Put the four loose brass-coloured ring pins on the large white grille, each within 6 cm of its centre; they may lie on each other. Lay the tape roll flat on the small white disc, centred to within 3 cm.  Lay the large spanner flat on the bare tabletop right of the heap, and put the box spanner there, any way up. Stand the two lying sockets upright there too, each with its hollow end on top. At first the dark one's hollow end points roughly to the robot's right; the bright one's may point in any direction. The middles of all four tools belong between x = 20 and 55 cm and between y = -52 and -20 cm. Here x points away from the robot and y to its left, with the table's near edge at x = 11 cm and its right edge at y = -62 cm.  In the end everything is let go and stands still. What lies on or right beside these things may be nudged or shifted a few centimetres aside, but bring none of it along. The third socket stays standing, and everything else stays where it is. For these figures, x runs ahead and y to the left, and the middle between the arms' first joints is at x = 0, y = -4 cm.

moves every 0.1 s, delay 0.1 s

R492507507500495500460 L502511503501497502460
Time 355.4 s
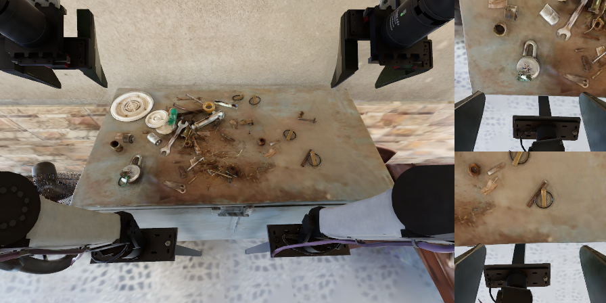C560 R568564330502589545600499498087 L429563327497588547600501505087

R484513513500490500460 L503522506502493504460
R477520520500485500460 L505531509504489507472
R474522525501482500481 L503528513510485510500
R473523529502481500488 L501524517516481511500
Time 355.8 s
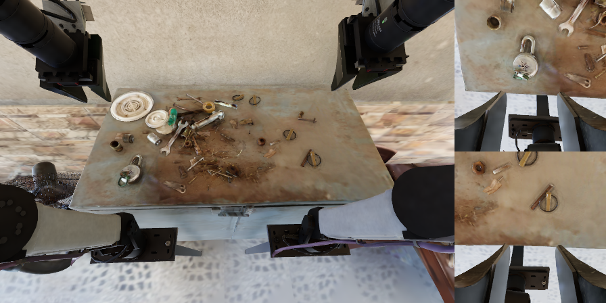C560 R564568332498590544600499507037 L432575327493591541600504508046

R472523530503480500500 L498523520519478512500
R471522530503480501500 L497521523522476511500
R471522530503480501500 L496520525524475511500
R470522530503480501500 L496518525526475510500
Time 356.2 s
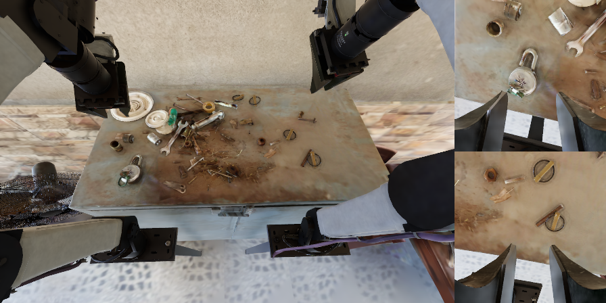C560 R556575340490590542597498526031 L434588329476586545596514523045

R469523530503480501500 L496515525527475509500
R469523529503480502500 L496513524529475507500
R469523529503480502500 L496512524531476506500
R469523528503480502500 L497512523532477505500
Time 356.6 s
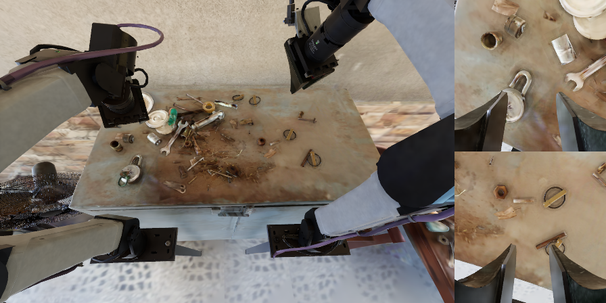C560 R547583348483590540590498543031 L435601332459576551588518543045

R468524528504480502500 L498510523533478504500
R468524527503481502500 L498509524534479503500
R468524527503481502500 L498509524533480502500
R468524527503482502500 L499511523532481501500
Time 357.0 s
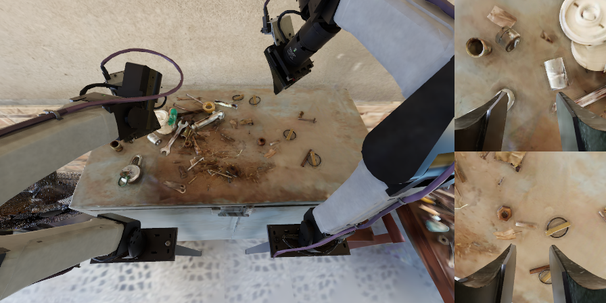C560 R538591356475589537581498559031 L436611335447561559579511560045

R468521528504482503500 L500513522530482500500
R467518529505482503500 L500513520529484499500
R467515531506482503500 L500511518528485499500
R466514532507482504500 L500513517523488500500
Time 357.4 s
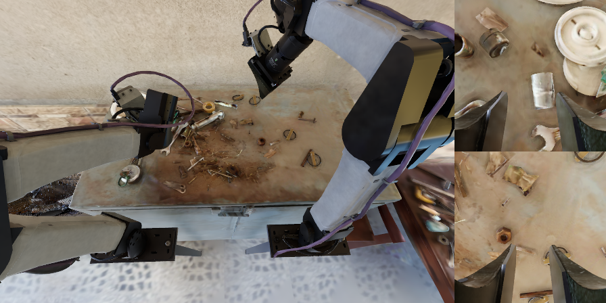C560 R530601362470590532570499571031 L437621339438548562571499571045

R466515531506483504500 L501515516517490501500
R466516530506483504500 L499506513513492501500
R466516530505483504500 L499497509511494500500
R465516529505484504500 L498490506509496500500
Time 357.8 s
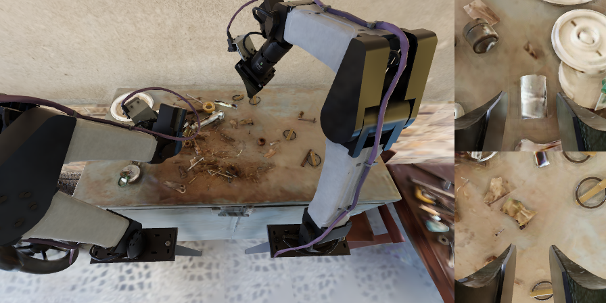C560 R521608371464588529559497581031 L437628342434541562566492575045

R465517528505484504500 L498491503507497501500
R466518527505485504500 L497494501505497501500
R466519526504485504500 L497495499504497502500
R475511518503489504500 L498496500503498501500
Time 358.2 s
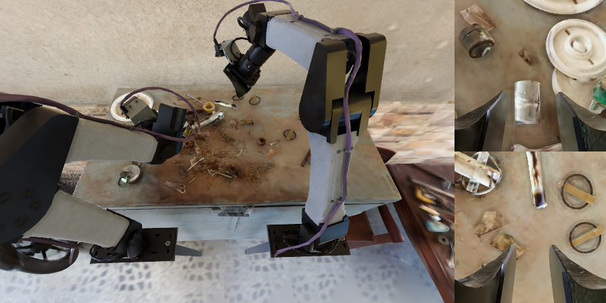C560 R512615379459587527547495588031 L437627343433538563564488576045

R477511516503490504500 L499497500
R479510513502491503500
R478511516503492503500
R482511510501493503500
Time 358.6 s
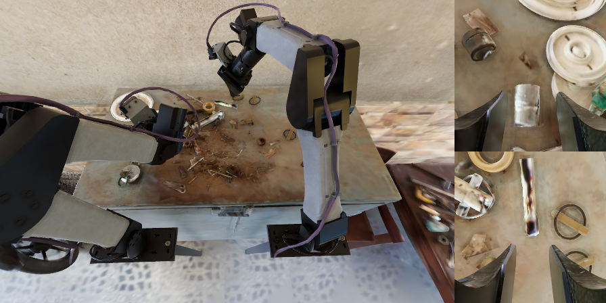C560 R507619385456586526540493591031 L437626343432536563563487576045

R485512505500494503500
R487510505500495503500
R488508506500496503500
R488508507500496503500
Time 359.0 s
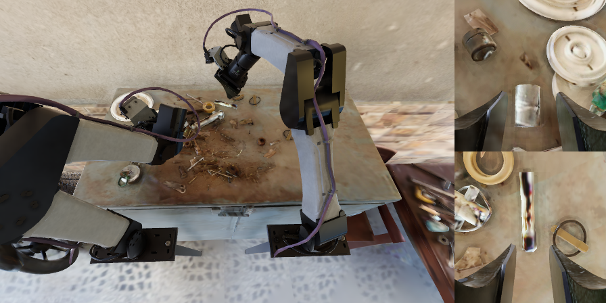C560 R505623386455586524537494593031 L437626343431536563563487576045

R488509506500496502500
R488509504500496502500
R488509503499496502500
R489508503500496502500
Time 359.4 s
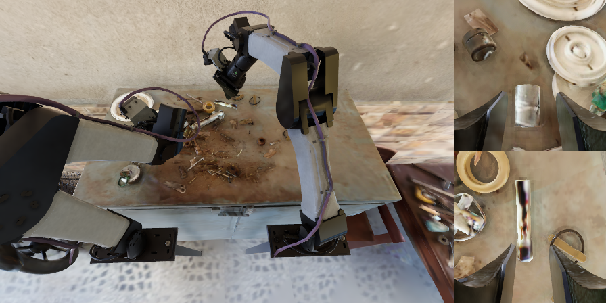C560 R503626388454586523536493593031 L437626343431536563563487576045

R491505502500497502500
R493504500499497502500
R493503500499498502500
R493503500499498502500
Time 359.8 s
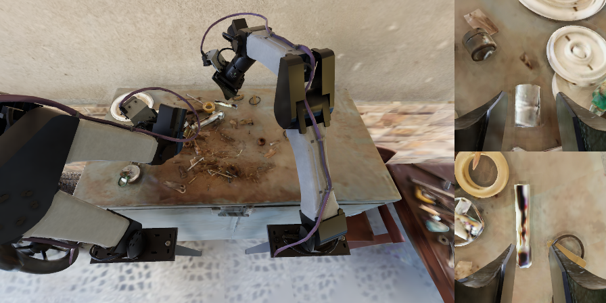C560 R502627389454586523535493593031 L437626343431536563563487576045

R493503499499498502500
R493503499499498502500
R494502499499498502500
R496501499
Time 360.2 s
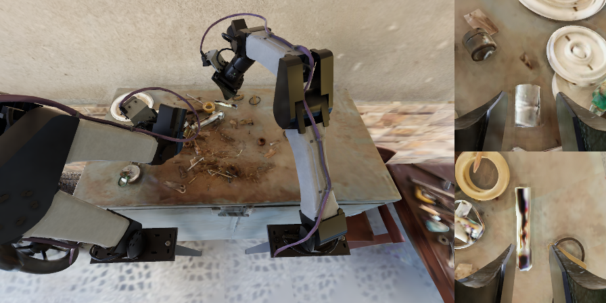C560 R501627389453585523534494594031 L437626343431536563563487576045

R498500499
hold
hold
hold
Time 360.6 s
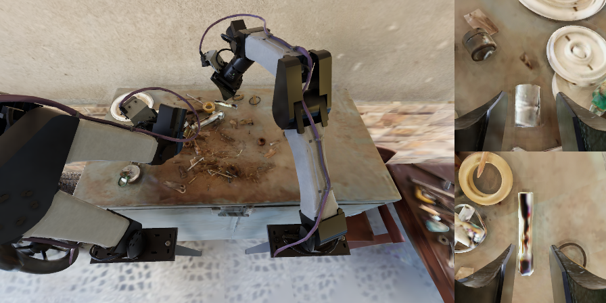C560 R500628389452585522533494594031 L437626343431536563563487576045

hold
R501506497 L501506500497500501500
R501512495498500499500 L502513501494500502500
R501518495497500499500 L502519501492500503500
R500520496497500499500 L502523501491500503500
R500519497497500499500 L502516503493500502500
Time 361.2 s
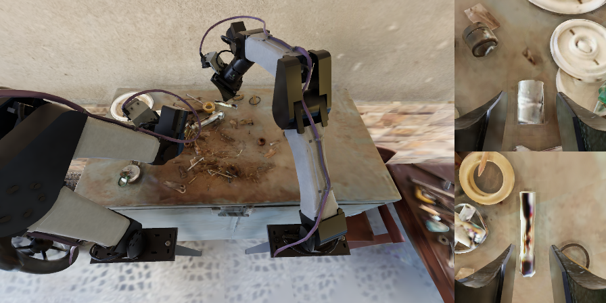C560 R501629388452585521533495594031 L437629342431538562564491577045

R500521496496500499500 L502511505495500502500
R500520497496500499500 L502509506496500502500
R500516498 L502510506496500502500
R500513498 L502510505496500502500
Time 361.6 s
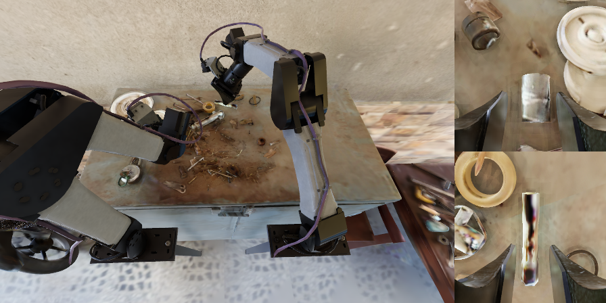C560 R501634387453586518533498594031 L437633342430540560564495577045

R500509500 L503509507496500502500
R500507500499500499500 L503507507497500501500
R500509499 L503508506497500501500
R500511499 L502509505496500501500
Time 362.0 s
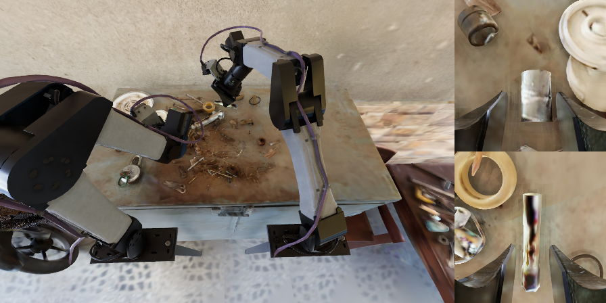C560 R501636387453587518533499594031 L437635342430540559564498577045

R500508499 L502508505497500501500
R500505500 L502506505
R500504500 L502504505
R501504500 L502504505
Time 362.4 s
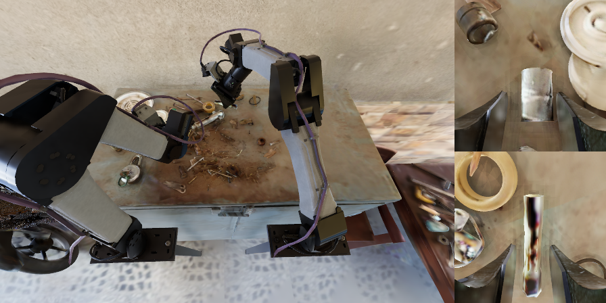C560 R501637387453587517533500594031 L437636342430541558564500577045

R501504500 L502504505
R501504500 L502504505
R501504500 L502503504
R501504500 L501502502
R501504500
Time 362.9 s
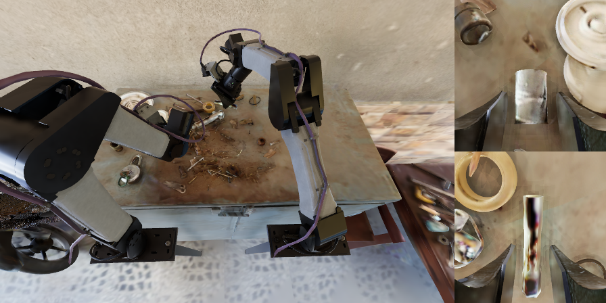C560 R500638387453587517533499594031 L437636343430541558564500577045

R501503499 L500502499
R501502499 L500502499
R501502499 L500502499
R501502499 L500502498
R501502499 L499502498
R501501499 L499502498
L500501498
L500501498
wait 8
R500501499499500500470 L500501499499500500460
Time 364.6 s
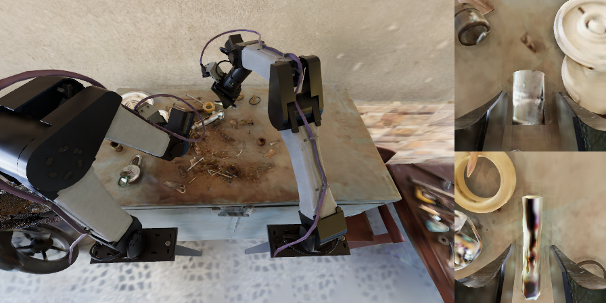C560 R500638387454587517533499594031 L437636344430541558564500577045

R501501499499500500470 L500501499499500500460
R501501499499500500484 L499501499499500500473
R501500499499500500484 L500501499499500500473
R500501499499500500484 L499501499499500500473
R500476501504500502490 L500483502505500498490
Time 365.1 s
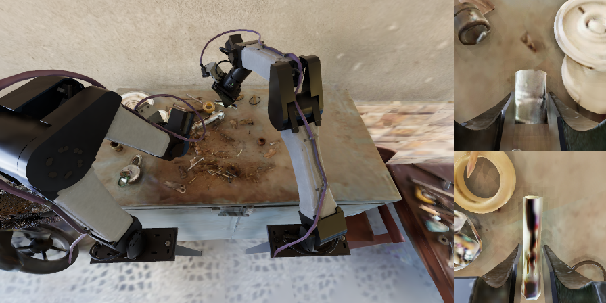C560 R500638387454587517533499594017 L438636344429541558563500577028

R499452503508500503490 L501465504512500495490
R499446503509501504490 L502458504515500495490
R500441503510501504490 L501454506518499495490
R505438503511502504490 L506459504517500496490
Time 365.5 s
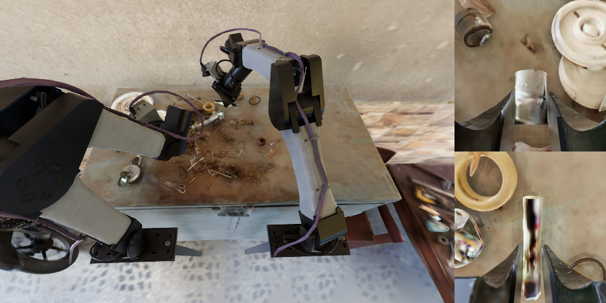C560 R501636387453587518533498594017 L438631343432542560565495576028

R511439503510503504490 L511463501516502496490
R523445503508507503490 L522465499511507494490
R532450505507512502490 L529466498507510492490
R544456505505517502490 L536470497502512490490
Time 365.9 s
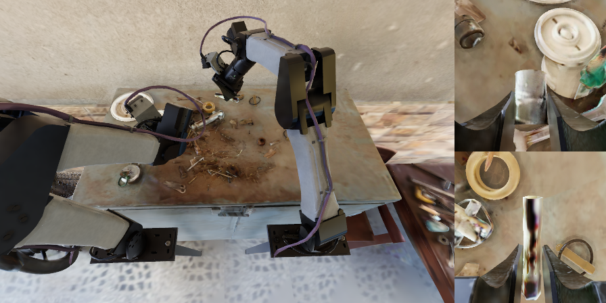C560 R502627386452585522534495594017 L444625342438541567569488571028

R549459507505521502490 L541474498499513488490
R548461509506522502490 L545476500497514486490
R546462511508523502490 L546477501497514485490
R544464513509524502490 L547479500495514484490
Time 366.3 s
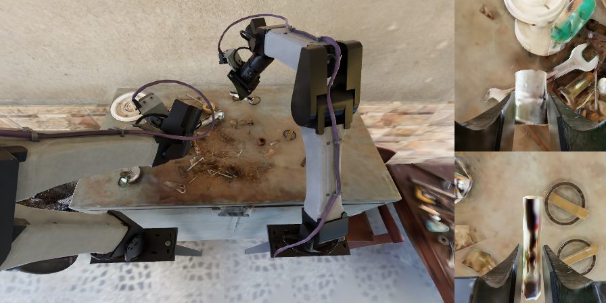C560 R517625385459587526550498587017 L456622338454553571579487560028

R545465513510525502490 L548480500494513484490
R546464515510526502490 L550479501493513483490
R547464515511527502490 L551480501492512483490
R547464516511527502490 L551484500490511483490
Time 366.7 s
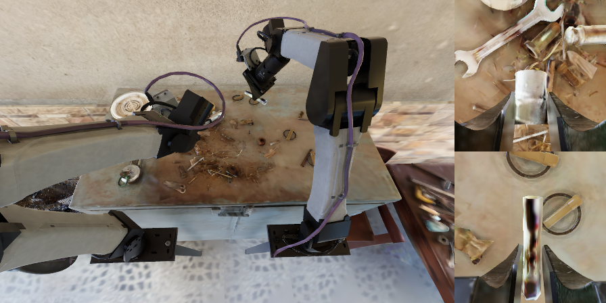C560 R531625385467588533568498574017 L470621335473568568585484551028

R547465515511527502490 L551488499487511484490
R547465515512528502490 L551490498485510484490
R548465514512528502490 L552488498485509484490
R548465513512528502490 L553487497484507484490
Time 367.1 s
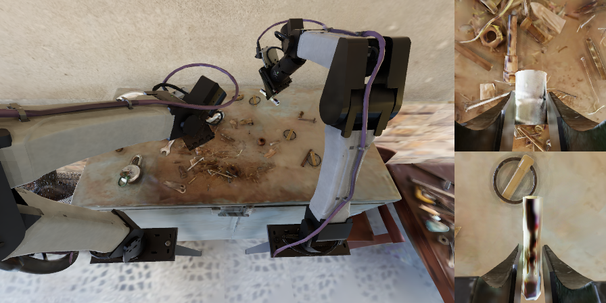C560 R545625385476589540583498555017 L483620332489583555588482545028

R548464515513528502490 L554488496484507484490
R549464514513529502490 L554488496482505484490
R549464514513529501490 L553489494481504484490
R550464513513528501490 L553489494481503485490
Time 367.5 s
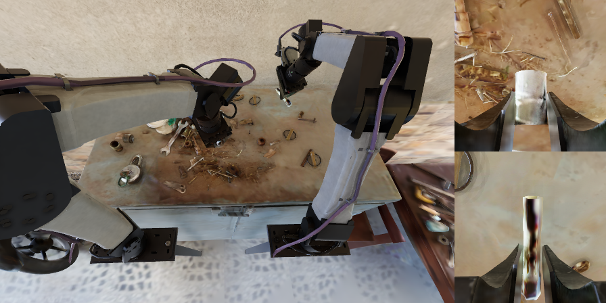C560 R558625386486588545595498532017 L498620329503593536588481544028

R550464513514528501490 L552489492480502486490
R551470512513527501490 L552489491480501487490
R551474511512527500490 L552489490479500487490
R551479512511526500490 L551489489479499488490
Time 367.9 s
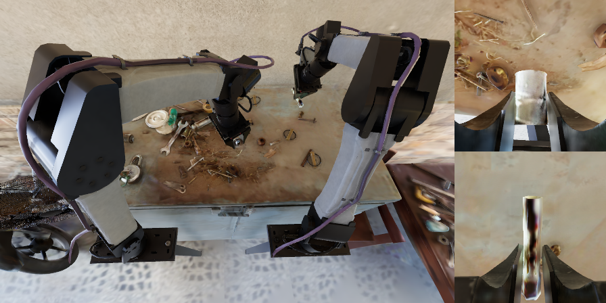C560 R572625386497588548600499508017 L513619327512598515587482547028

R551485511510526500490 L551489488479499488490
R537486511509519499490 L536490490485499491490
R537494512508518499490 L535495489485498492490
R539502512507518499490 L536498489483498494490
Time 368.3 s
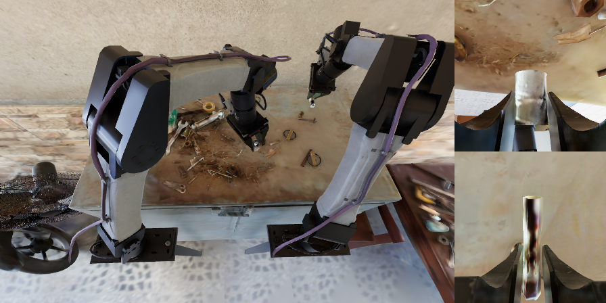C560 R585625386507587550599499488017 L526619324519598495585486551028

R534502512507516499490 L533498494486498494490
R537501512507514499490 L536503492485498494490
R537497514508512498490 L536504488483498495490
R530492516508509498490 L532501492487498495490
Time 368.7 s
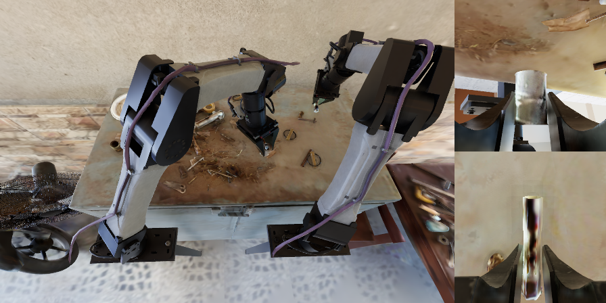C560 R592631384511588546597500476017 L535622322521596481583492555028

R526494517507508497490 L532507490489500496490
R521493517507507497490 L527509489491501497490
R517492517507506497490 L526507493494501496490
R516495515507505498490 L522509494496502496490
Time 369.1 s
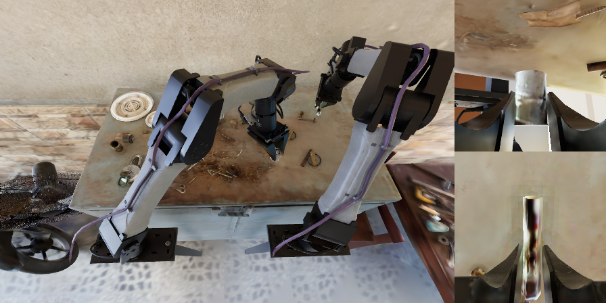C560 R596636385513589544596500472017 L543627320522593472583497555028

R515496515506505498490 L517508495497502497490
R515493516507504498490 L515505499498501496490
R514493515506504498490 L512506500498501497490
R513495512505504498490 L509505500498500497490
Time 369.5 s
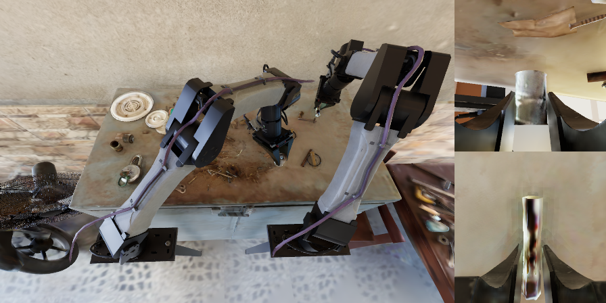C560 R597638386513589544596500471017 L547631318520593469584500554028

R512497510505504498490 L508505501498500497490
R511498508504504499490 L507504500498500497490
R511498507504504499490 L507505500498500497490
R511498506503504499490 L508505501498500497490
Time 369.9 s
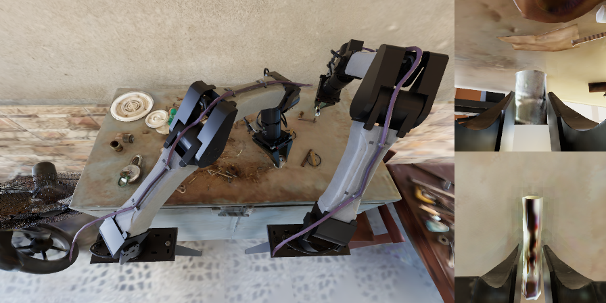C560 R598638387513588545596500471017 L547634318519593467584502554028

R511498506503504499490 L508505501498500497490
R510498505503504499490 L508503502499500497490
R510497504503504499490 L507502501
R510497504503504499490 L506502502
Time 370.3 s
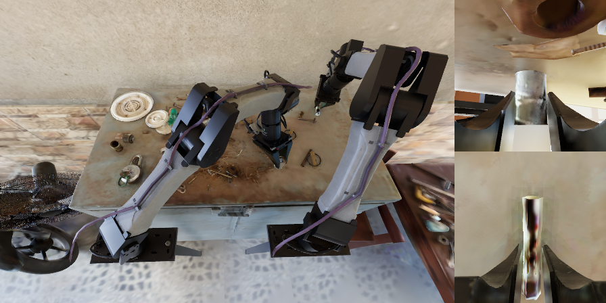C560 R598638387514588545596500471017 L547635318519592466584502554028

R509498504502504499490 L506502502
R508497503502503499490 L506502501
R506497503 L505502501
R504498502 L504502501
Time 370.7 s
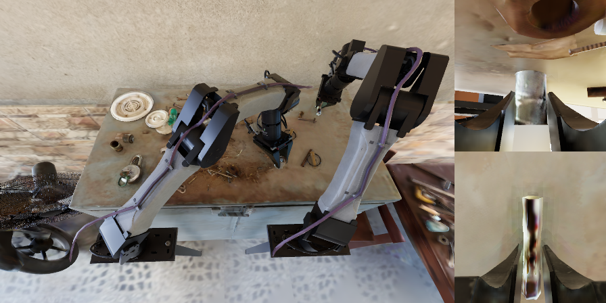C560 R600639388515588546595500469017 L548635318520592466584502554028

R502498502 L504502501
R500498502 L503502501
R500498502 L502502501
R499498502 L502502502
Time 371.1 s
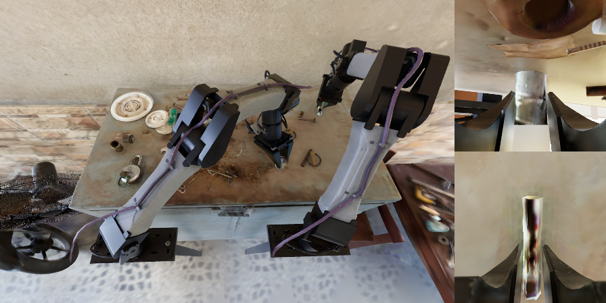C560 R600638388516588546595500467017 L548635318520592465584502554028

R499498502 L502502502
R499498502 L502502502
R499498501 L501502502
R499498501 L500502501
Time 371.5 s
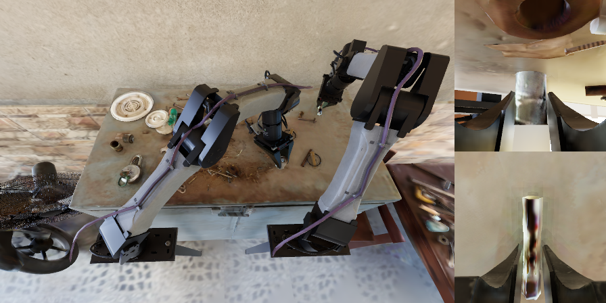C560 R601638388516587546595500467017 L549635318521591465584501554028

R499498501 L500502501
R499498501 L500502502
R499499501 L500502501
R499499501 L499502501
L499502501
L499502501
L499502501
L499502501
L499502501
L499502501
L499502501
L499501500500500500531
L499501500500500500531
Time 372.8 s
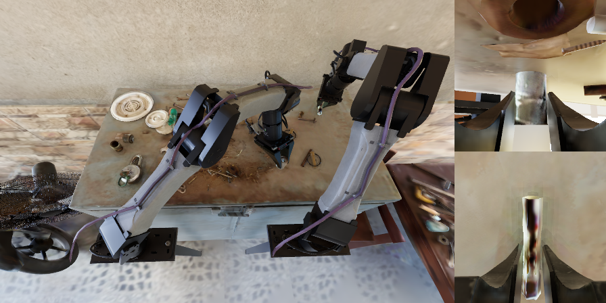C560 R601638388516587546595500467017 L549635318521591465584501554029

L499501499499500500528
L498497498
L498496497
L498496498
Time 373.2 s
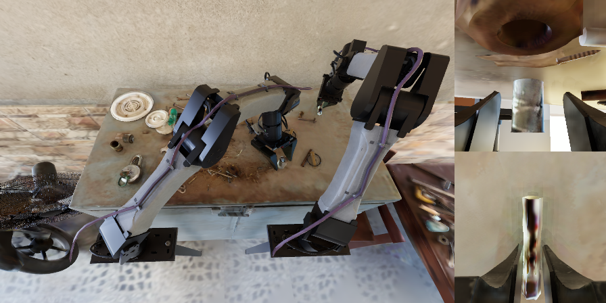C560 R601638388516587546595500467017 L549637319522592467584500554058

L498496498
L500472499502500497500
L501448500506500493500
L501435500508500490500
L501423500509500488500
L501429502509500489500
L499445502507500491500
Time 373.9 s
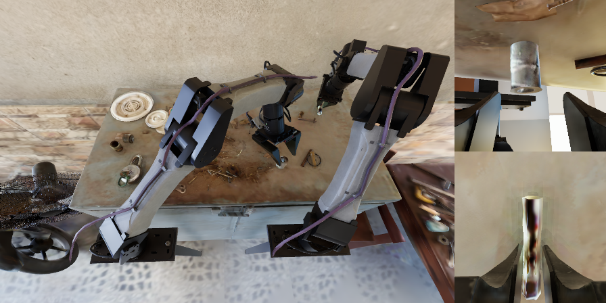C560 R601638388516587546595500467017 L550626319527592472584492554058

L495464509504498494500
L494473517504496495500
L493475527508498494500
L491474539513499493500
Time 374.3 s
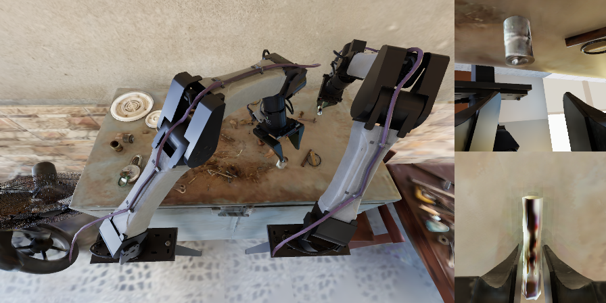C560 R601638388516587546595500467017 L550620321530592475583488554058

L491475546520503493500
L491480548525506494500
L492483548529509495508
L495482550531510495508
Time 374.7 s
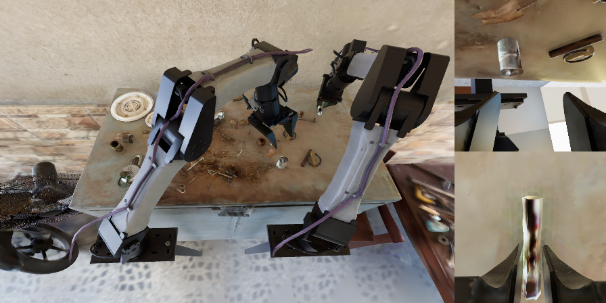C560 R601638388516587546595500467017 L546618331532593485584480551059

L496480552533511495506
L496477552534511495500
L496475553535510496500
L495474552536510497500
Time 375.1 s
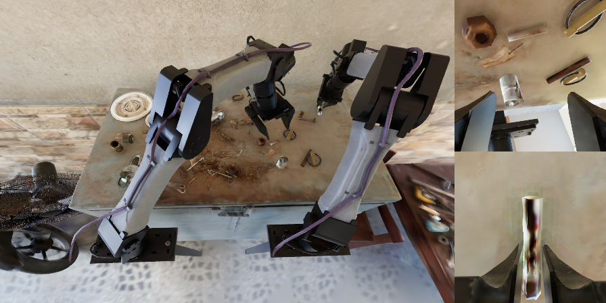C560 R601638388516587546595500467017 L544621341532595501589470536066

L495469552536510497500
L496465554537509497500
L496468556537509498500
L496474557536508500500
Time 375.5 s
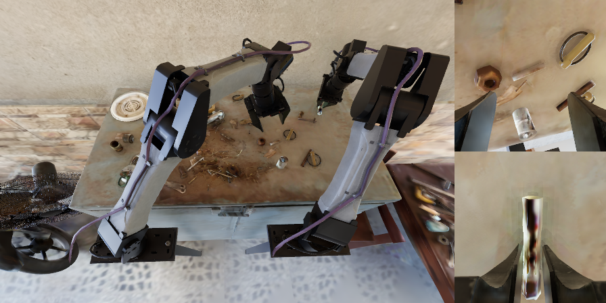C560 R601638388516587546595500467017 L541623350530593518592466518066

L495478557536508502500
L495480558535507503500
L494482559535506504500
L494481562535505505500
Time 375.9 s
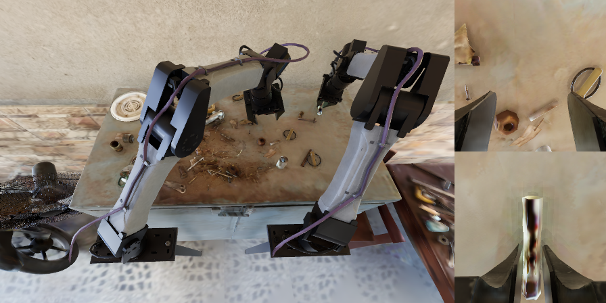C560 R601638388516587546595500467017 L539627360528589536595470501066

L494478564536504505500
L493476566536504506500
L493478564534502506500
L492480560530500506500
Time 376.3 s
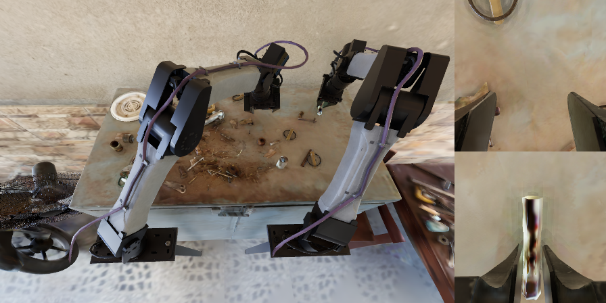C560 R601638388516587546595500467017 L537627372525580555597479487066

L493484553526499505500
L494487542520498503500
L496485538517498501500
L497482536516497499500
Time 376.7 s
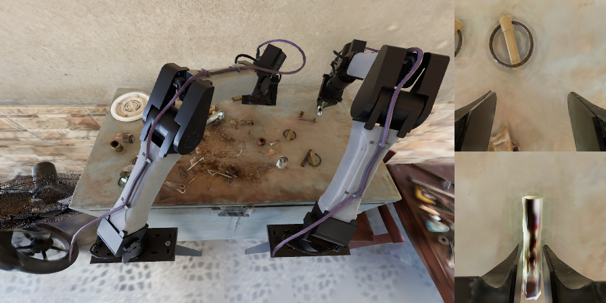C560 R601638388516587546595500467017 L535628382521572566598489481066

L498482535515497498500
L499480534515497497500
L500477534515496497500
L501475534515496496500
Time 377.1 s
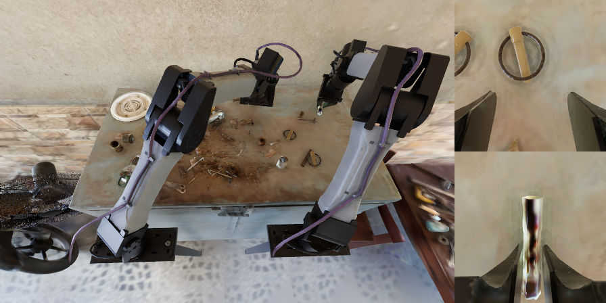C560 R601638388516587546595500467017 L533631385519571568598492480066

L502475533515496496500
L501475531514497496500
L501475529513497496500
L501473527512497496500
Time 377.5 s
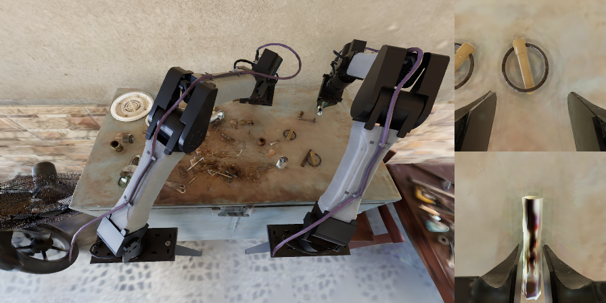C560 R601638388516587546595500467017 L533632387518569570598494480066

L502472525512496495500
L502473523512496495500
L502475522511497495500
L502475522511497495500
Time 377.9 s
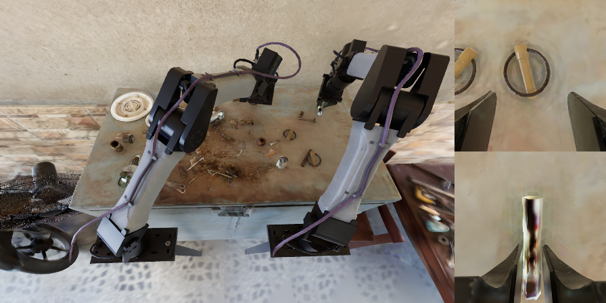C560 R601638388516587546595500467017 L533632389518568571598494481066

L502477520510497496500
L502480516508498496500
L503486510506499497500
L502494504503500498500
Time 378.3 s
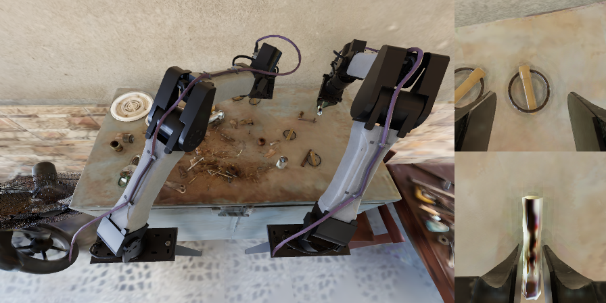C560 R601638388516587546595500467017 L533627393518562576598493483066

L502497501
hold
L500501498
L500501497
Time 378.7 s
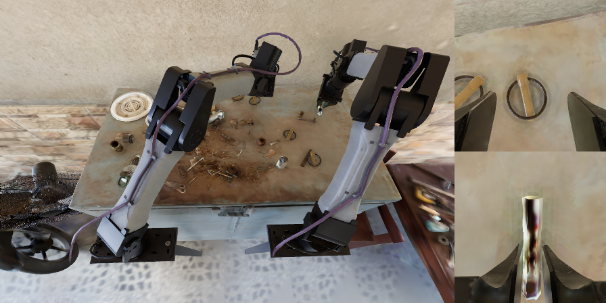C560 R601638388516587546595500467017 L534625395519560578598492483066

L500501498
L500501498
L500501498
L500501498
L500501498
L500501498
L500501498
L500501498
L500501498
L500501498
L500501498
L498508498498498501500
L496514498497495502500
L497520498496495502500
L497524498496496503500
L498524499496497502500
L499522500496497502500
L499519500497497502500
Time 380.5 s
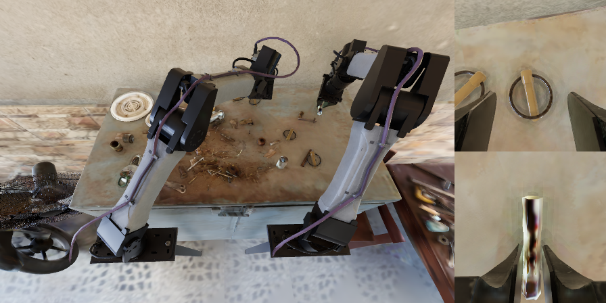C560 R601638388516587546595500467017 L533629394516562577599493484066

L500516501498497501500
L500515501498497501500
L500515501498497501500
L500514501498498501500
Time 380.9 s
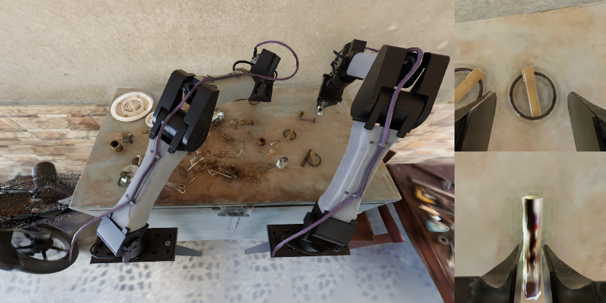C560 R601638388516587546595500467017 L532632394515563576599494485066

L500514502498498501500
L501513502
L501512502
L501510501
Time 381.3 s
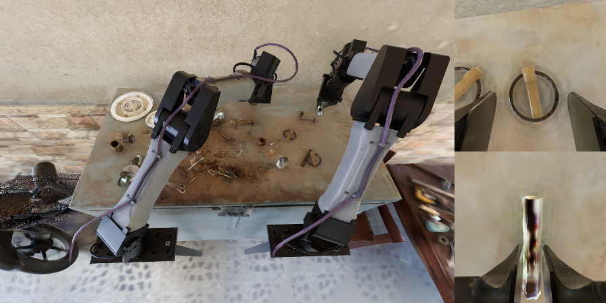C560 R601638388516587546595500467017 L532634394515564575599495485066

L501508501
L501507501
L501507501
L501508502
L500507501
L499505500
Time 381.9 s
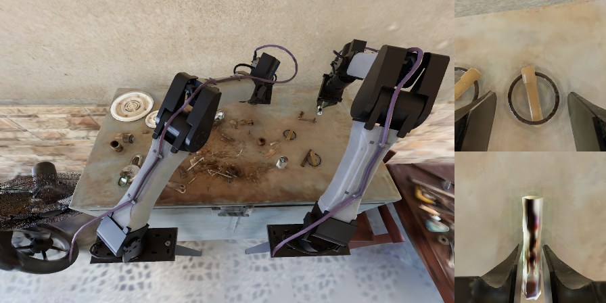C560 R601638388516587546595500467017 L533636394515564575599494486066

L499503499
L499503499
L498503499
L499503499
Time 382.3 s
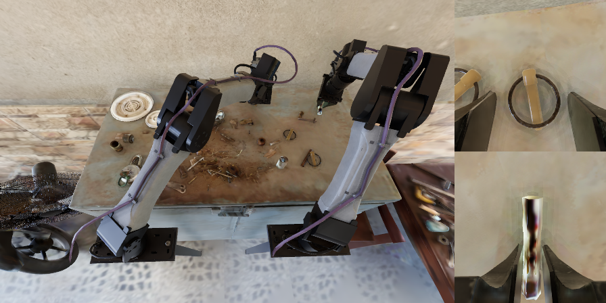C560 R601638388516587546595500467017 L533636395514564576599494487066

L499503499
L499503499
L499503499
L499503499
L500502499
L500503499
L499502499
L499502499
L499502499
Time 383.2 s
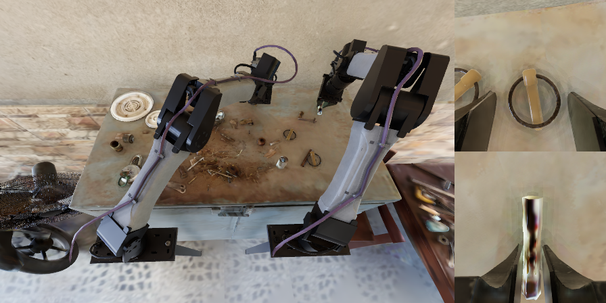C560 R601638388516587546595500467017 L533636395514564576599494487066

L500502499
L500502499
L499502499
L499502499
R500500500500500500514 L499502499499500501460
R500500500500500500514 L500502498500500501460
R500500500500500500512 L501502499500500500460
L500501499500500500460
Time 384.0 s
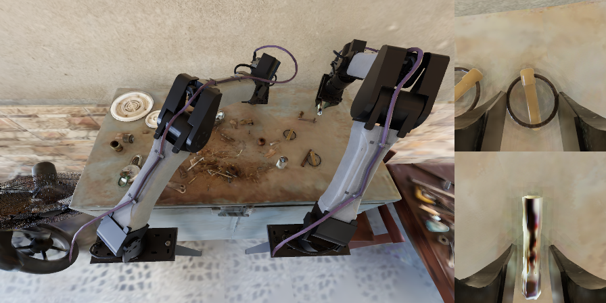C560 R601638388516587546595500467029 L532636395513564576599495487047

L500501499500500500460
L500501500500500500460
R501476502504500498500 L501477501503500498490
R501453504509500497500 L502453502506500495490
R501446503510500497500 L502441502508500494490
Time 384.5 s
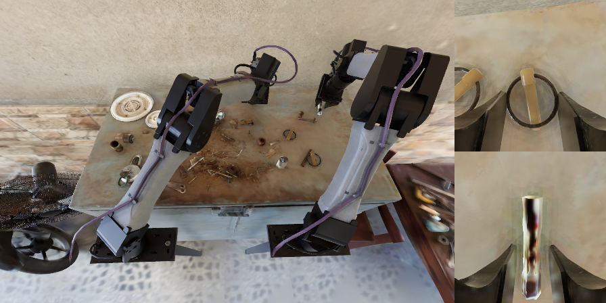C560 R601638388516587546595500467030 L532636395513564576599495487047

R500444502511500496500 L501429502509500493490
R494454497508499497500 L494423503510499492490
R493476494504499499500 L496425506511499492490
R490485490501499500500 L492426507511498492490
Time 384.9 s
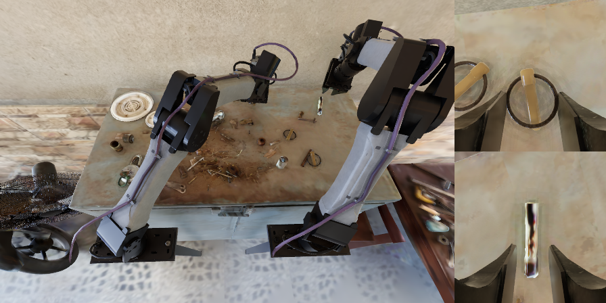C560 R601622391520580556595500467030 L531632393513565575599495487047

R478489487500498501500 L482433507510498493490
R467485485 L468439507509497494490
R458482483500498502500 L457440510509496494490
R455481484500500503500 L456438514511496492490
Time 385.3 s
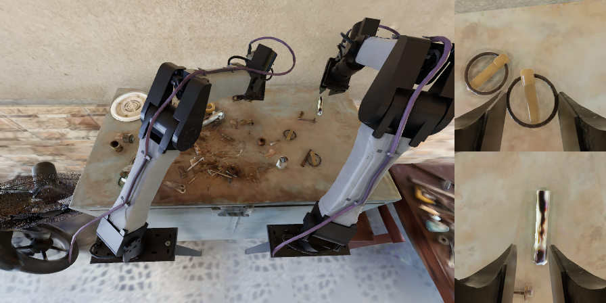C560 R595620388517581556596500470030 L524628391510566575599496490047

R457488481499502503500 L459439515513498492490
R459496477497504503500 L464440515514499492490
R460501474496504503500 L468442515514500492490
R460501475496505503500 L468444515515500492490
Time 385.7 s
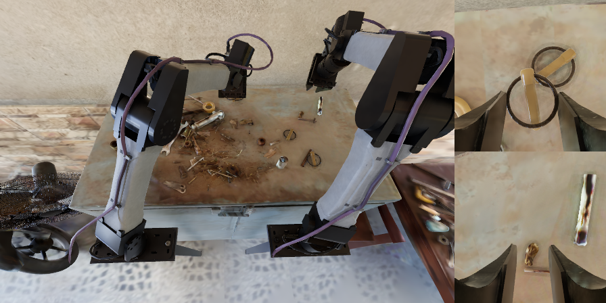C560 R580616386513581558597503474030 L507627391504568573600497497047

R461500475496505503500 L466444515515501492490
R461499476497506503500 L464445516515500493490
R462499475496506503500 L465443517516501493490
R463500474496506502500 L465444517516501494490
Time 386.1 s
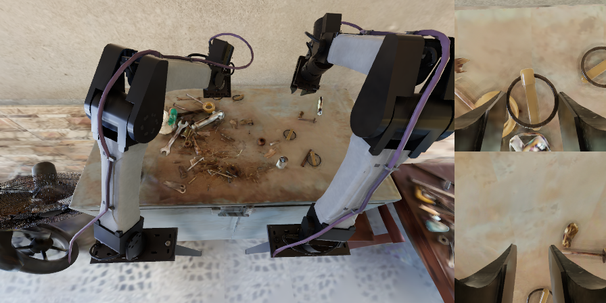C560 R565616382509582557596507475030 L493627391501568573600497501047

R463501473495506502500 L465445515516501494490
R464502471495507502500 L465446516516501495490
R464502471495507502500 L464446516516501495490
R465502471495507501500 L464447516516501496490
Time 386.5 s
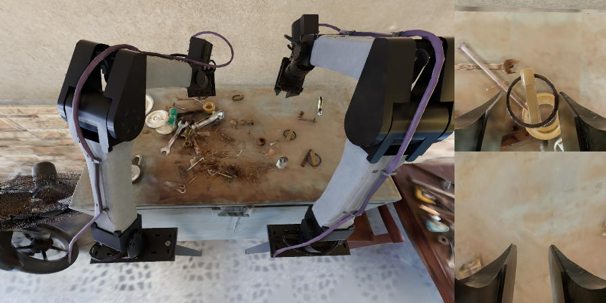C560 R551616379507583556596510474030 L478626391499568573600497505047

R466502471495507501500 L463447516517501496490
R466503471494507500500 L463447515517501497490
R468503471494507500500 L463447516517501497490
R468503471495507500500 L463447516517501498490
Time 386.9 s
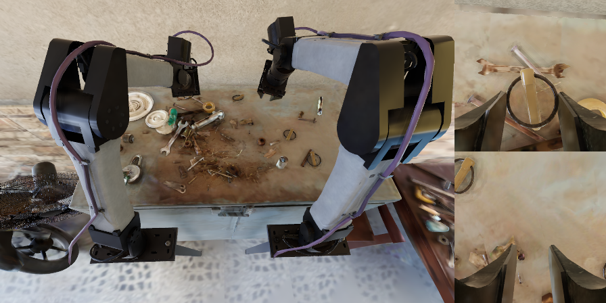C560 R536616375504584555596512474030 L464626392496568573600496509047

R469502472495507500500 L462447516517501498490
R470501473496507499500 L461448515517500499490
R470500474496507499500 L461448515517500499490
R470499476497507498500 L461448515517500500490
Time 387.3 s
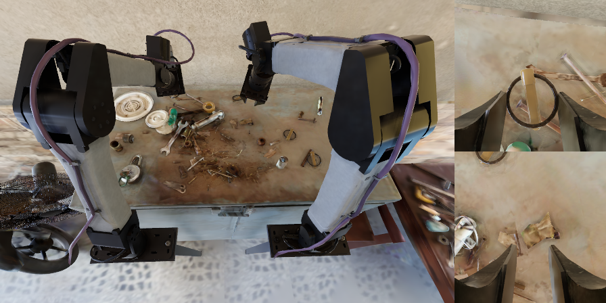C560 R522617369502585553595514473030 L450626392492568573599496514047

R470498479497507498500 L461448516517501500490
R470498481498507498500 L460448515517501501490
R470502481497507498500 L459448515517501501490
R471509480496507497500 L459448515517500502490
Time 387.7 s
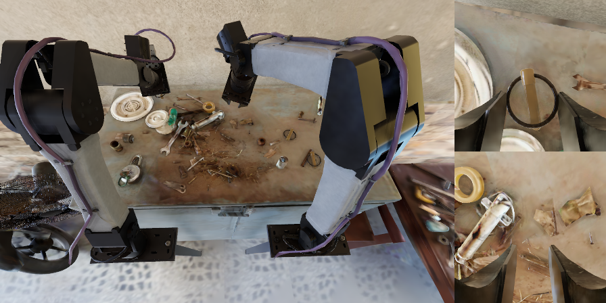C560 R507613365500584554595517473030 L436626392489567573598496519047

R472513479495507496500 L459448516517500502490
R472513480495507495500 L459449517517500502490
R473512481496507495500 L459455518516500503490
R475510482497507495500 L458461520515500503490
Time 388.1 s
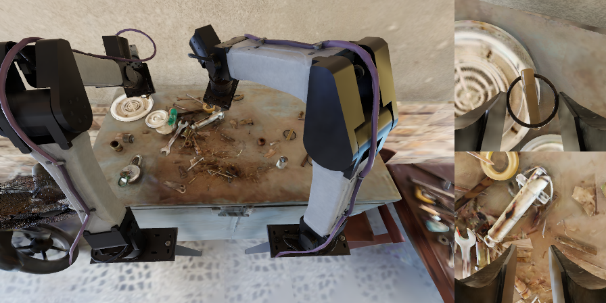C560 R493613360498584554594519472030 L422626391485567573597496524047

R488511485497507495500 L470462522515502503490
R488511485497506494500 L472471524513501503490
R485512485497506494500 L471482523511500502490
R490512488497506494500 L476481522511501502490
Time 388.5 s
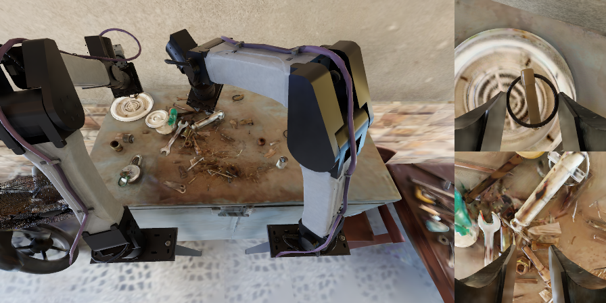C560 R482613357497584554593521472030 L411626391482567572596496528047

R486516485497505493500 L477487520510500502490
R484520483496505492500 L479490520509501502490
R478522484497505491500 L486490523509502502490
R475525481496504491500 L489490522509502502490
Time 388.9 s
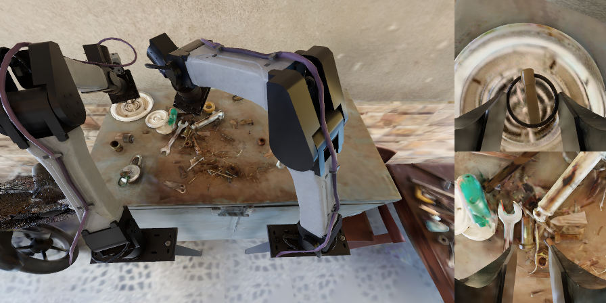C560 R472614354497584554593522471030 L406633391480569569595496531047

R489522484496504491500 L492487518508503502490
R495522486497505491500 L495490515507503502490
R498520488498505491500 L495493512505503501490
R496520490498505491500 L496495511505503501490
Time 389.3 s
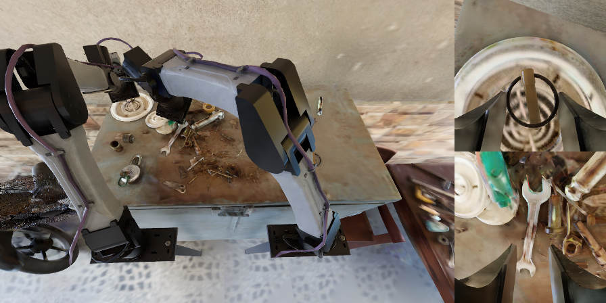C560 R461617350497585553594521472030 L404634394480568571595496531047

R500520491498504491500 L496496510504503501490
R502521490498504490500 L497495508504503501490
R506520491498504490500 L497496507503502500490
R507520494498504491500 L497495506503502500490
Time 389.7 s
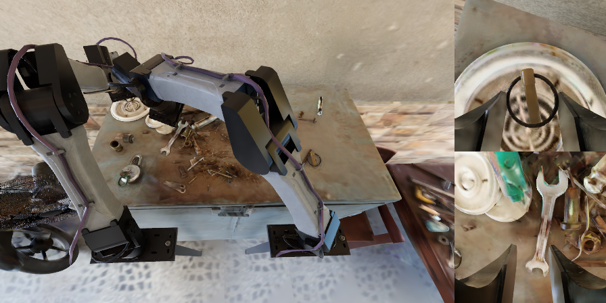C560 R455619348497585553593521471030 L404634395480567572595496531047

R509520493498503491500 L497495506503502500490
R509520493498503491500 L498495506503503500490
R508519493499503491500 L498496506503502500490
R507519493499502491500 L498496505503502501490
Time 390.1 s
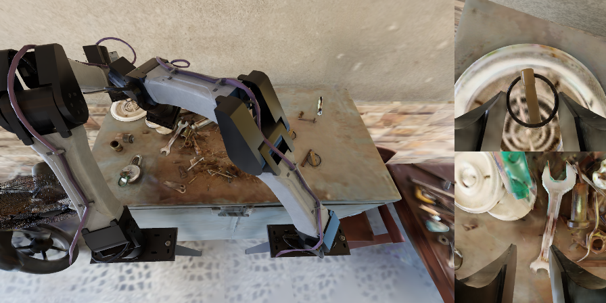C560 R453621348498585553593521470030 L404634395480566572595495530047

R509518493499502491500 L498496505503501501490
R511516495499503491500 L498496504
R513515497499503491500 L498496503
R515514497499503491500 L499496503
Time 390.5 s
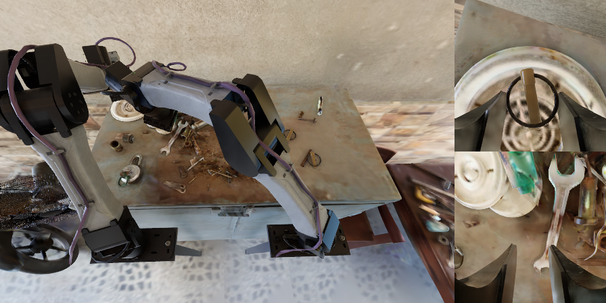C560 R451623347498585553593521471030 L404634396481566573595495529047

R516514496498503491500 L499496502
R516515496498503491500 L499496502
R516515496498503491500 L499497501
R514513496499502492500 L499497501
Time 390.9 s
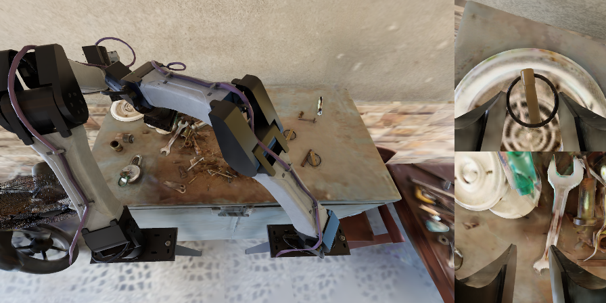C560 R452623347500585553594519470030 L404634396481565573596495529047

R510508497499502494500 L500497501
R506503498500501497500 L500497501
R503502498 L500497501
L500497501
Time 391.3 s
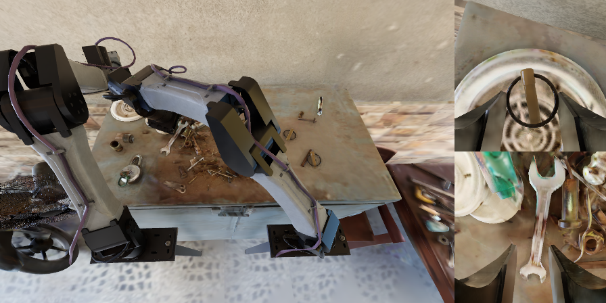C560 R455626346506585552594513468030 L403634396481565573596495529047

L500497501
L500497501
L500497501
L500497501
L500497501
L500498500
L500498500
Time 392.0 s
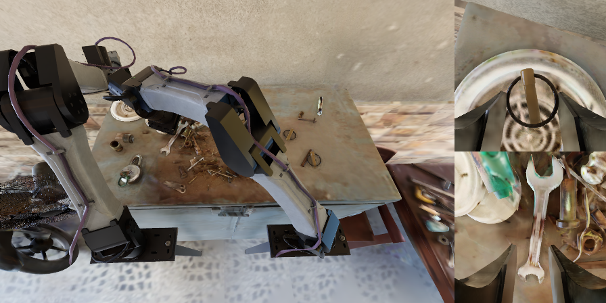C560 R455626346506585552594512468030 L403634396481565574596495529047

R499498501 L500498500
R499498501
R499498500
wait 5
L500498500
R499505497499505499500 L500498500
R498511494498510498500 L500498500
R497517495498509498500 L500498500
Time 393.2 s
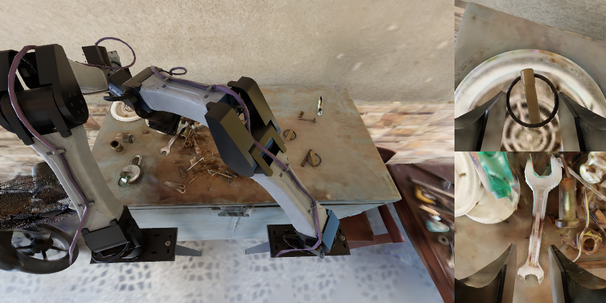C560 R455627346507586551593513466030 L403634396481565574596495529047

R500522496497507496500 L500498500
R505521497497504495500
R504517501498503496500
R503513502499502497500
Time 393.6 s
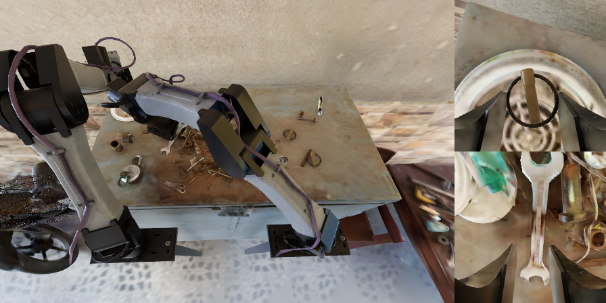C560 R453631344510587549592511461030 L403634396481565574596495529047

R502510503499502497500
R502512503499501497500
R502513503499501497500
R503512502499501496500
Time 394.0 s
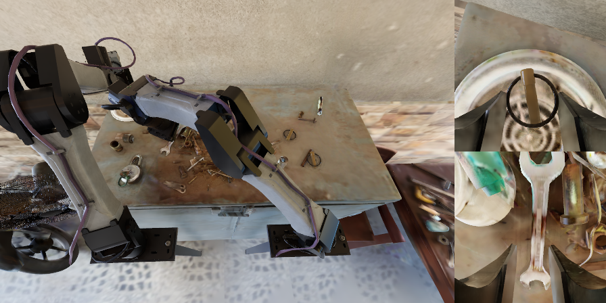C560 R453633344511587548592510461030 L403634396481565574596495529047

R502513502499501496500
R502514502499501497500
R504511501499501497500
R504509501500501497500
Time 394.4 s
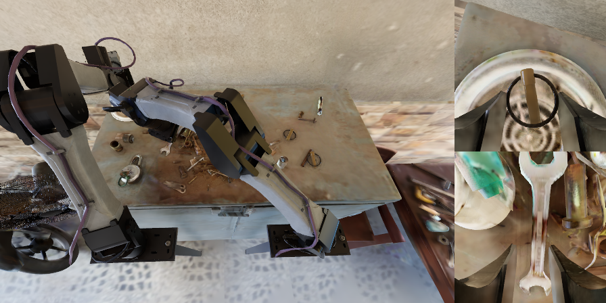C560 R453635344512587548592509461030 L403634396481565574596495529047

R504508501500501497500
R504508501500501497500
R504508501500501497500
R504508501500501497500
R504508501499501497500
R503506501
R502502501
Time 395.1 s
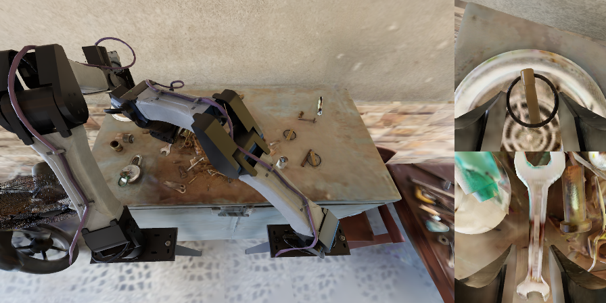C560 R454637344514587548592507460030 L403634396481565574596495529047

hold
hold
hold
hold
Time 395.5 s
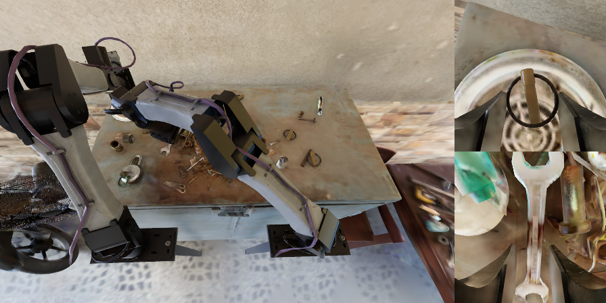C560 R454638344515587547592506460030 L403634396481565574596495529047

hold
hold
R499499500500500501471 L500499500500500500514
R499499500500500501471 L500499501500500500511
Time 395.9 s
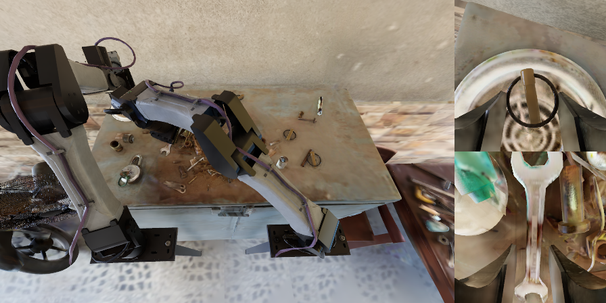C560 R454638344515587547592506460022 L403634396481565574596495529047

R499499500500500501486 L500499501500500500510
R499499500500500501488
R499500500500500501488
R499499500500500501488
R497477501503500504490 L499476502504500502500
R495455502505500508490 L499452503508501503500
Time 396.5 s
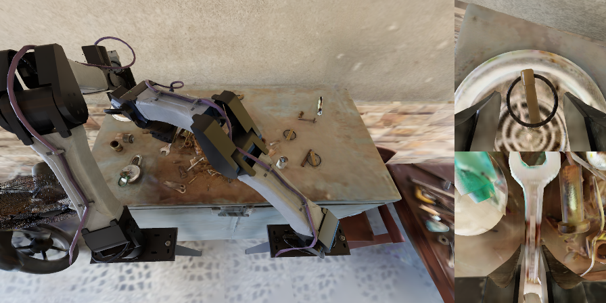C560 R454638344515587547592506460013 L403633396481564574596495529057

R496449502506500509490 L500447502509500503500
R498444502506500510490 L501455500508500502500
R505444502506501509490 L503479490
R511449502505502507490 L506500481
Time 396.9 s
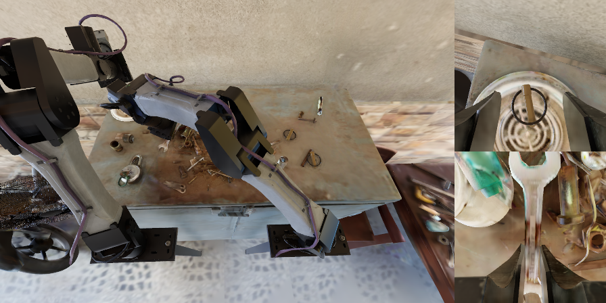C560 R454631344512586549591510460013 L403615398479554581596495528057

R523458502503501505490 L507510473492503503500
R533463503502501504490 L507507472489506508500
R542468506501500504490 L507504473487510513500
R541469509502498506490 L508506471484512516500
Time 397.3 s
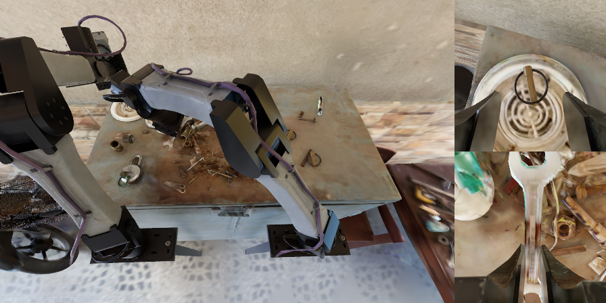C560 R463624342514587548591508459013 L404614391479557580597499526057

R537472509502497508490 L507512470481513517491
R533476507502495509490 L509516470479514517491
R531479507503494509490 L509518470478515517494
R532481507503494508490 L508518469478515518500
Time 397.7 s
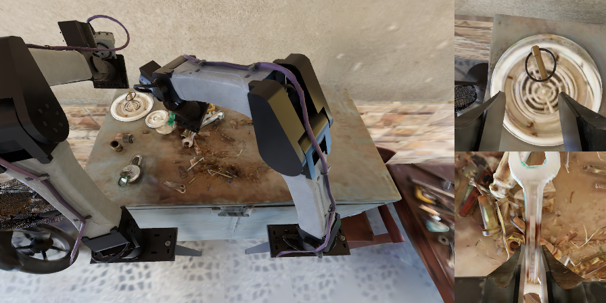C560 R479621343515588546590506457013 L406612385479562575598516513049

R532481508503493508490 L507516469478516518500
R532481509503493508490 L507516469479516517500
R533482508504493508490 L507515470479517517500
R533483507504493508490 L506515470478517517500
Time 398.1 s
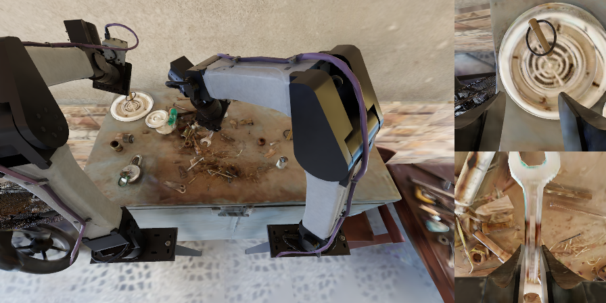C560 R494621343514589544591506459013 L407613379479570569594533495048

R533484507505493508490 L506514471478518516500
R532484508505493508490 L506514471478518516500
R532484508506493507490 L506512471479518516500
R532484509506493507490 L506511471479519516500
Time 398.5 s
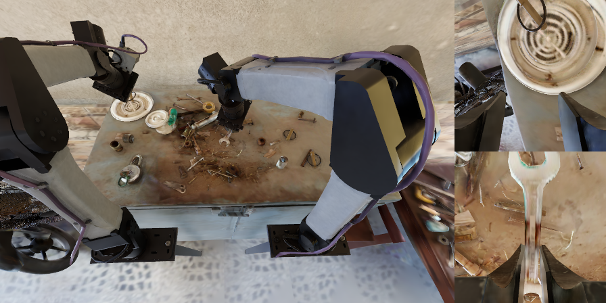C560 R508621343512590543591507460013 L409614373479577561586544475048

R533485508507493506490 L506511470479519515500
R534485509507493506490 L505513469478519515500
R534486509508493506490 L505514469477519514500
R534486510508493505490 L506514469477520514500
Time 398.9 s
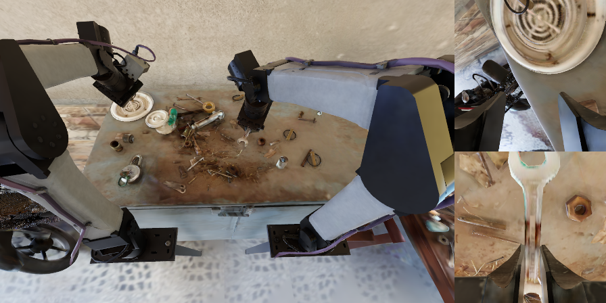C560 R523621343511590542592508461013 L410614368478581554573550454048

R534486510509493505490 L506513468477520514500
R534486510510493504490 L506512467477520514500
R534486510510494504490 L506512467477521513500
R534485511511494503490 L505512468477521513500
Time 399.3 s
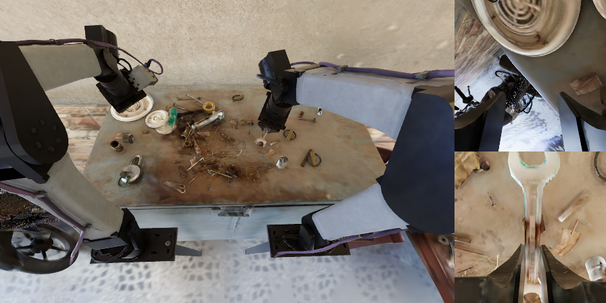C560 R537621342511590543591508460013 L412615363477586546557550435048

R535485512511494503490 L505516467476521512500
R535486512512494502490 L505519465475521512500
R536485512512495501490 L506522464474522511500
R536485512513495500490 L506523463473522511500
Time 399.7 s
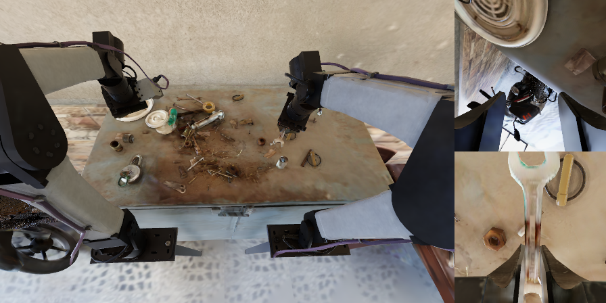C560 R552621342512589544591509459013 L413616357476590537537544418048

R537484513513495499490 L506523463473522510500
R538484514514495499490 L506523462473523510500
R538484515514495498490 L506526462474521509500
R538484515514495497490 L505529462474519508500
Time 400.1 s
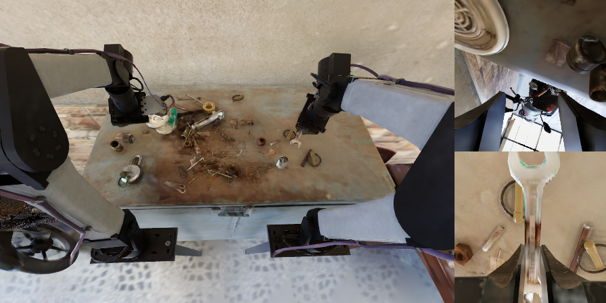C560 R566621342514588546590508457013 L415621351474593527516531406048

R539486515513496497490 L503522470480513506500
R540489515512496496490 L501516476484508504500
R541494515511496496490 L500512480487505503500
R541499515510496496490 L501511481488503502500
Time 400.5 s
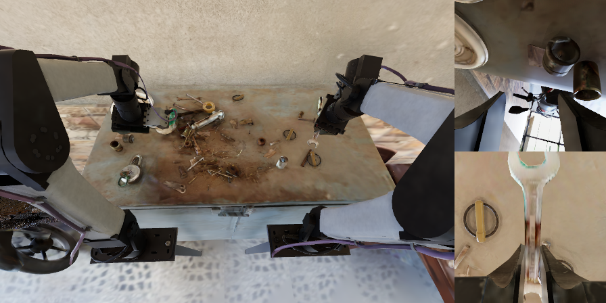C560 R580620342519585549588507454013 L416625347473594521504523403048

R526499515509495497490 L501511481488503502500
R526501515508495497490 L501511481489502502500
R529503516509495497490 L501511482490502501500
R526502515509496497490 L501510486491501501500
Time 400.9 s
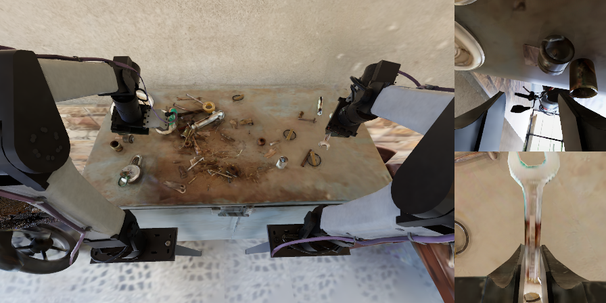C560 R590624342521585548588505452013 L416625345472594518502519402048

R529503515508498497490 L500507491494501501500
R526502518508498497490 L500505496496500500500
R523501517508498498490 L500505499
R520502518506498499490 L500504500
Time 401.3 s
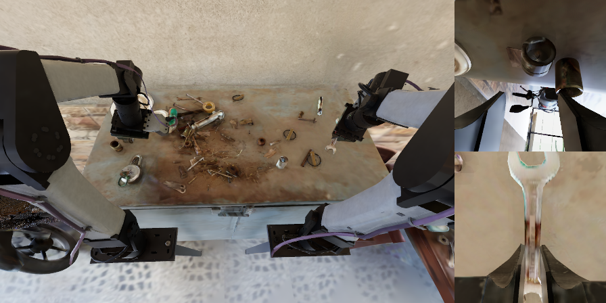C560 R598630340523586545586504450013 L416627342472595512501513401048

R516498521507498499490
R514496523508497499490 L500498503
R512496521508497499490 L500498503
R510495521508497499490 L500498503
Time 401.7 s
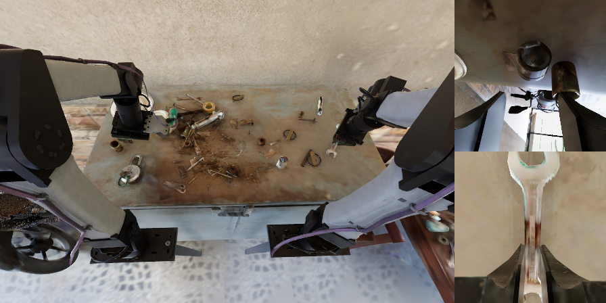C560 R601635340521589541585503448013 L416628341472595511501511401048

R509494522508497499490 L500498503
R508494521508496499490 L500498503
R508493521508496499490 L500498503
R508494520508496499490 L500498503
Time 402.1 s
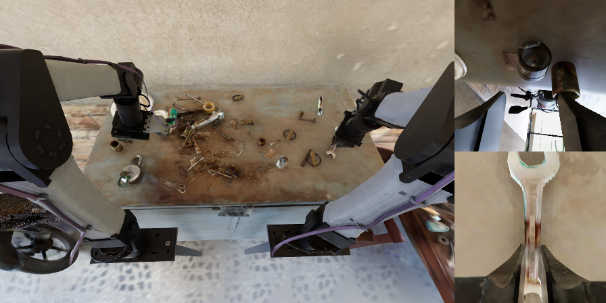C560 R601638340520590539585504448013 L416628341472595511501511401048

R508495520508497499490 L500498502
R508493520508497499490
R507493518508497499490
R506493517507497499490
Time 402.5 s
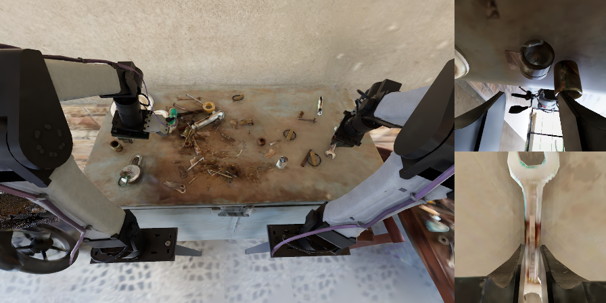C560 R602638341520590539585504448013 L416627342472595511501512401048

R505493516507497499490
R505493515507497499490
R505493515507497499490
R505493514507497499490
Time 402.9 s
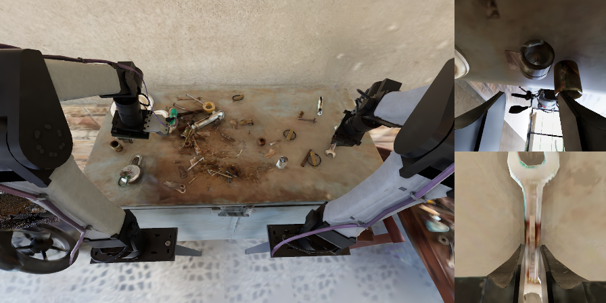C560 R602638342520590540586504448013 L416627342472595511501512401048

R504493511506498499490
R503494508504499499490
R502495505
R502496503
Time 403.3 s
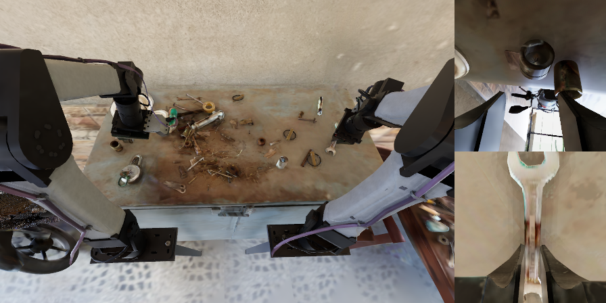C560 R603638344519588544587506450013 L416627342472595511501512401048

R501497501
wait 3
L501507500499500500500
L502513500497500500500
L502519500495500500500
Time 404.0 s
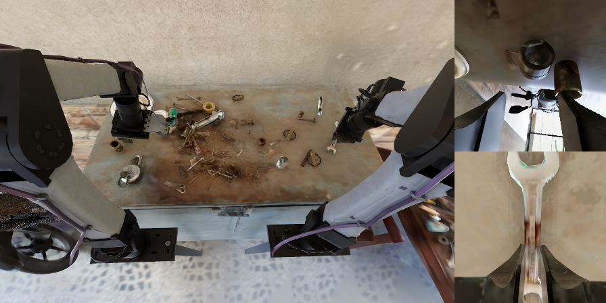C560 R603637345519587545587506451013 L416627342472595511501512401048

L502522500494500500500
L501516501496500500500
L502512502
L502511503498500500500
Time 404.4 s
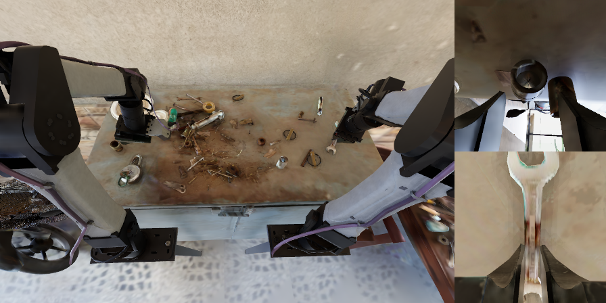C560 R603637345519587545587506451013 L416633341472596505501505400048

L501510503
L501512503498500500500
L502511502
L502510503499500500500
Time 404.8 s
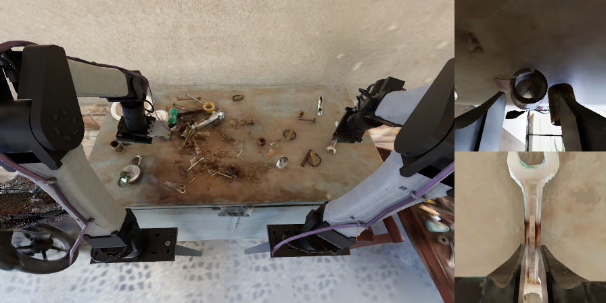C560 R603637345519587545587506451013 L416635341472596502501503400048

L501510503499500500500
L501510504499500500500
L501508503
L502506503
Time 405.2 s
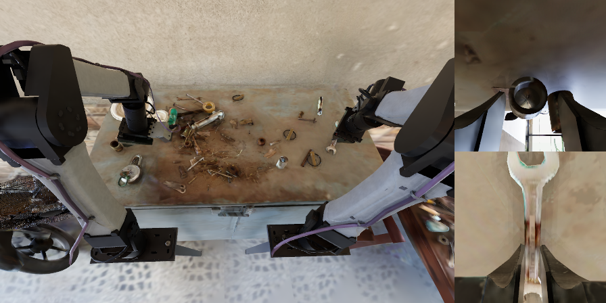C560 R603637345519587545587506451013 L416637341472596500501500400048

L502504503
L501504503
L501504503
L502505502
L502504502
L501503503
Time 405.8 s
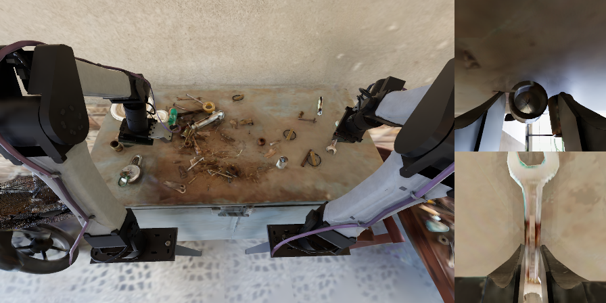C560 R603637345519587545587506451013 L416638341472596500501500400048

L500501502
hold
hold
hold
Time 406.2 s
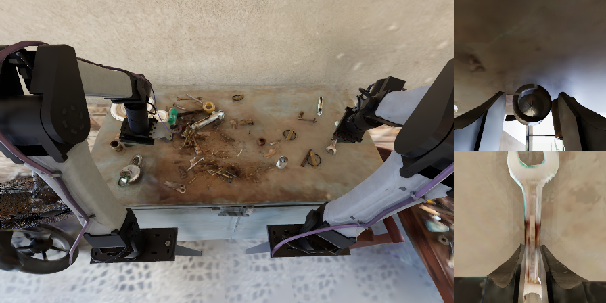C560 R603637345519587545587506451013 L417638342472596501501501400048

hold
hold
R500500500500500500516 L500501499499500500460
R500501500500500500516 L500501499499500500460
R500500500500500500514 L500501499499500500468
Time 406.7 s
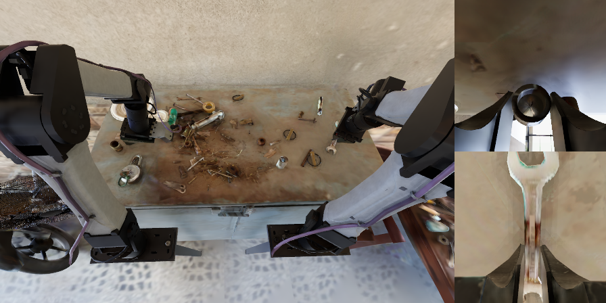C560 R603637345519587545587506451020 L417638342472596501501501400032

L500500499499500500469
L500500499499500500469
L500500499499500500469
hold
R501483502505500497500 L500483501505500500490
R502464504510500494500 L500465504511500500490
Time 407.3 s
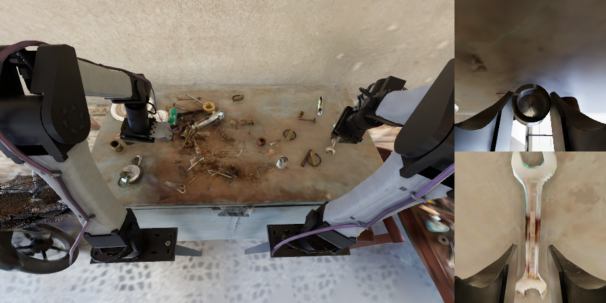C560 R603636345520587545587506451027 L417638342472596501501501400032

R501459503511500494500 L500459503513500501490
R499467499509500495500 L500455502514500501490
R498484492504500497500 L506460499512502501490
R498494486502501499500 L511467496510504501490
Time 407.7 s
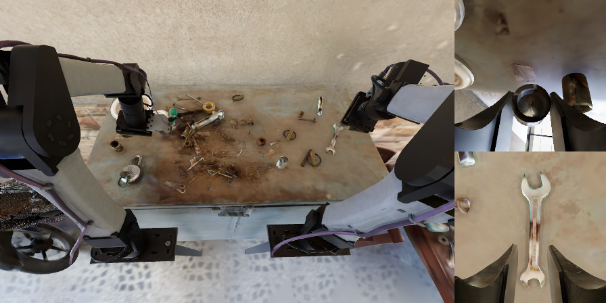C560 R605621348527578557587506451027 L417629345472595511501512401032

R501494478500503500500 L523471498510504499490
R505490473499505500500 L531471501512503497490
R509489467497507501540 L538475504514501494490
R509492463494508503540 L541479504514500492490
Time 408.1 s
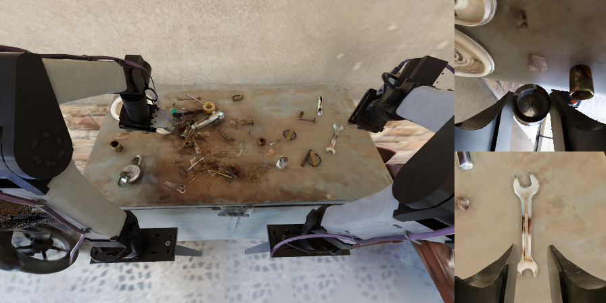C560 R607614344531574559585506448035 L424623346474594521496521402032

R510495459491509504540 L541484505515499490490
R510495459490510505522 L542486508516498489490
R512491461491510504515 L542486511518497487490
R514489460491511504500 L544485515520497485490
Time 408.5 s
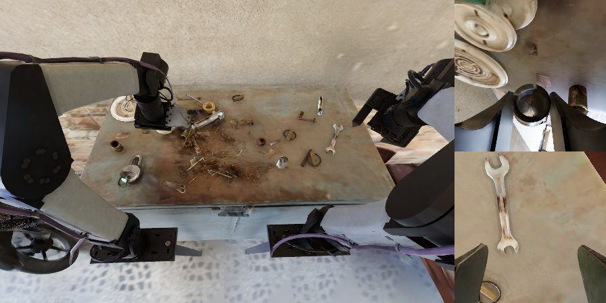C560 R611610333534578552579506439085 L438621347482594528496528404032

R515490459491512504500 L544484517521496483490
R514491458490512504500 L545484519521496482490
R514494458489512505500 L546483521521495480490
R513496458488512506500 L547482521521495479490
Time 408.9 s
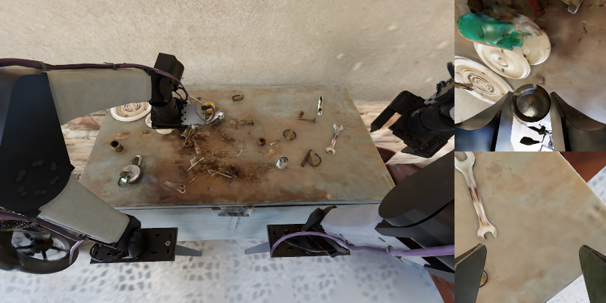C560 R617604322538582543570505429086 L451622349492592538503539408032

R514498458488512507500 L548481521520495478490
R513501458488512508500 L549480522520495476490
R513504458488513509500 L550479522519495475490
R513507458488513510500 L550480522518495474490
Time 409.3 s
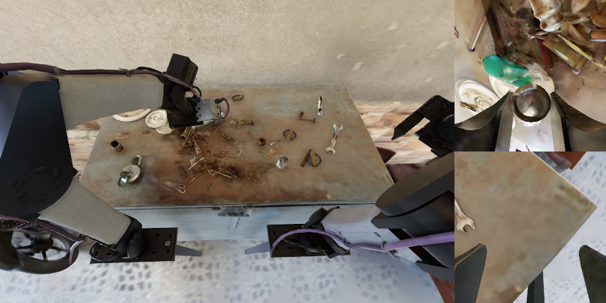C560 R623599310541585533558504419086 L465622353506587548513547413032

R513505459490513509500 L551480522517495473490
R513502459492513506500 L552481523516495472490
R507503471493508505500 L552483523514496472490
R502507483494504504500 L553486523513496471490
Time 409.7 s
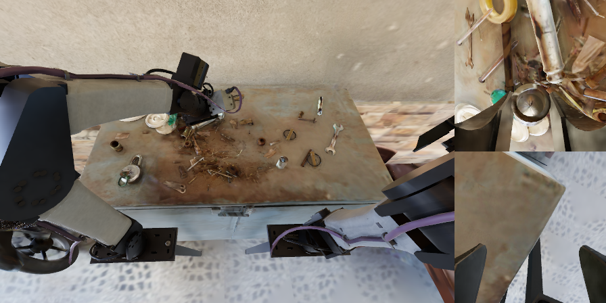C560 R629597298541588523545502411086 L478620357521579557528551419032

R499509493495500504500 L553486522512497471490
R499510495495500504500 L554484522512497470490
R499510495495500503500 L555481522511498470490
R500510496496500503500 L555479522511498470490
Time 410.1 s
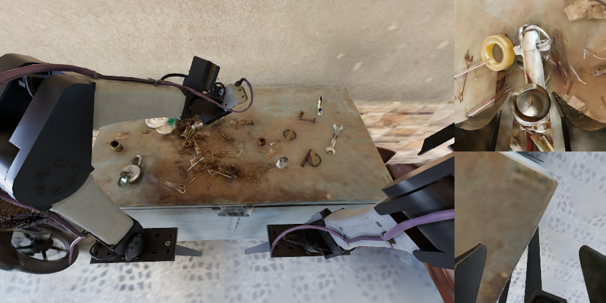C560 R629596296540589521543502410086 L492621360534571561542547422032

R500509497496500503500 L556477522510499470490
R500507498497500502500 L557472524511499469490
R500504498 L559467526511500469490
L560461528512500468490
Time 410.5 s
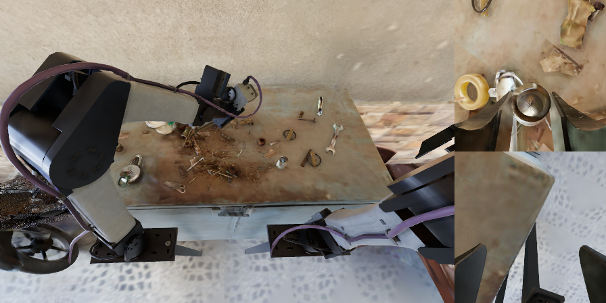C560 R629599295538591518543500410086 L505626362546564562553536423032

L562456530512501468490
L561455529512501468490
L561456527511502469490
L560456525510503469490
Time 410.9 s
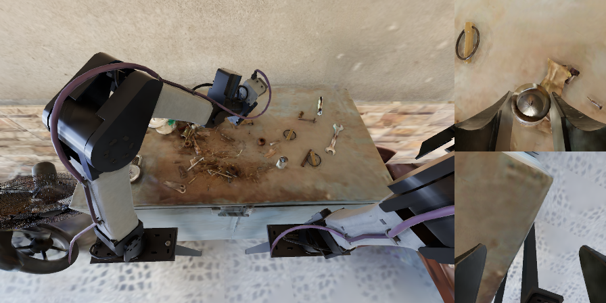C560 R629599295538591517543499410086 L520626367557553563561524424032

L559461523509503471490
L558465522508504472490
L544465518509503478490
L543468517508503479490
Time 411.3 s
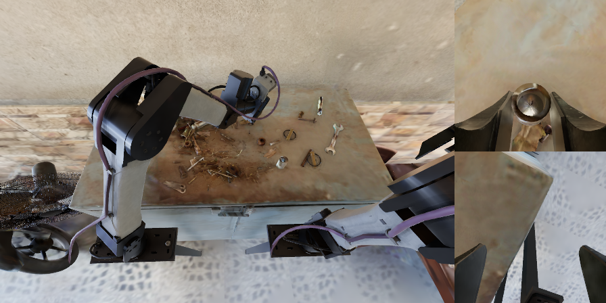C560 R629599295538591517543499410086 L534627371566544561564511424032

L545469517508503479490
L539467517509503480490
L539474514509504483490
L537477513509504486490
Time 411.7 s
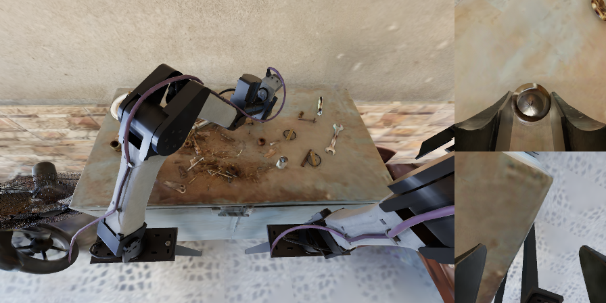C560 R629599295538591517543499410086 L543631373570539560564503423032

L535474515510504486490
L531476512510504488490
L526476511510504489490
L522475511510503490490
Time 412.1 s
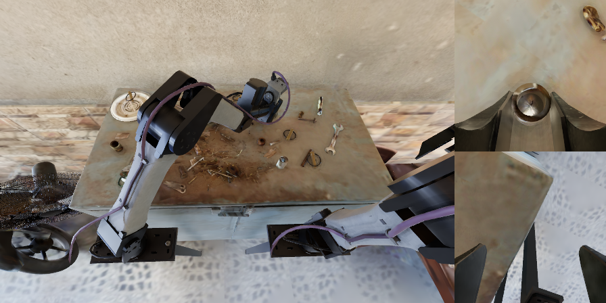C560 R629599295538591517543499410086 L550634375573536558563500422032

L517480508509503491490
L513484506507502492490
L512487505506502493490
L511489504506502494490
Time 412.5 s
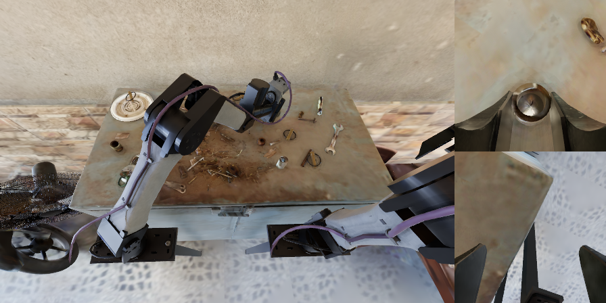C560 R629599295538591517543499410086 L553634377574533559562500422032

L509492503505502495490
L508495502504502496490
L507498501504502496490
L507498501504502497490
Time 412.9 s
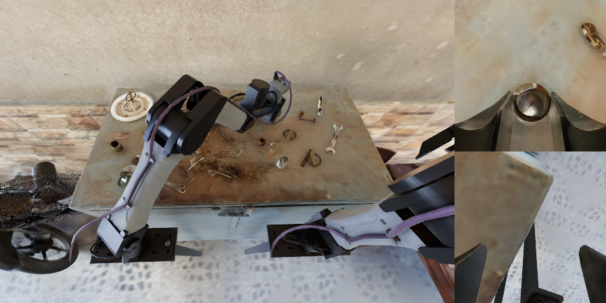C560 R629599295538591517543499410086 L554634378574532559562500422032

L506498500503502497490
L506498499503502497490
L505498499503502498490
L505498499503502498490
L505498499503502498490
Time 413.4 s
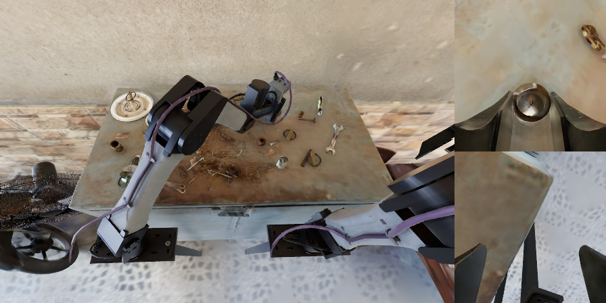C560 R629599295538591517543499410086 L554634378575531559562500422032

L505498499502502498490
L504498499502502498490
L503498499
L502498499
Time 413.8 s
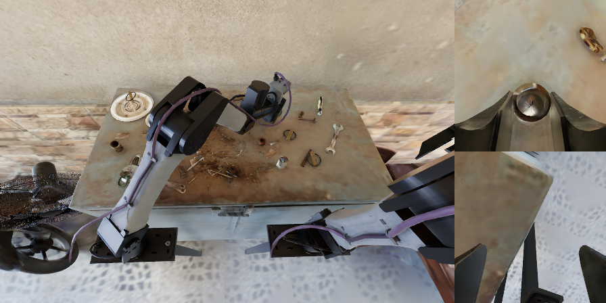C560 R629599295538591517543499410086 L555634378576528559561500421032

L501498499
L501498499
hold
hold
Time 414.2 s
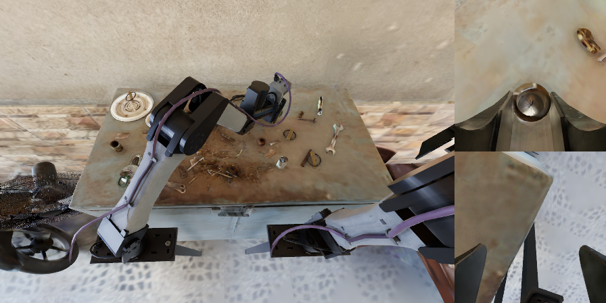C560 R629599295538591517543499410086 L556634378576528558561500420032

hold
L499499501
L499498501
L499499501
L499499501
L499499501
L499498501
L499499501
L499499501
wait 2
L499498501
L499499501500499500530
L499499501500499500530
L499499501500500500526
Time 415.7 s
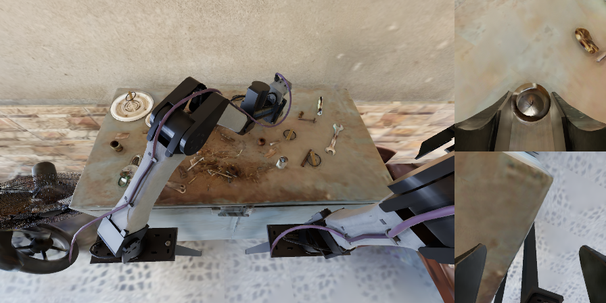C560 R629599295538591517543499410086 L556634377577528558560500420046

hold
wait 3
L501474501503500498500
L502450502506500495500
L501439501508500494500
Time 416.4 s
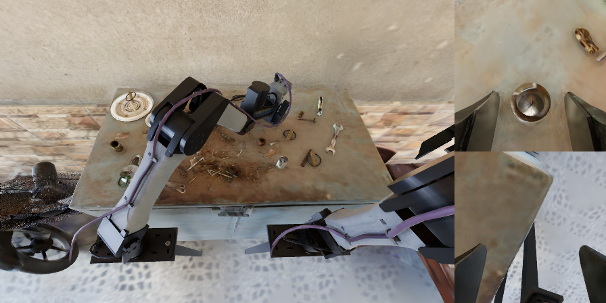C560 R629599295538591517543499410086 L556634377577528558560500420060

L501429501509500493500
L502437495507500494500
L504452488504500496500
L505471480494497500500
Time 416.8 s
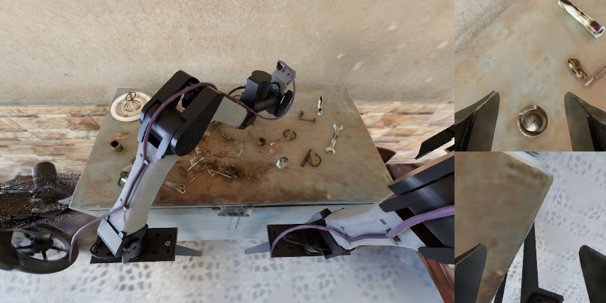C560 R629599295538591517543499410086 L556621378578520559560502420060

L508481474486494504500
L507484472481489506500
L504483475480486507500
L502484481480483509506
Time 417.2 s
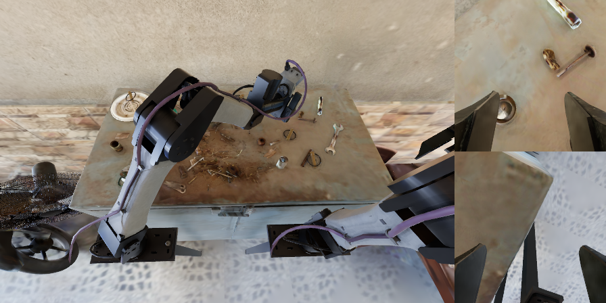C560 R629599295538591517543499410086 L560621369576532557562495421060

L500487485481481510506
L497492484482480512500
L495500481482480514500
L494507480484481516500
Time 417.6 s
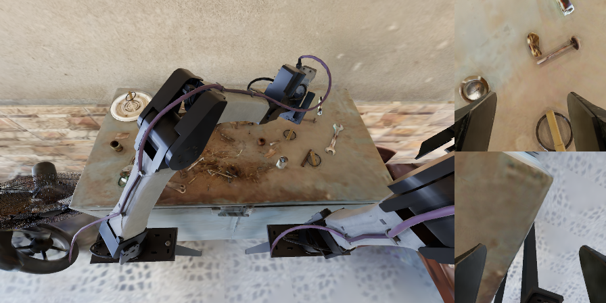C560 R629599295538591517543499410086 L563620363564549559572488432066

L492513482486482516500
L489524484487484516500
L486531485489486516500
L486528487491488514500
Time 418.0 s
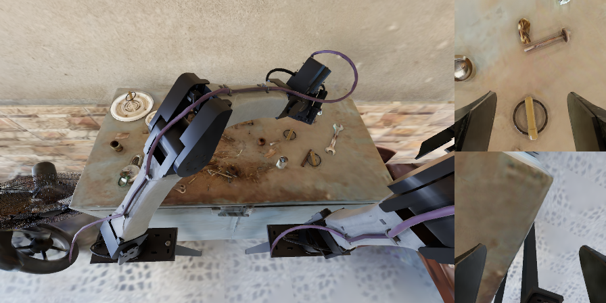C560 R629599295538591517543499410086 L566619358552561560581488442066

L488519490494490511500
L492510492496492509500
L494507493497493508500
L496507493498493508500
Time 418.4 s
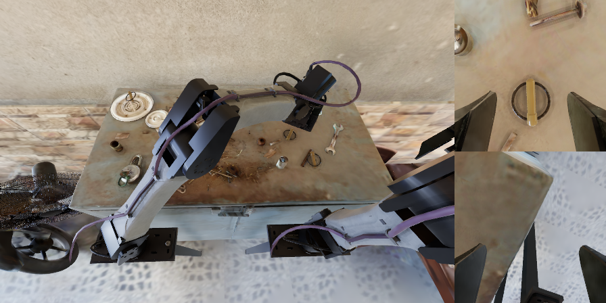C560 R629599295538591517543499410086 L564624354542569559585492448066

L495509493498494508500
L493509495498494507500
L492507498499495506500
L492505500500495505500
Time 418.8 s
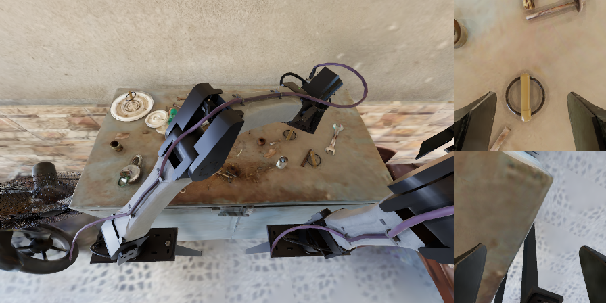C560 R629599295538591517543499410086 L565625352539572558586494450066

L493503501500496504500
L494503501500496503500
L495503501500497503500
L497502500
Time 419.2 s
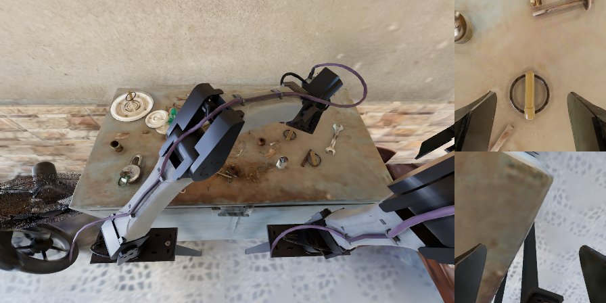C560 R629599295538591517543499410086 L564625353535572559588496452066

L498502500
L500501499
hold
hold
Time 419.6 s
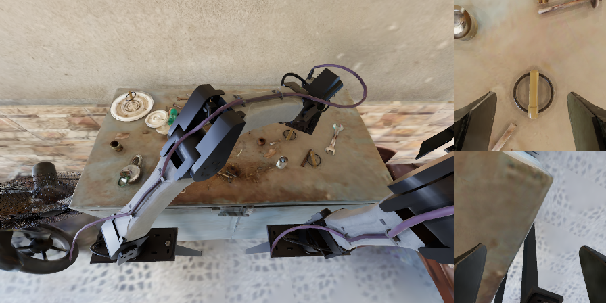C560 R629599295538591517543499410086 L563626353533573560589498454066

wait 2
L501506498
L501512495499501501500
L501519495
L500524496498501502500
L499522498
L499521499498500502500
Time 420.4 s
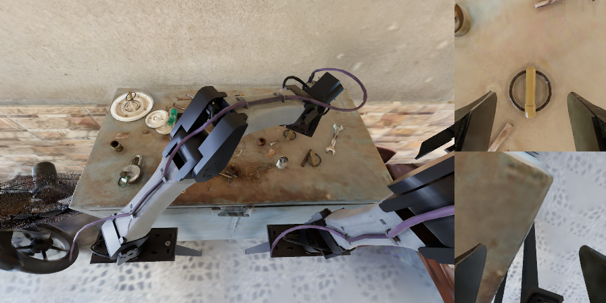C560 R629599295538591517543499410086 L563629351532574559588499453066

L500517500
L500514500
L501511500
L501509501500500500500
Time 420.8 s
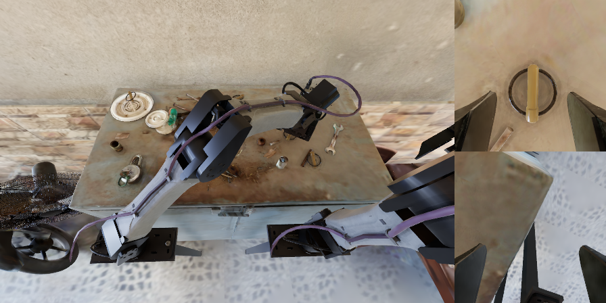C560 R629599295538591517543499410086 L563634351530576557588500453066

L502509501
L502511501
L502509501
L503504502
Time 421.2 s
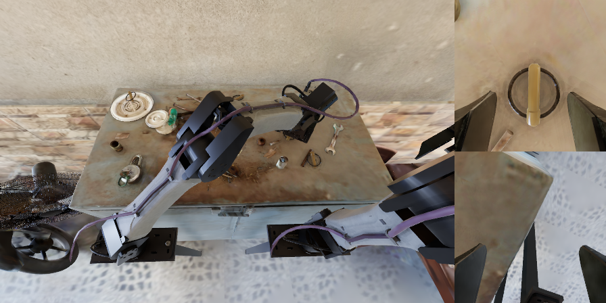C560 R629599295538591517543499410086 L562637351529577556588501453066

L503502502
L503502502
L503502502
L503502502
L503502502
L502502501
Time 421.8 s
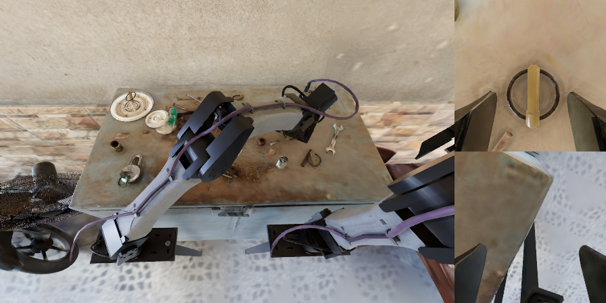C560 R629599295538591517543499410086 L563637351530577557588500453066

L500504500
L499504499
L499502499
L499502499
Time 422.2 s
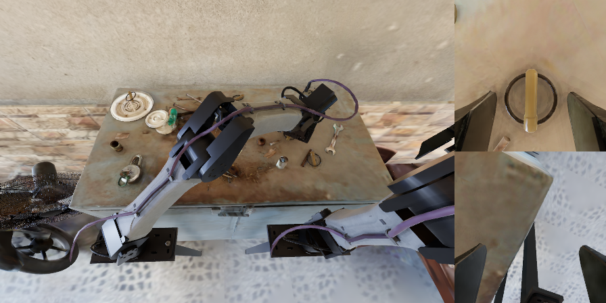C560 R629599295538591517543499410086 L564637351531576558588500453066

L498502499
L498502499
L498502498
L498502498
L498502498
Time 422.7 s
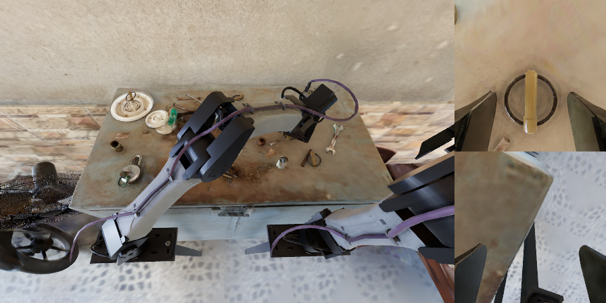C560 R629599295538591517543499410086 L564637352531575558589500453066

L498502498
L498502498
L498502498
L498502498
L498502498
L498502498498500501460
L498502498498501501460
L498502498498501501460
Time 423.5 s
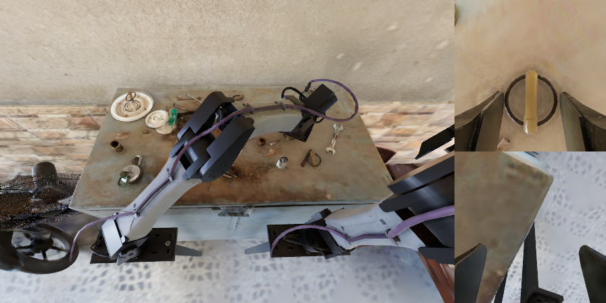C560 R629599295538591517543499410086 L564637352531575558589500454050

L498502498498500501460
L498501498498500502460
L498501498498500502460
L500476500501500498490
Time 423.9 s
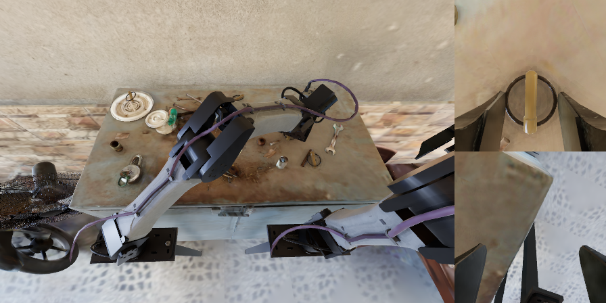C560 R629599295538591517543499410086 L564637352531575558589500454048

L502451502504500494490
L502439502506500492490
L502427502507500490490
L499424506508499488490
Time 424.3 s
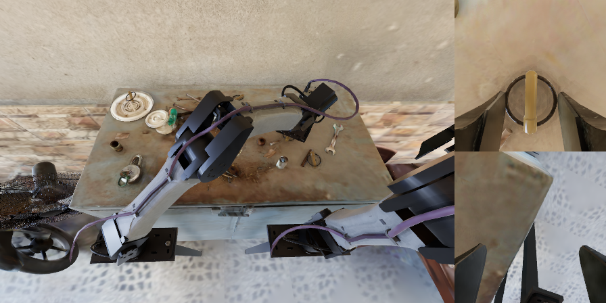C560 R629599295538591517543499410086 L562635350530577556588500453048

L495425510509498488490
L484434512508497489490
L473444515507496491490
L465451520508494492490
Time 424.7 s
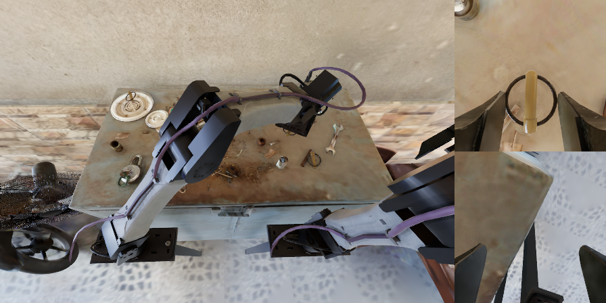C560 R629599295538591517543499410086 L558625348531576557588499453048

L465452524509494491490
L468452524511495489490
L472451525512496488490
L473451525513496488490
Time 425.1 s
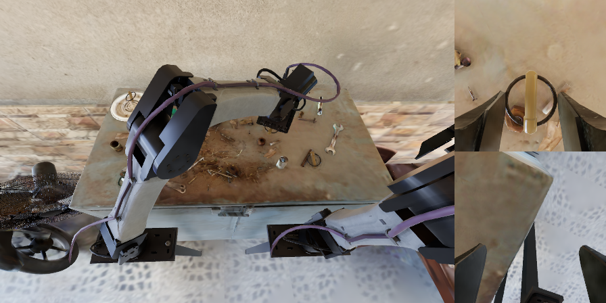C560 R629599295538591517543499410086 L541625350524579556592500460048

L474452527514496488490
L473454527514497489490
L472455527514497490490
L472456528514497490490
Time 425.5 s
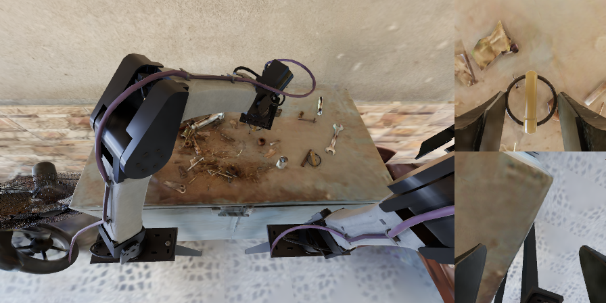C560 R629599295538591517543499410086 L528625353521579557594499466048

L471456528514496491490
L471457527514496491490
L470458527515496491490
L469459527515496492490
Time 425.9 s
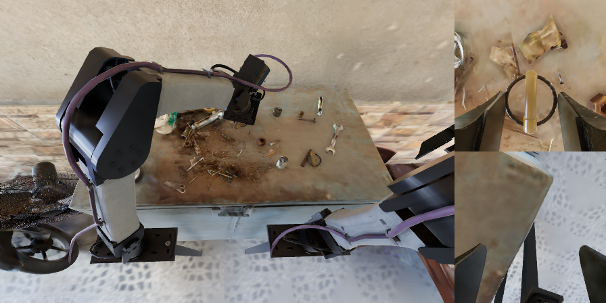C560 R629599295538591517543499410086 L514624356518579559596499472048

L469459528515496492490
L469458529515496493490
L468459528515496493490
L468460527515496494490
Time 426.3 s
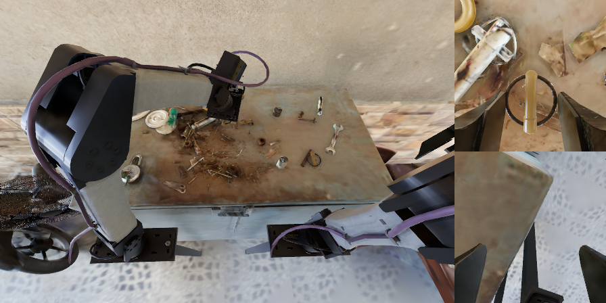C560 R629599295538591517543499410086 L501624359513579560598499479048

L467461527516496494490
L466461528516496495490
L465461528516496495490
L465461529516496496490
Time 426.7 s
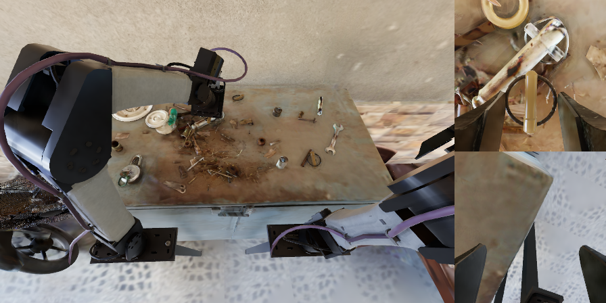C560 R629599295538591517543499410086 L487624362509579561599499486048

L465461528516496496490
L464462528516495497490
L464462528516495497490
L463462528516495498490
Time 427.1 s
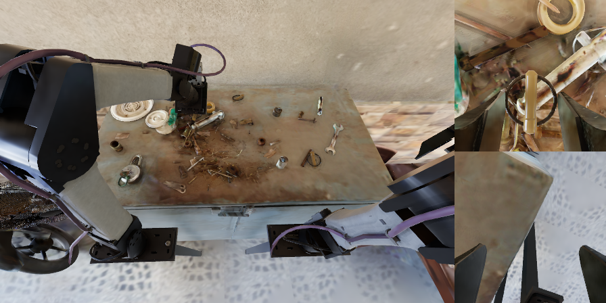C560 R629599295538591517543499410086 L473624365505579562600499494048

L462462528516496499490
L461462528517496499490
L460462527517496500490
L460461528517495500490
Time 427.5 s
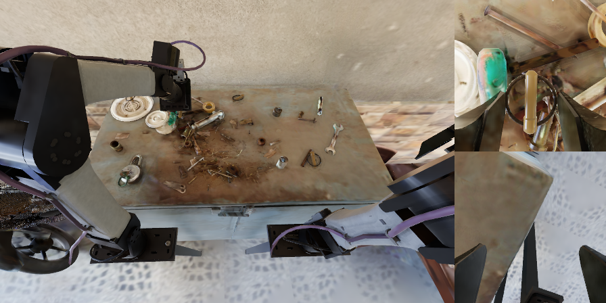C560 R629599295538591517543499410086 L460624367499579562600499502048

L460461528517495501490
L459460529517495501490
L458460531517496501490
L457460532517496502490
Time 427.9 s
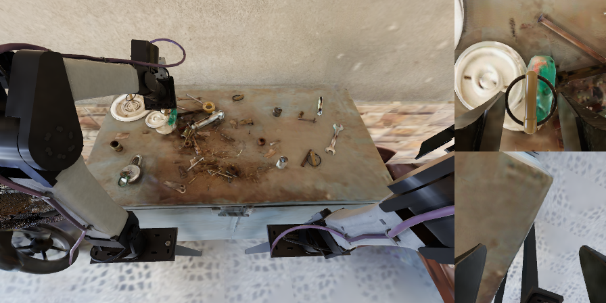C560 R629599295538591517543499410086 L446624369494578562599499510048

L457460534517496503490
L457460537517496503490
L456461538516496504490
L455466537515496504490
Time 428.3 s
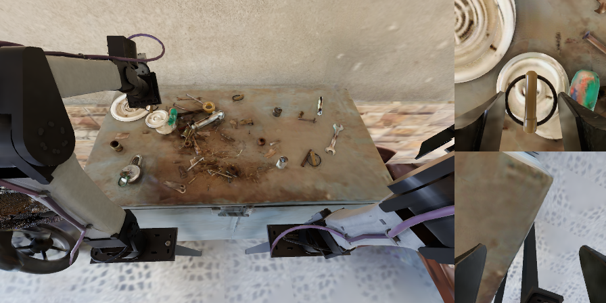C560 R629599295538591517543499410086 L433621371489577563598499518048

L454469534514496504490
L454476532512496504490
L453480532510496504490
L466480529510498504490
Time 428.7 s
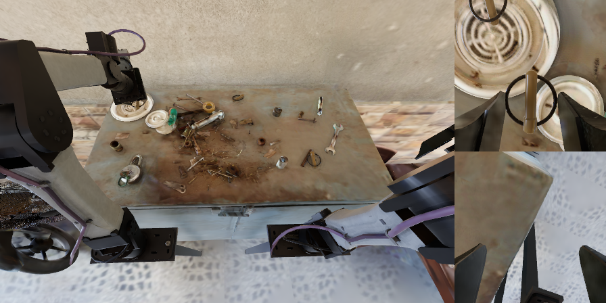C560 R629599295538591517543499410086 L420621375484576563597499525048

L467484527509499504490
L465487525508498504490
L468484525509499504490
L465490523507498504490
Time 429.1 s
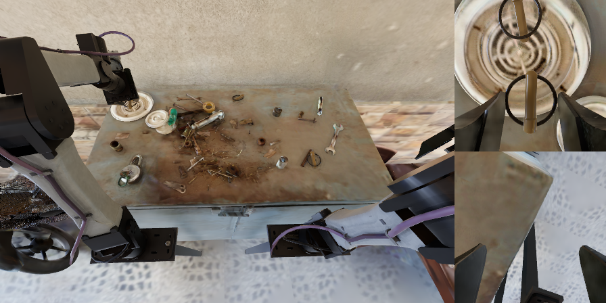C560 R629599295538591517543499410086 L411625378482577561596499530048

L467492523507498504490
L471490525507498504490
L473492522507498504490
L476490521507499505490
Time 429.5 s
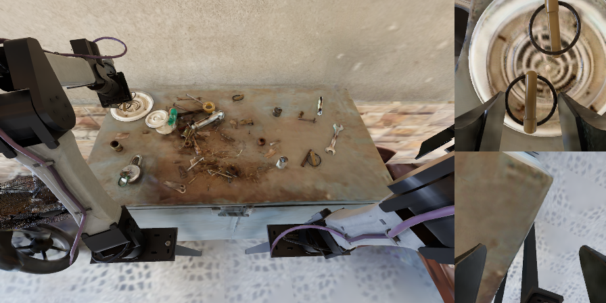C560 R629599295538591517543499410086 L403631379480579558594499534048

L480486521508500505490
L484486520508500505490
L486485520508501505490
L487485521508501505490
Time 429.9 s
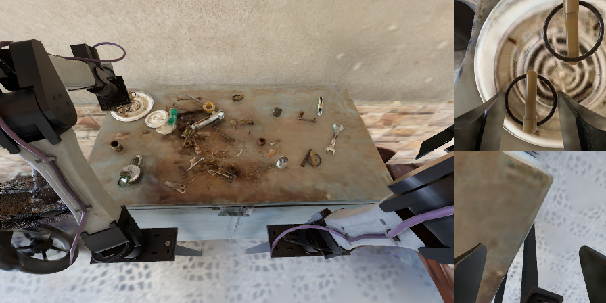C560 R629599295538591517543499410086 L401634379480580556594499535048

L487487521507501504490
L488490519507501504490
L488493517506501504490
L489496515505501504490
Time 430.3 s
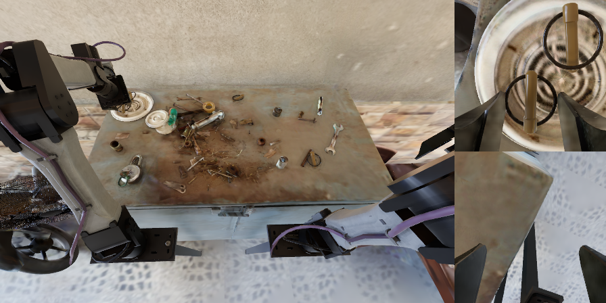C560 R629599295538591517543499410086 L400634381479580557594499535048

L489496515505501504490
L490496514505501503490
L490496513505501503490
L490496512505501503490
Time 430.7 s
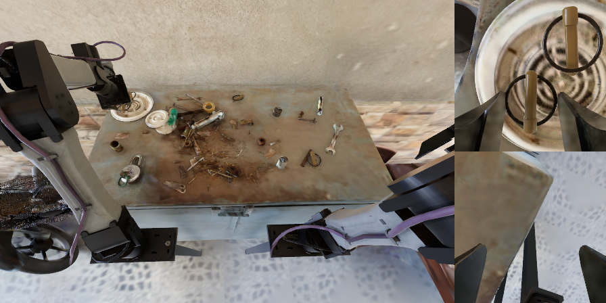C560 R629599295538591517543499410086 L400634381479580557594499535048

L490496512505501504490
L490496512505501504490
L491496511504501503490
L492496509503500503490
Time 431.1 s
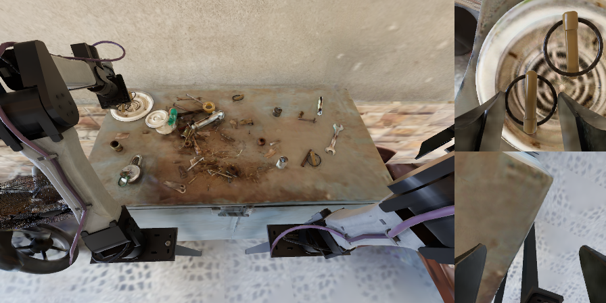C560 R629599295538591517543499410086 L399634382479579558594499534048

L493496507503500502490
L496496505
L497496504
L497496503
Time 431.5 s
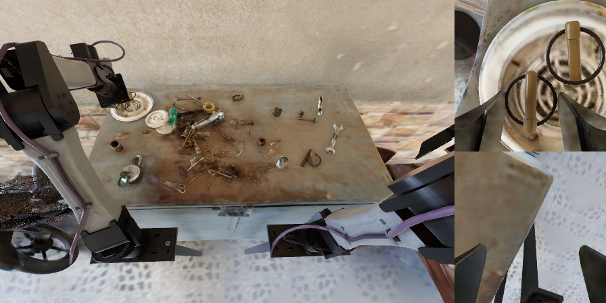C560 R629599295538591517543499410086 L398635384479578559594500534048

L498496503
L498496502
L498496502
L498496502
L499496502
L499496502
L499496502
L499496502
L499496502
L499496502
L500496502
L500496502
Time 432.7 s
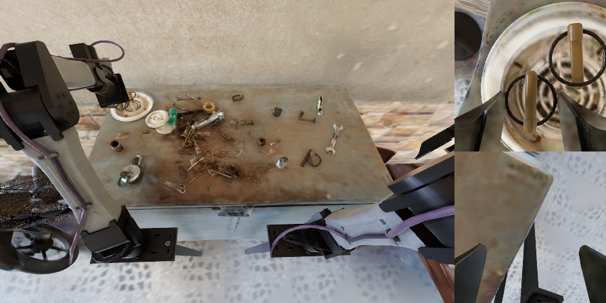C560 R629599295538591517543499410086 L398635384478577560594500534048

L501497502
L501497502
L501497502501500501514
L501498501501500501511
L501498501500500500510
hold
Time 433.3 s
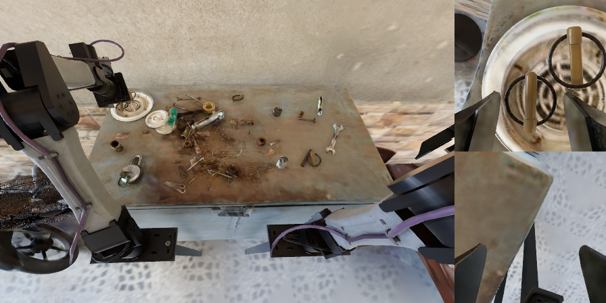C560 R629599295538591517543499410086 L397634385478577560594500534058

L502499500
L502501498
L501479499503500501500
L500456500508500503500
L501449500509500504500
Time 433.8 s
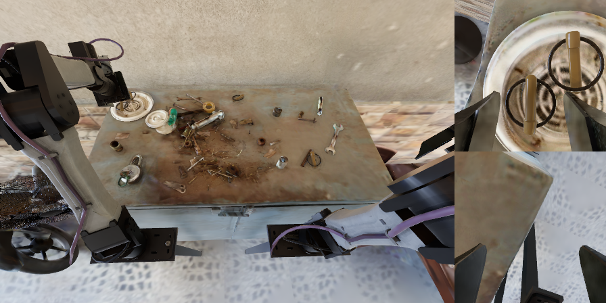C560 R629599295538591517543499410086 L397633385478576561594500534059

L502446499510500504500
L509459496507502503500
L516475493503503501500
L529489492499508501500
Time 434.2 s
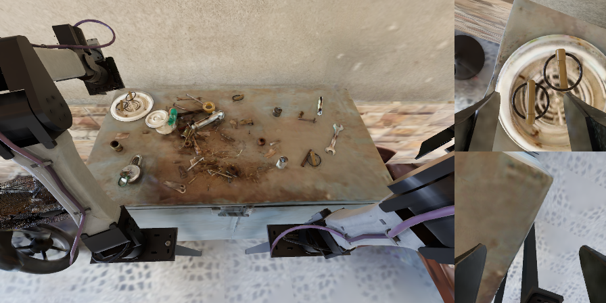C560 R629599295538591517543499410086 L397619387475569568594500534059

L539494492496513502500
L545495491494519503500
L545495489492522504500
L544496487491524504500
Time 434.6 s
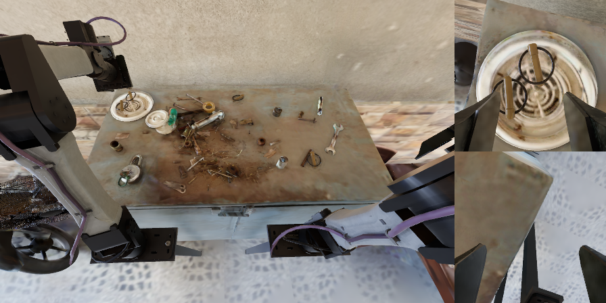C560 R629599295538591517543499410086 L406618388481569570597504523059

L544497487491525505500
L544495489492527505500
L543492490493527504500
L541489492494528504500
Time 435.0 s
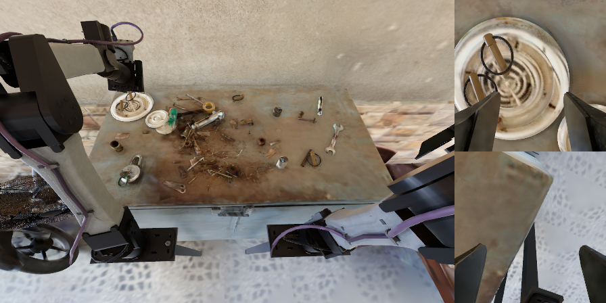C560 R629599295538591517543499410086 L418620386493575566600510499059

L539487493495528504500
L540489493495528504500
L541493491494528503500
L541496490494529503500
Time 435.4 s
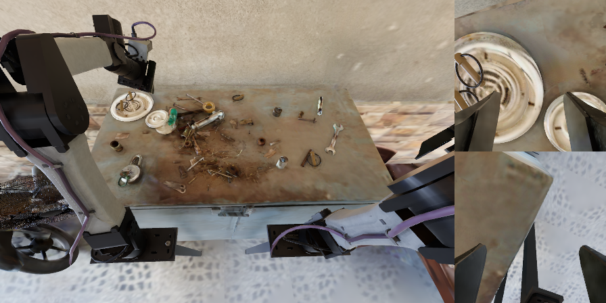C560 R629599295538591517543499410086 L428617387505577564595515474059

L540500489493529502500
L539504488493529502500
L540508488492529502500
L541512487492529501500
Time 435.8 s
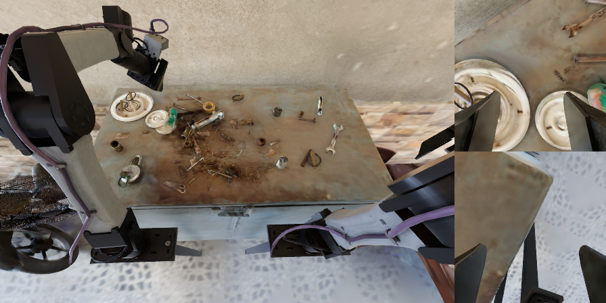C560 R629599295538591517543499410086 L438613387518578560585519450059

L541515486491529501500
L541514485491529500500
L541513486492530500500
L542512485493530500500
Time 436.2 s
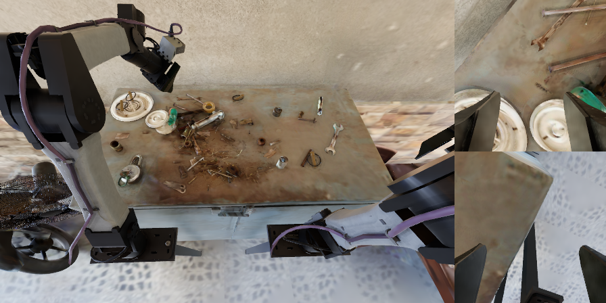C560 R629599295538591517543499410086 L449614388530580552568521430059

L543512484493530499500
L544516483492530499500
L544520483491529498500
L544525481490529498500
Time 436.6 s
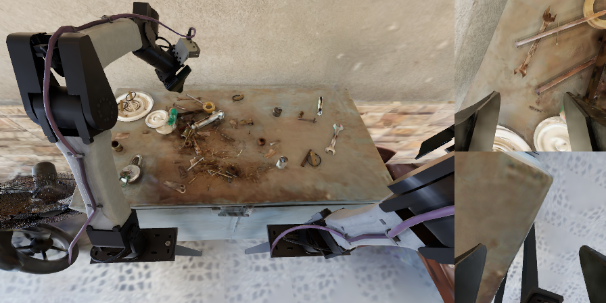C560 R629599295538591517543499410086 L460614388541581543546523414059

L545526479489529497500
L544524478490528497500
L540521478490525496500
L534519477490521496500
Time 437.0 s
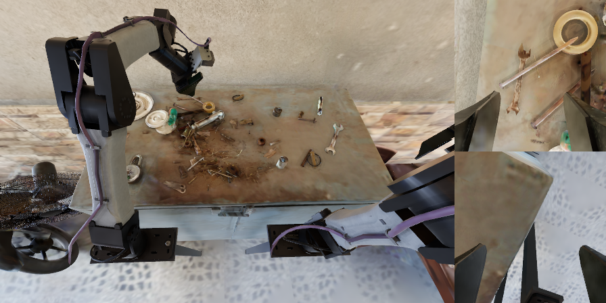C560 R629599295538591517543499410086 L472618388550582529522521405059

L524516478491515496500
L520516478491512497500
L518515479491509497500
L518516481490508497500
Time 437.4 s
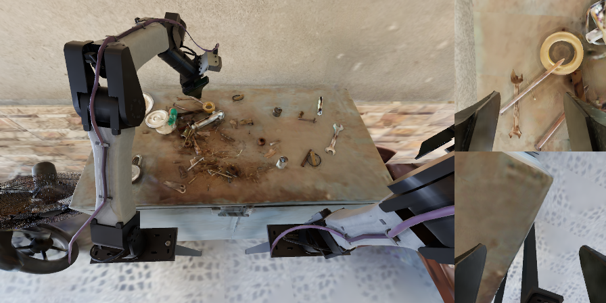C560 R629599295538591517543499410086 L478620388554581522508521403059

L518516481490508497500
L516515482490507497500
L515515481490506497500
L515514481490506497500
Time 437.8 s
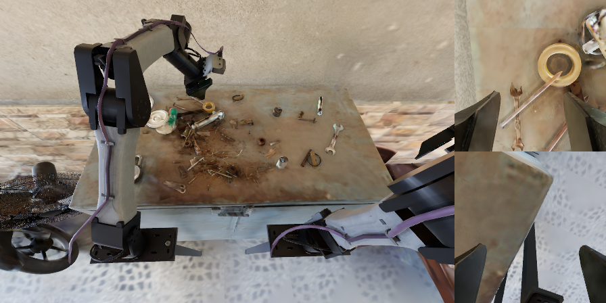C560 R629599295538591517543499410086 L482622388555581519503521402059

L514514481490506497500
L512513481491505497500
L509512480490504497500
L507512480490503497500
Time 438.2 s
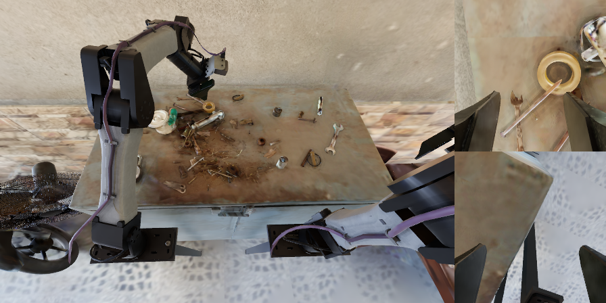C560 R629599295538591517543499410086 L484622388556581517500521402059

L506512480490502497500
L506512481490502498500
L506512481490502498500
L505512482491502498500
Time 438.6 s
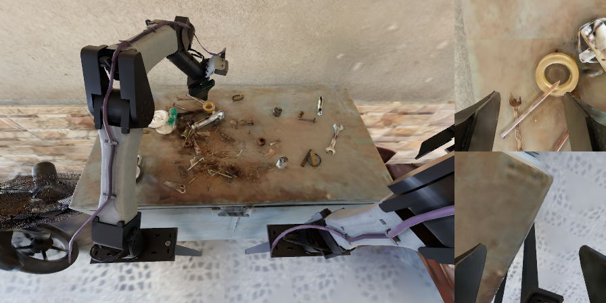C560 R629599295538591517543499410086 L484623387557581516500520402059

L504509486493502499500
L502506491496501499500
L500504494
L499504497
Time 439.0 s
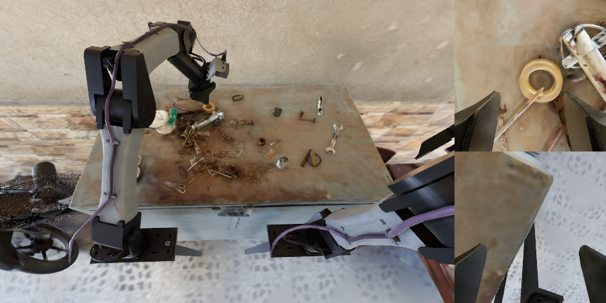C560 R629599295538591517543499410086 L486624383558581510498514401059

L499503499
hold
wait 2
L500506499499500501509
L500512498498500501509
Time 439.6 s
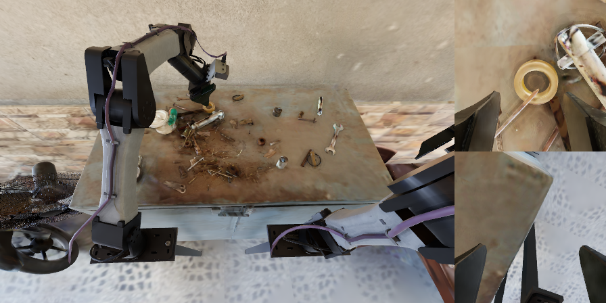C560 R629599295538591517543499410086 L486625382558581509498512401060

L500518499497500501506
L501521500497500501500
L501517502
L501513504
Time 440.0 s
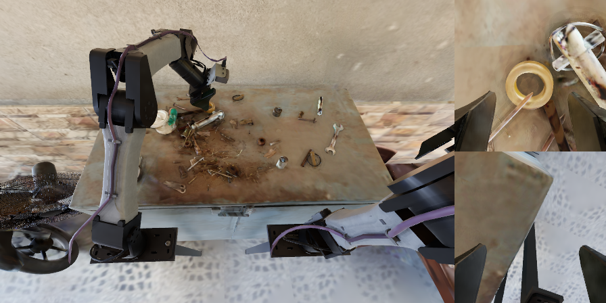C560 R629599295538591517543499410086 L486630381558582506498508400067

L501509505500500501500
L501508505
L502509506
L502506508
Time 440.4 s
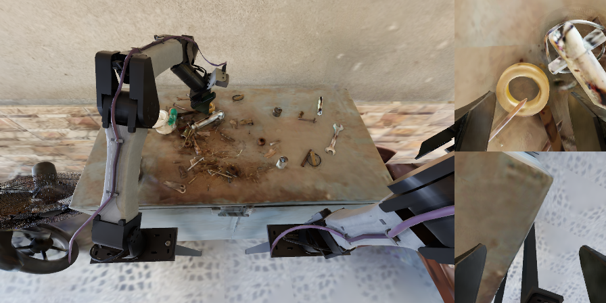C560 R629599295538591517543499410086 L485634380557582503498505400067

L502502509
L501504509502500500500
L501506509
L502504510
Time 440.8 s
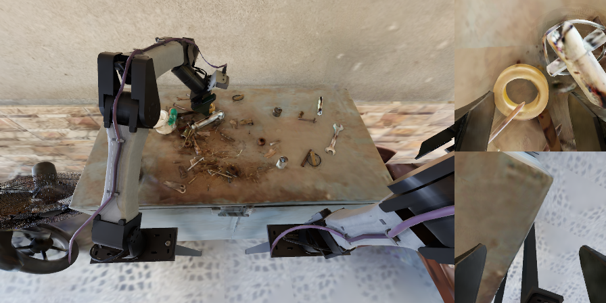C560 R629599295538591517543499410086 L485636380557582502498503400067

L502498510504500500500
L502497510504500500500
L501497510504500500500
L502497510504500500500
L502497510504500500500
L501497510504500500500
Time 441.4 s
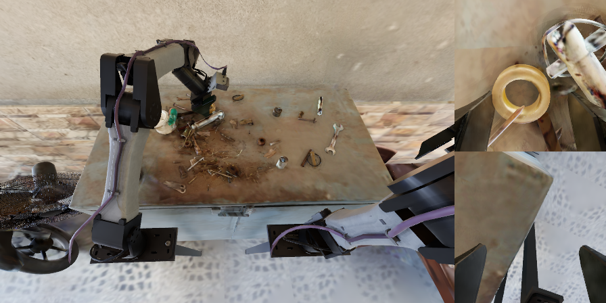C560 R629599295538591517543499410086 L485637380557582501498503400067

L501497508503500500500
L500498506
L500498504
hold
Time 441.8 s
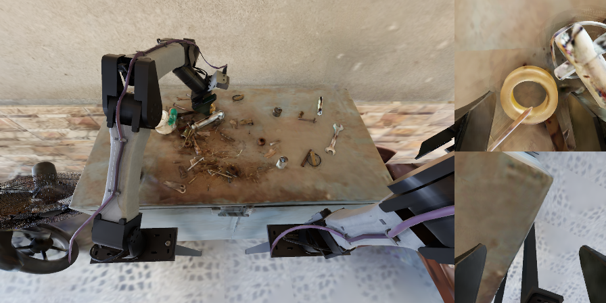C560 R629599295538591517543499410086 L486637382557582503498505400067

hold
hold
L499500500501499501460
L499500500501499501460
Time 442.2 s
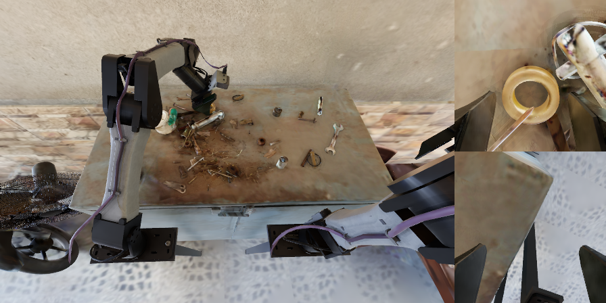C560 R629599295538591517543499410086 L486637382557582503498505400060

L499500499500499501460
L498500497499499501460
L498500496498499500460
L498500496498500500460
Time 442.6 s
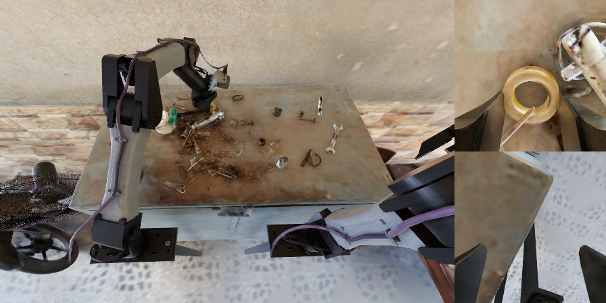C560 R629599295538591517543499410086 L486637383557582504498507400048

L500498501500500500490
L502496505502500500490
L508493510504501499490
L513491514506502499490
L521490515507503499490
L525492513506504498490
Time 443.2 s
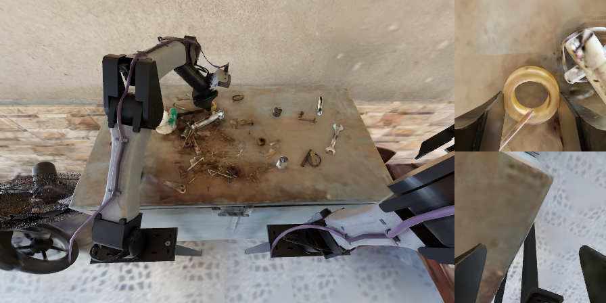C560 R629599295538591517543499410086 L488635384557582506496510401048

L519498509504503499490
L517500507503503499490
L514499507502502499490
L514498508503502499490
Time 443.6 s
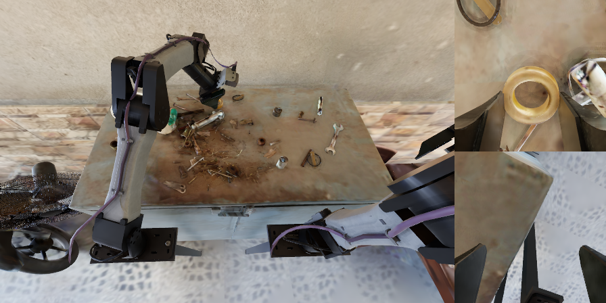C560 R629599295538591517543499410086 L494634386558581507492514401048

L512498506502502499490
L511499503502502499490
L510499504
L509498504502501499490
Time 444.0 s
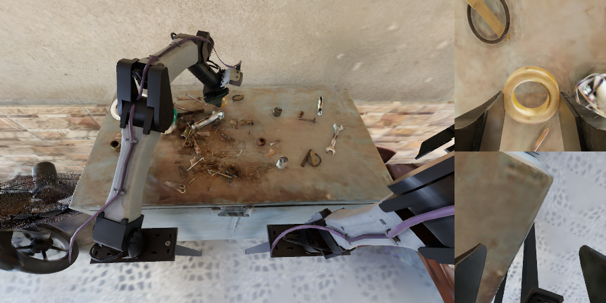C560 R629599295538591517543499410086 L498633387559581507490516402048

L510498504502502499490
L509498504
L507498505
L504500504
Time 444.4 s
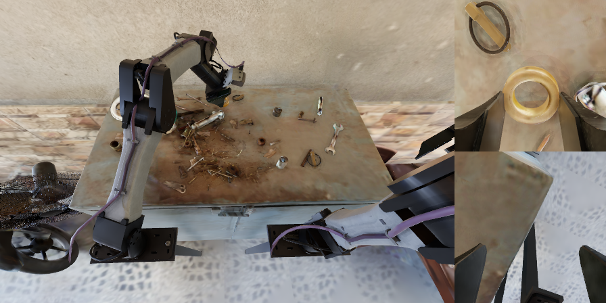C560 R629599295538591517543499410086 L500632387559580507488517402048

L502500504
L502501504
L502501504
L501501502
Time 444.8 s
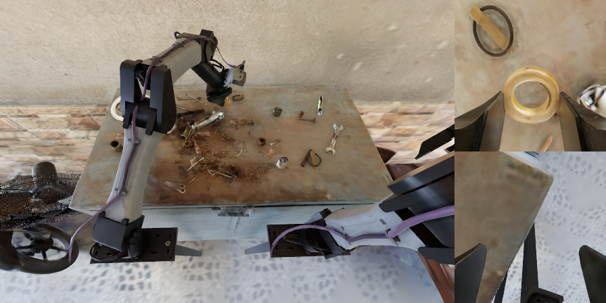C560 R629599295538591517543499410086 L501632388559580508488519402048

hold
hold
hold
hold
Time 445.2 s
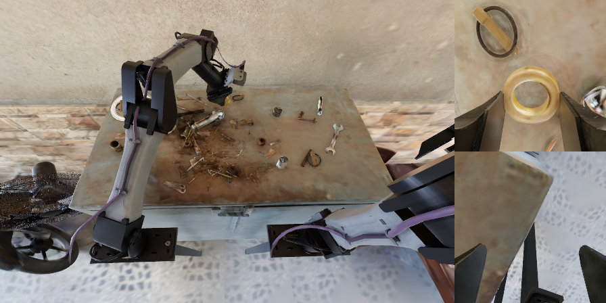C560 R629599295538591517543499410086 L501632388560580509488519403048

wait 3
L500480500503500498490
L500459502507500497490
L496452500507499497490
L491445498508498497490
L480442494507494497490
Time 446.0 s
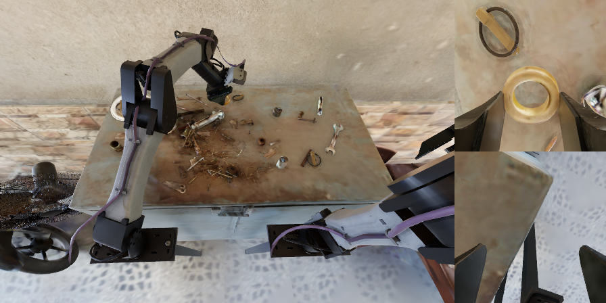C560 R629599295538591517543499410086 L501630388560580509488520403048

L471446490505490498490
L461455491504484498490
L455462496505481498490
L453469498506478498490
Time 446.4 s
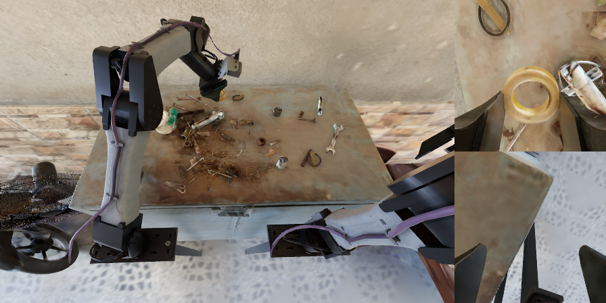C560 R629599295538591517543499410086 L494620382559580512496518402048

L454471500508477498490
L455473500509476498490
L455473501509475497490
L454474503510474497490
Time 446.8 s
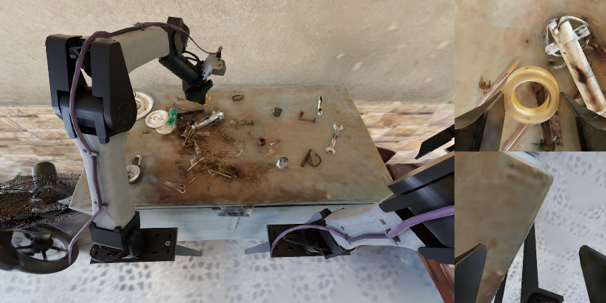C560 R629599295538591517543499410086 L480619377555580521516515402048

L453475503510473497490
L453477502510472497490
L453477501510472497490
L453477500510473497490
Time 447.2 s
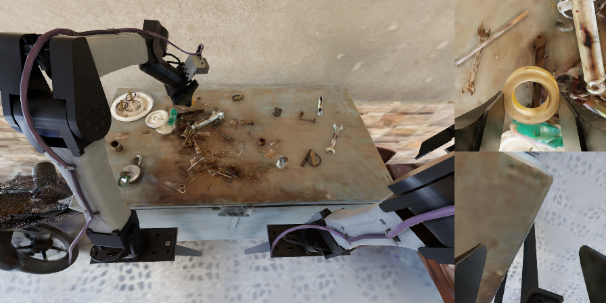C560 R629599295538591517543499410086 L467618373550580534540514409048

L452477500510473497490
L452482500510474497490
L452487499509474498490
L453494498507476499490
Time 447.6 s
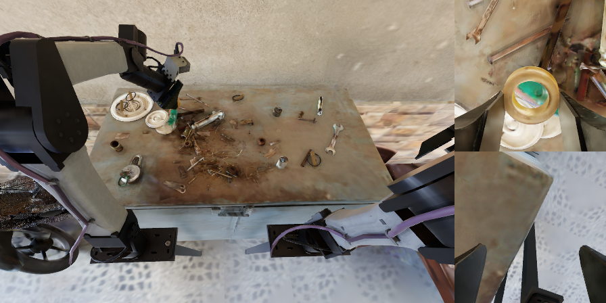C560 R629599295538591517543499410086 L454618370542579545562512422048

L454497497506479500490
L460501499505483500490
L466503500504487501490
L477498503505492501490
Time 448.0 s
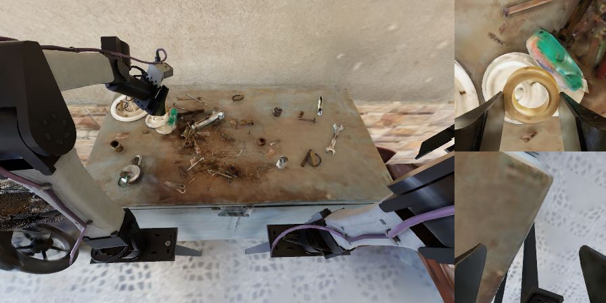C560 R629599295538591517543499410086 L442623366534580549575508435048

L485502504504495501490
L490508503502496501490
L492508503502496501490
L492512502500496501490
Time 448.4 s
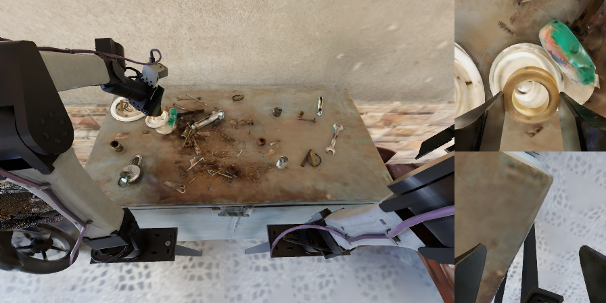C560 R629599295538591517543499410086 L439624366532580550577508437048

L492512503500497501490
L492512503501497501490
L492510504501497501490
L492505505503497502490
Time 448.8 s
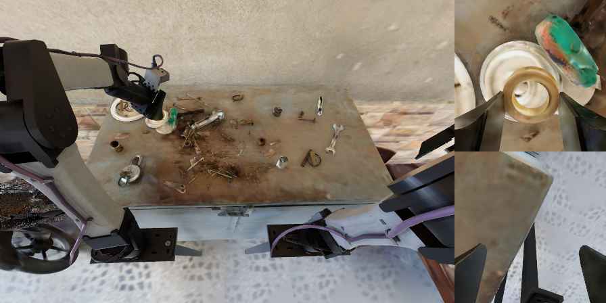C560 R629599295538591517543499410086 L439629366533582547578504437048

L491505505503497502490
L491506506503497502490
L491508505502497502490
L492505505502497502490
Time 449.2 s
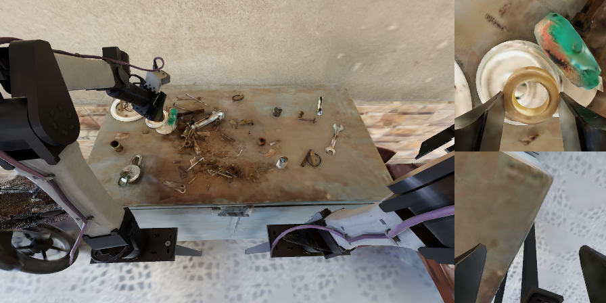C560 R629599295538591517543499410086 L439631365533583545578503437048

L491501506503497502490
L491497507504497502490
L491497507504497502490
L492497507504497502490
L492497507504497502490
L492496506504497502490
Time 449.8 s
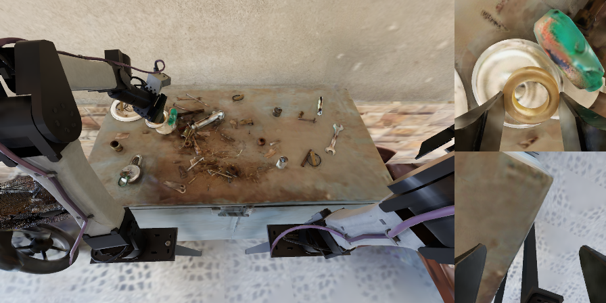C560 R629599295538591517543499410087 L439633365533583544578503437048

L494497504504498501490
L497498502
hold
L501499497
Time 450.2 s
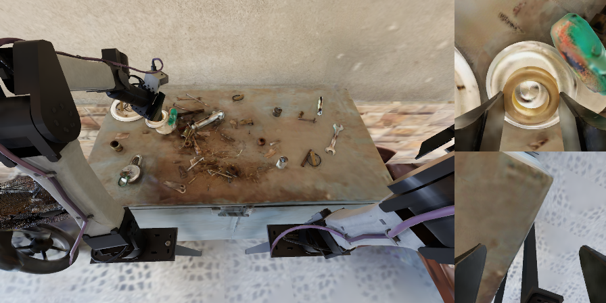C560 R629599295538591517543499410087 L437632368531582548579506439048

L501499497
L501498498
L501497499
L501497499
L501497499
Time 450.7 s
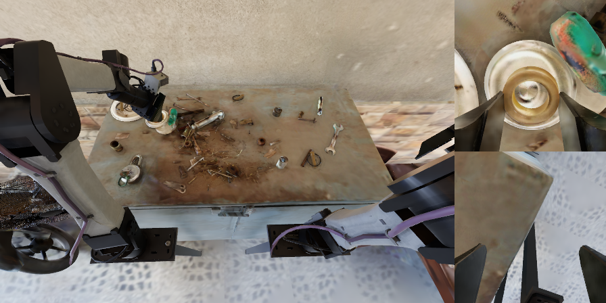C560 R629599295538591517543499410087 L437633367531582548579506440048

L501497499
L501497499
L500497499
L501497499
L500498499
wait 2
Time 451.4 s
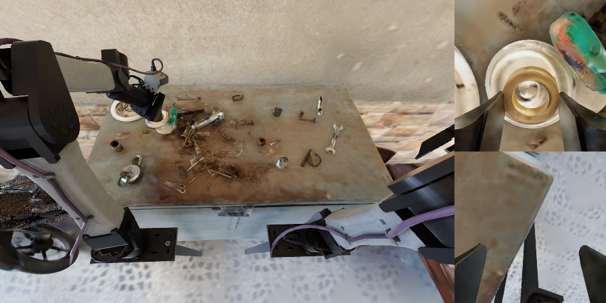C560 R629599295538591517543499410087 L437632367531582549579506440048

hold
hold
L501501499499500500514
L501501499499500500513
L501501499499500500511
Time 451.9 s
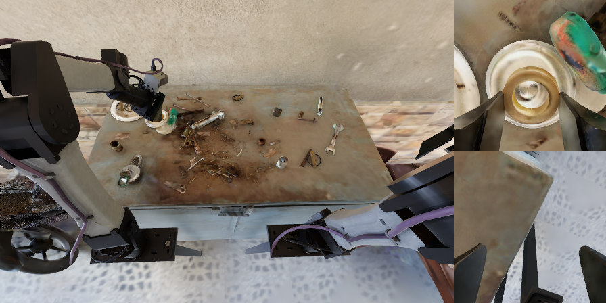C560 R629599295538591517543499410087 L437632367531582549579506440053

hold
hold
hold
L500480502505500501500
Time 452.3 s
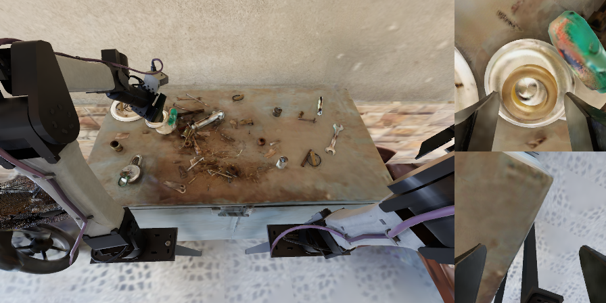C560 R629599295538591517543499410087 L437632367531582548579506440059

L500459504510500502500
L500454504512500502500
L500459503511500502500
L508479503506502501500
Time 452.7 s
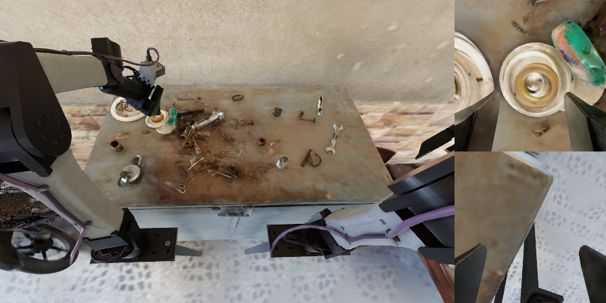C560 R629599295538591517543499410087 L437621368529577556579513440059

L515494504502504500500
L525501507500506500500
L533500512501507500500
L539500517501507499507
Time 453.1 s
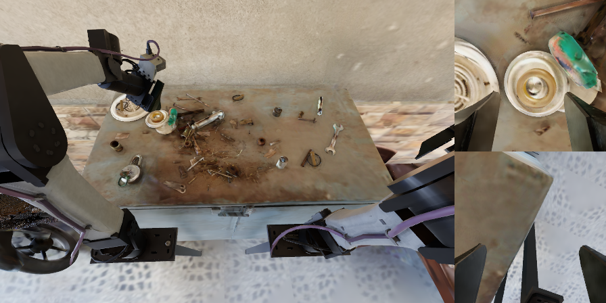C560 R629599295538591517543499410087 L441617368531576558577516438059

L539499521501505498507
L538501525500503497505
L538504525499502497500
L538506524498501497500
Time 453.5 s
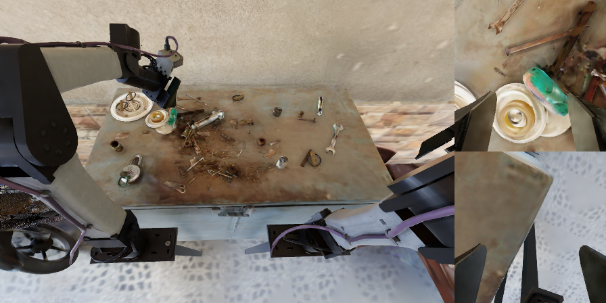C560 R629599295538591517543499410087 L454615372537574556572515432066

L538506523498501497500
L539506523498500497500
L539506523498499497500
L539507523498499497500
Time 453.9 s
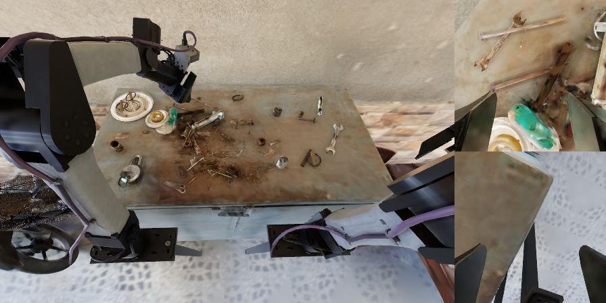C560 R629599295538591517543499410087 L466614377542573554569513429066

L539507522498499496500
L539508522498498496500
L540508522497498496500
L541508523497498496500
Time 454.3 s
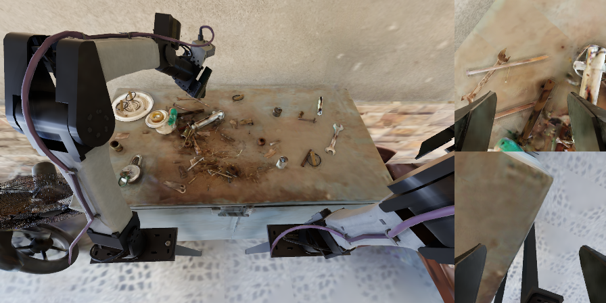C560 R629599295538591517543499410087 L479614382545572553569510428066

L541509523497498497500
L540515521496497497500
L540520520495497498500
L540525519494497498500
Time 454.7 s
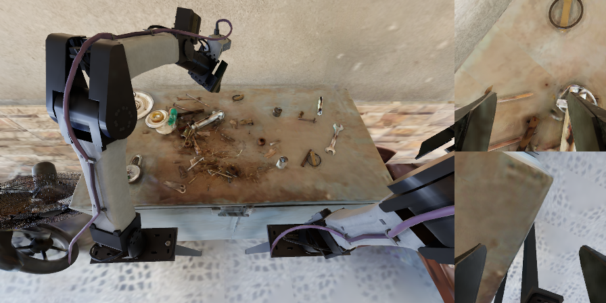C560 R629599295538591517543499410087 L492613388548571552568506427066

L539527519494498498500
L527524513495497499500
L524523512495497499500
L522522512495497500500
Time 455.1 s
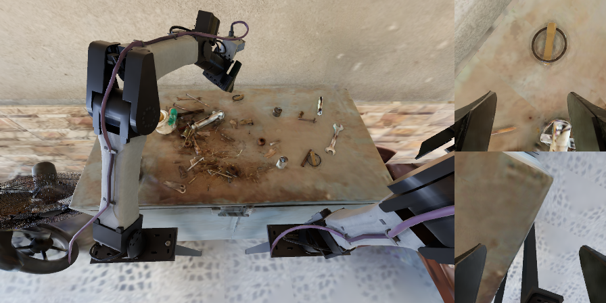C560 R629599295538591517543499410087 L503617392550572548568502427066

L524521515497498499500
L520523510497499500500
L517524506496499501500
L515521508
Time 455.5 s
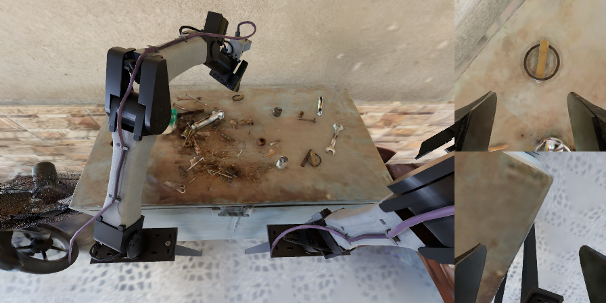C560 R629599295538591517543499410087 L509619394551572547569499427066

L514519509
L513520507498499500500
L512521506
L512522507
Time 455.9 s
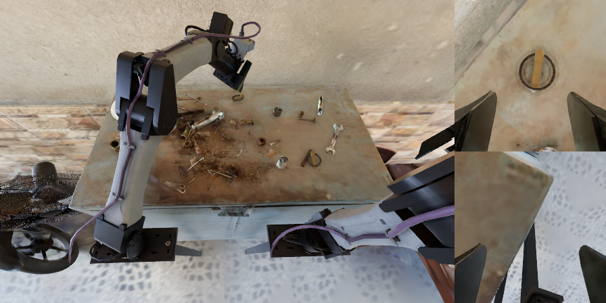C560 R629599295538591517543499410087 L512620396551572547569499427066

L513521507
L512520507
L510519505
L507518505
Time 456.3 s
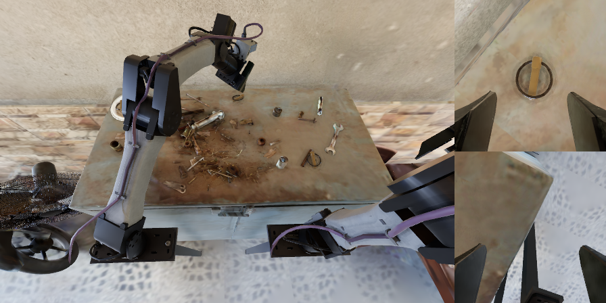C560 R629599295538591517543499410087 L514621397551572546568498427066

L505517504
L505517505
L505517505
L505517505
L504516504
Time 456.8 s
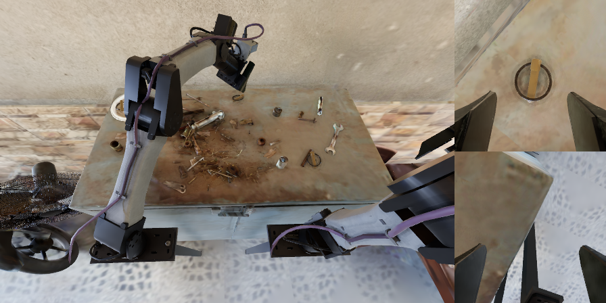C560 R629599295538591517543499410087 L515622397551573546569498427066

L503510503
L502501503
L502495504503500499500
L501494504503501499500
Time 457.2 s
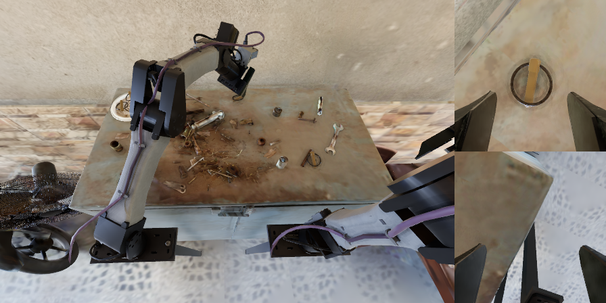C560 R629599295538591517543499410087 L515627397549575544569497428066

L501494504503501499500
L501494503
L501495503
L501495502
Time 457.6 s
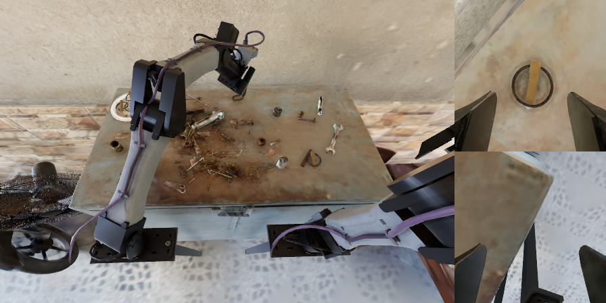C560 R629599295538591517543499410087 L515627397550574545569497428066

L500496501
L500496500
L500497500
L500497499
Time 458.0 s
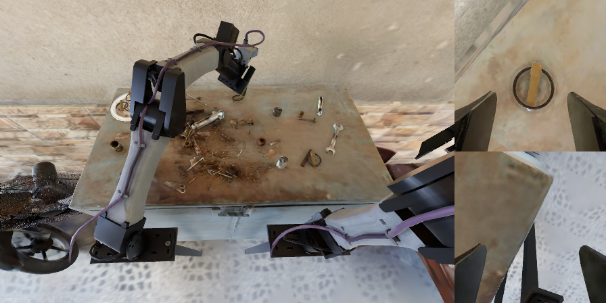C560 R629599295538591517543499410087 L515627398550573546569498428066

L500497499
L500498499
L500497499
L500497499
L500498499
L500498499
L501504499499500500500
L502511499498500500500
L502516499497500501500
L502521499496500501500
L502522499496500501500
L502526499496500501500
L502530498495500502500
L502531498494500502500
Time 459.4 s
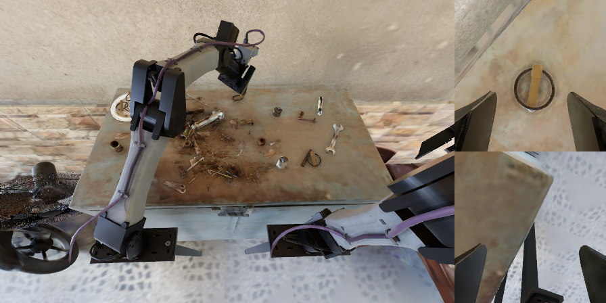C560 R629599295538591517543499410087 L516626398550573546569498428066

L502533498494500502500
L501532496494500502500
L500530495494500502500
L501530495494500502500
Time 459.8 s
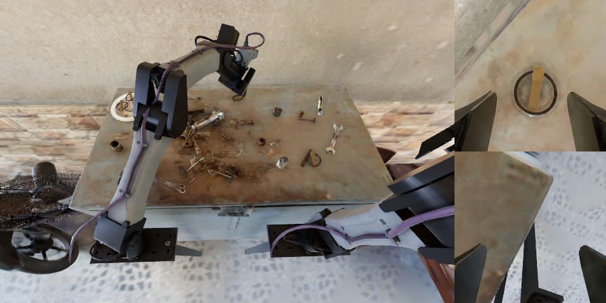C560 R629599295538591517543499410087 L516629399550574546569498428066

L501532495494500502500
L501532495494500502500
L501529495494500502500
L501527495495500501500
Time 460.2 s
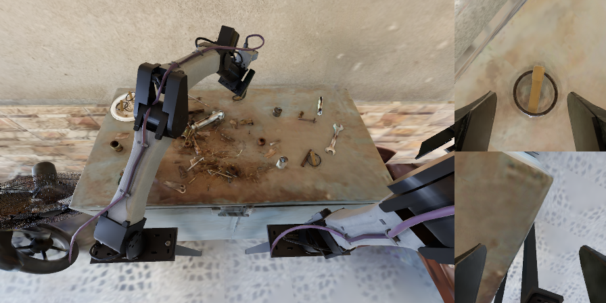C560 R629599295538591517543499410087 L516630398550574545569498428066

L501526495495500501500
L501525495495500501500
L501526495495500501500
L501524495495500501500
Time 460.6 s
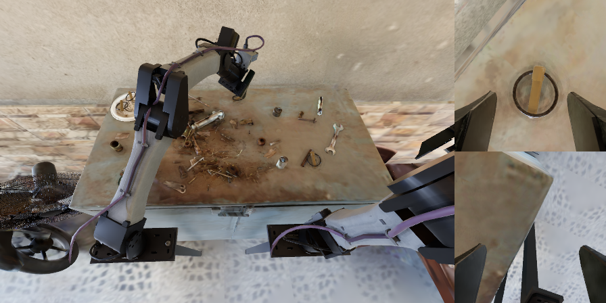C560 R629599295538591517543499410087 L516632398549575545569498428066

L501518496496500501500
L501508498
L501501499
hold
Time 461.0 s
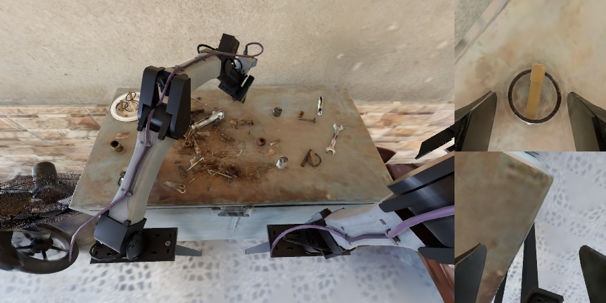C560 R629599295538591517543499410087 L516637398549576542569496428066

hold
hold
L500501498
L499501498
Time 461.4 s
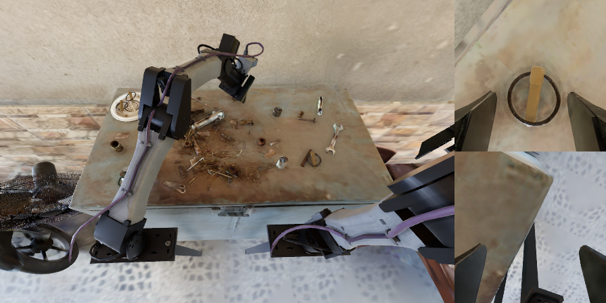C560 R629599295538591517543499410087 L516637398549576542569496427066

L499501498
L499501498
L499501498
L499501498
L499501498
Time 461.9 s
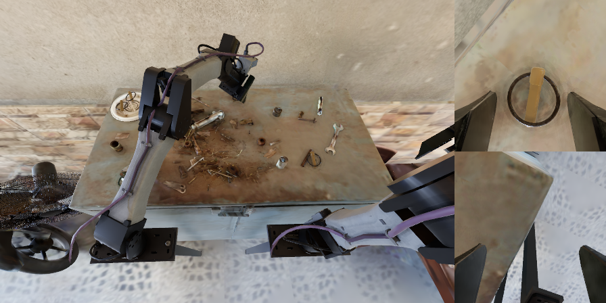C560 R629599295538591517543499410087 L516637398549576542569496428066

L499501498
L499501498
L499501498
L499501498
L499501498
L499501498499500500460
L499501498499500500460
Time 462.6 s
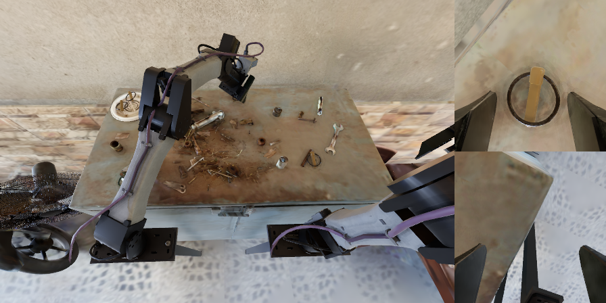C560 R629599295538591517543499410087 L516637398549576542569496428059

L499501498499500500460
L499501499500500501460
L499500499500500501460
L499501499500500501460
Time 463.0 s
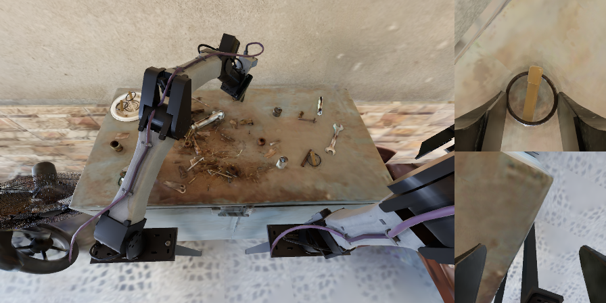C560 R629599295538591517543499410087 L516637398549576542569495428046

L500477501504500499490
L501453502507500497490
L500443502509500497490
L500434504511500496490
L494428507513499495490
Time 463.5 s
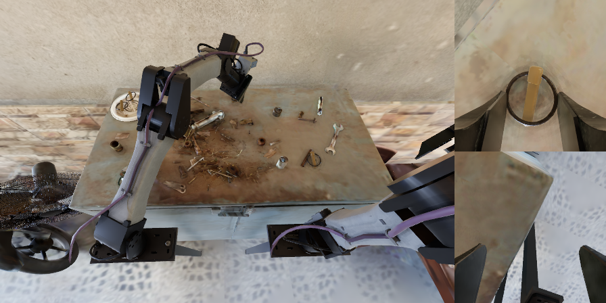C560 R629599295538591517543499410087 L515636395548578540569494428046

L487428509513497495490
L475436509512494496490
L466443509511491496490
L454451511511488496490
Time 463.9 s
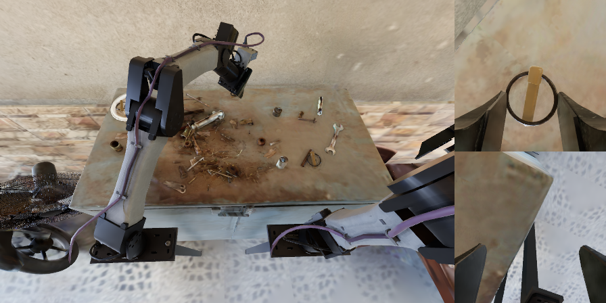C560 R629599295538591517543499410087 L513627392548577541570495428046

L449453517513485496490
L450452521516484496490
L453451523517484496490
L455452523518484496490
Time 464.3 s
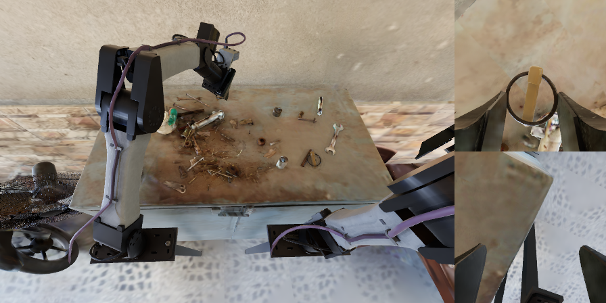C560 R629599295538591517543499410087 L497626389542580543578492438046

L454453523518483497490
L452455522518482497490
L450455523518482498490
L449455522518482498490
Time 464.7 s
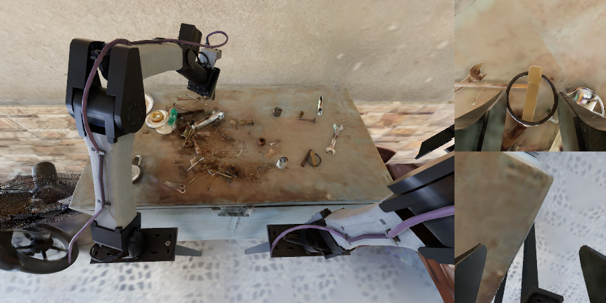C560 R629599295538591517543499410087 L484626387536580549586492450046

L449455523518481499490
L449456521518481499490
L448456521518481499490
L447457520518481500490
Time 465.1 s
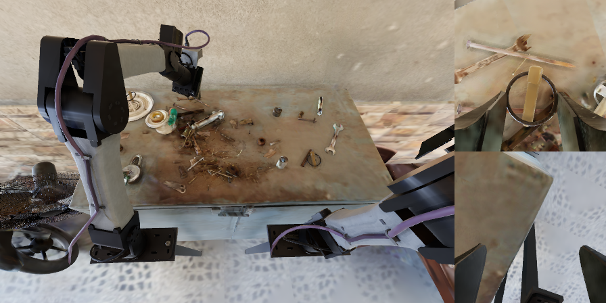C560 R629599295538591517543499410087 L470625387527579555593493464046

L446457520518480500490
L446457519518480501490
L446457518518480501490
L445457518517481501490
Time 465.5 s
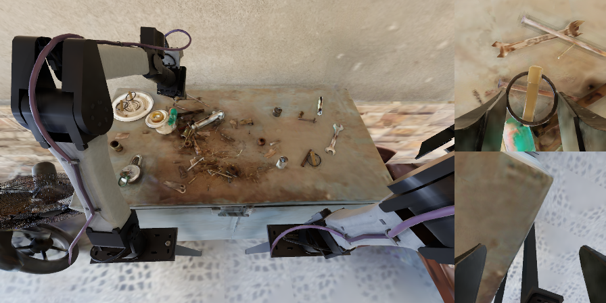C560 R629599295538591517543499410087 L456625386518579559598493480046

L444457518517480502490
L443458517517481502490
L443459515517481503490
L443465514516481503490
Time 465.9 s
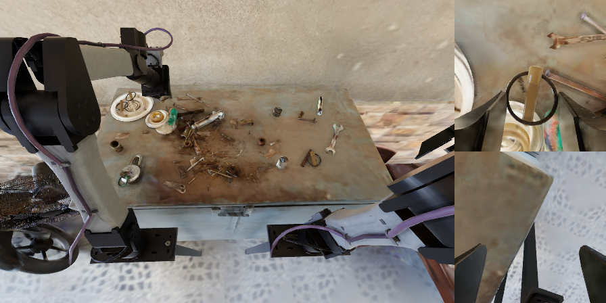C560 R629599295538591517543499410087 L442625385508578562600493497046

L443470514515481504490
L456469515515486504490
L458475515513487504490
L459481515512489504490
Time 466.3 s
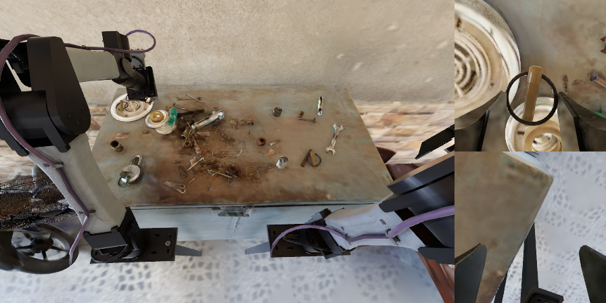C560 R629599295538591517543499410087 L429626384499578563599493511046

L463482515511490505490
L466491515509491505490
L472498514507493504490
L475503514506494504490
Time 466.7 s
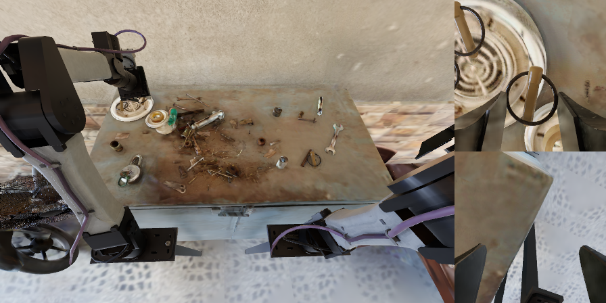C560 R629599295538591517543499410087 L422627384495578563598493517046

L477500514506495504490
L479496516507495504490
L481492518508496504490
L483492518508496505490
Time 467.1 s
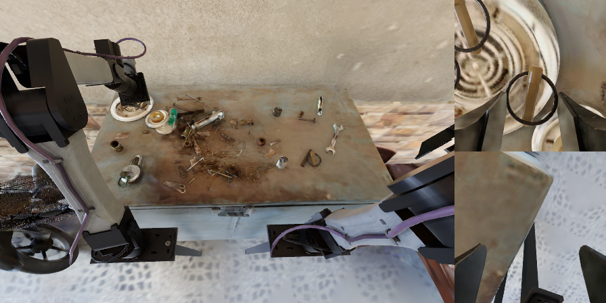C560 R629599295538591517543499410087 L421632382494580559598493519046

L483491519508496505490
L482490520509496505490
L483493519508496504490
L483496518507496504490
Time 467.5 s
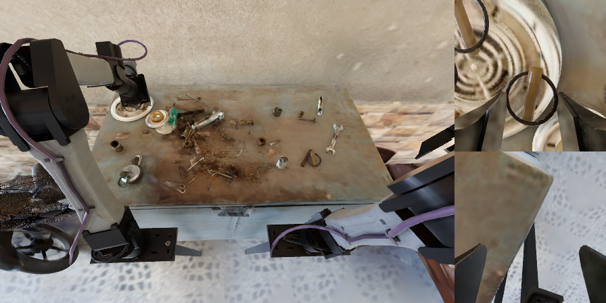C560 R629599295538591517543499410087 L421634383494580559598493519046

L483496517506496504490
L483496515506496504490
L484496513505496504490
L484496512505496504490
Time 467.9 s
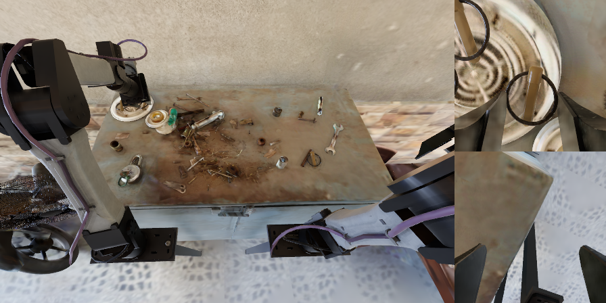C560 R629599295538591517543499410087 L420634384494580560598493519046

L484496512505497504490
L484496512505497504490
L485496510505497504490
L488496507503497503490
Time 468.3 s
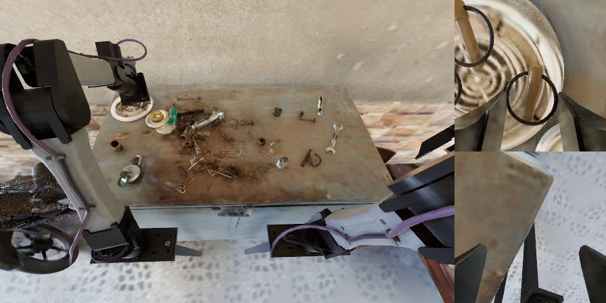C560 R629599295538591517543499410087 L419634386493579561598493520046

L492496505502498503490
L496496504
L499496502
L500496502
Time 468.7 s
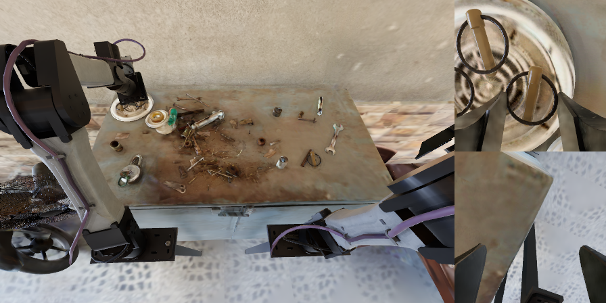C560 R629599295538591517543499410087 L416634387489578562597495523046

L501496502
L501496502
L501496502
L502496502
L502496502
L501496502
L501496502
L501496502
L501497502
L501497501
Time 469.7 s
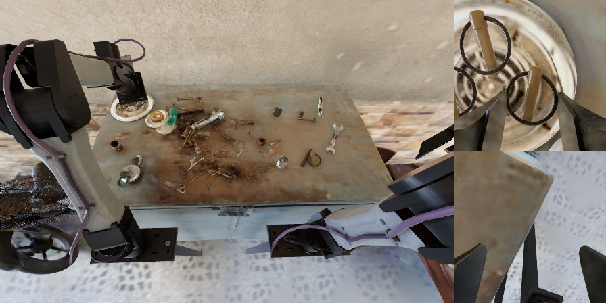C560 R629599295538591517543499410087 L416634387489577562597496523046

L502498501
L502498500
L501498500
hold
L501498500501501499514
L501498500501501500511
L501498500501500500510
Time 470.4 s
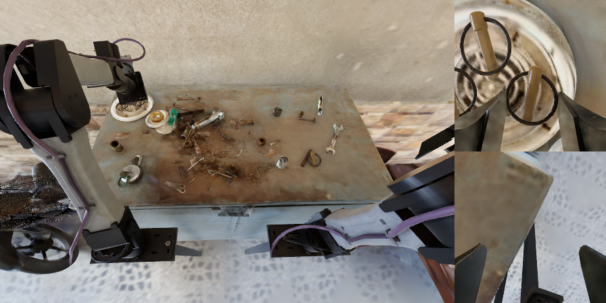C560 R629599295538591517543499410087 L416634387489577562597496523051

hold
hold
hold
L500476501505500501500
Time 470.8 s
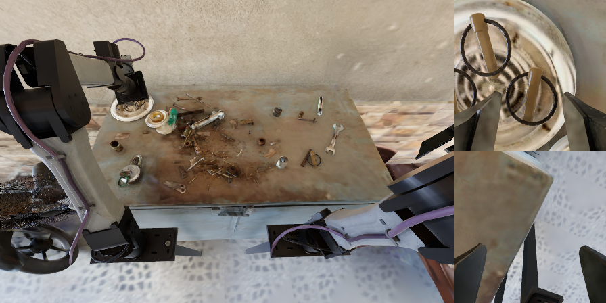C560 R629599295538591517543499410087 L416634387489577563597496523056

L500453502509500502500
L500448501511500502500
L502452498510501502500
L510472492505502501500
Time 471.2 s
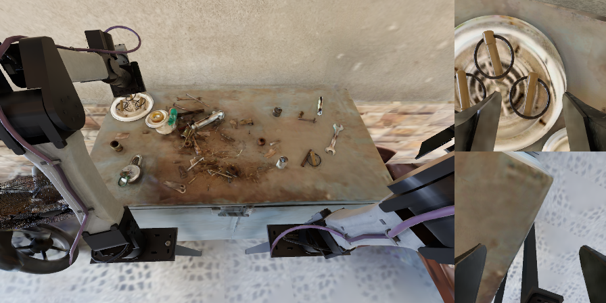C560 R629599295538591517543499410087 L415622389487570570597495523056

L518491488500503500500
L528501483497507500500
L537502482497510500500
L543500480498513500512
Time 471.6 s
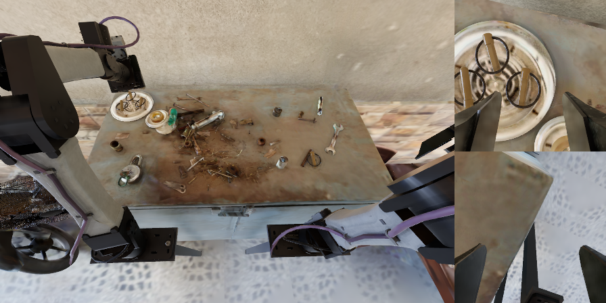C560 R629599295538591517543499410087 L419617387488569572598496520056

L545498480498516500512
L545499480499518500508
L546500480499519500500
L547501479499520501500
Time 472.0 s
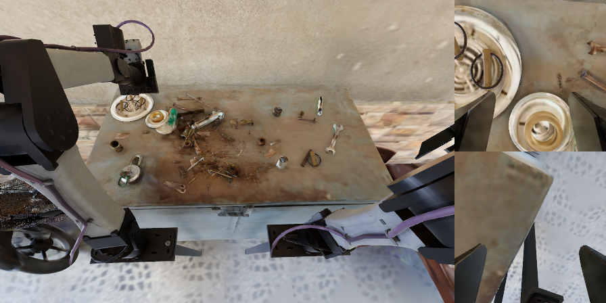C560 R629599295538591517543499410087 L432617381498570572600497506068

L548500480499521501500
L548499480500521500500
L547500480499522500500
L546501478499522500500
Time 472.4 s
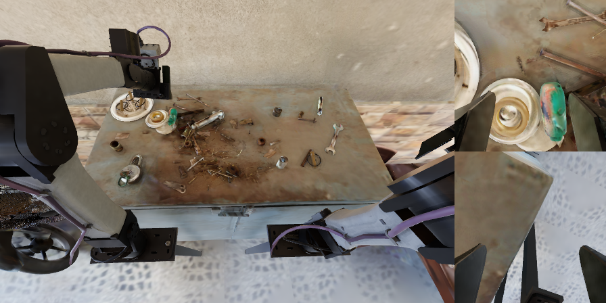C560 R629599295538591517543499410087 L446617376511570570599498487068

L547502478499523500500
L547503475499523500500
L547503475499524500500
L547503475498524500500
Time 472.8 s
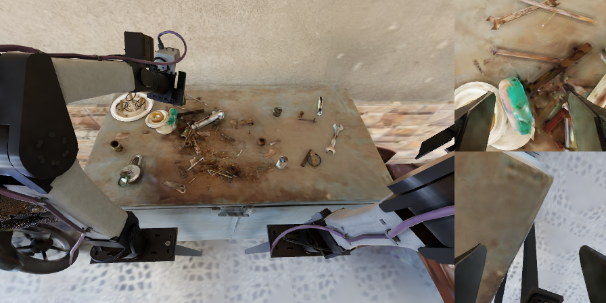C560 R629599295538591517543499410087 L459616372525570567594499466068

L547502475498525500500
L547503473498525500500
L546504470497525500500
L545505468497525500500
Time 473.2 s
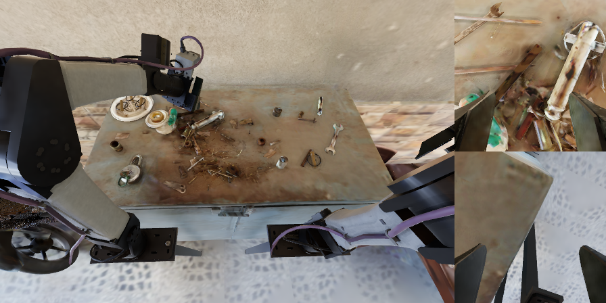C560 R629599295538591517543499410087 L473616368539569562584501446068

L545506467496525500500
L544506467496525500500
L544506467496525500500
L544505468496525500500
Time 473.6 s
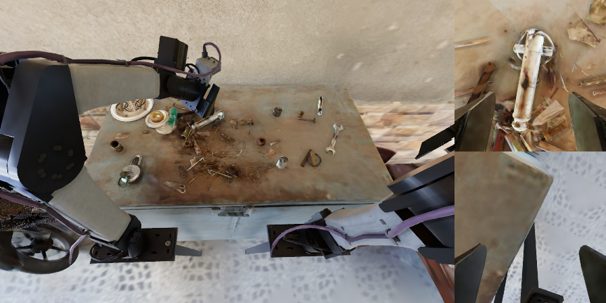C560 R629599295538591517543499410087 L487616362552568552569502428068

L544505470497525500500
L544504472497525500500
L545505474497525499500
L545508473496525499500
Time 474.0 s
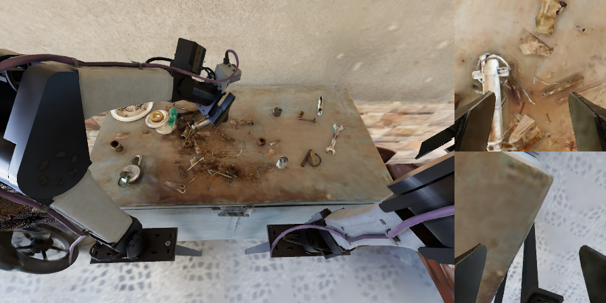C560 R629599295538591517543499410087 L501614355562567541551505414068

L544512472495525500500
L543513471495525500500
L543512471495524500500
L542512471495524500500
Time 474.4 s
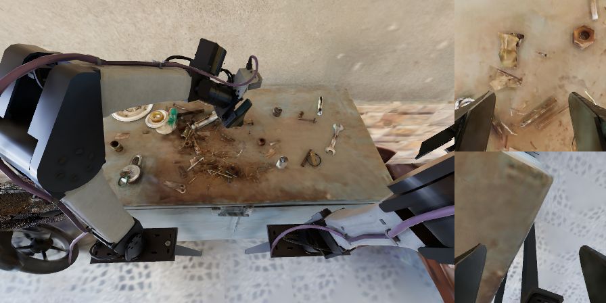C560 R629599295538591517543499410087 L514614350571565527530507405068

L542512470495524500500
L542512470494523500500
L541512469494523500500
L540512469494522499500
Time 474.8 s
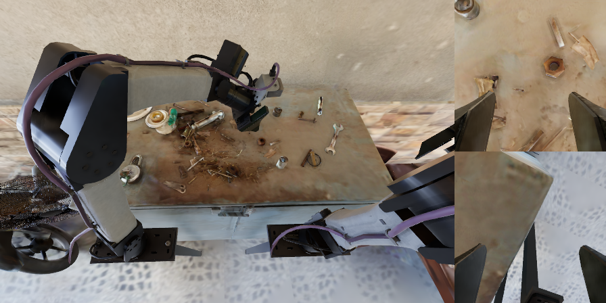C560 R629599295538591517543499410087 L528613345576563513509509401068

L539513469494522499500
L539514469494521500500
L539514469494521500500
L539514468493520500500
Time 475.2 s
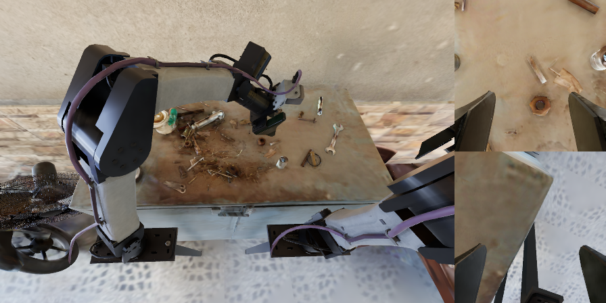C560 R629599295538591517543499410087 L542613340580561499490512401068

L538514467493520500500
L536519467492519501500
L535524467491519502500
L535528466491518503500
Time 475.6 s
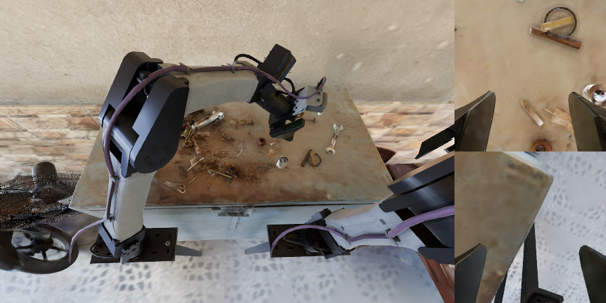C560 R629599295538591517543499410087 L556612335580558486474514405068

L533531466490517504500
L520527471490513504500
L516526473490512504500
L513525475490511504500
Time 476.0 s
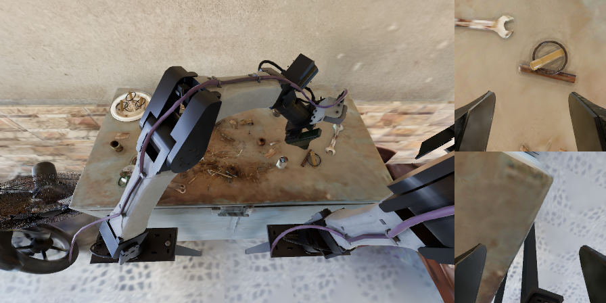C560 R629599295538591517543499410087 L568616329578557475461514409068

L516524476491510504500
L510525476491509505500
L507526475491508506500
L505524478491507505500
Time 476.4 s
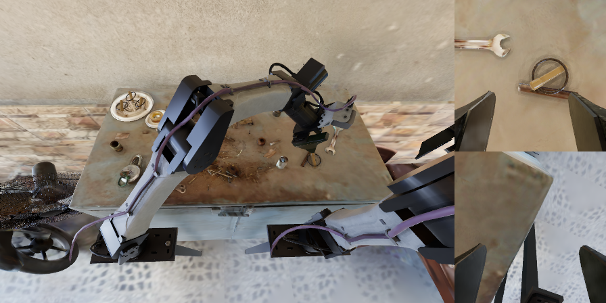C560 R629599295538591517543499410087 L574618327577556470455514412068

L504524480491506505500
L503524480491506505500
L503524480491506505500
L503523480491506505500
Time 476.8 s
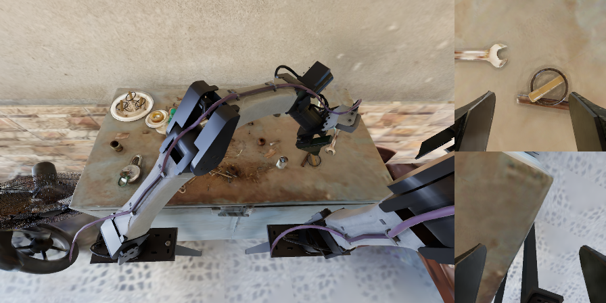C560 R629599295538591517543499410087 L577619326576556468453514413068

L503523481492506505500
L501523481492506505500
L498523482491505505500
L495522483491504506500
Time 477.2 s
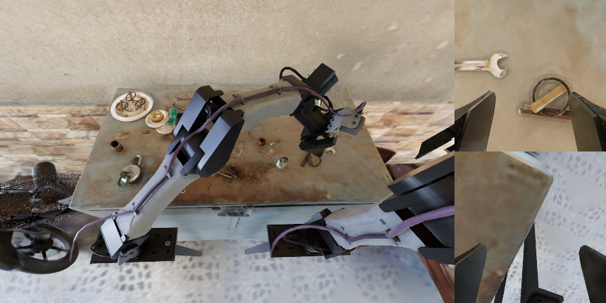C560 R629599295538591517543499410087 L580620325576555466451515414068

L494521484491504506500
L494521485491504506500
L495521485492504505500
L494520486492503505500
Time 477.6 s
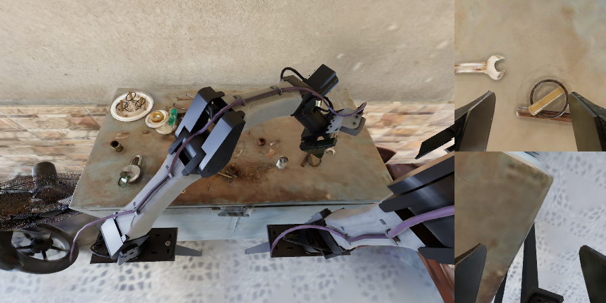C560 R629599295538591517543499410087 L580621324575555464449513415068

L495514489494502504500
L496507493497501502500
L498503496
L498502499
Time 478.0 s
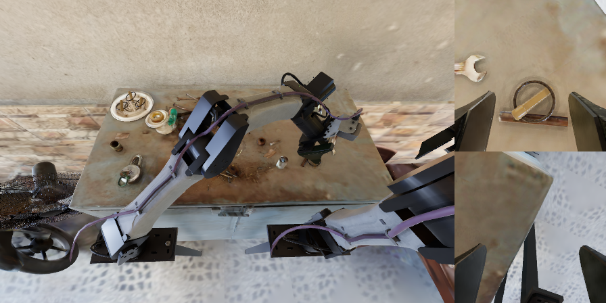C560 R629599295538591517543499410087 L579624321572556459447507415068

L499502500
hold
hold
L500498501
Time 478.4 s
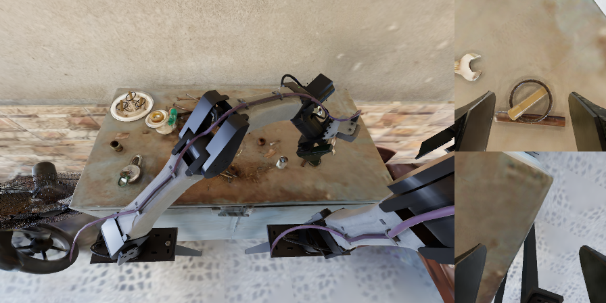C560 R629599295538591517543499410087 L579626320572556459447505415068

L501497501
L502496502
L503493503
L503493503
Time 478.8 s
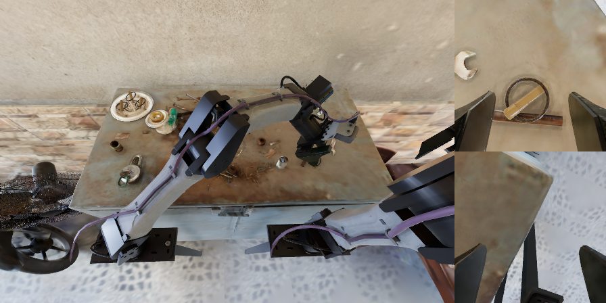C560 R629599295538591517543499410087 L578627320571556458447504415068

L503494503
L502494503
L502494502
L502494502
L501495501
L501495501
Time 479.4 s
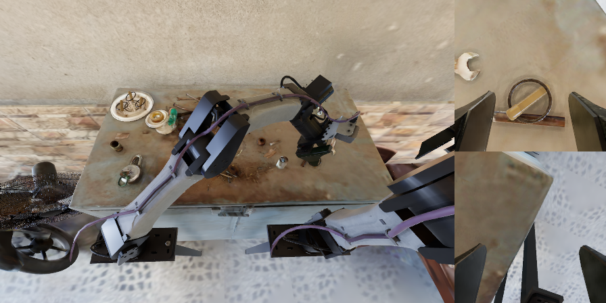C560 R629599295538591517543499410087 L578626320572556459447505415068

L501495501
L501502502500500501500
L502508502
L502514502499500502500
L500523501497500504500
L499525500497500505500
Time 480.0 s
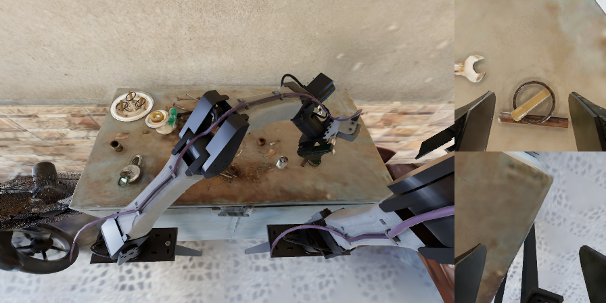C560 R629599295538591517543499410087 L579625321573555459447507415068

L497531499496500506500
L495535497495500507500
L495534497495500507500
L495534498495500507500
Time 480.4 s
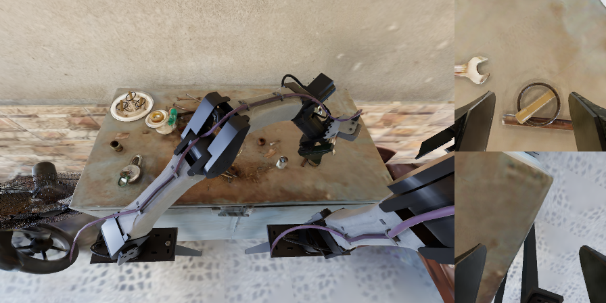C560 R629599295538591517543499410087 L580626321573555459447508415068

L496532498496500506500
L495530497496500506500
L494530497496500507500
L494532497495500507500
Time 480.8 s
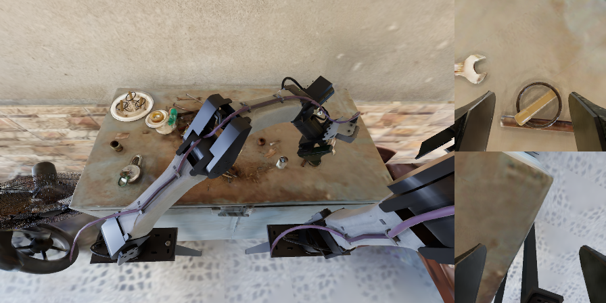C560 R629599295538591517543499410087 L580628321573555459447507415068

L494532497495500507500
L493531496495500507500
L493527496496500506500
L493525496496500506500
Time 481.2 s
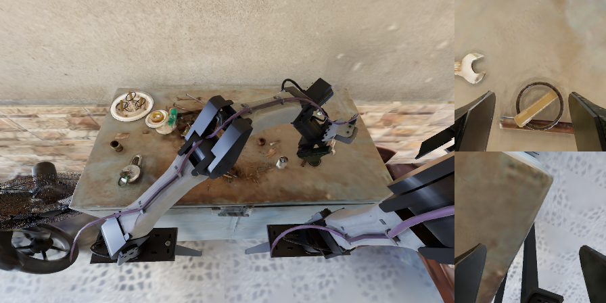C560 R629599295538591517543499410087 L581630322572556459447506415068

L493525496496500506500
L493525496496500506500
L493524496496500506500
L494518497497500505500
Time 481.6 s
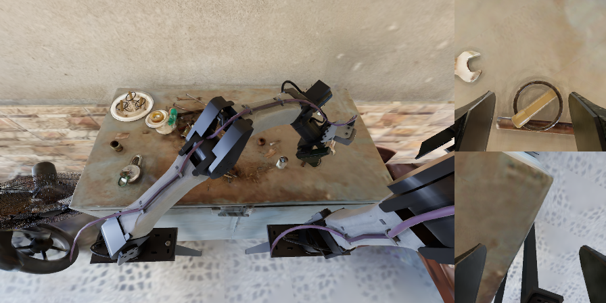C560 R629599295538591517543499410087 L580633321571556458447504415068

L496508498498500503500
hold
L500498501
L501498502
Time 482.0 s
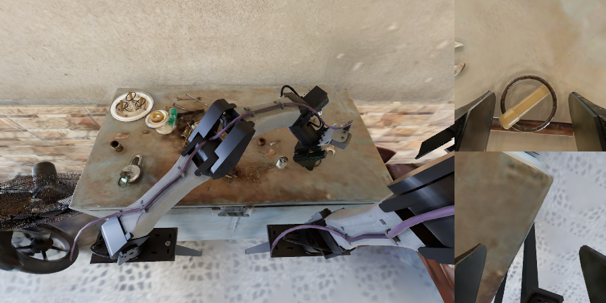C560 R629599295538591517543499410087 L579636320569558456447500415068

L501499502
hold
hold
hold
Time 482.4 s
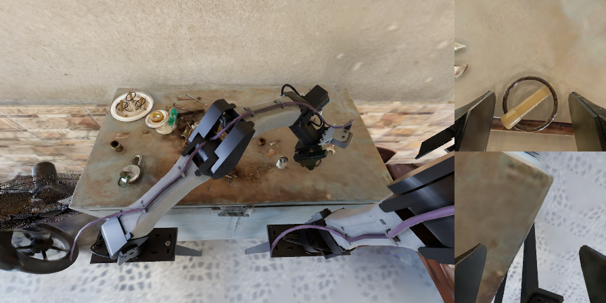C560 R629599295538591517543499410087 L579635320569558457447500415068

L500501501500500500460
L500501501500500500460
L500500501501500500460
L500500500501500500460
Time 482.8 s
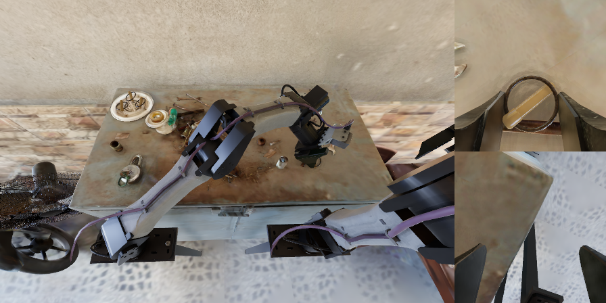C560 R629599295538591517543499410087 L579636320569558457447500415047

L500500500501500500460
L500500501501500500460
L501476502503500496490
L502452503506500493490
L501446502506500492490
L501440502506500491490
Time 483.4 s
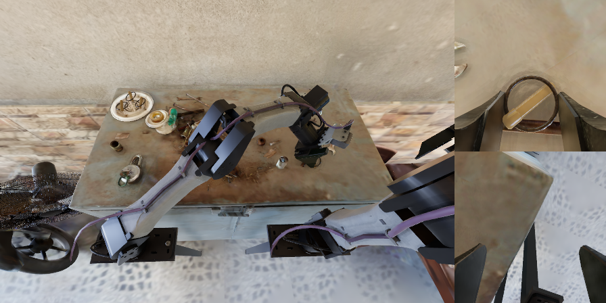C560 R629599295538591517543499410087 L579635321569558457447501415047

L494439503505499492490
L488443504504498493490
L476452506503495495490
L468457513504492496490
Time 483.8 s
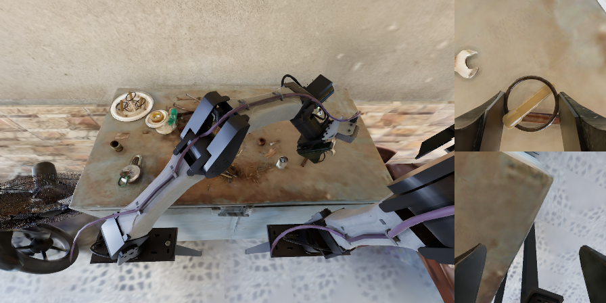C560 R629599295538591517543499410087 L577626320571557458447503415047

L463461520505489496490
L465460524507488494490
L465463524507487493490
L466467522507486493490
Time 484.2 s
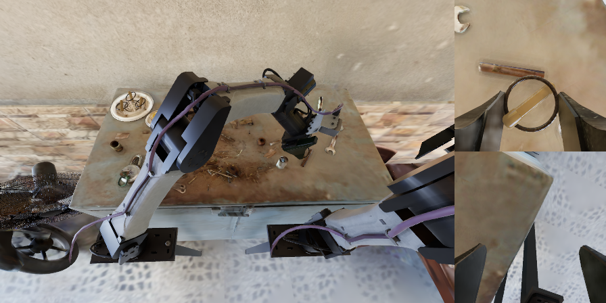C560 R629599295538591517543499410087 L563623323571561465455501411047

L467469522507485493490
L467470523507485494490
L467470524507484494490
L466471524507484494490
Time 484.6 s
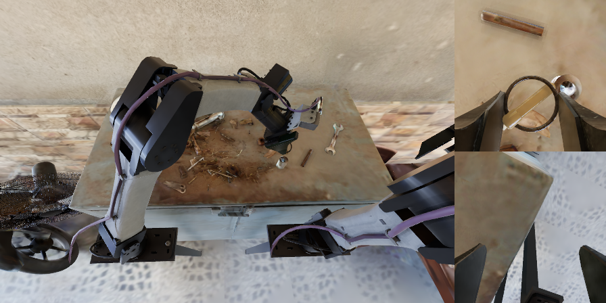C560 R629599295538591517543499410087 L550622327574562476468502405047

L464472523507483494490
L464473523507483494490
L464474523507482494490
L465474524507482494490
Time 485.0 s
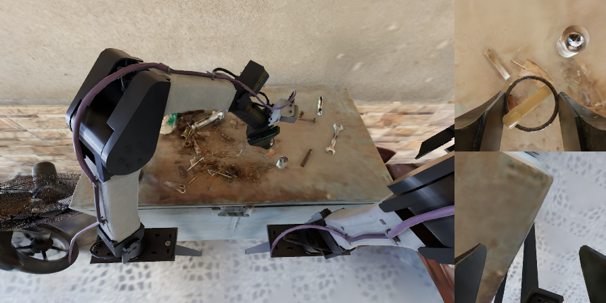C560 R629599295538591517543499410087 L536622332576564488483502402047

L464474523507481494490
L464475523507480494490
L463475523508480494490
L463475524508479495490
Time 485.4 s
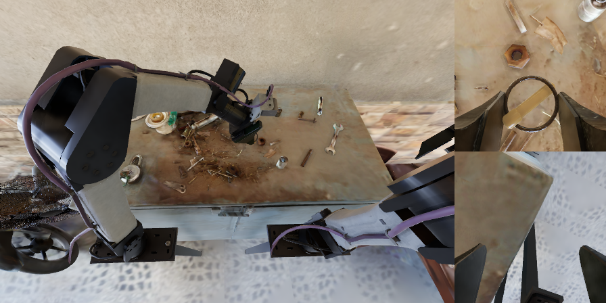C560 R629599295538591517543499410087 L523622336576565503501503400047

L462476524508479495490
L462476524508478495490
L461477524508478494490
L461477524508478494490
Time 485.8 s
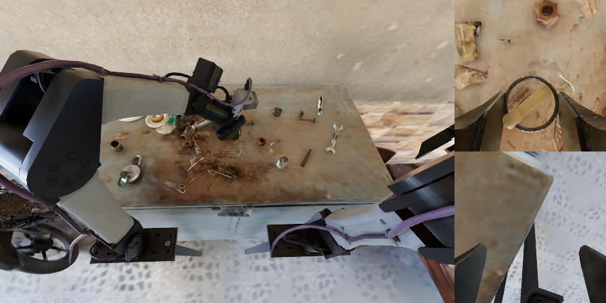C560 R629599295538591517543499410087 L510621341573566518521504402047

L461477524509477494490
L461477524509477495490
L460477524509477495490
L459477525510476495490
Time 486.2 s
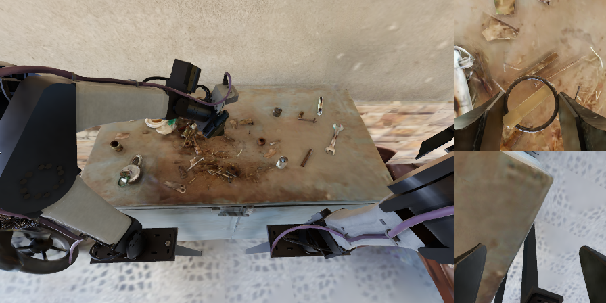C560 R629599295538591517543499410087 L496622346567566534541505409047

L458477524510476494490
L458477524510476494490
L458476525511476494490
L458475525511476495490
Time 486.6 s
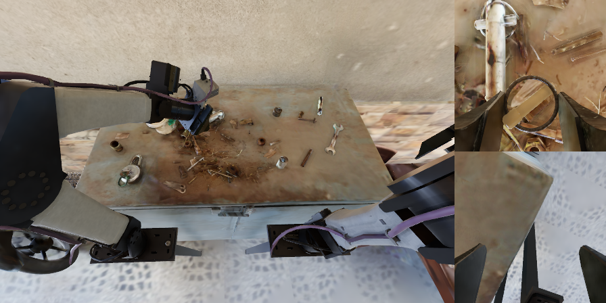C560 R629599295538591517543499410087 L483622350558565549561505421047

L458475524511476495490
L457475525512475495490
L456475524512475495490
L455475524513475495490
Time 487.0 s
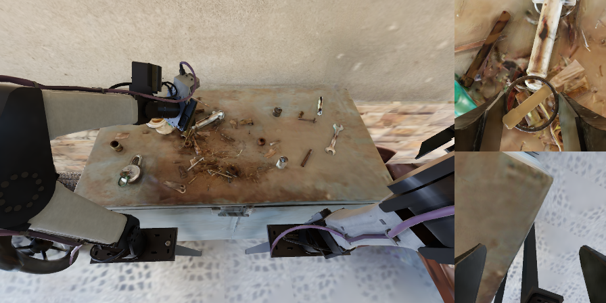C560 R629599295538591517543499410087 L470622355546564561577505436047

L455474524513476496490
L455473525514476496490
L454472525514476496490
L454474524514477496490
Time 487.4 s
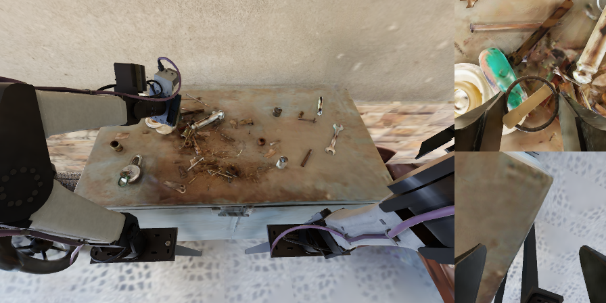C560 R629599295538591517543499410087 L456622360532562572589505455047

L453477523513477496490
L453479523512477497490
L453481523512478497490
L452482524512478497490
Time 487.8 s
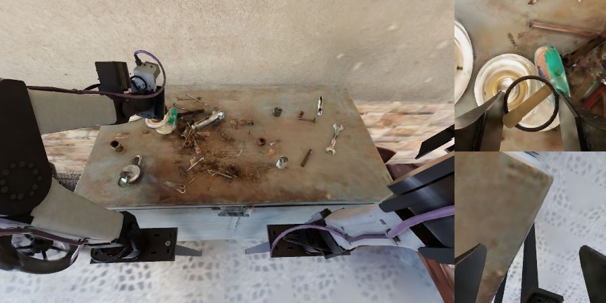C560 R629599295538591517543499410087 L443620364517559579597505475047

L451478526513479498490
L451473529514479498490
L450474531515480499490
L450477532515480499490
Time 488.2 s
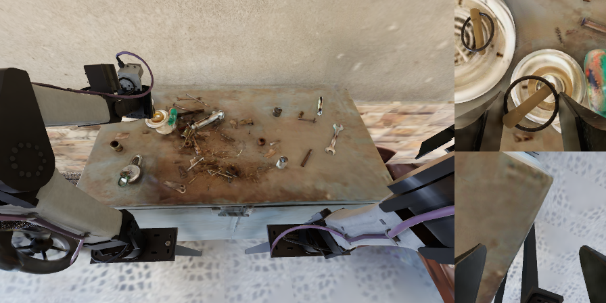C560 R629599295538591517543499410087 L430623367504559581600503494047

L463479526513485500490
L465483524511487500490
L466484524511489500490
L469482524511490501490
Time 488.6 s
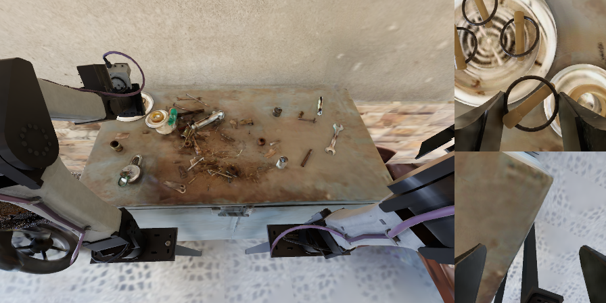C560 R629599295538591517543499410087 L420626371494559581600501506047

L473488520509491501490
L479490519509493501490
L481491519508494501490
L483486517509495501490
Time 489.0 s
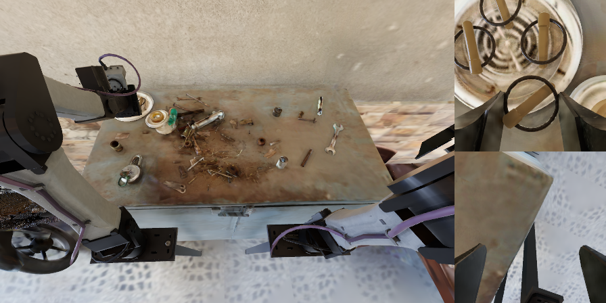C560 R629599295538591517543499410087 L414631372490561579599501512047

L486484516509496502490
L488483516510496502490
L489485517509496502490
L489486516509496502490
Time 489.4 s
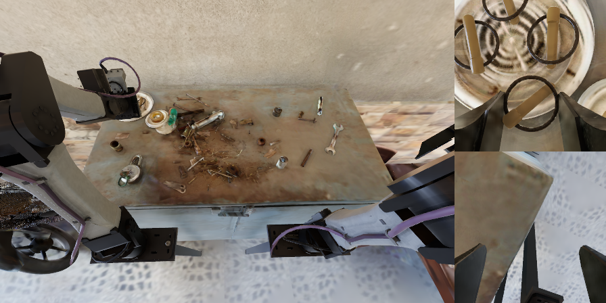C560 R629599295538591517543499410087 L413633373490562578599500513047

L490489514507496501490
L490492512506496501490
L491495510505497501490
L491495508505497501490
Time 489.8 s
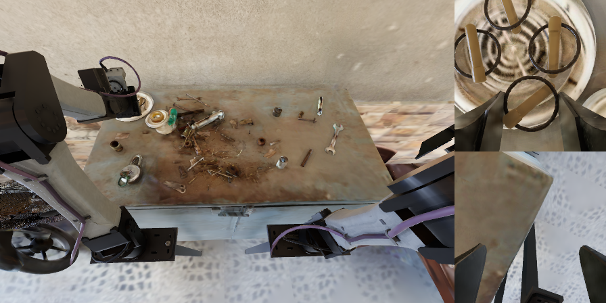C560 R629599295538591517543499410087 L412633375489561579599500513047

L492495506505497501490
L492495505504497500490
L493495505504497500490
L493495504504497500490
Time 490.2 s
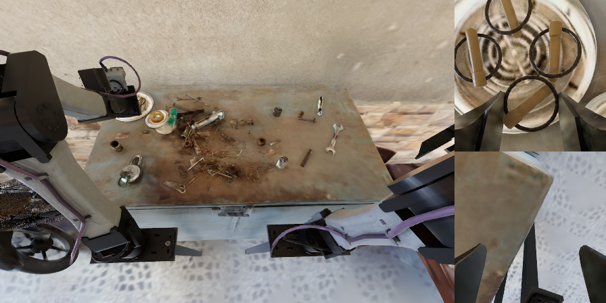C560 R629599295538591517543499410087 L412633376489560579599500513047

L492495504504496500490
L493495504503497500490
L495495503503498501490
L496495503502498501490
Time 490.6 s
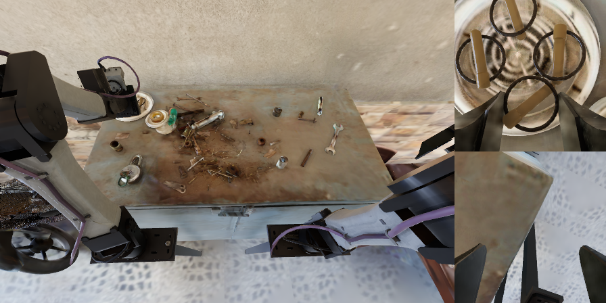C560 R629599295538591517543499410087 L411633376488559580599500515047

L497495503
L498495503
L499495503
L500495503
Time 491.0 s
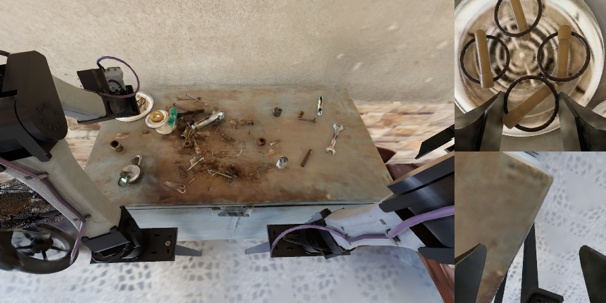C560 R629599295538591517543499410087 L410633376487559580599500516047

L500495503
L501496503
L501496503
L501496502
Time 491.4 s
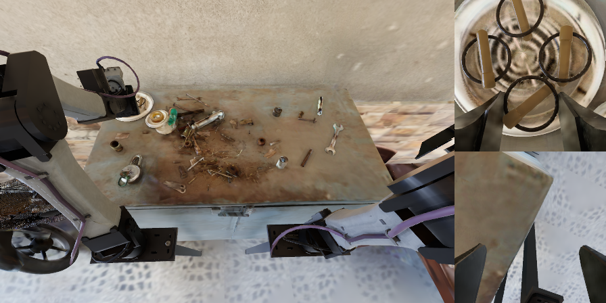C560 R629599295538591517543499410087 L410633376486559580599500517047

L501497502
L501497502
L501497501
L501497501
L501498501
L501498501
L501498501
L501498501
L500498501
L500498501501500500514
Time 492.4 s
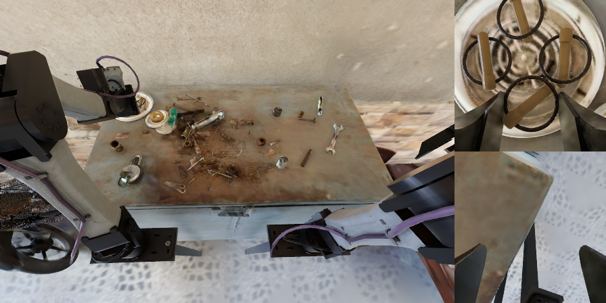C560 R629599295538591517543499410087 L410633376486558580599500517047

L500498501501500500511
L500498500501500500510
hold
hold
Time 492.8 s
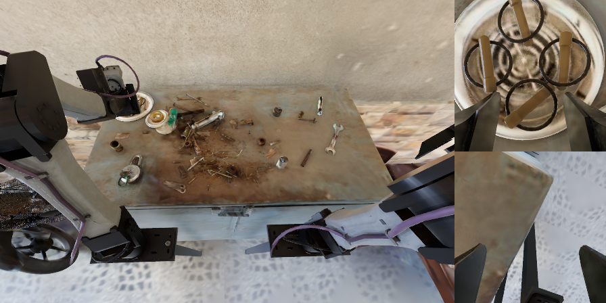C560 R629599295538591517543499410087 L410632377486557581599500517058

L501501498
L500479500504500502500
L500457501509500503500
L500451500510500504500
L500455498509500503500
L499474489505500502500
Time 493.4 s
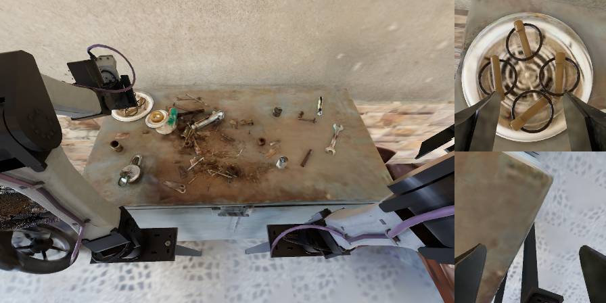C560 R629599295538591517543499410087 L409621379484549586599502517058

L498488482501499501500
L497492471497497499500
L493490464493495498500
L492491458488493496529
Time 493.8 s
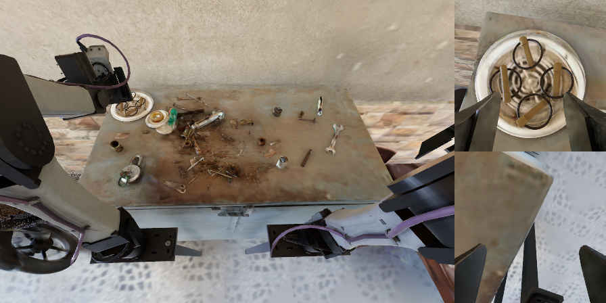C560 R629599295538591517543499410087 L409612376483544588598503518058

L493497454483493493529
L494504453479492492519
L493505454477492491500
L493501455477491491500
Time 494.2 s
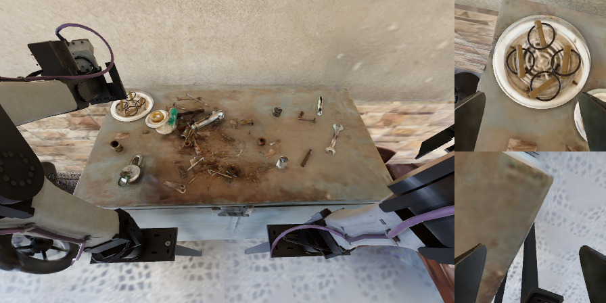C560 R629599295538591517543499410087 L406606367479552583597501524087

L494499453476491491500
L495501451475490490500
L496505448473490489500
L496507445472489489500
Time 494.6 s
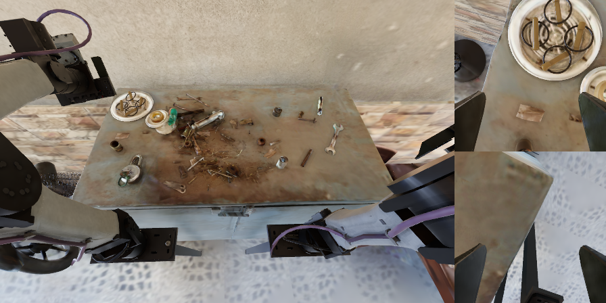C560 R629599295538591517543499410087 L402601359477565572595499532087

L497508443471489488500
L498509443471489488500
L499511446472490488500
L501516450474491488500
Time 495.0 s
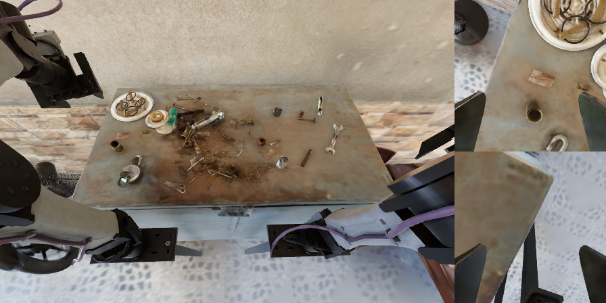C560 R629599295538591517543499410087 L399596349475578558591498541087

L503518455477493490500
L504516460481494491500
L504513466485495493500
L503510471488496494500
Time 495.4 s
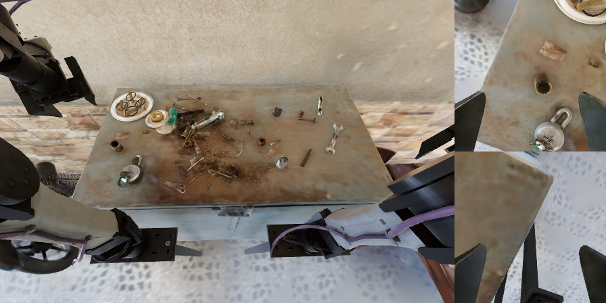C560 R629599295538591517543499410087 L398596341476586546588499547087

L503508473489496495500
L502505475490496496500
L502503476491496496500
L502502476492497497500
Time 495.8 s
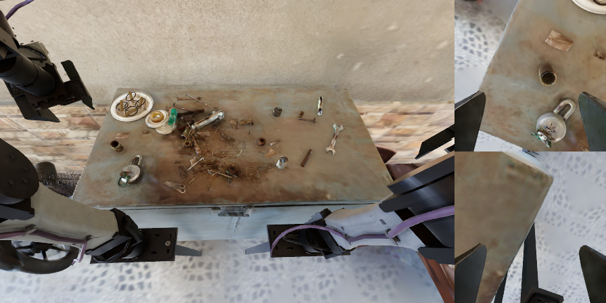C560 R629599295538591517543499410087 L397596338477588542587499550087

L503503478492497497500
L505503480493498497500
L506503482493499497500
L505503483493499497500
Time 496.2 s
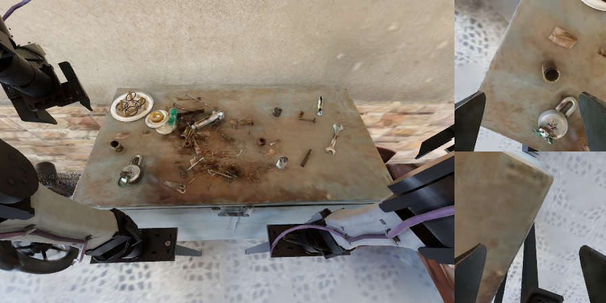C560 R629599295538591517543499410087 L397596336477588540586499551087

L505502483494499497500
L505502483494499497500
L505502485494499498500
L504501489496500498500
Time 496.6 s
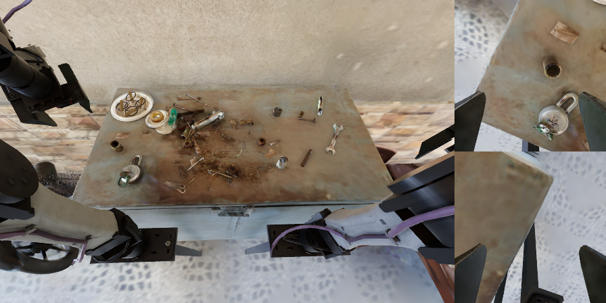C560 R629599295538591517543499410087 L397597334478590538585499552087

L503500493
L501499497
hold
hold
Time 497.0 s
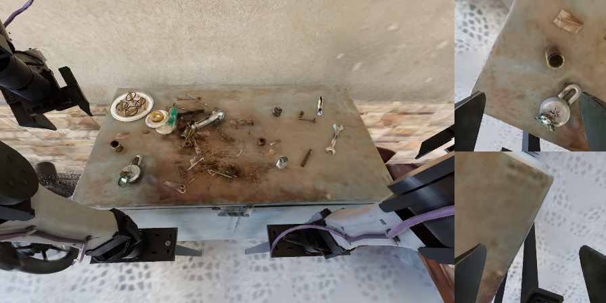C560 R629599295538591517543499410087 L398597332479591535585500553087

hold
hold
hold
hold
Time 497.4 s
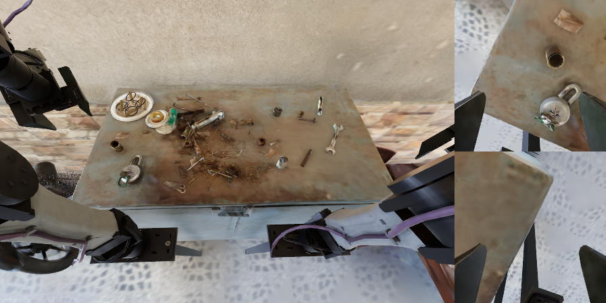C560 R629599295538591517543499410087 L398597332479591535585500553087

hold
hold
hold
hold
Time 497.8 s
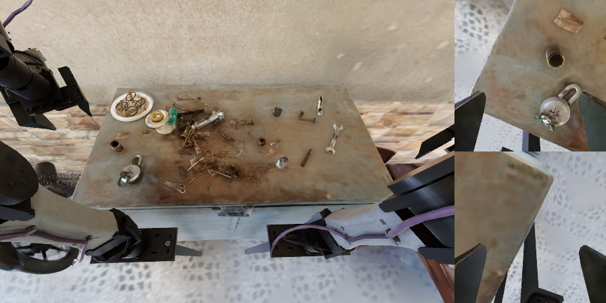C560 R629599295538591517543499410087 L398597332479591535585500553087

hold
hold
hold
hold
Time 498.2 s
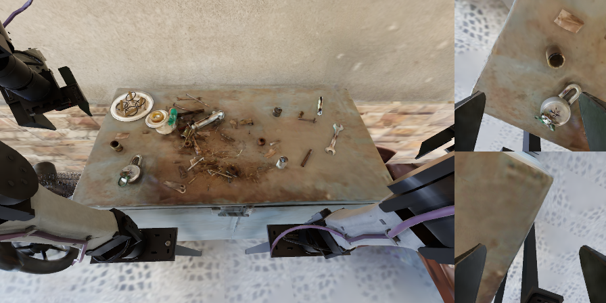C560 R629599295538591517543499410087 L398597332479591535585500552087

done
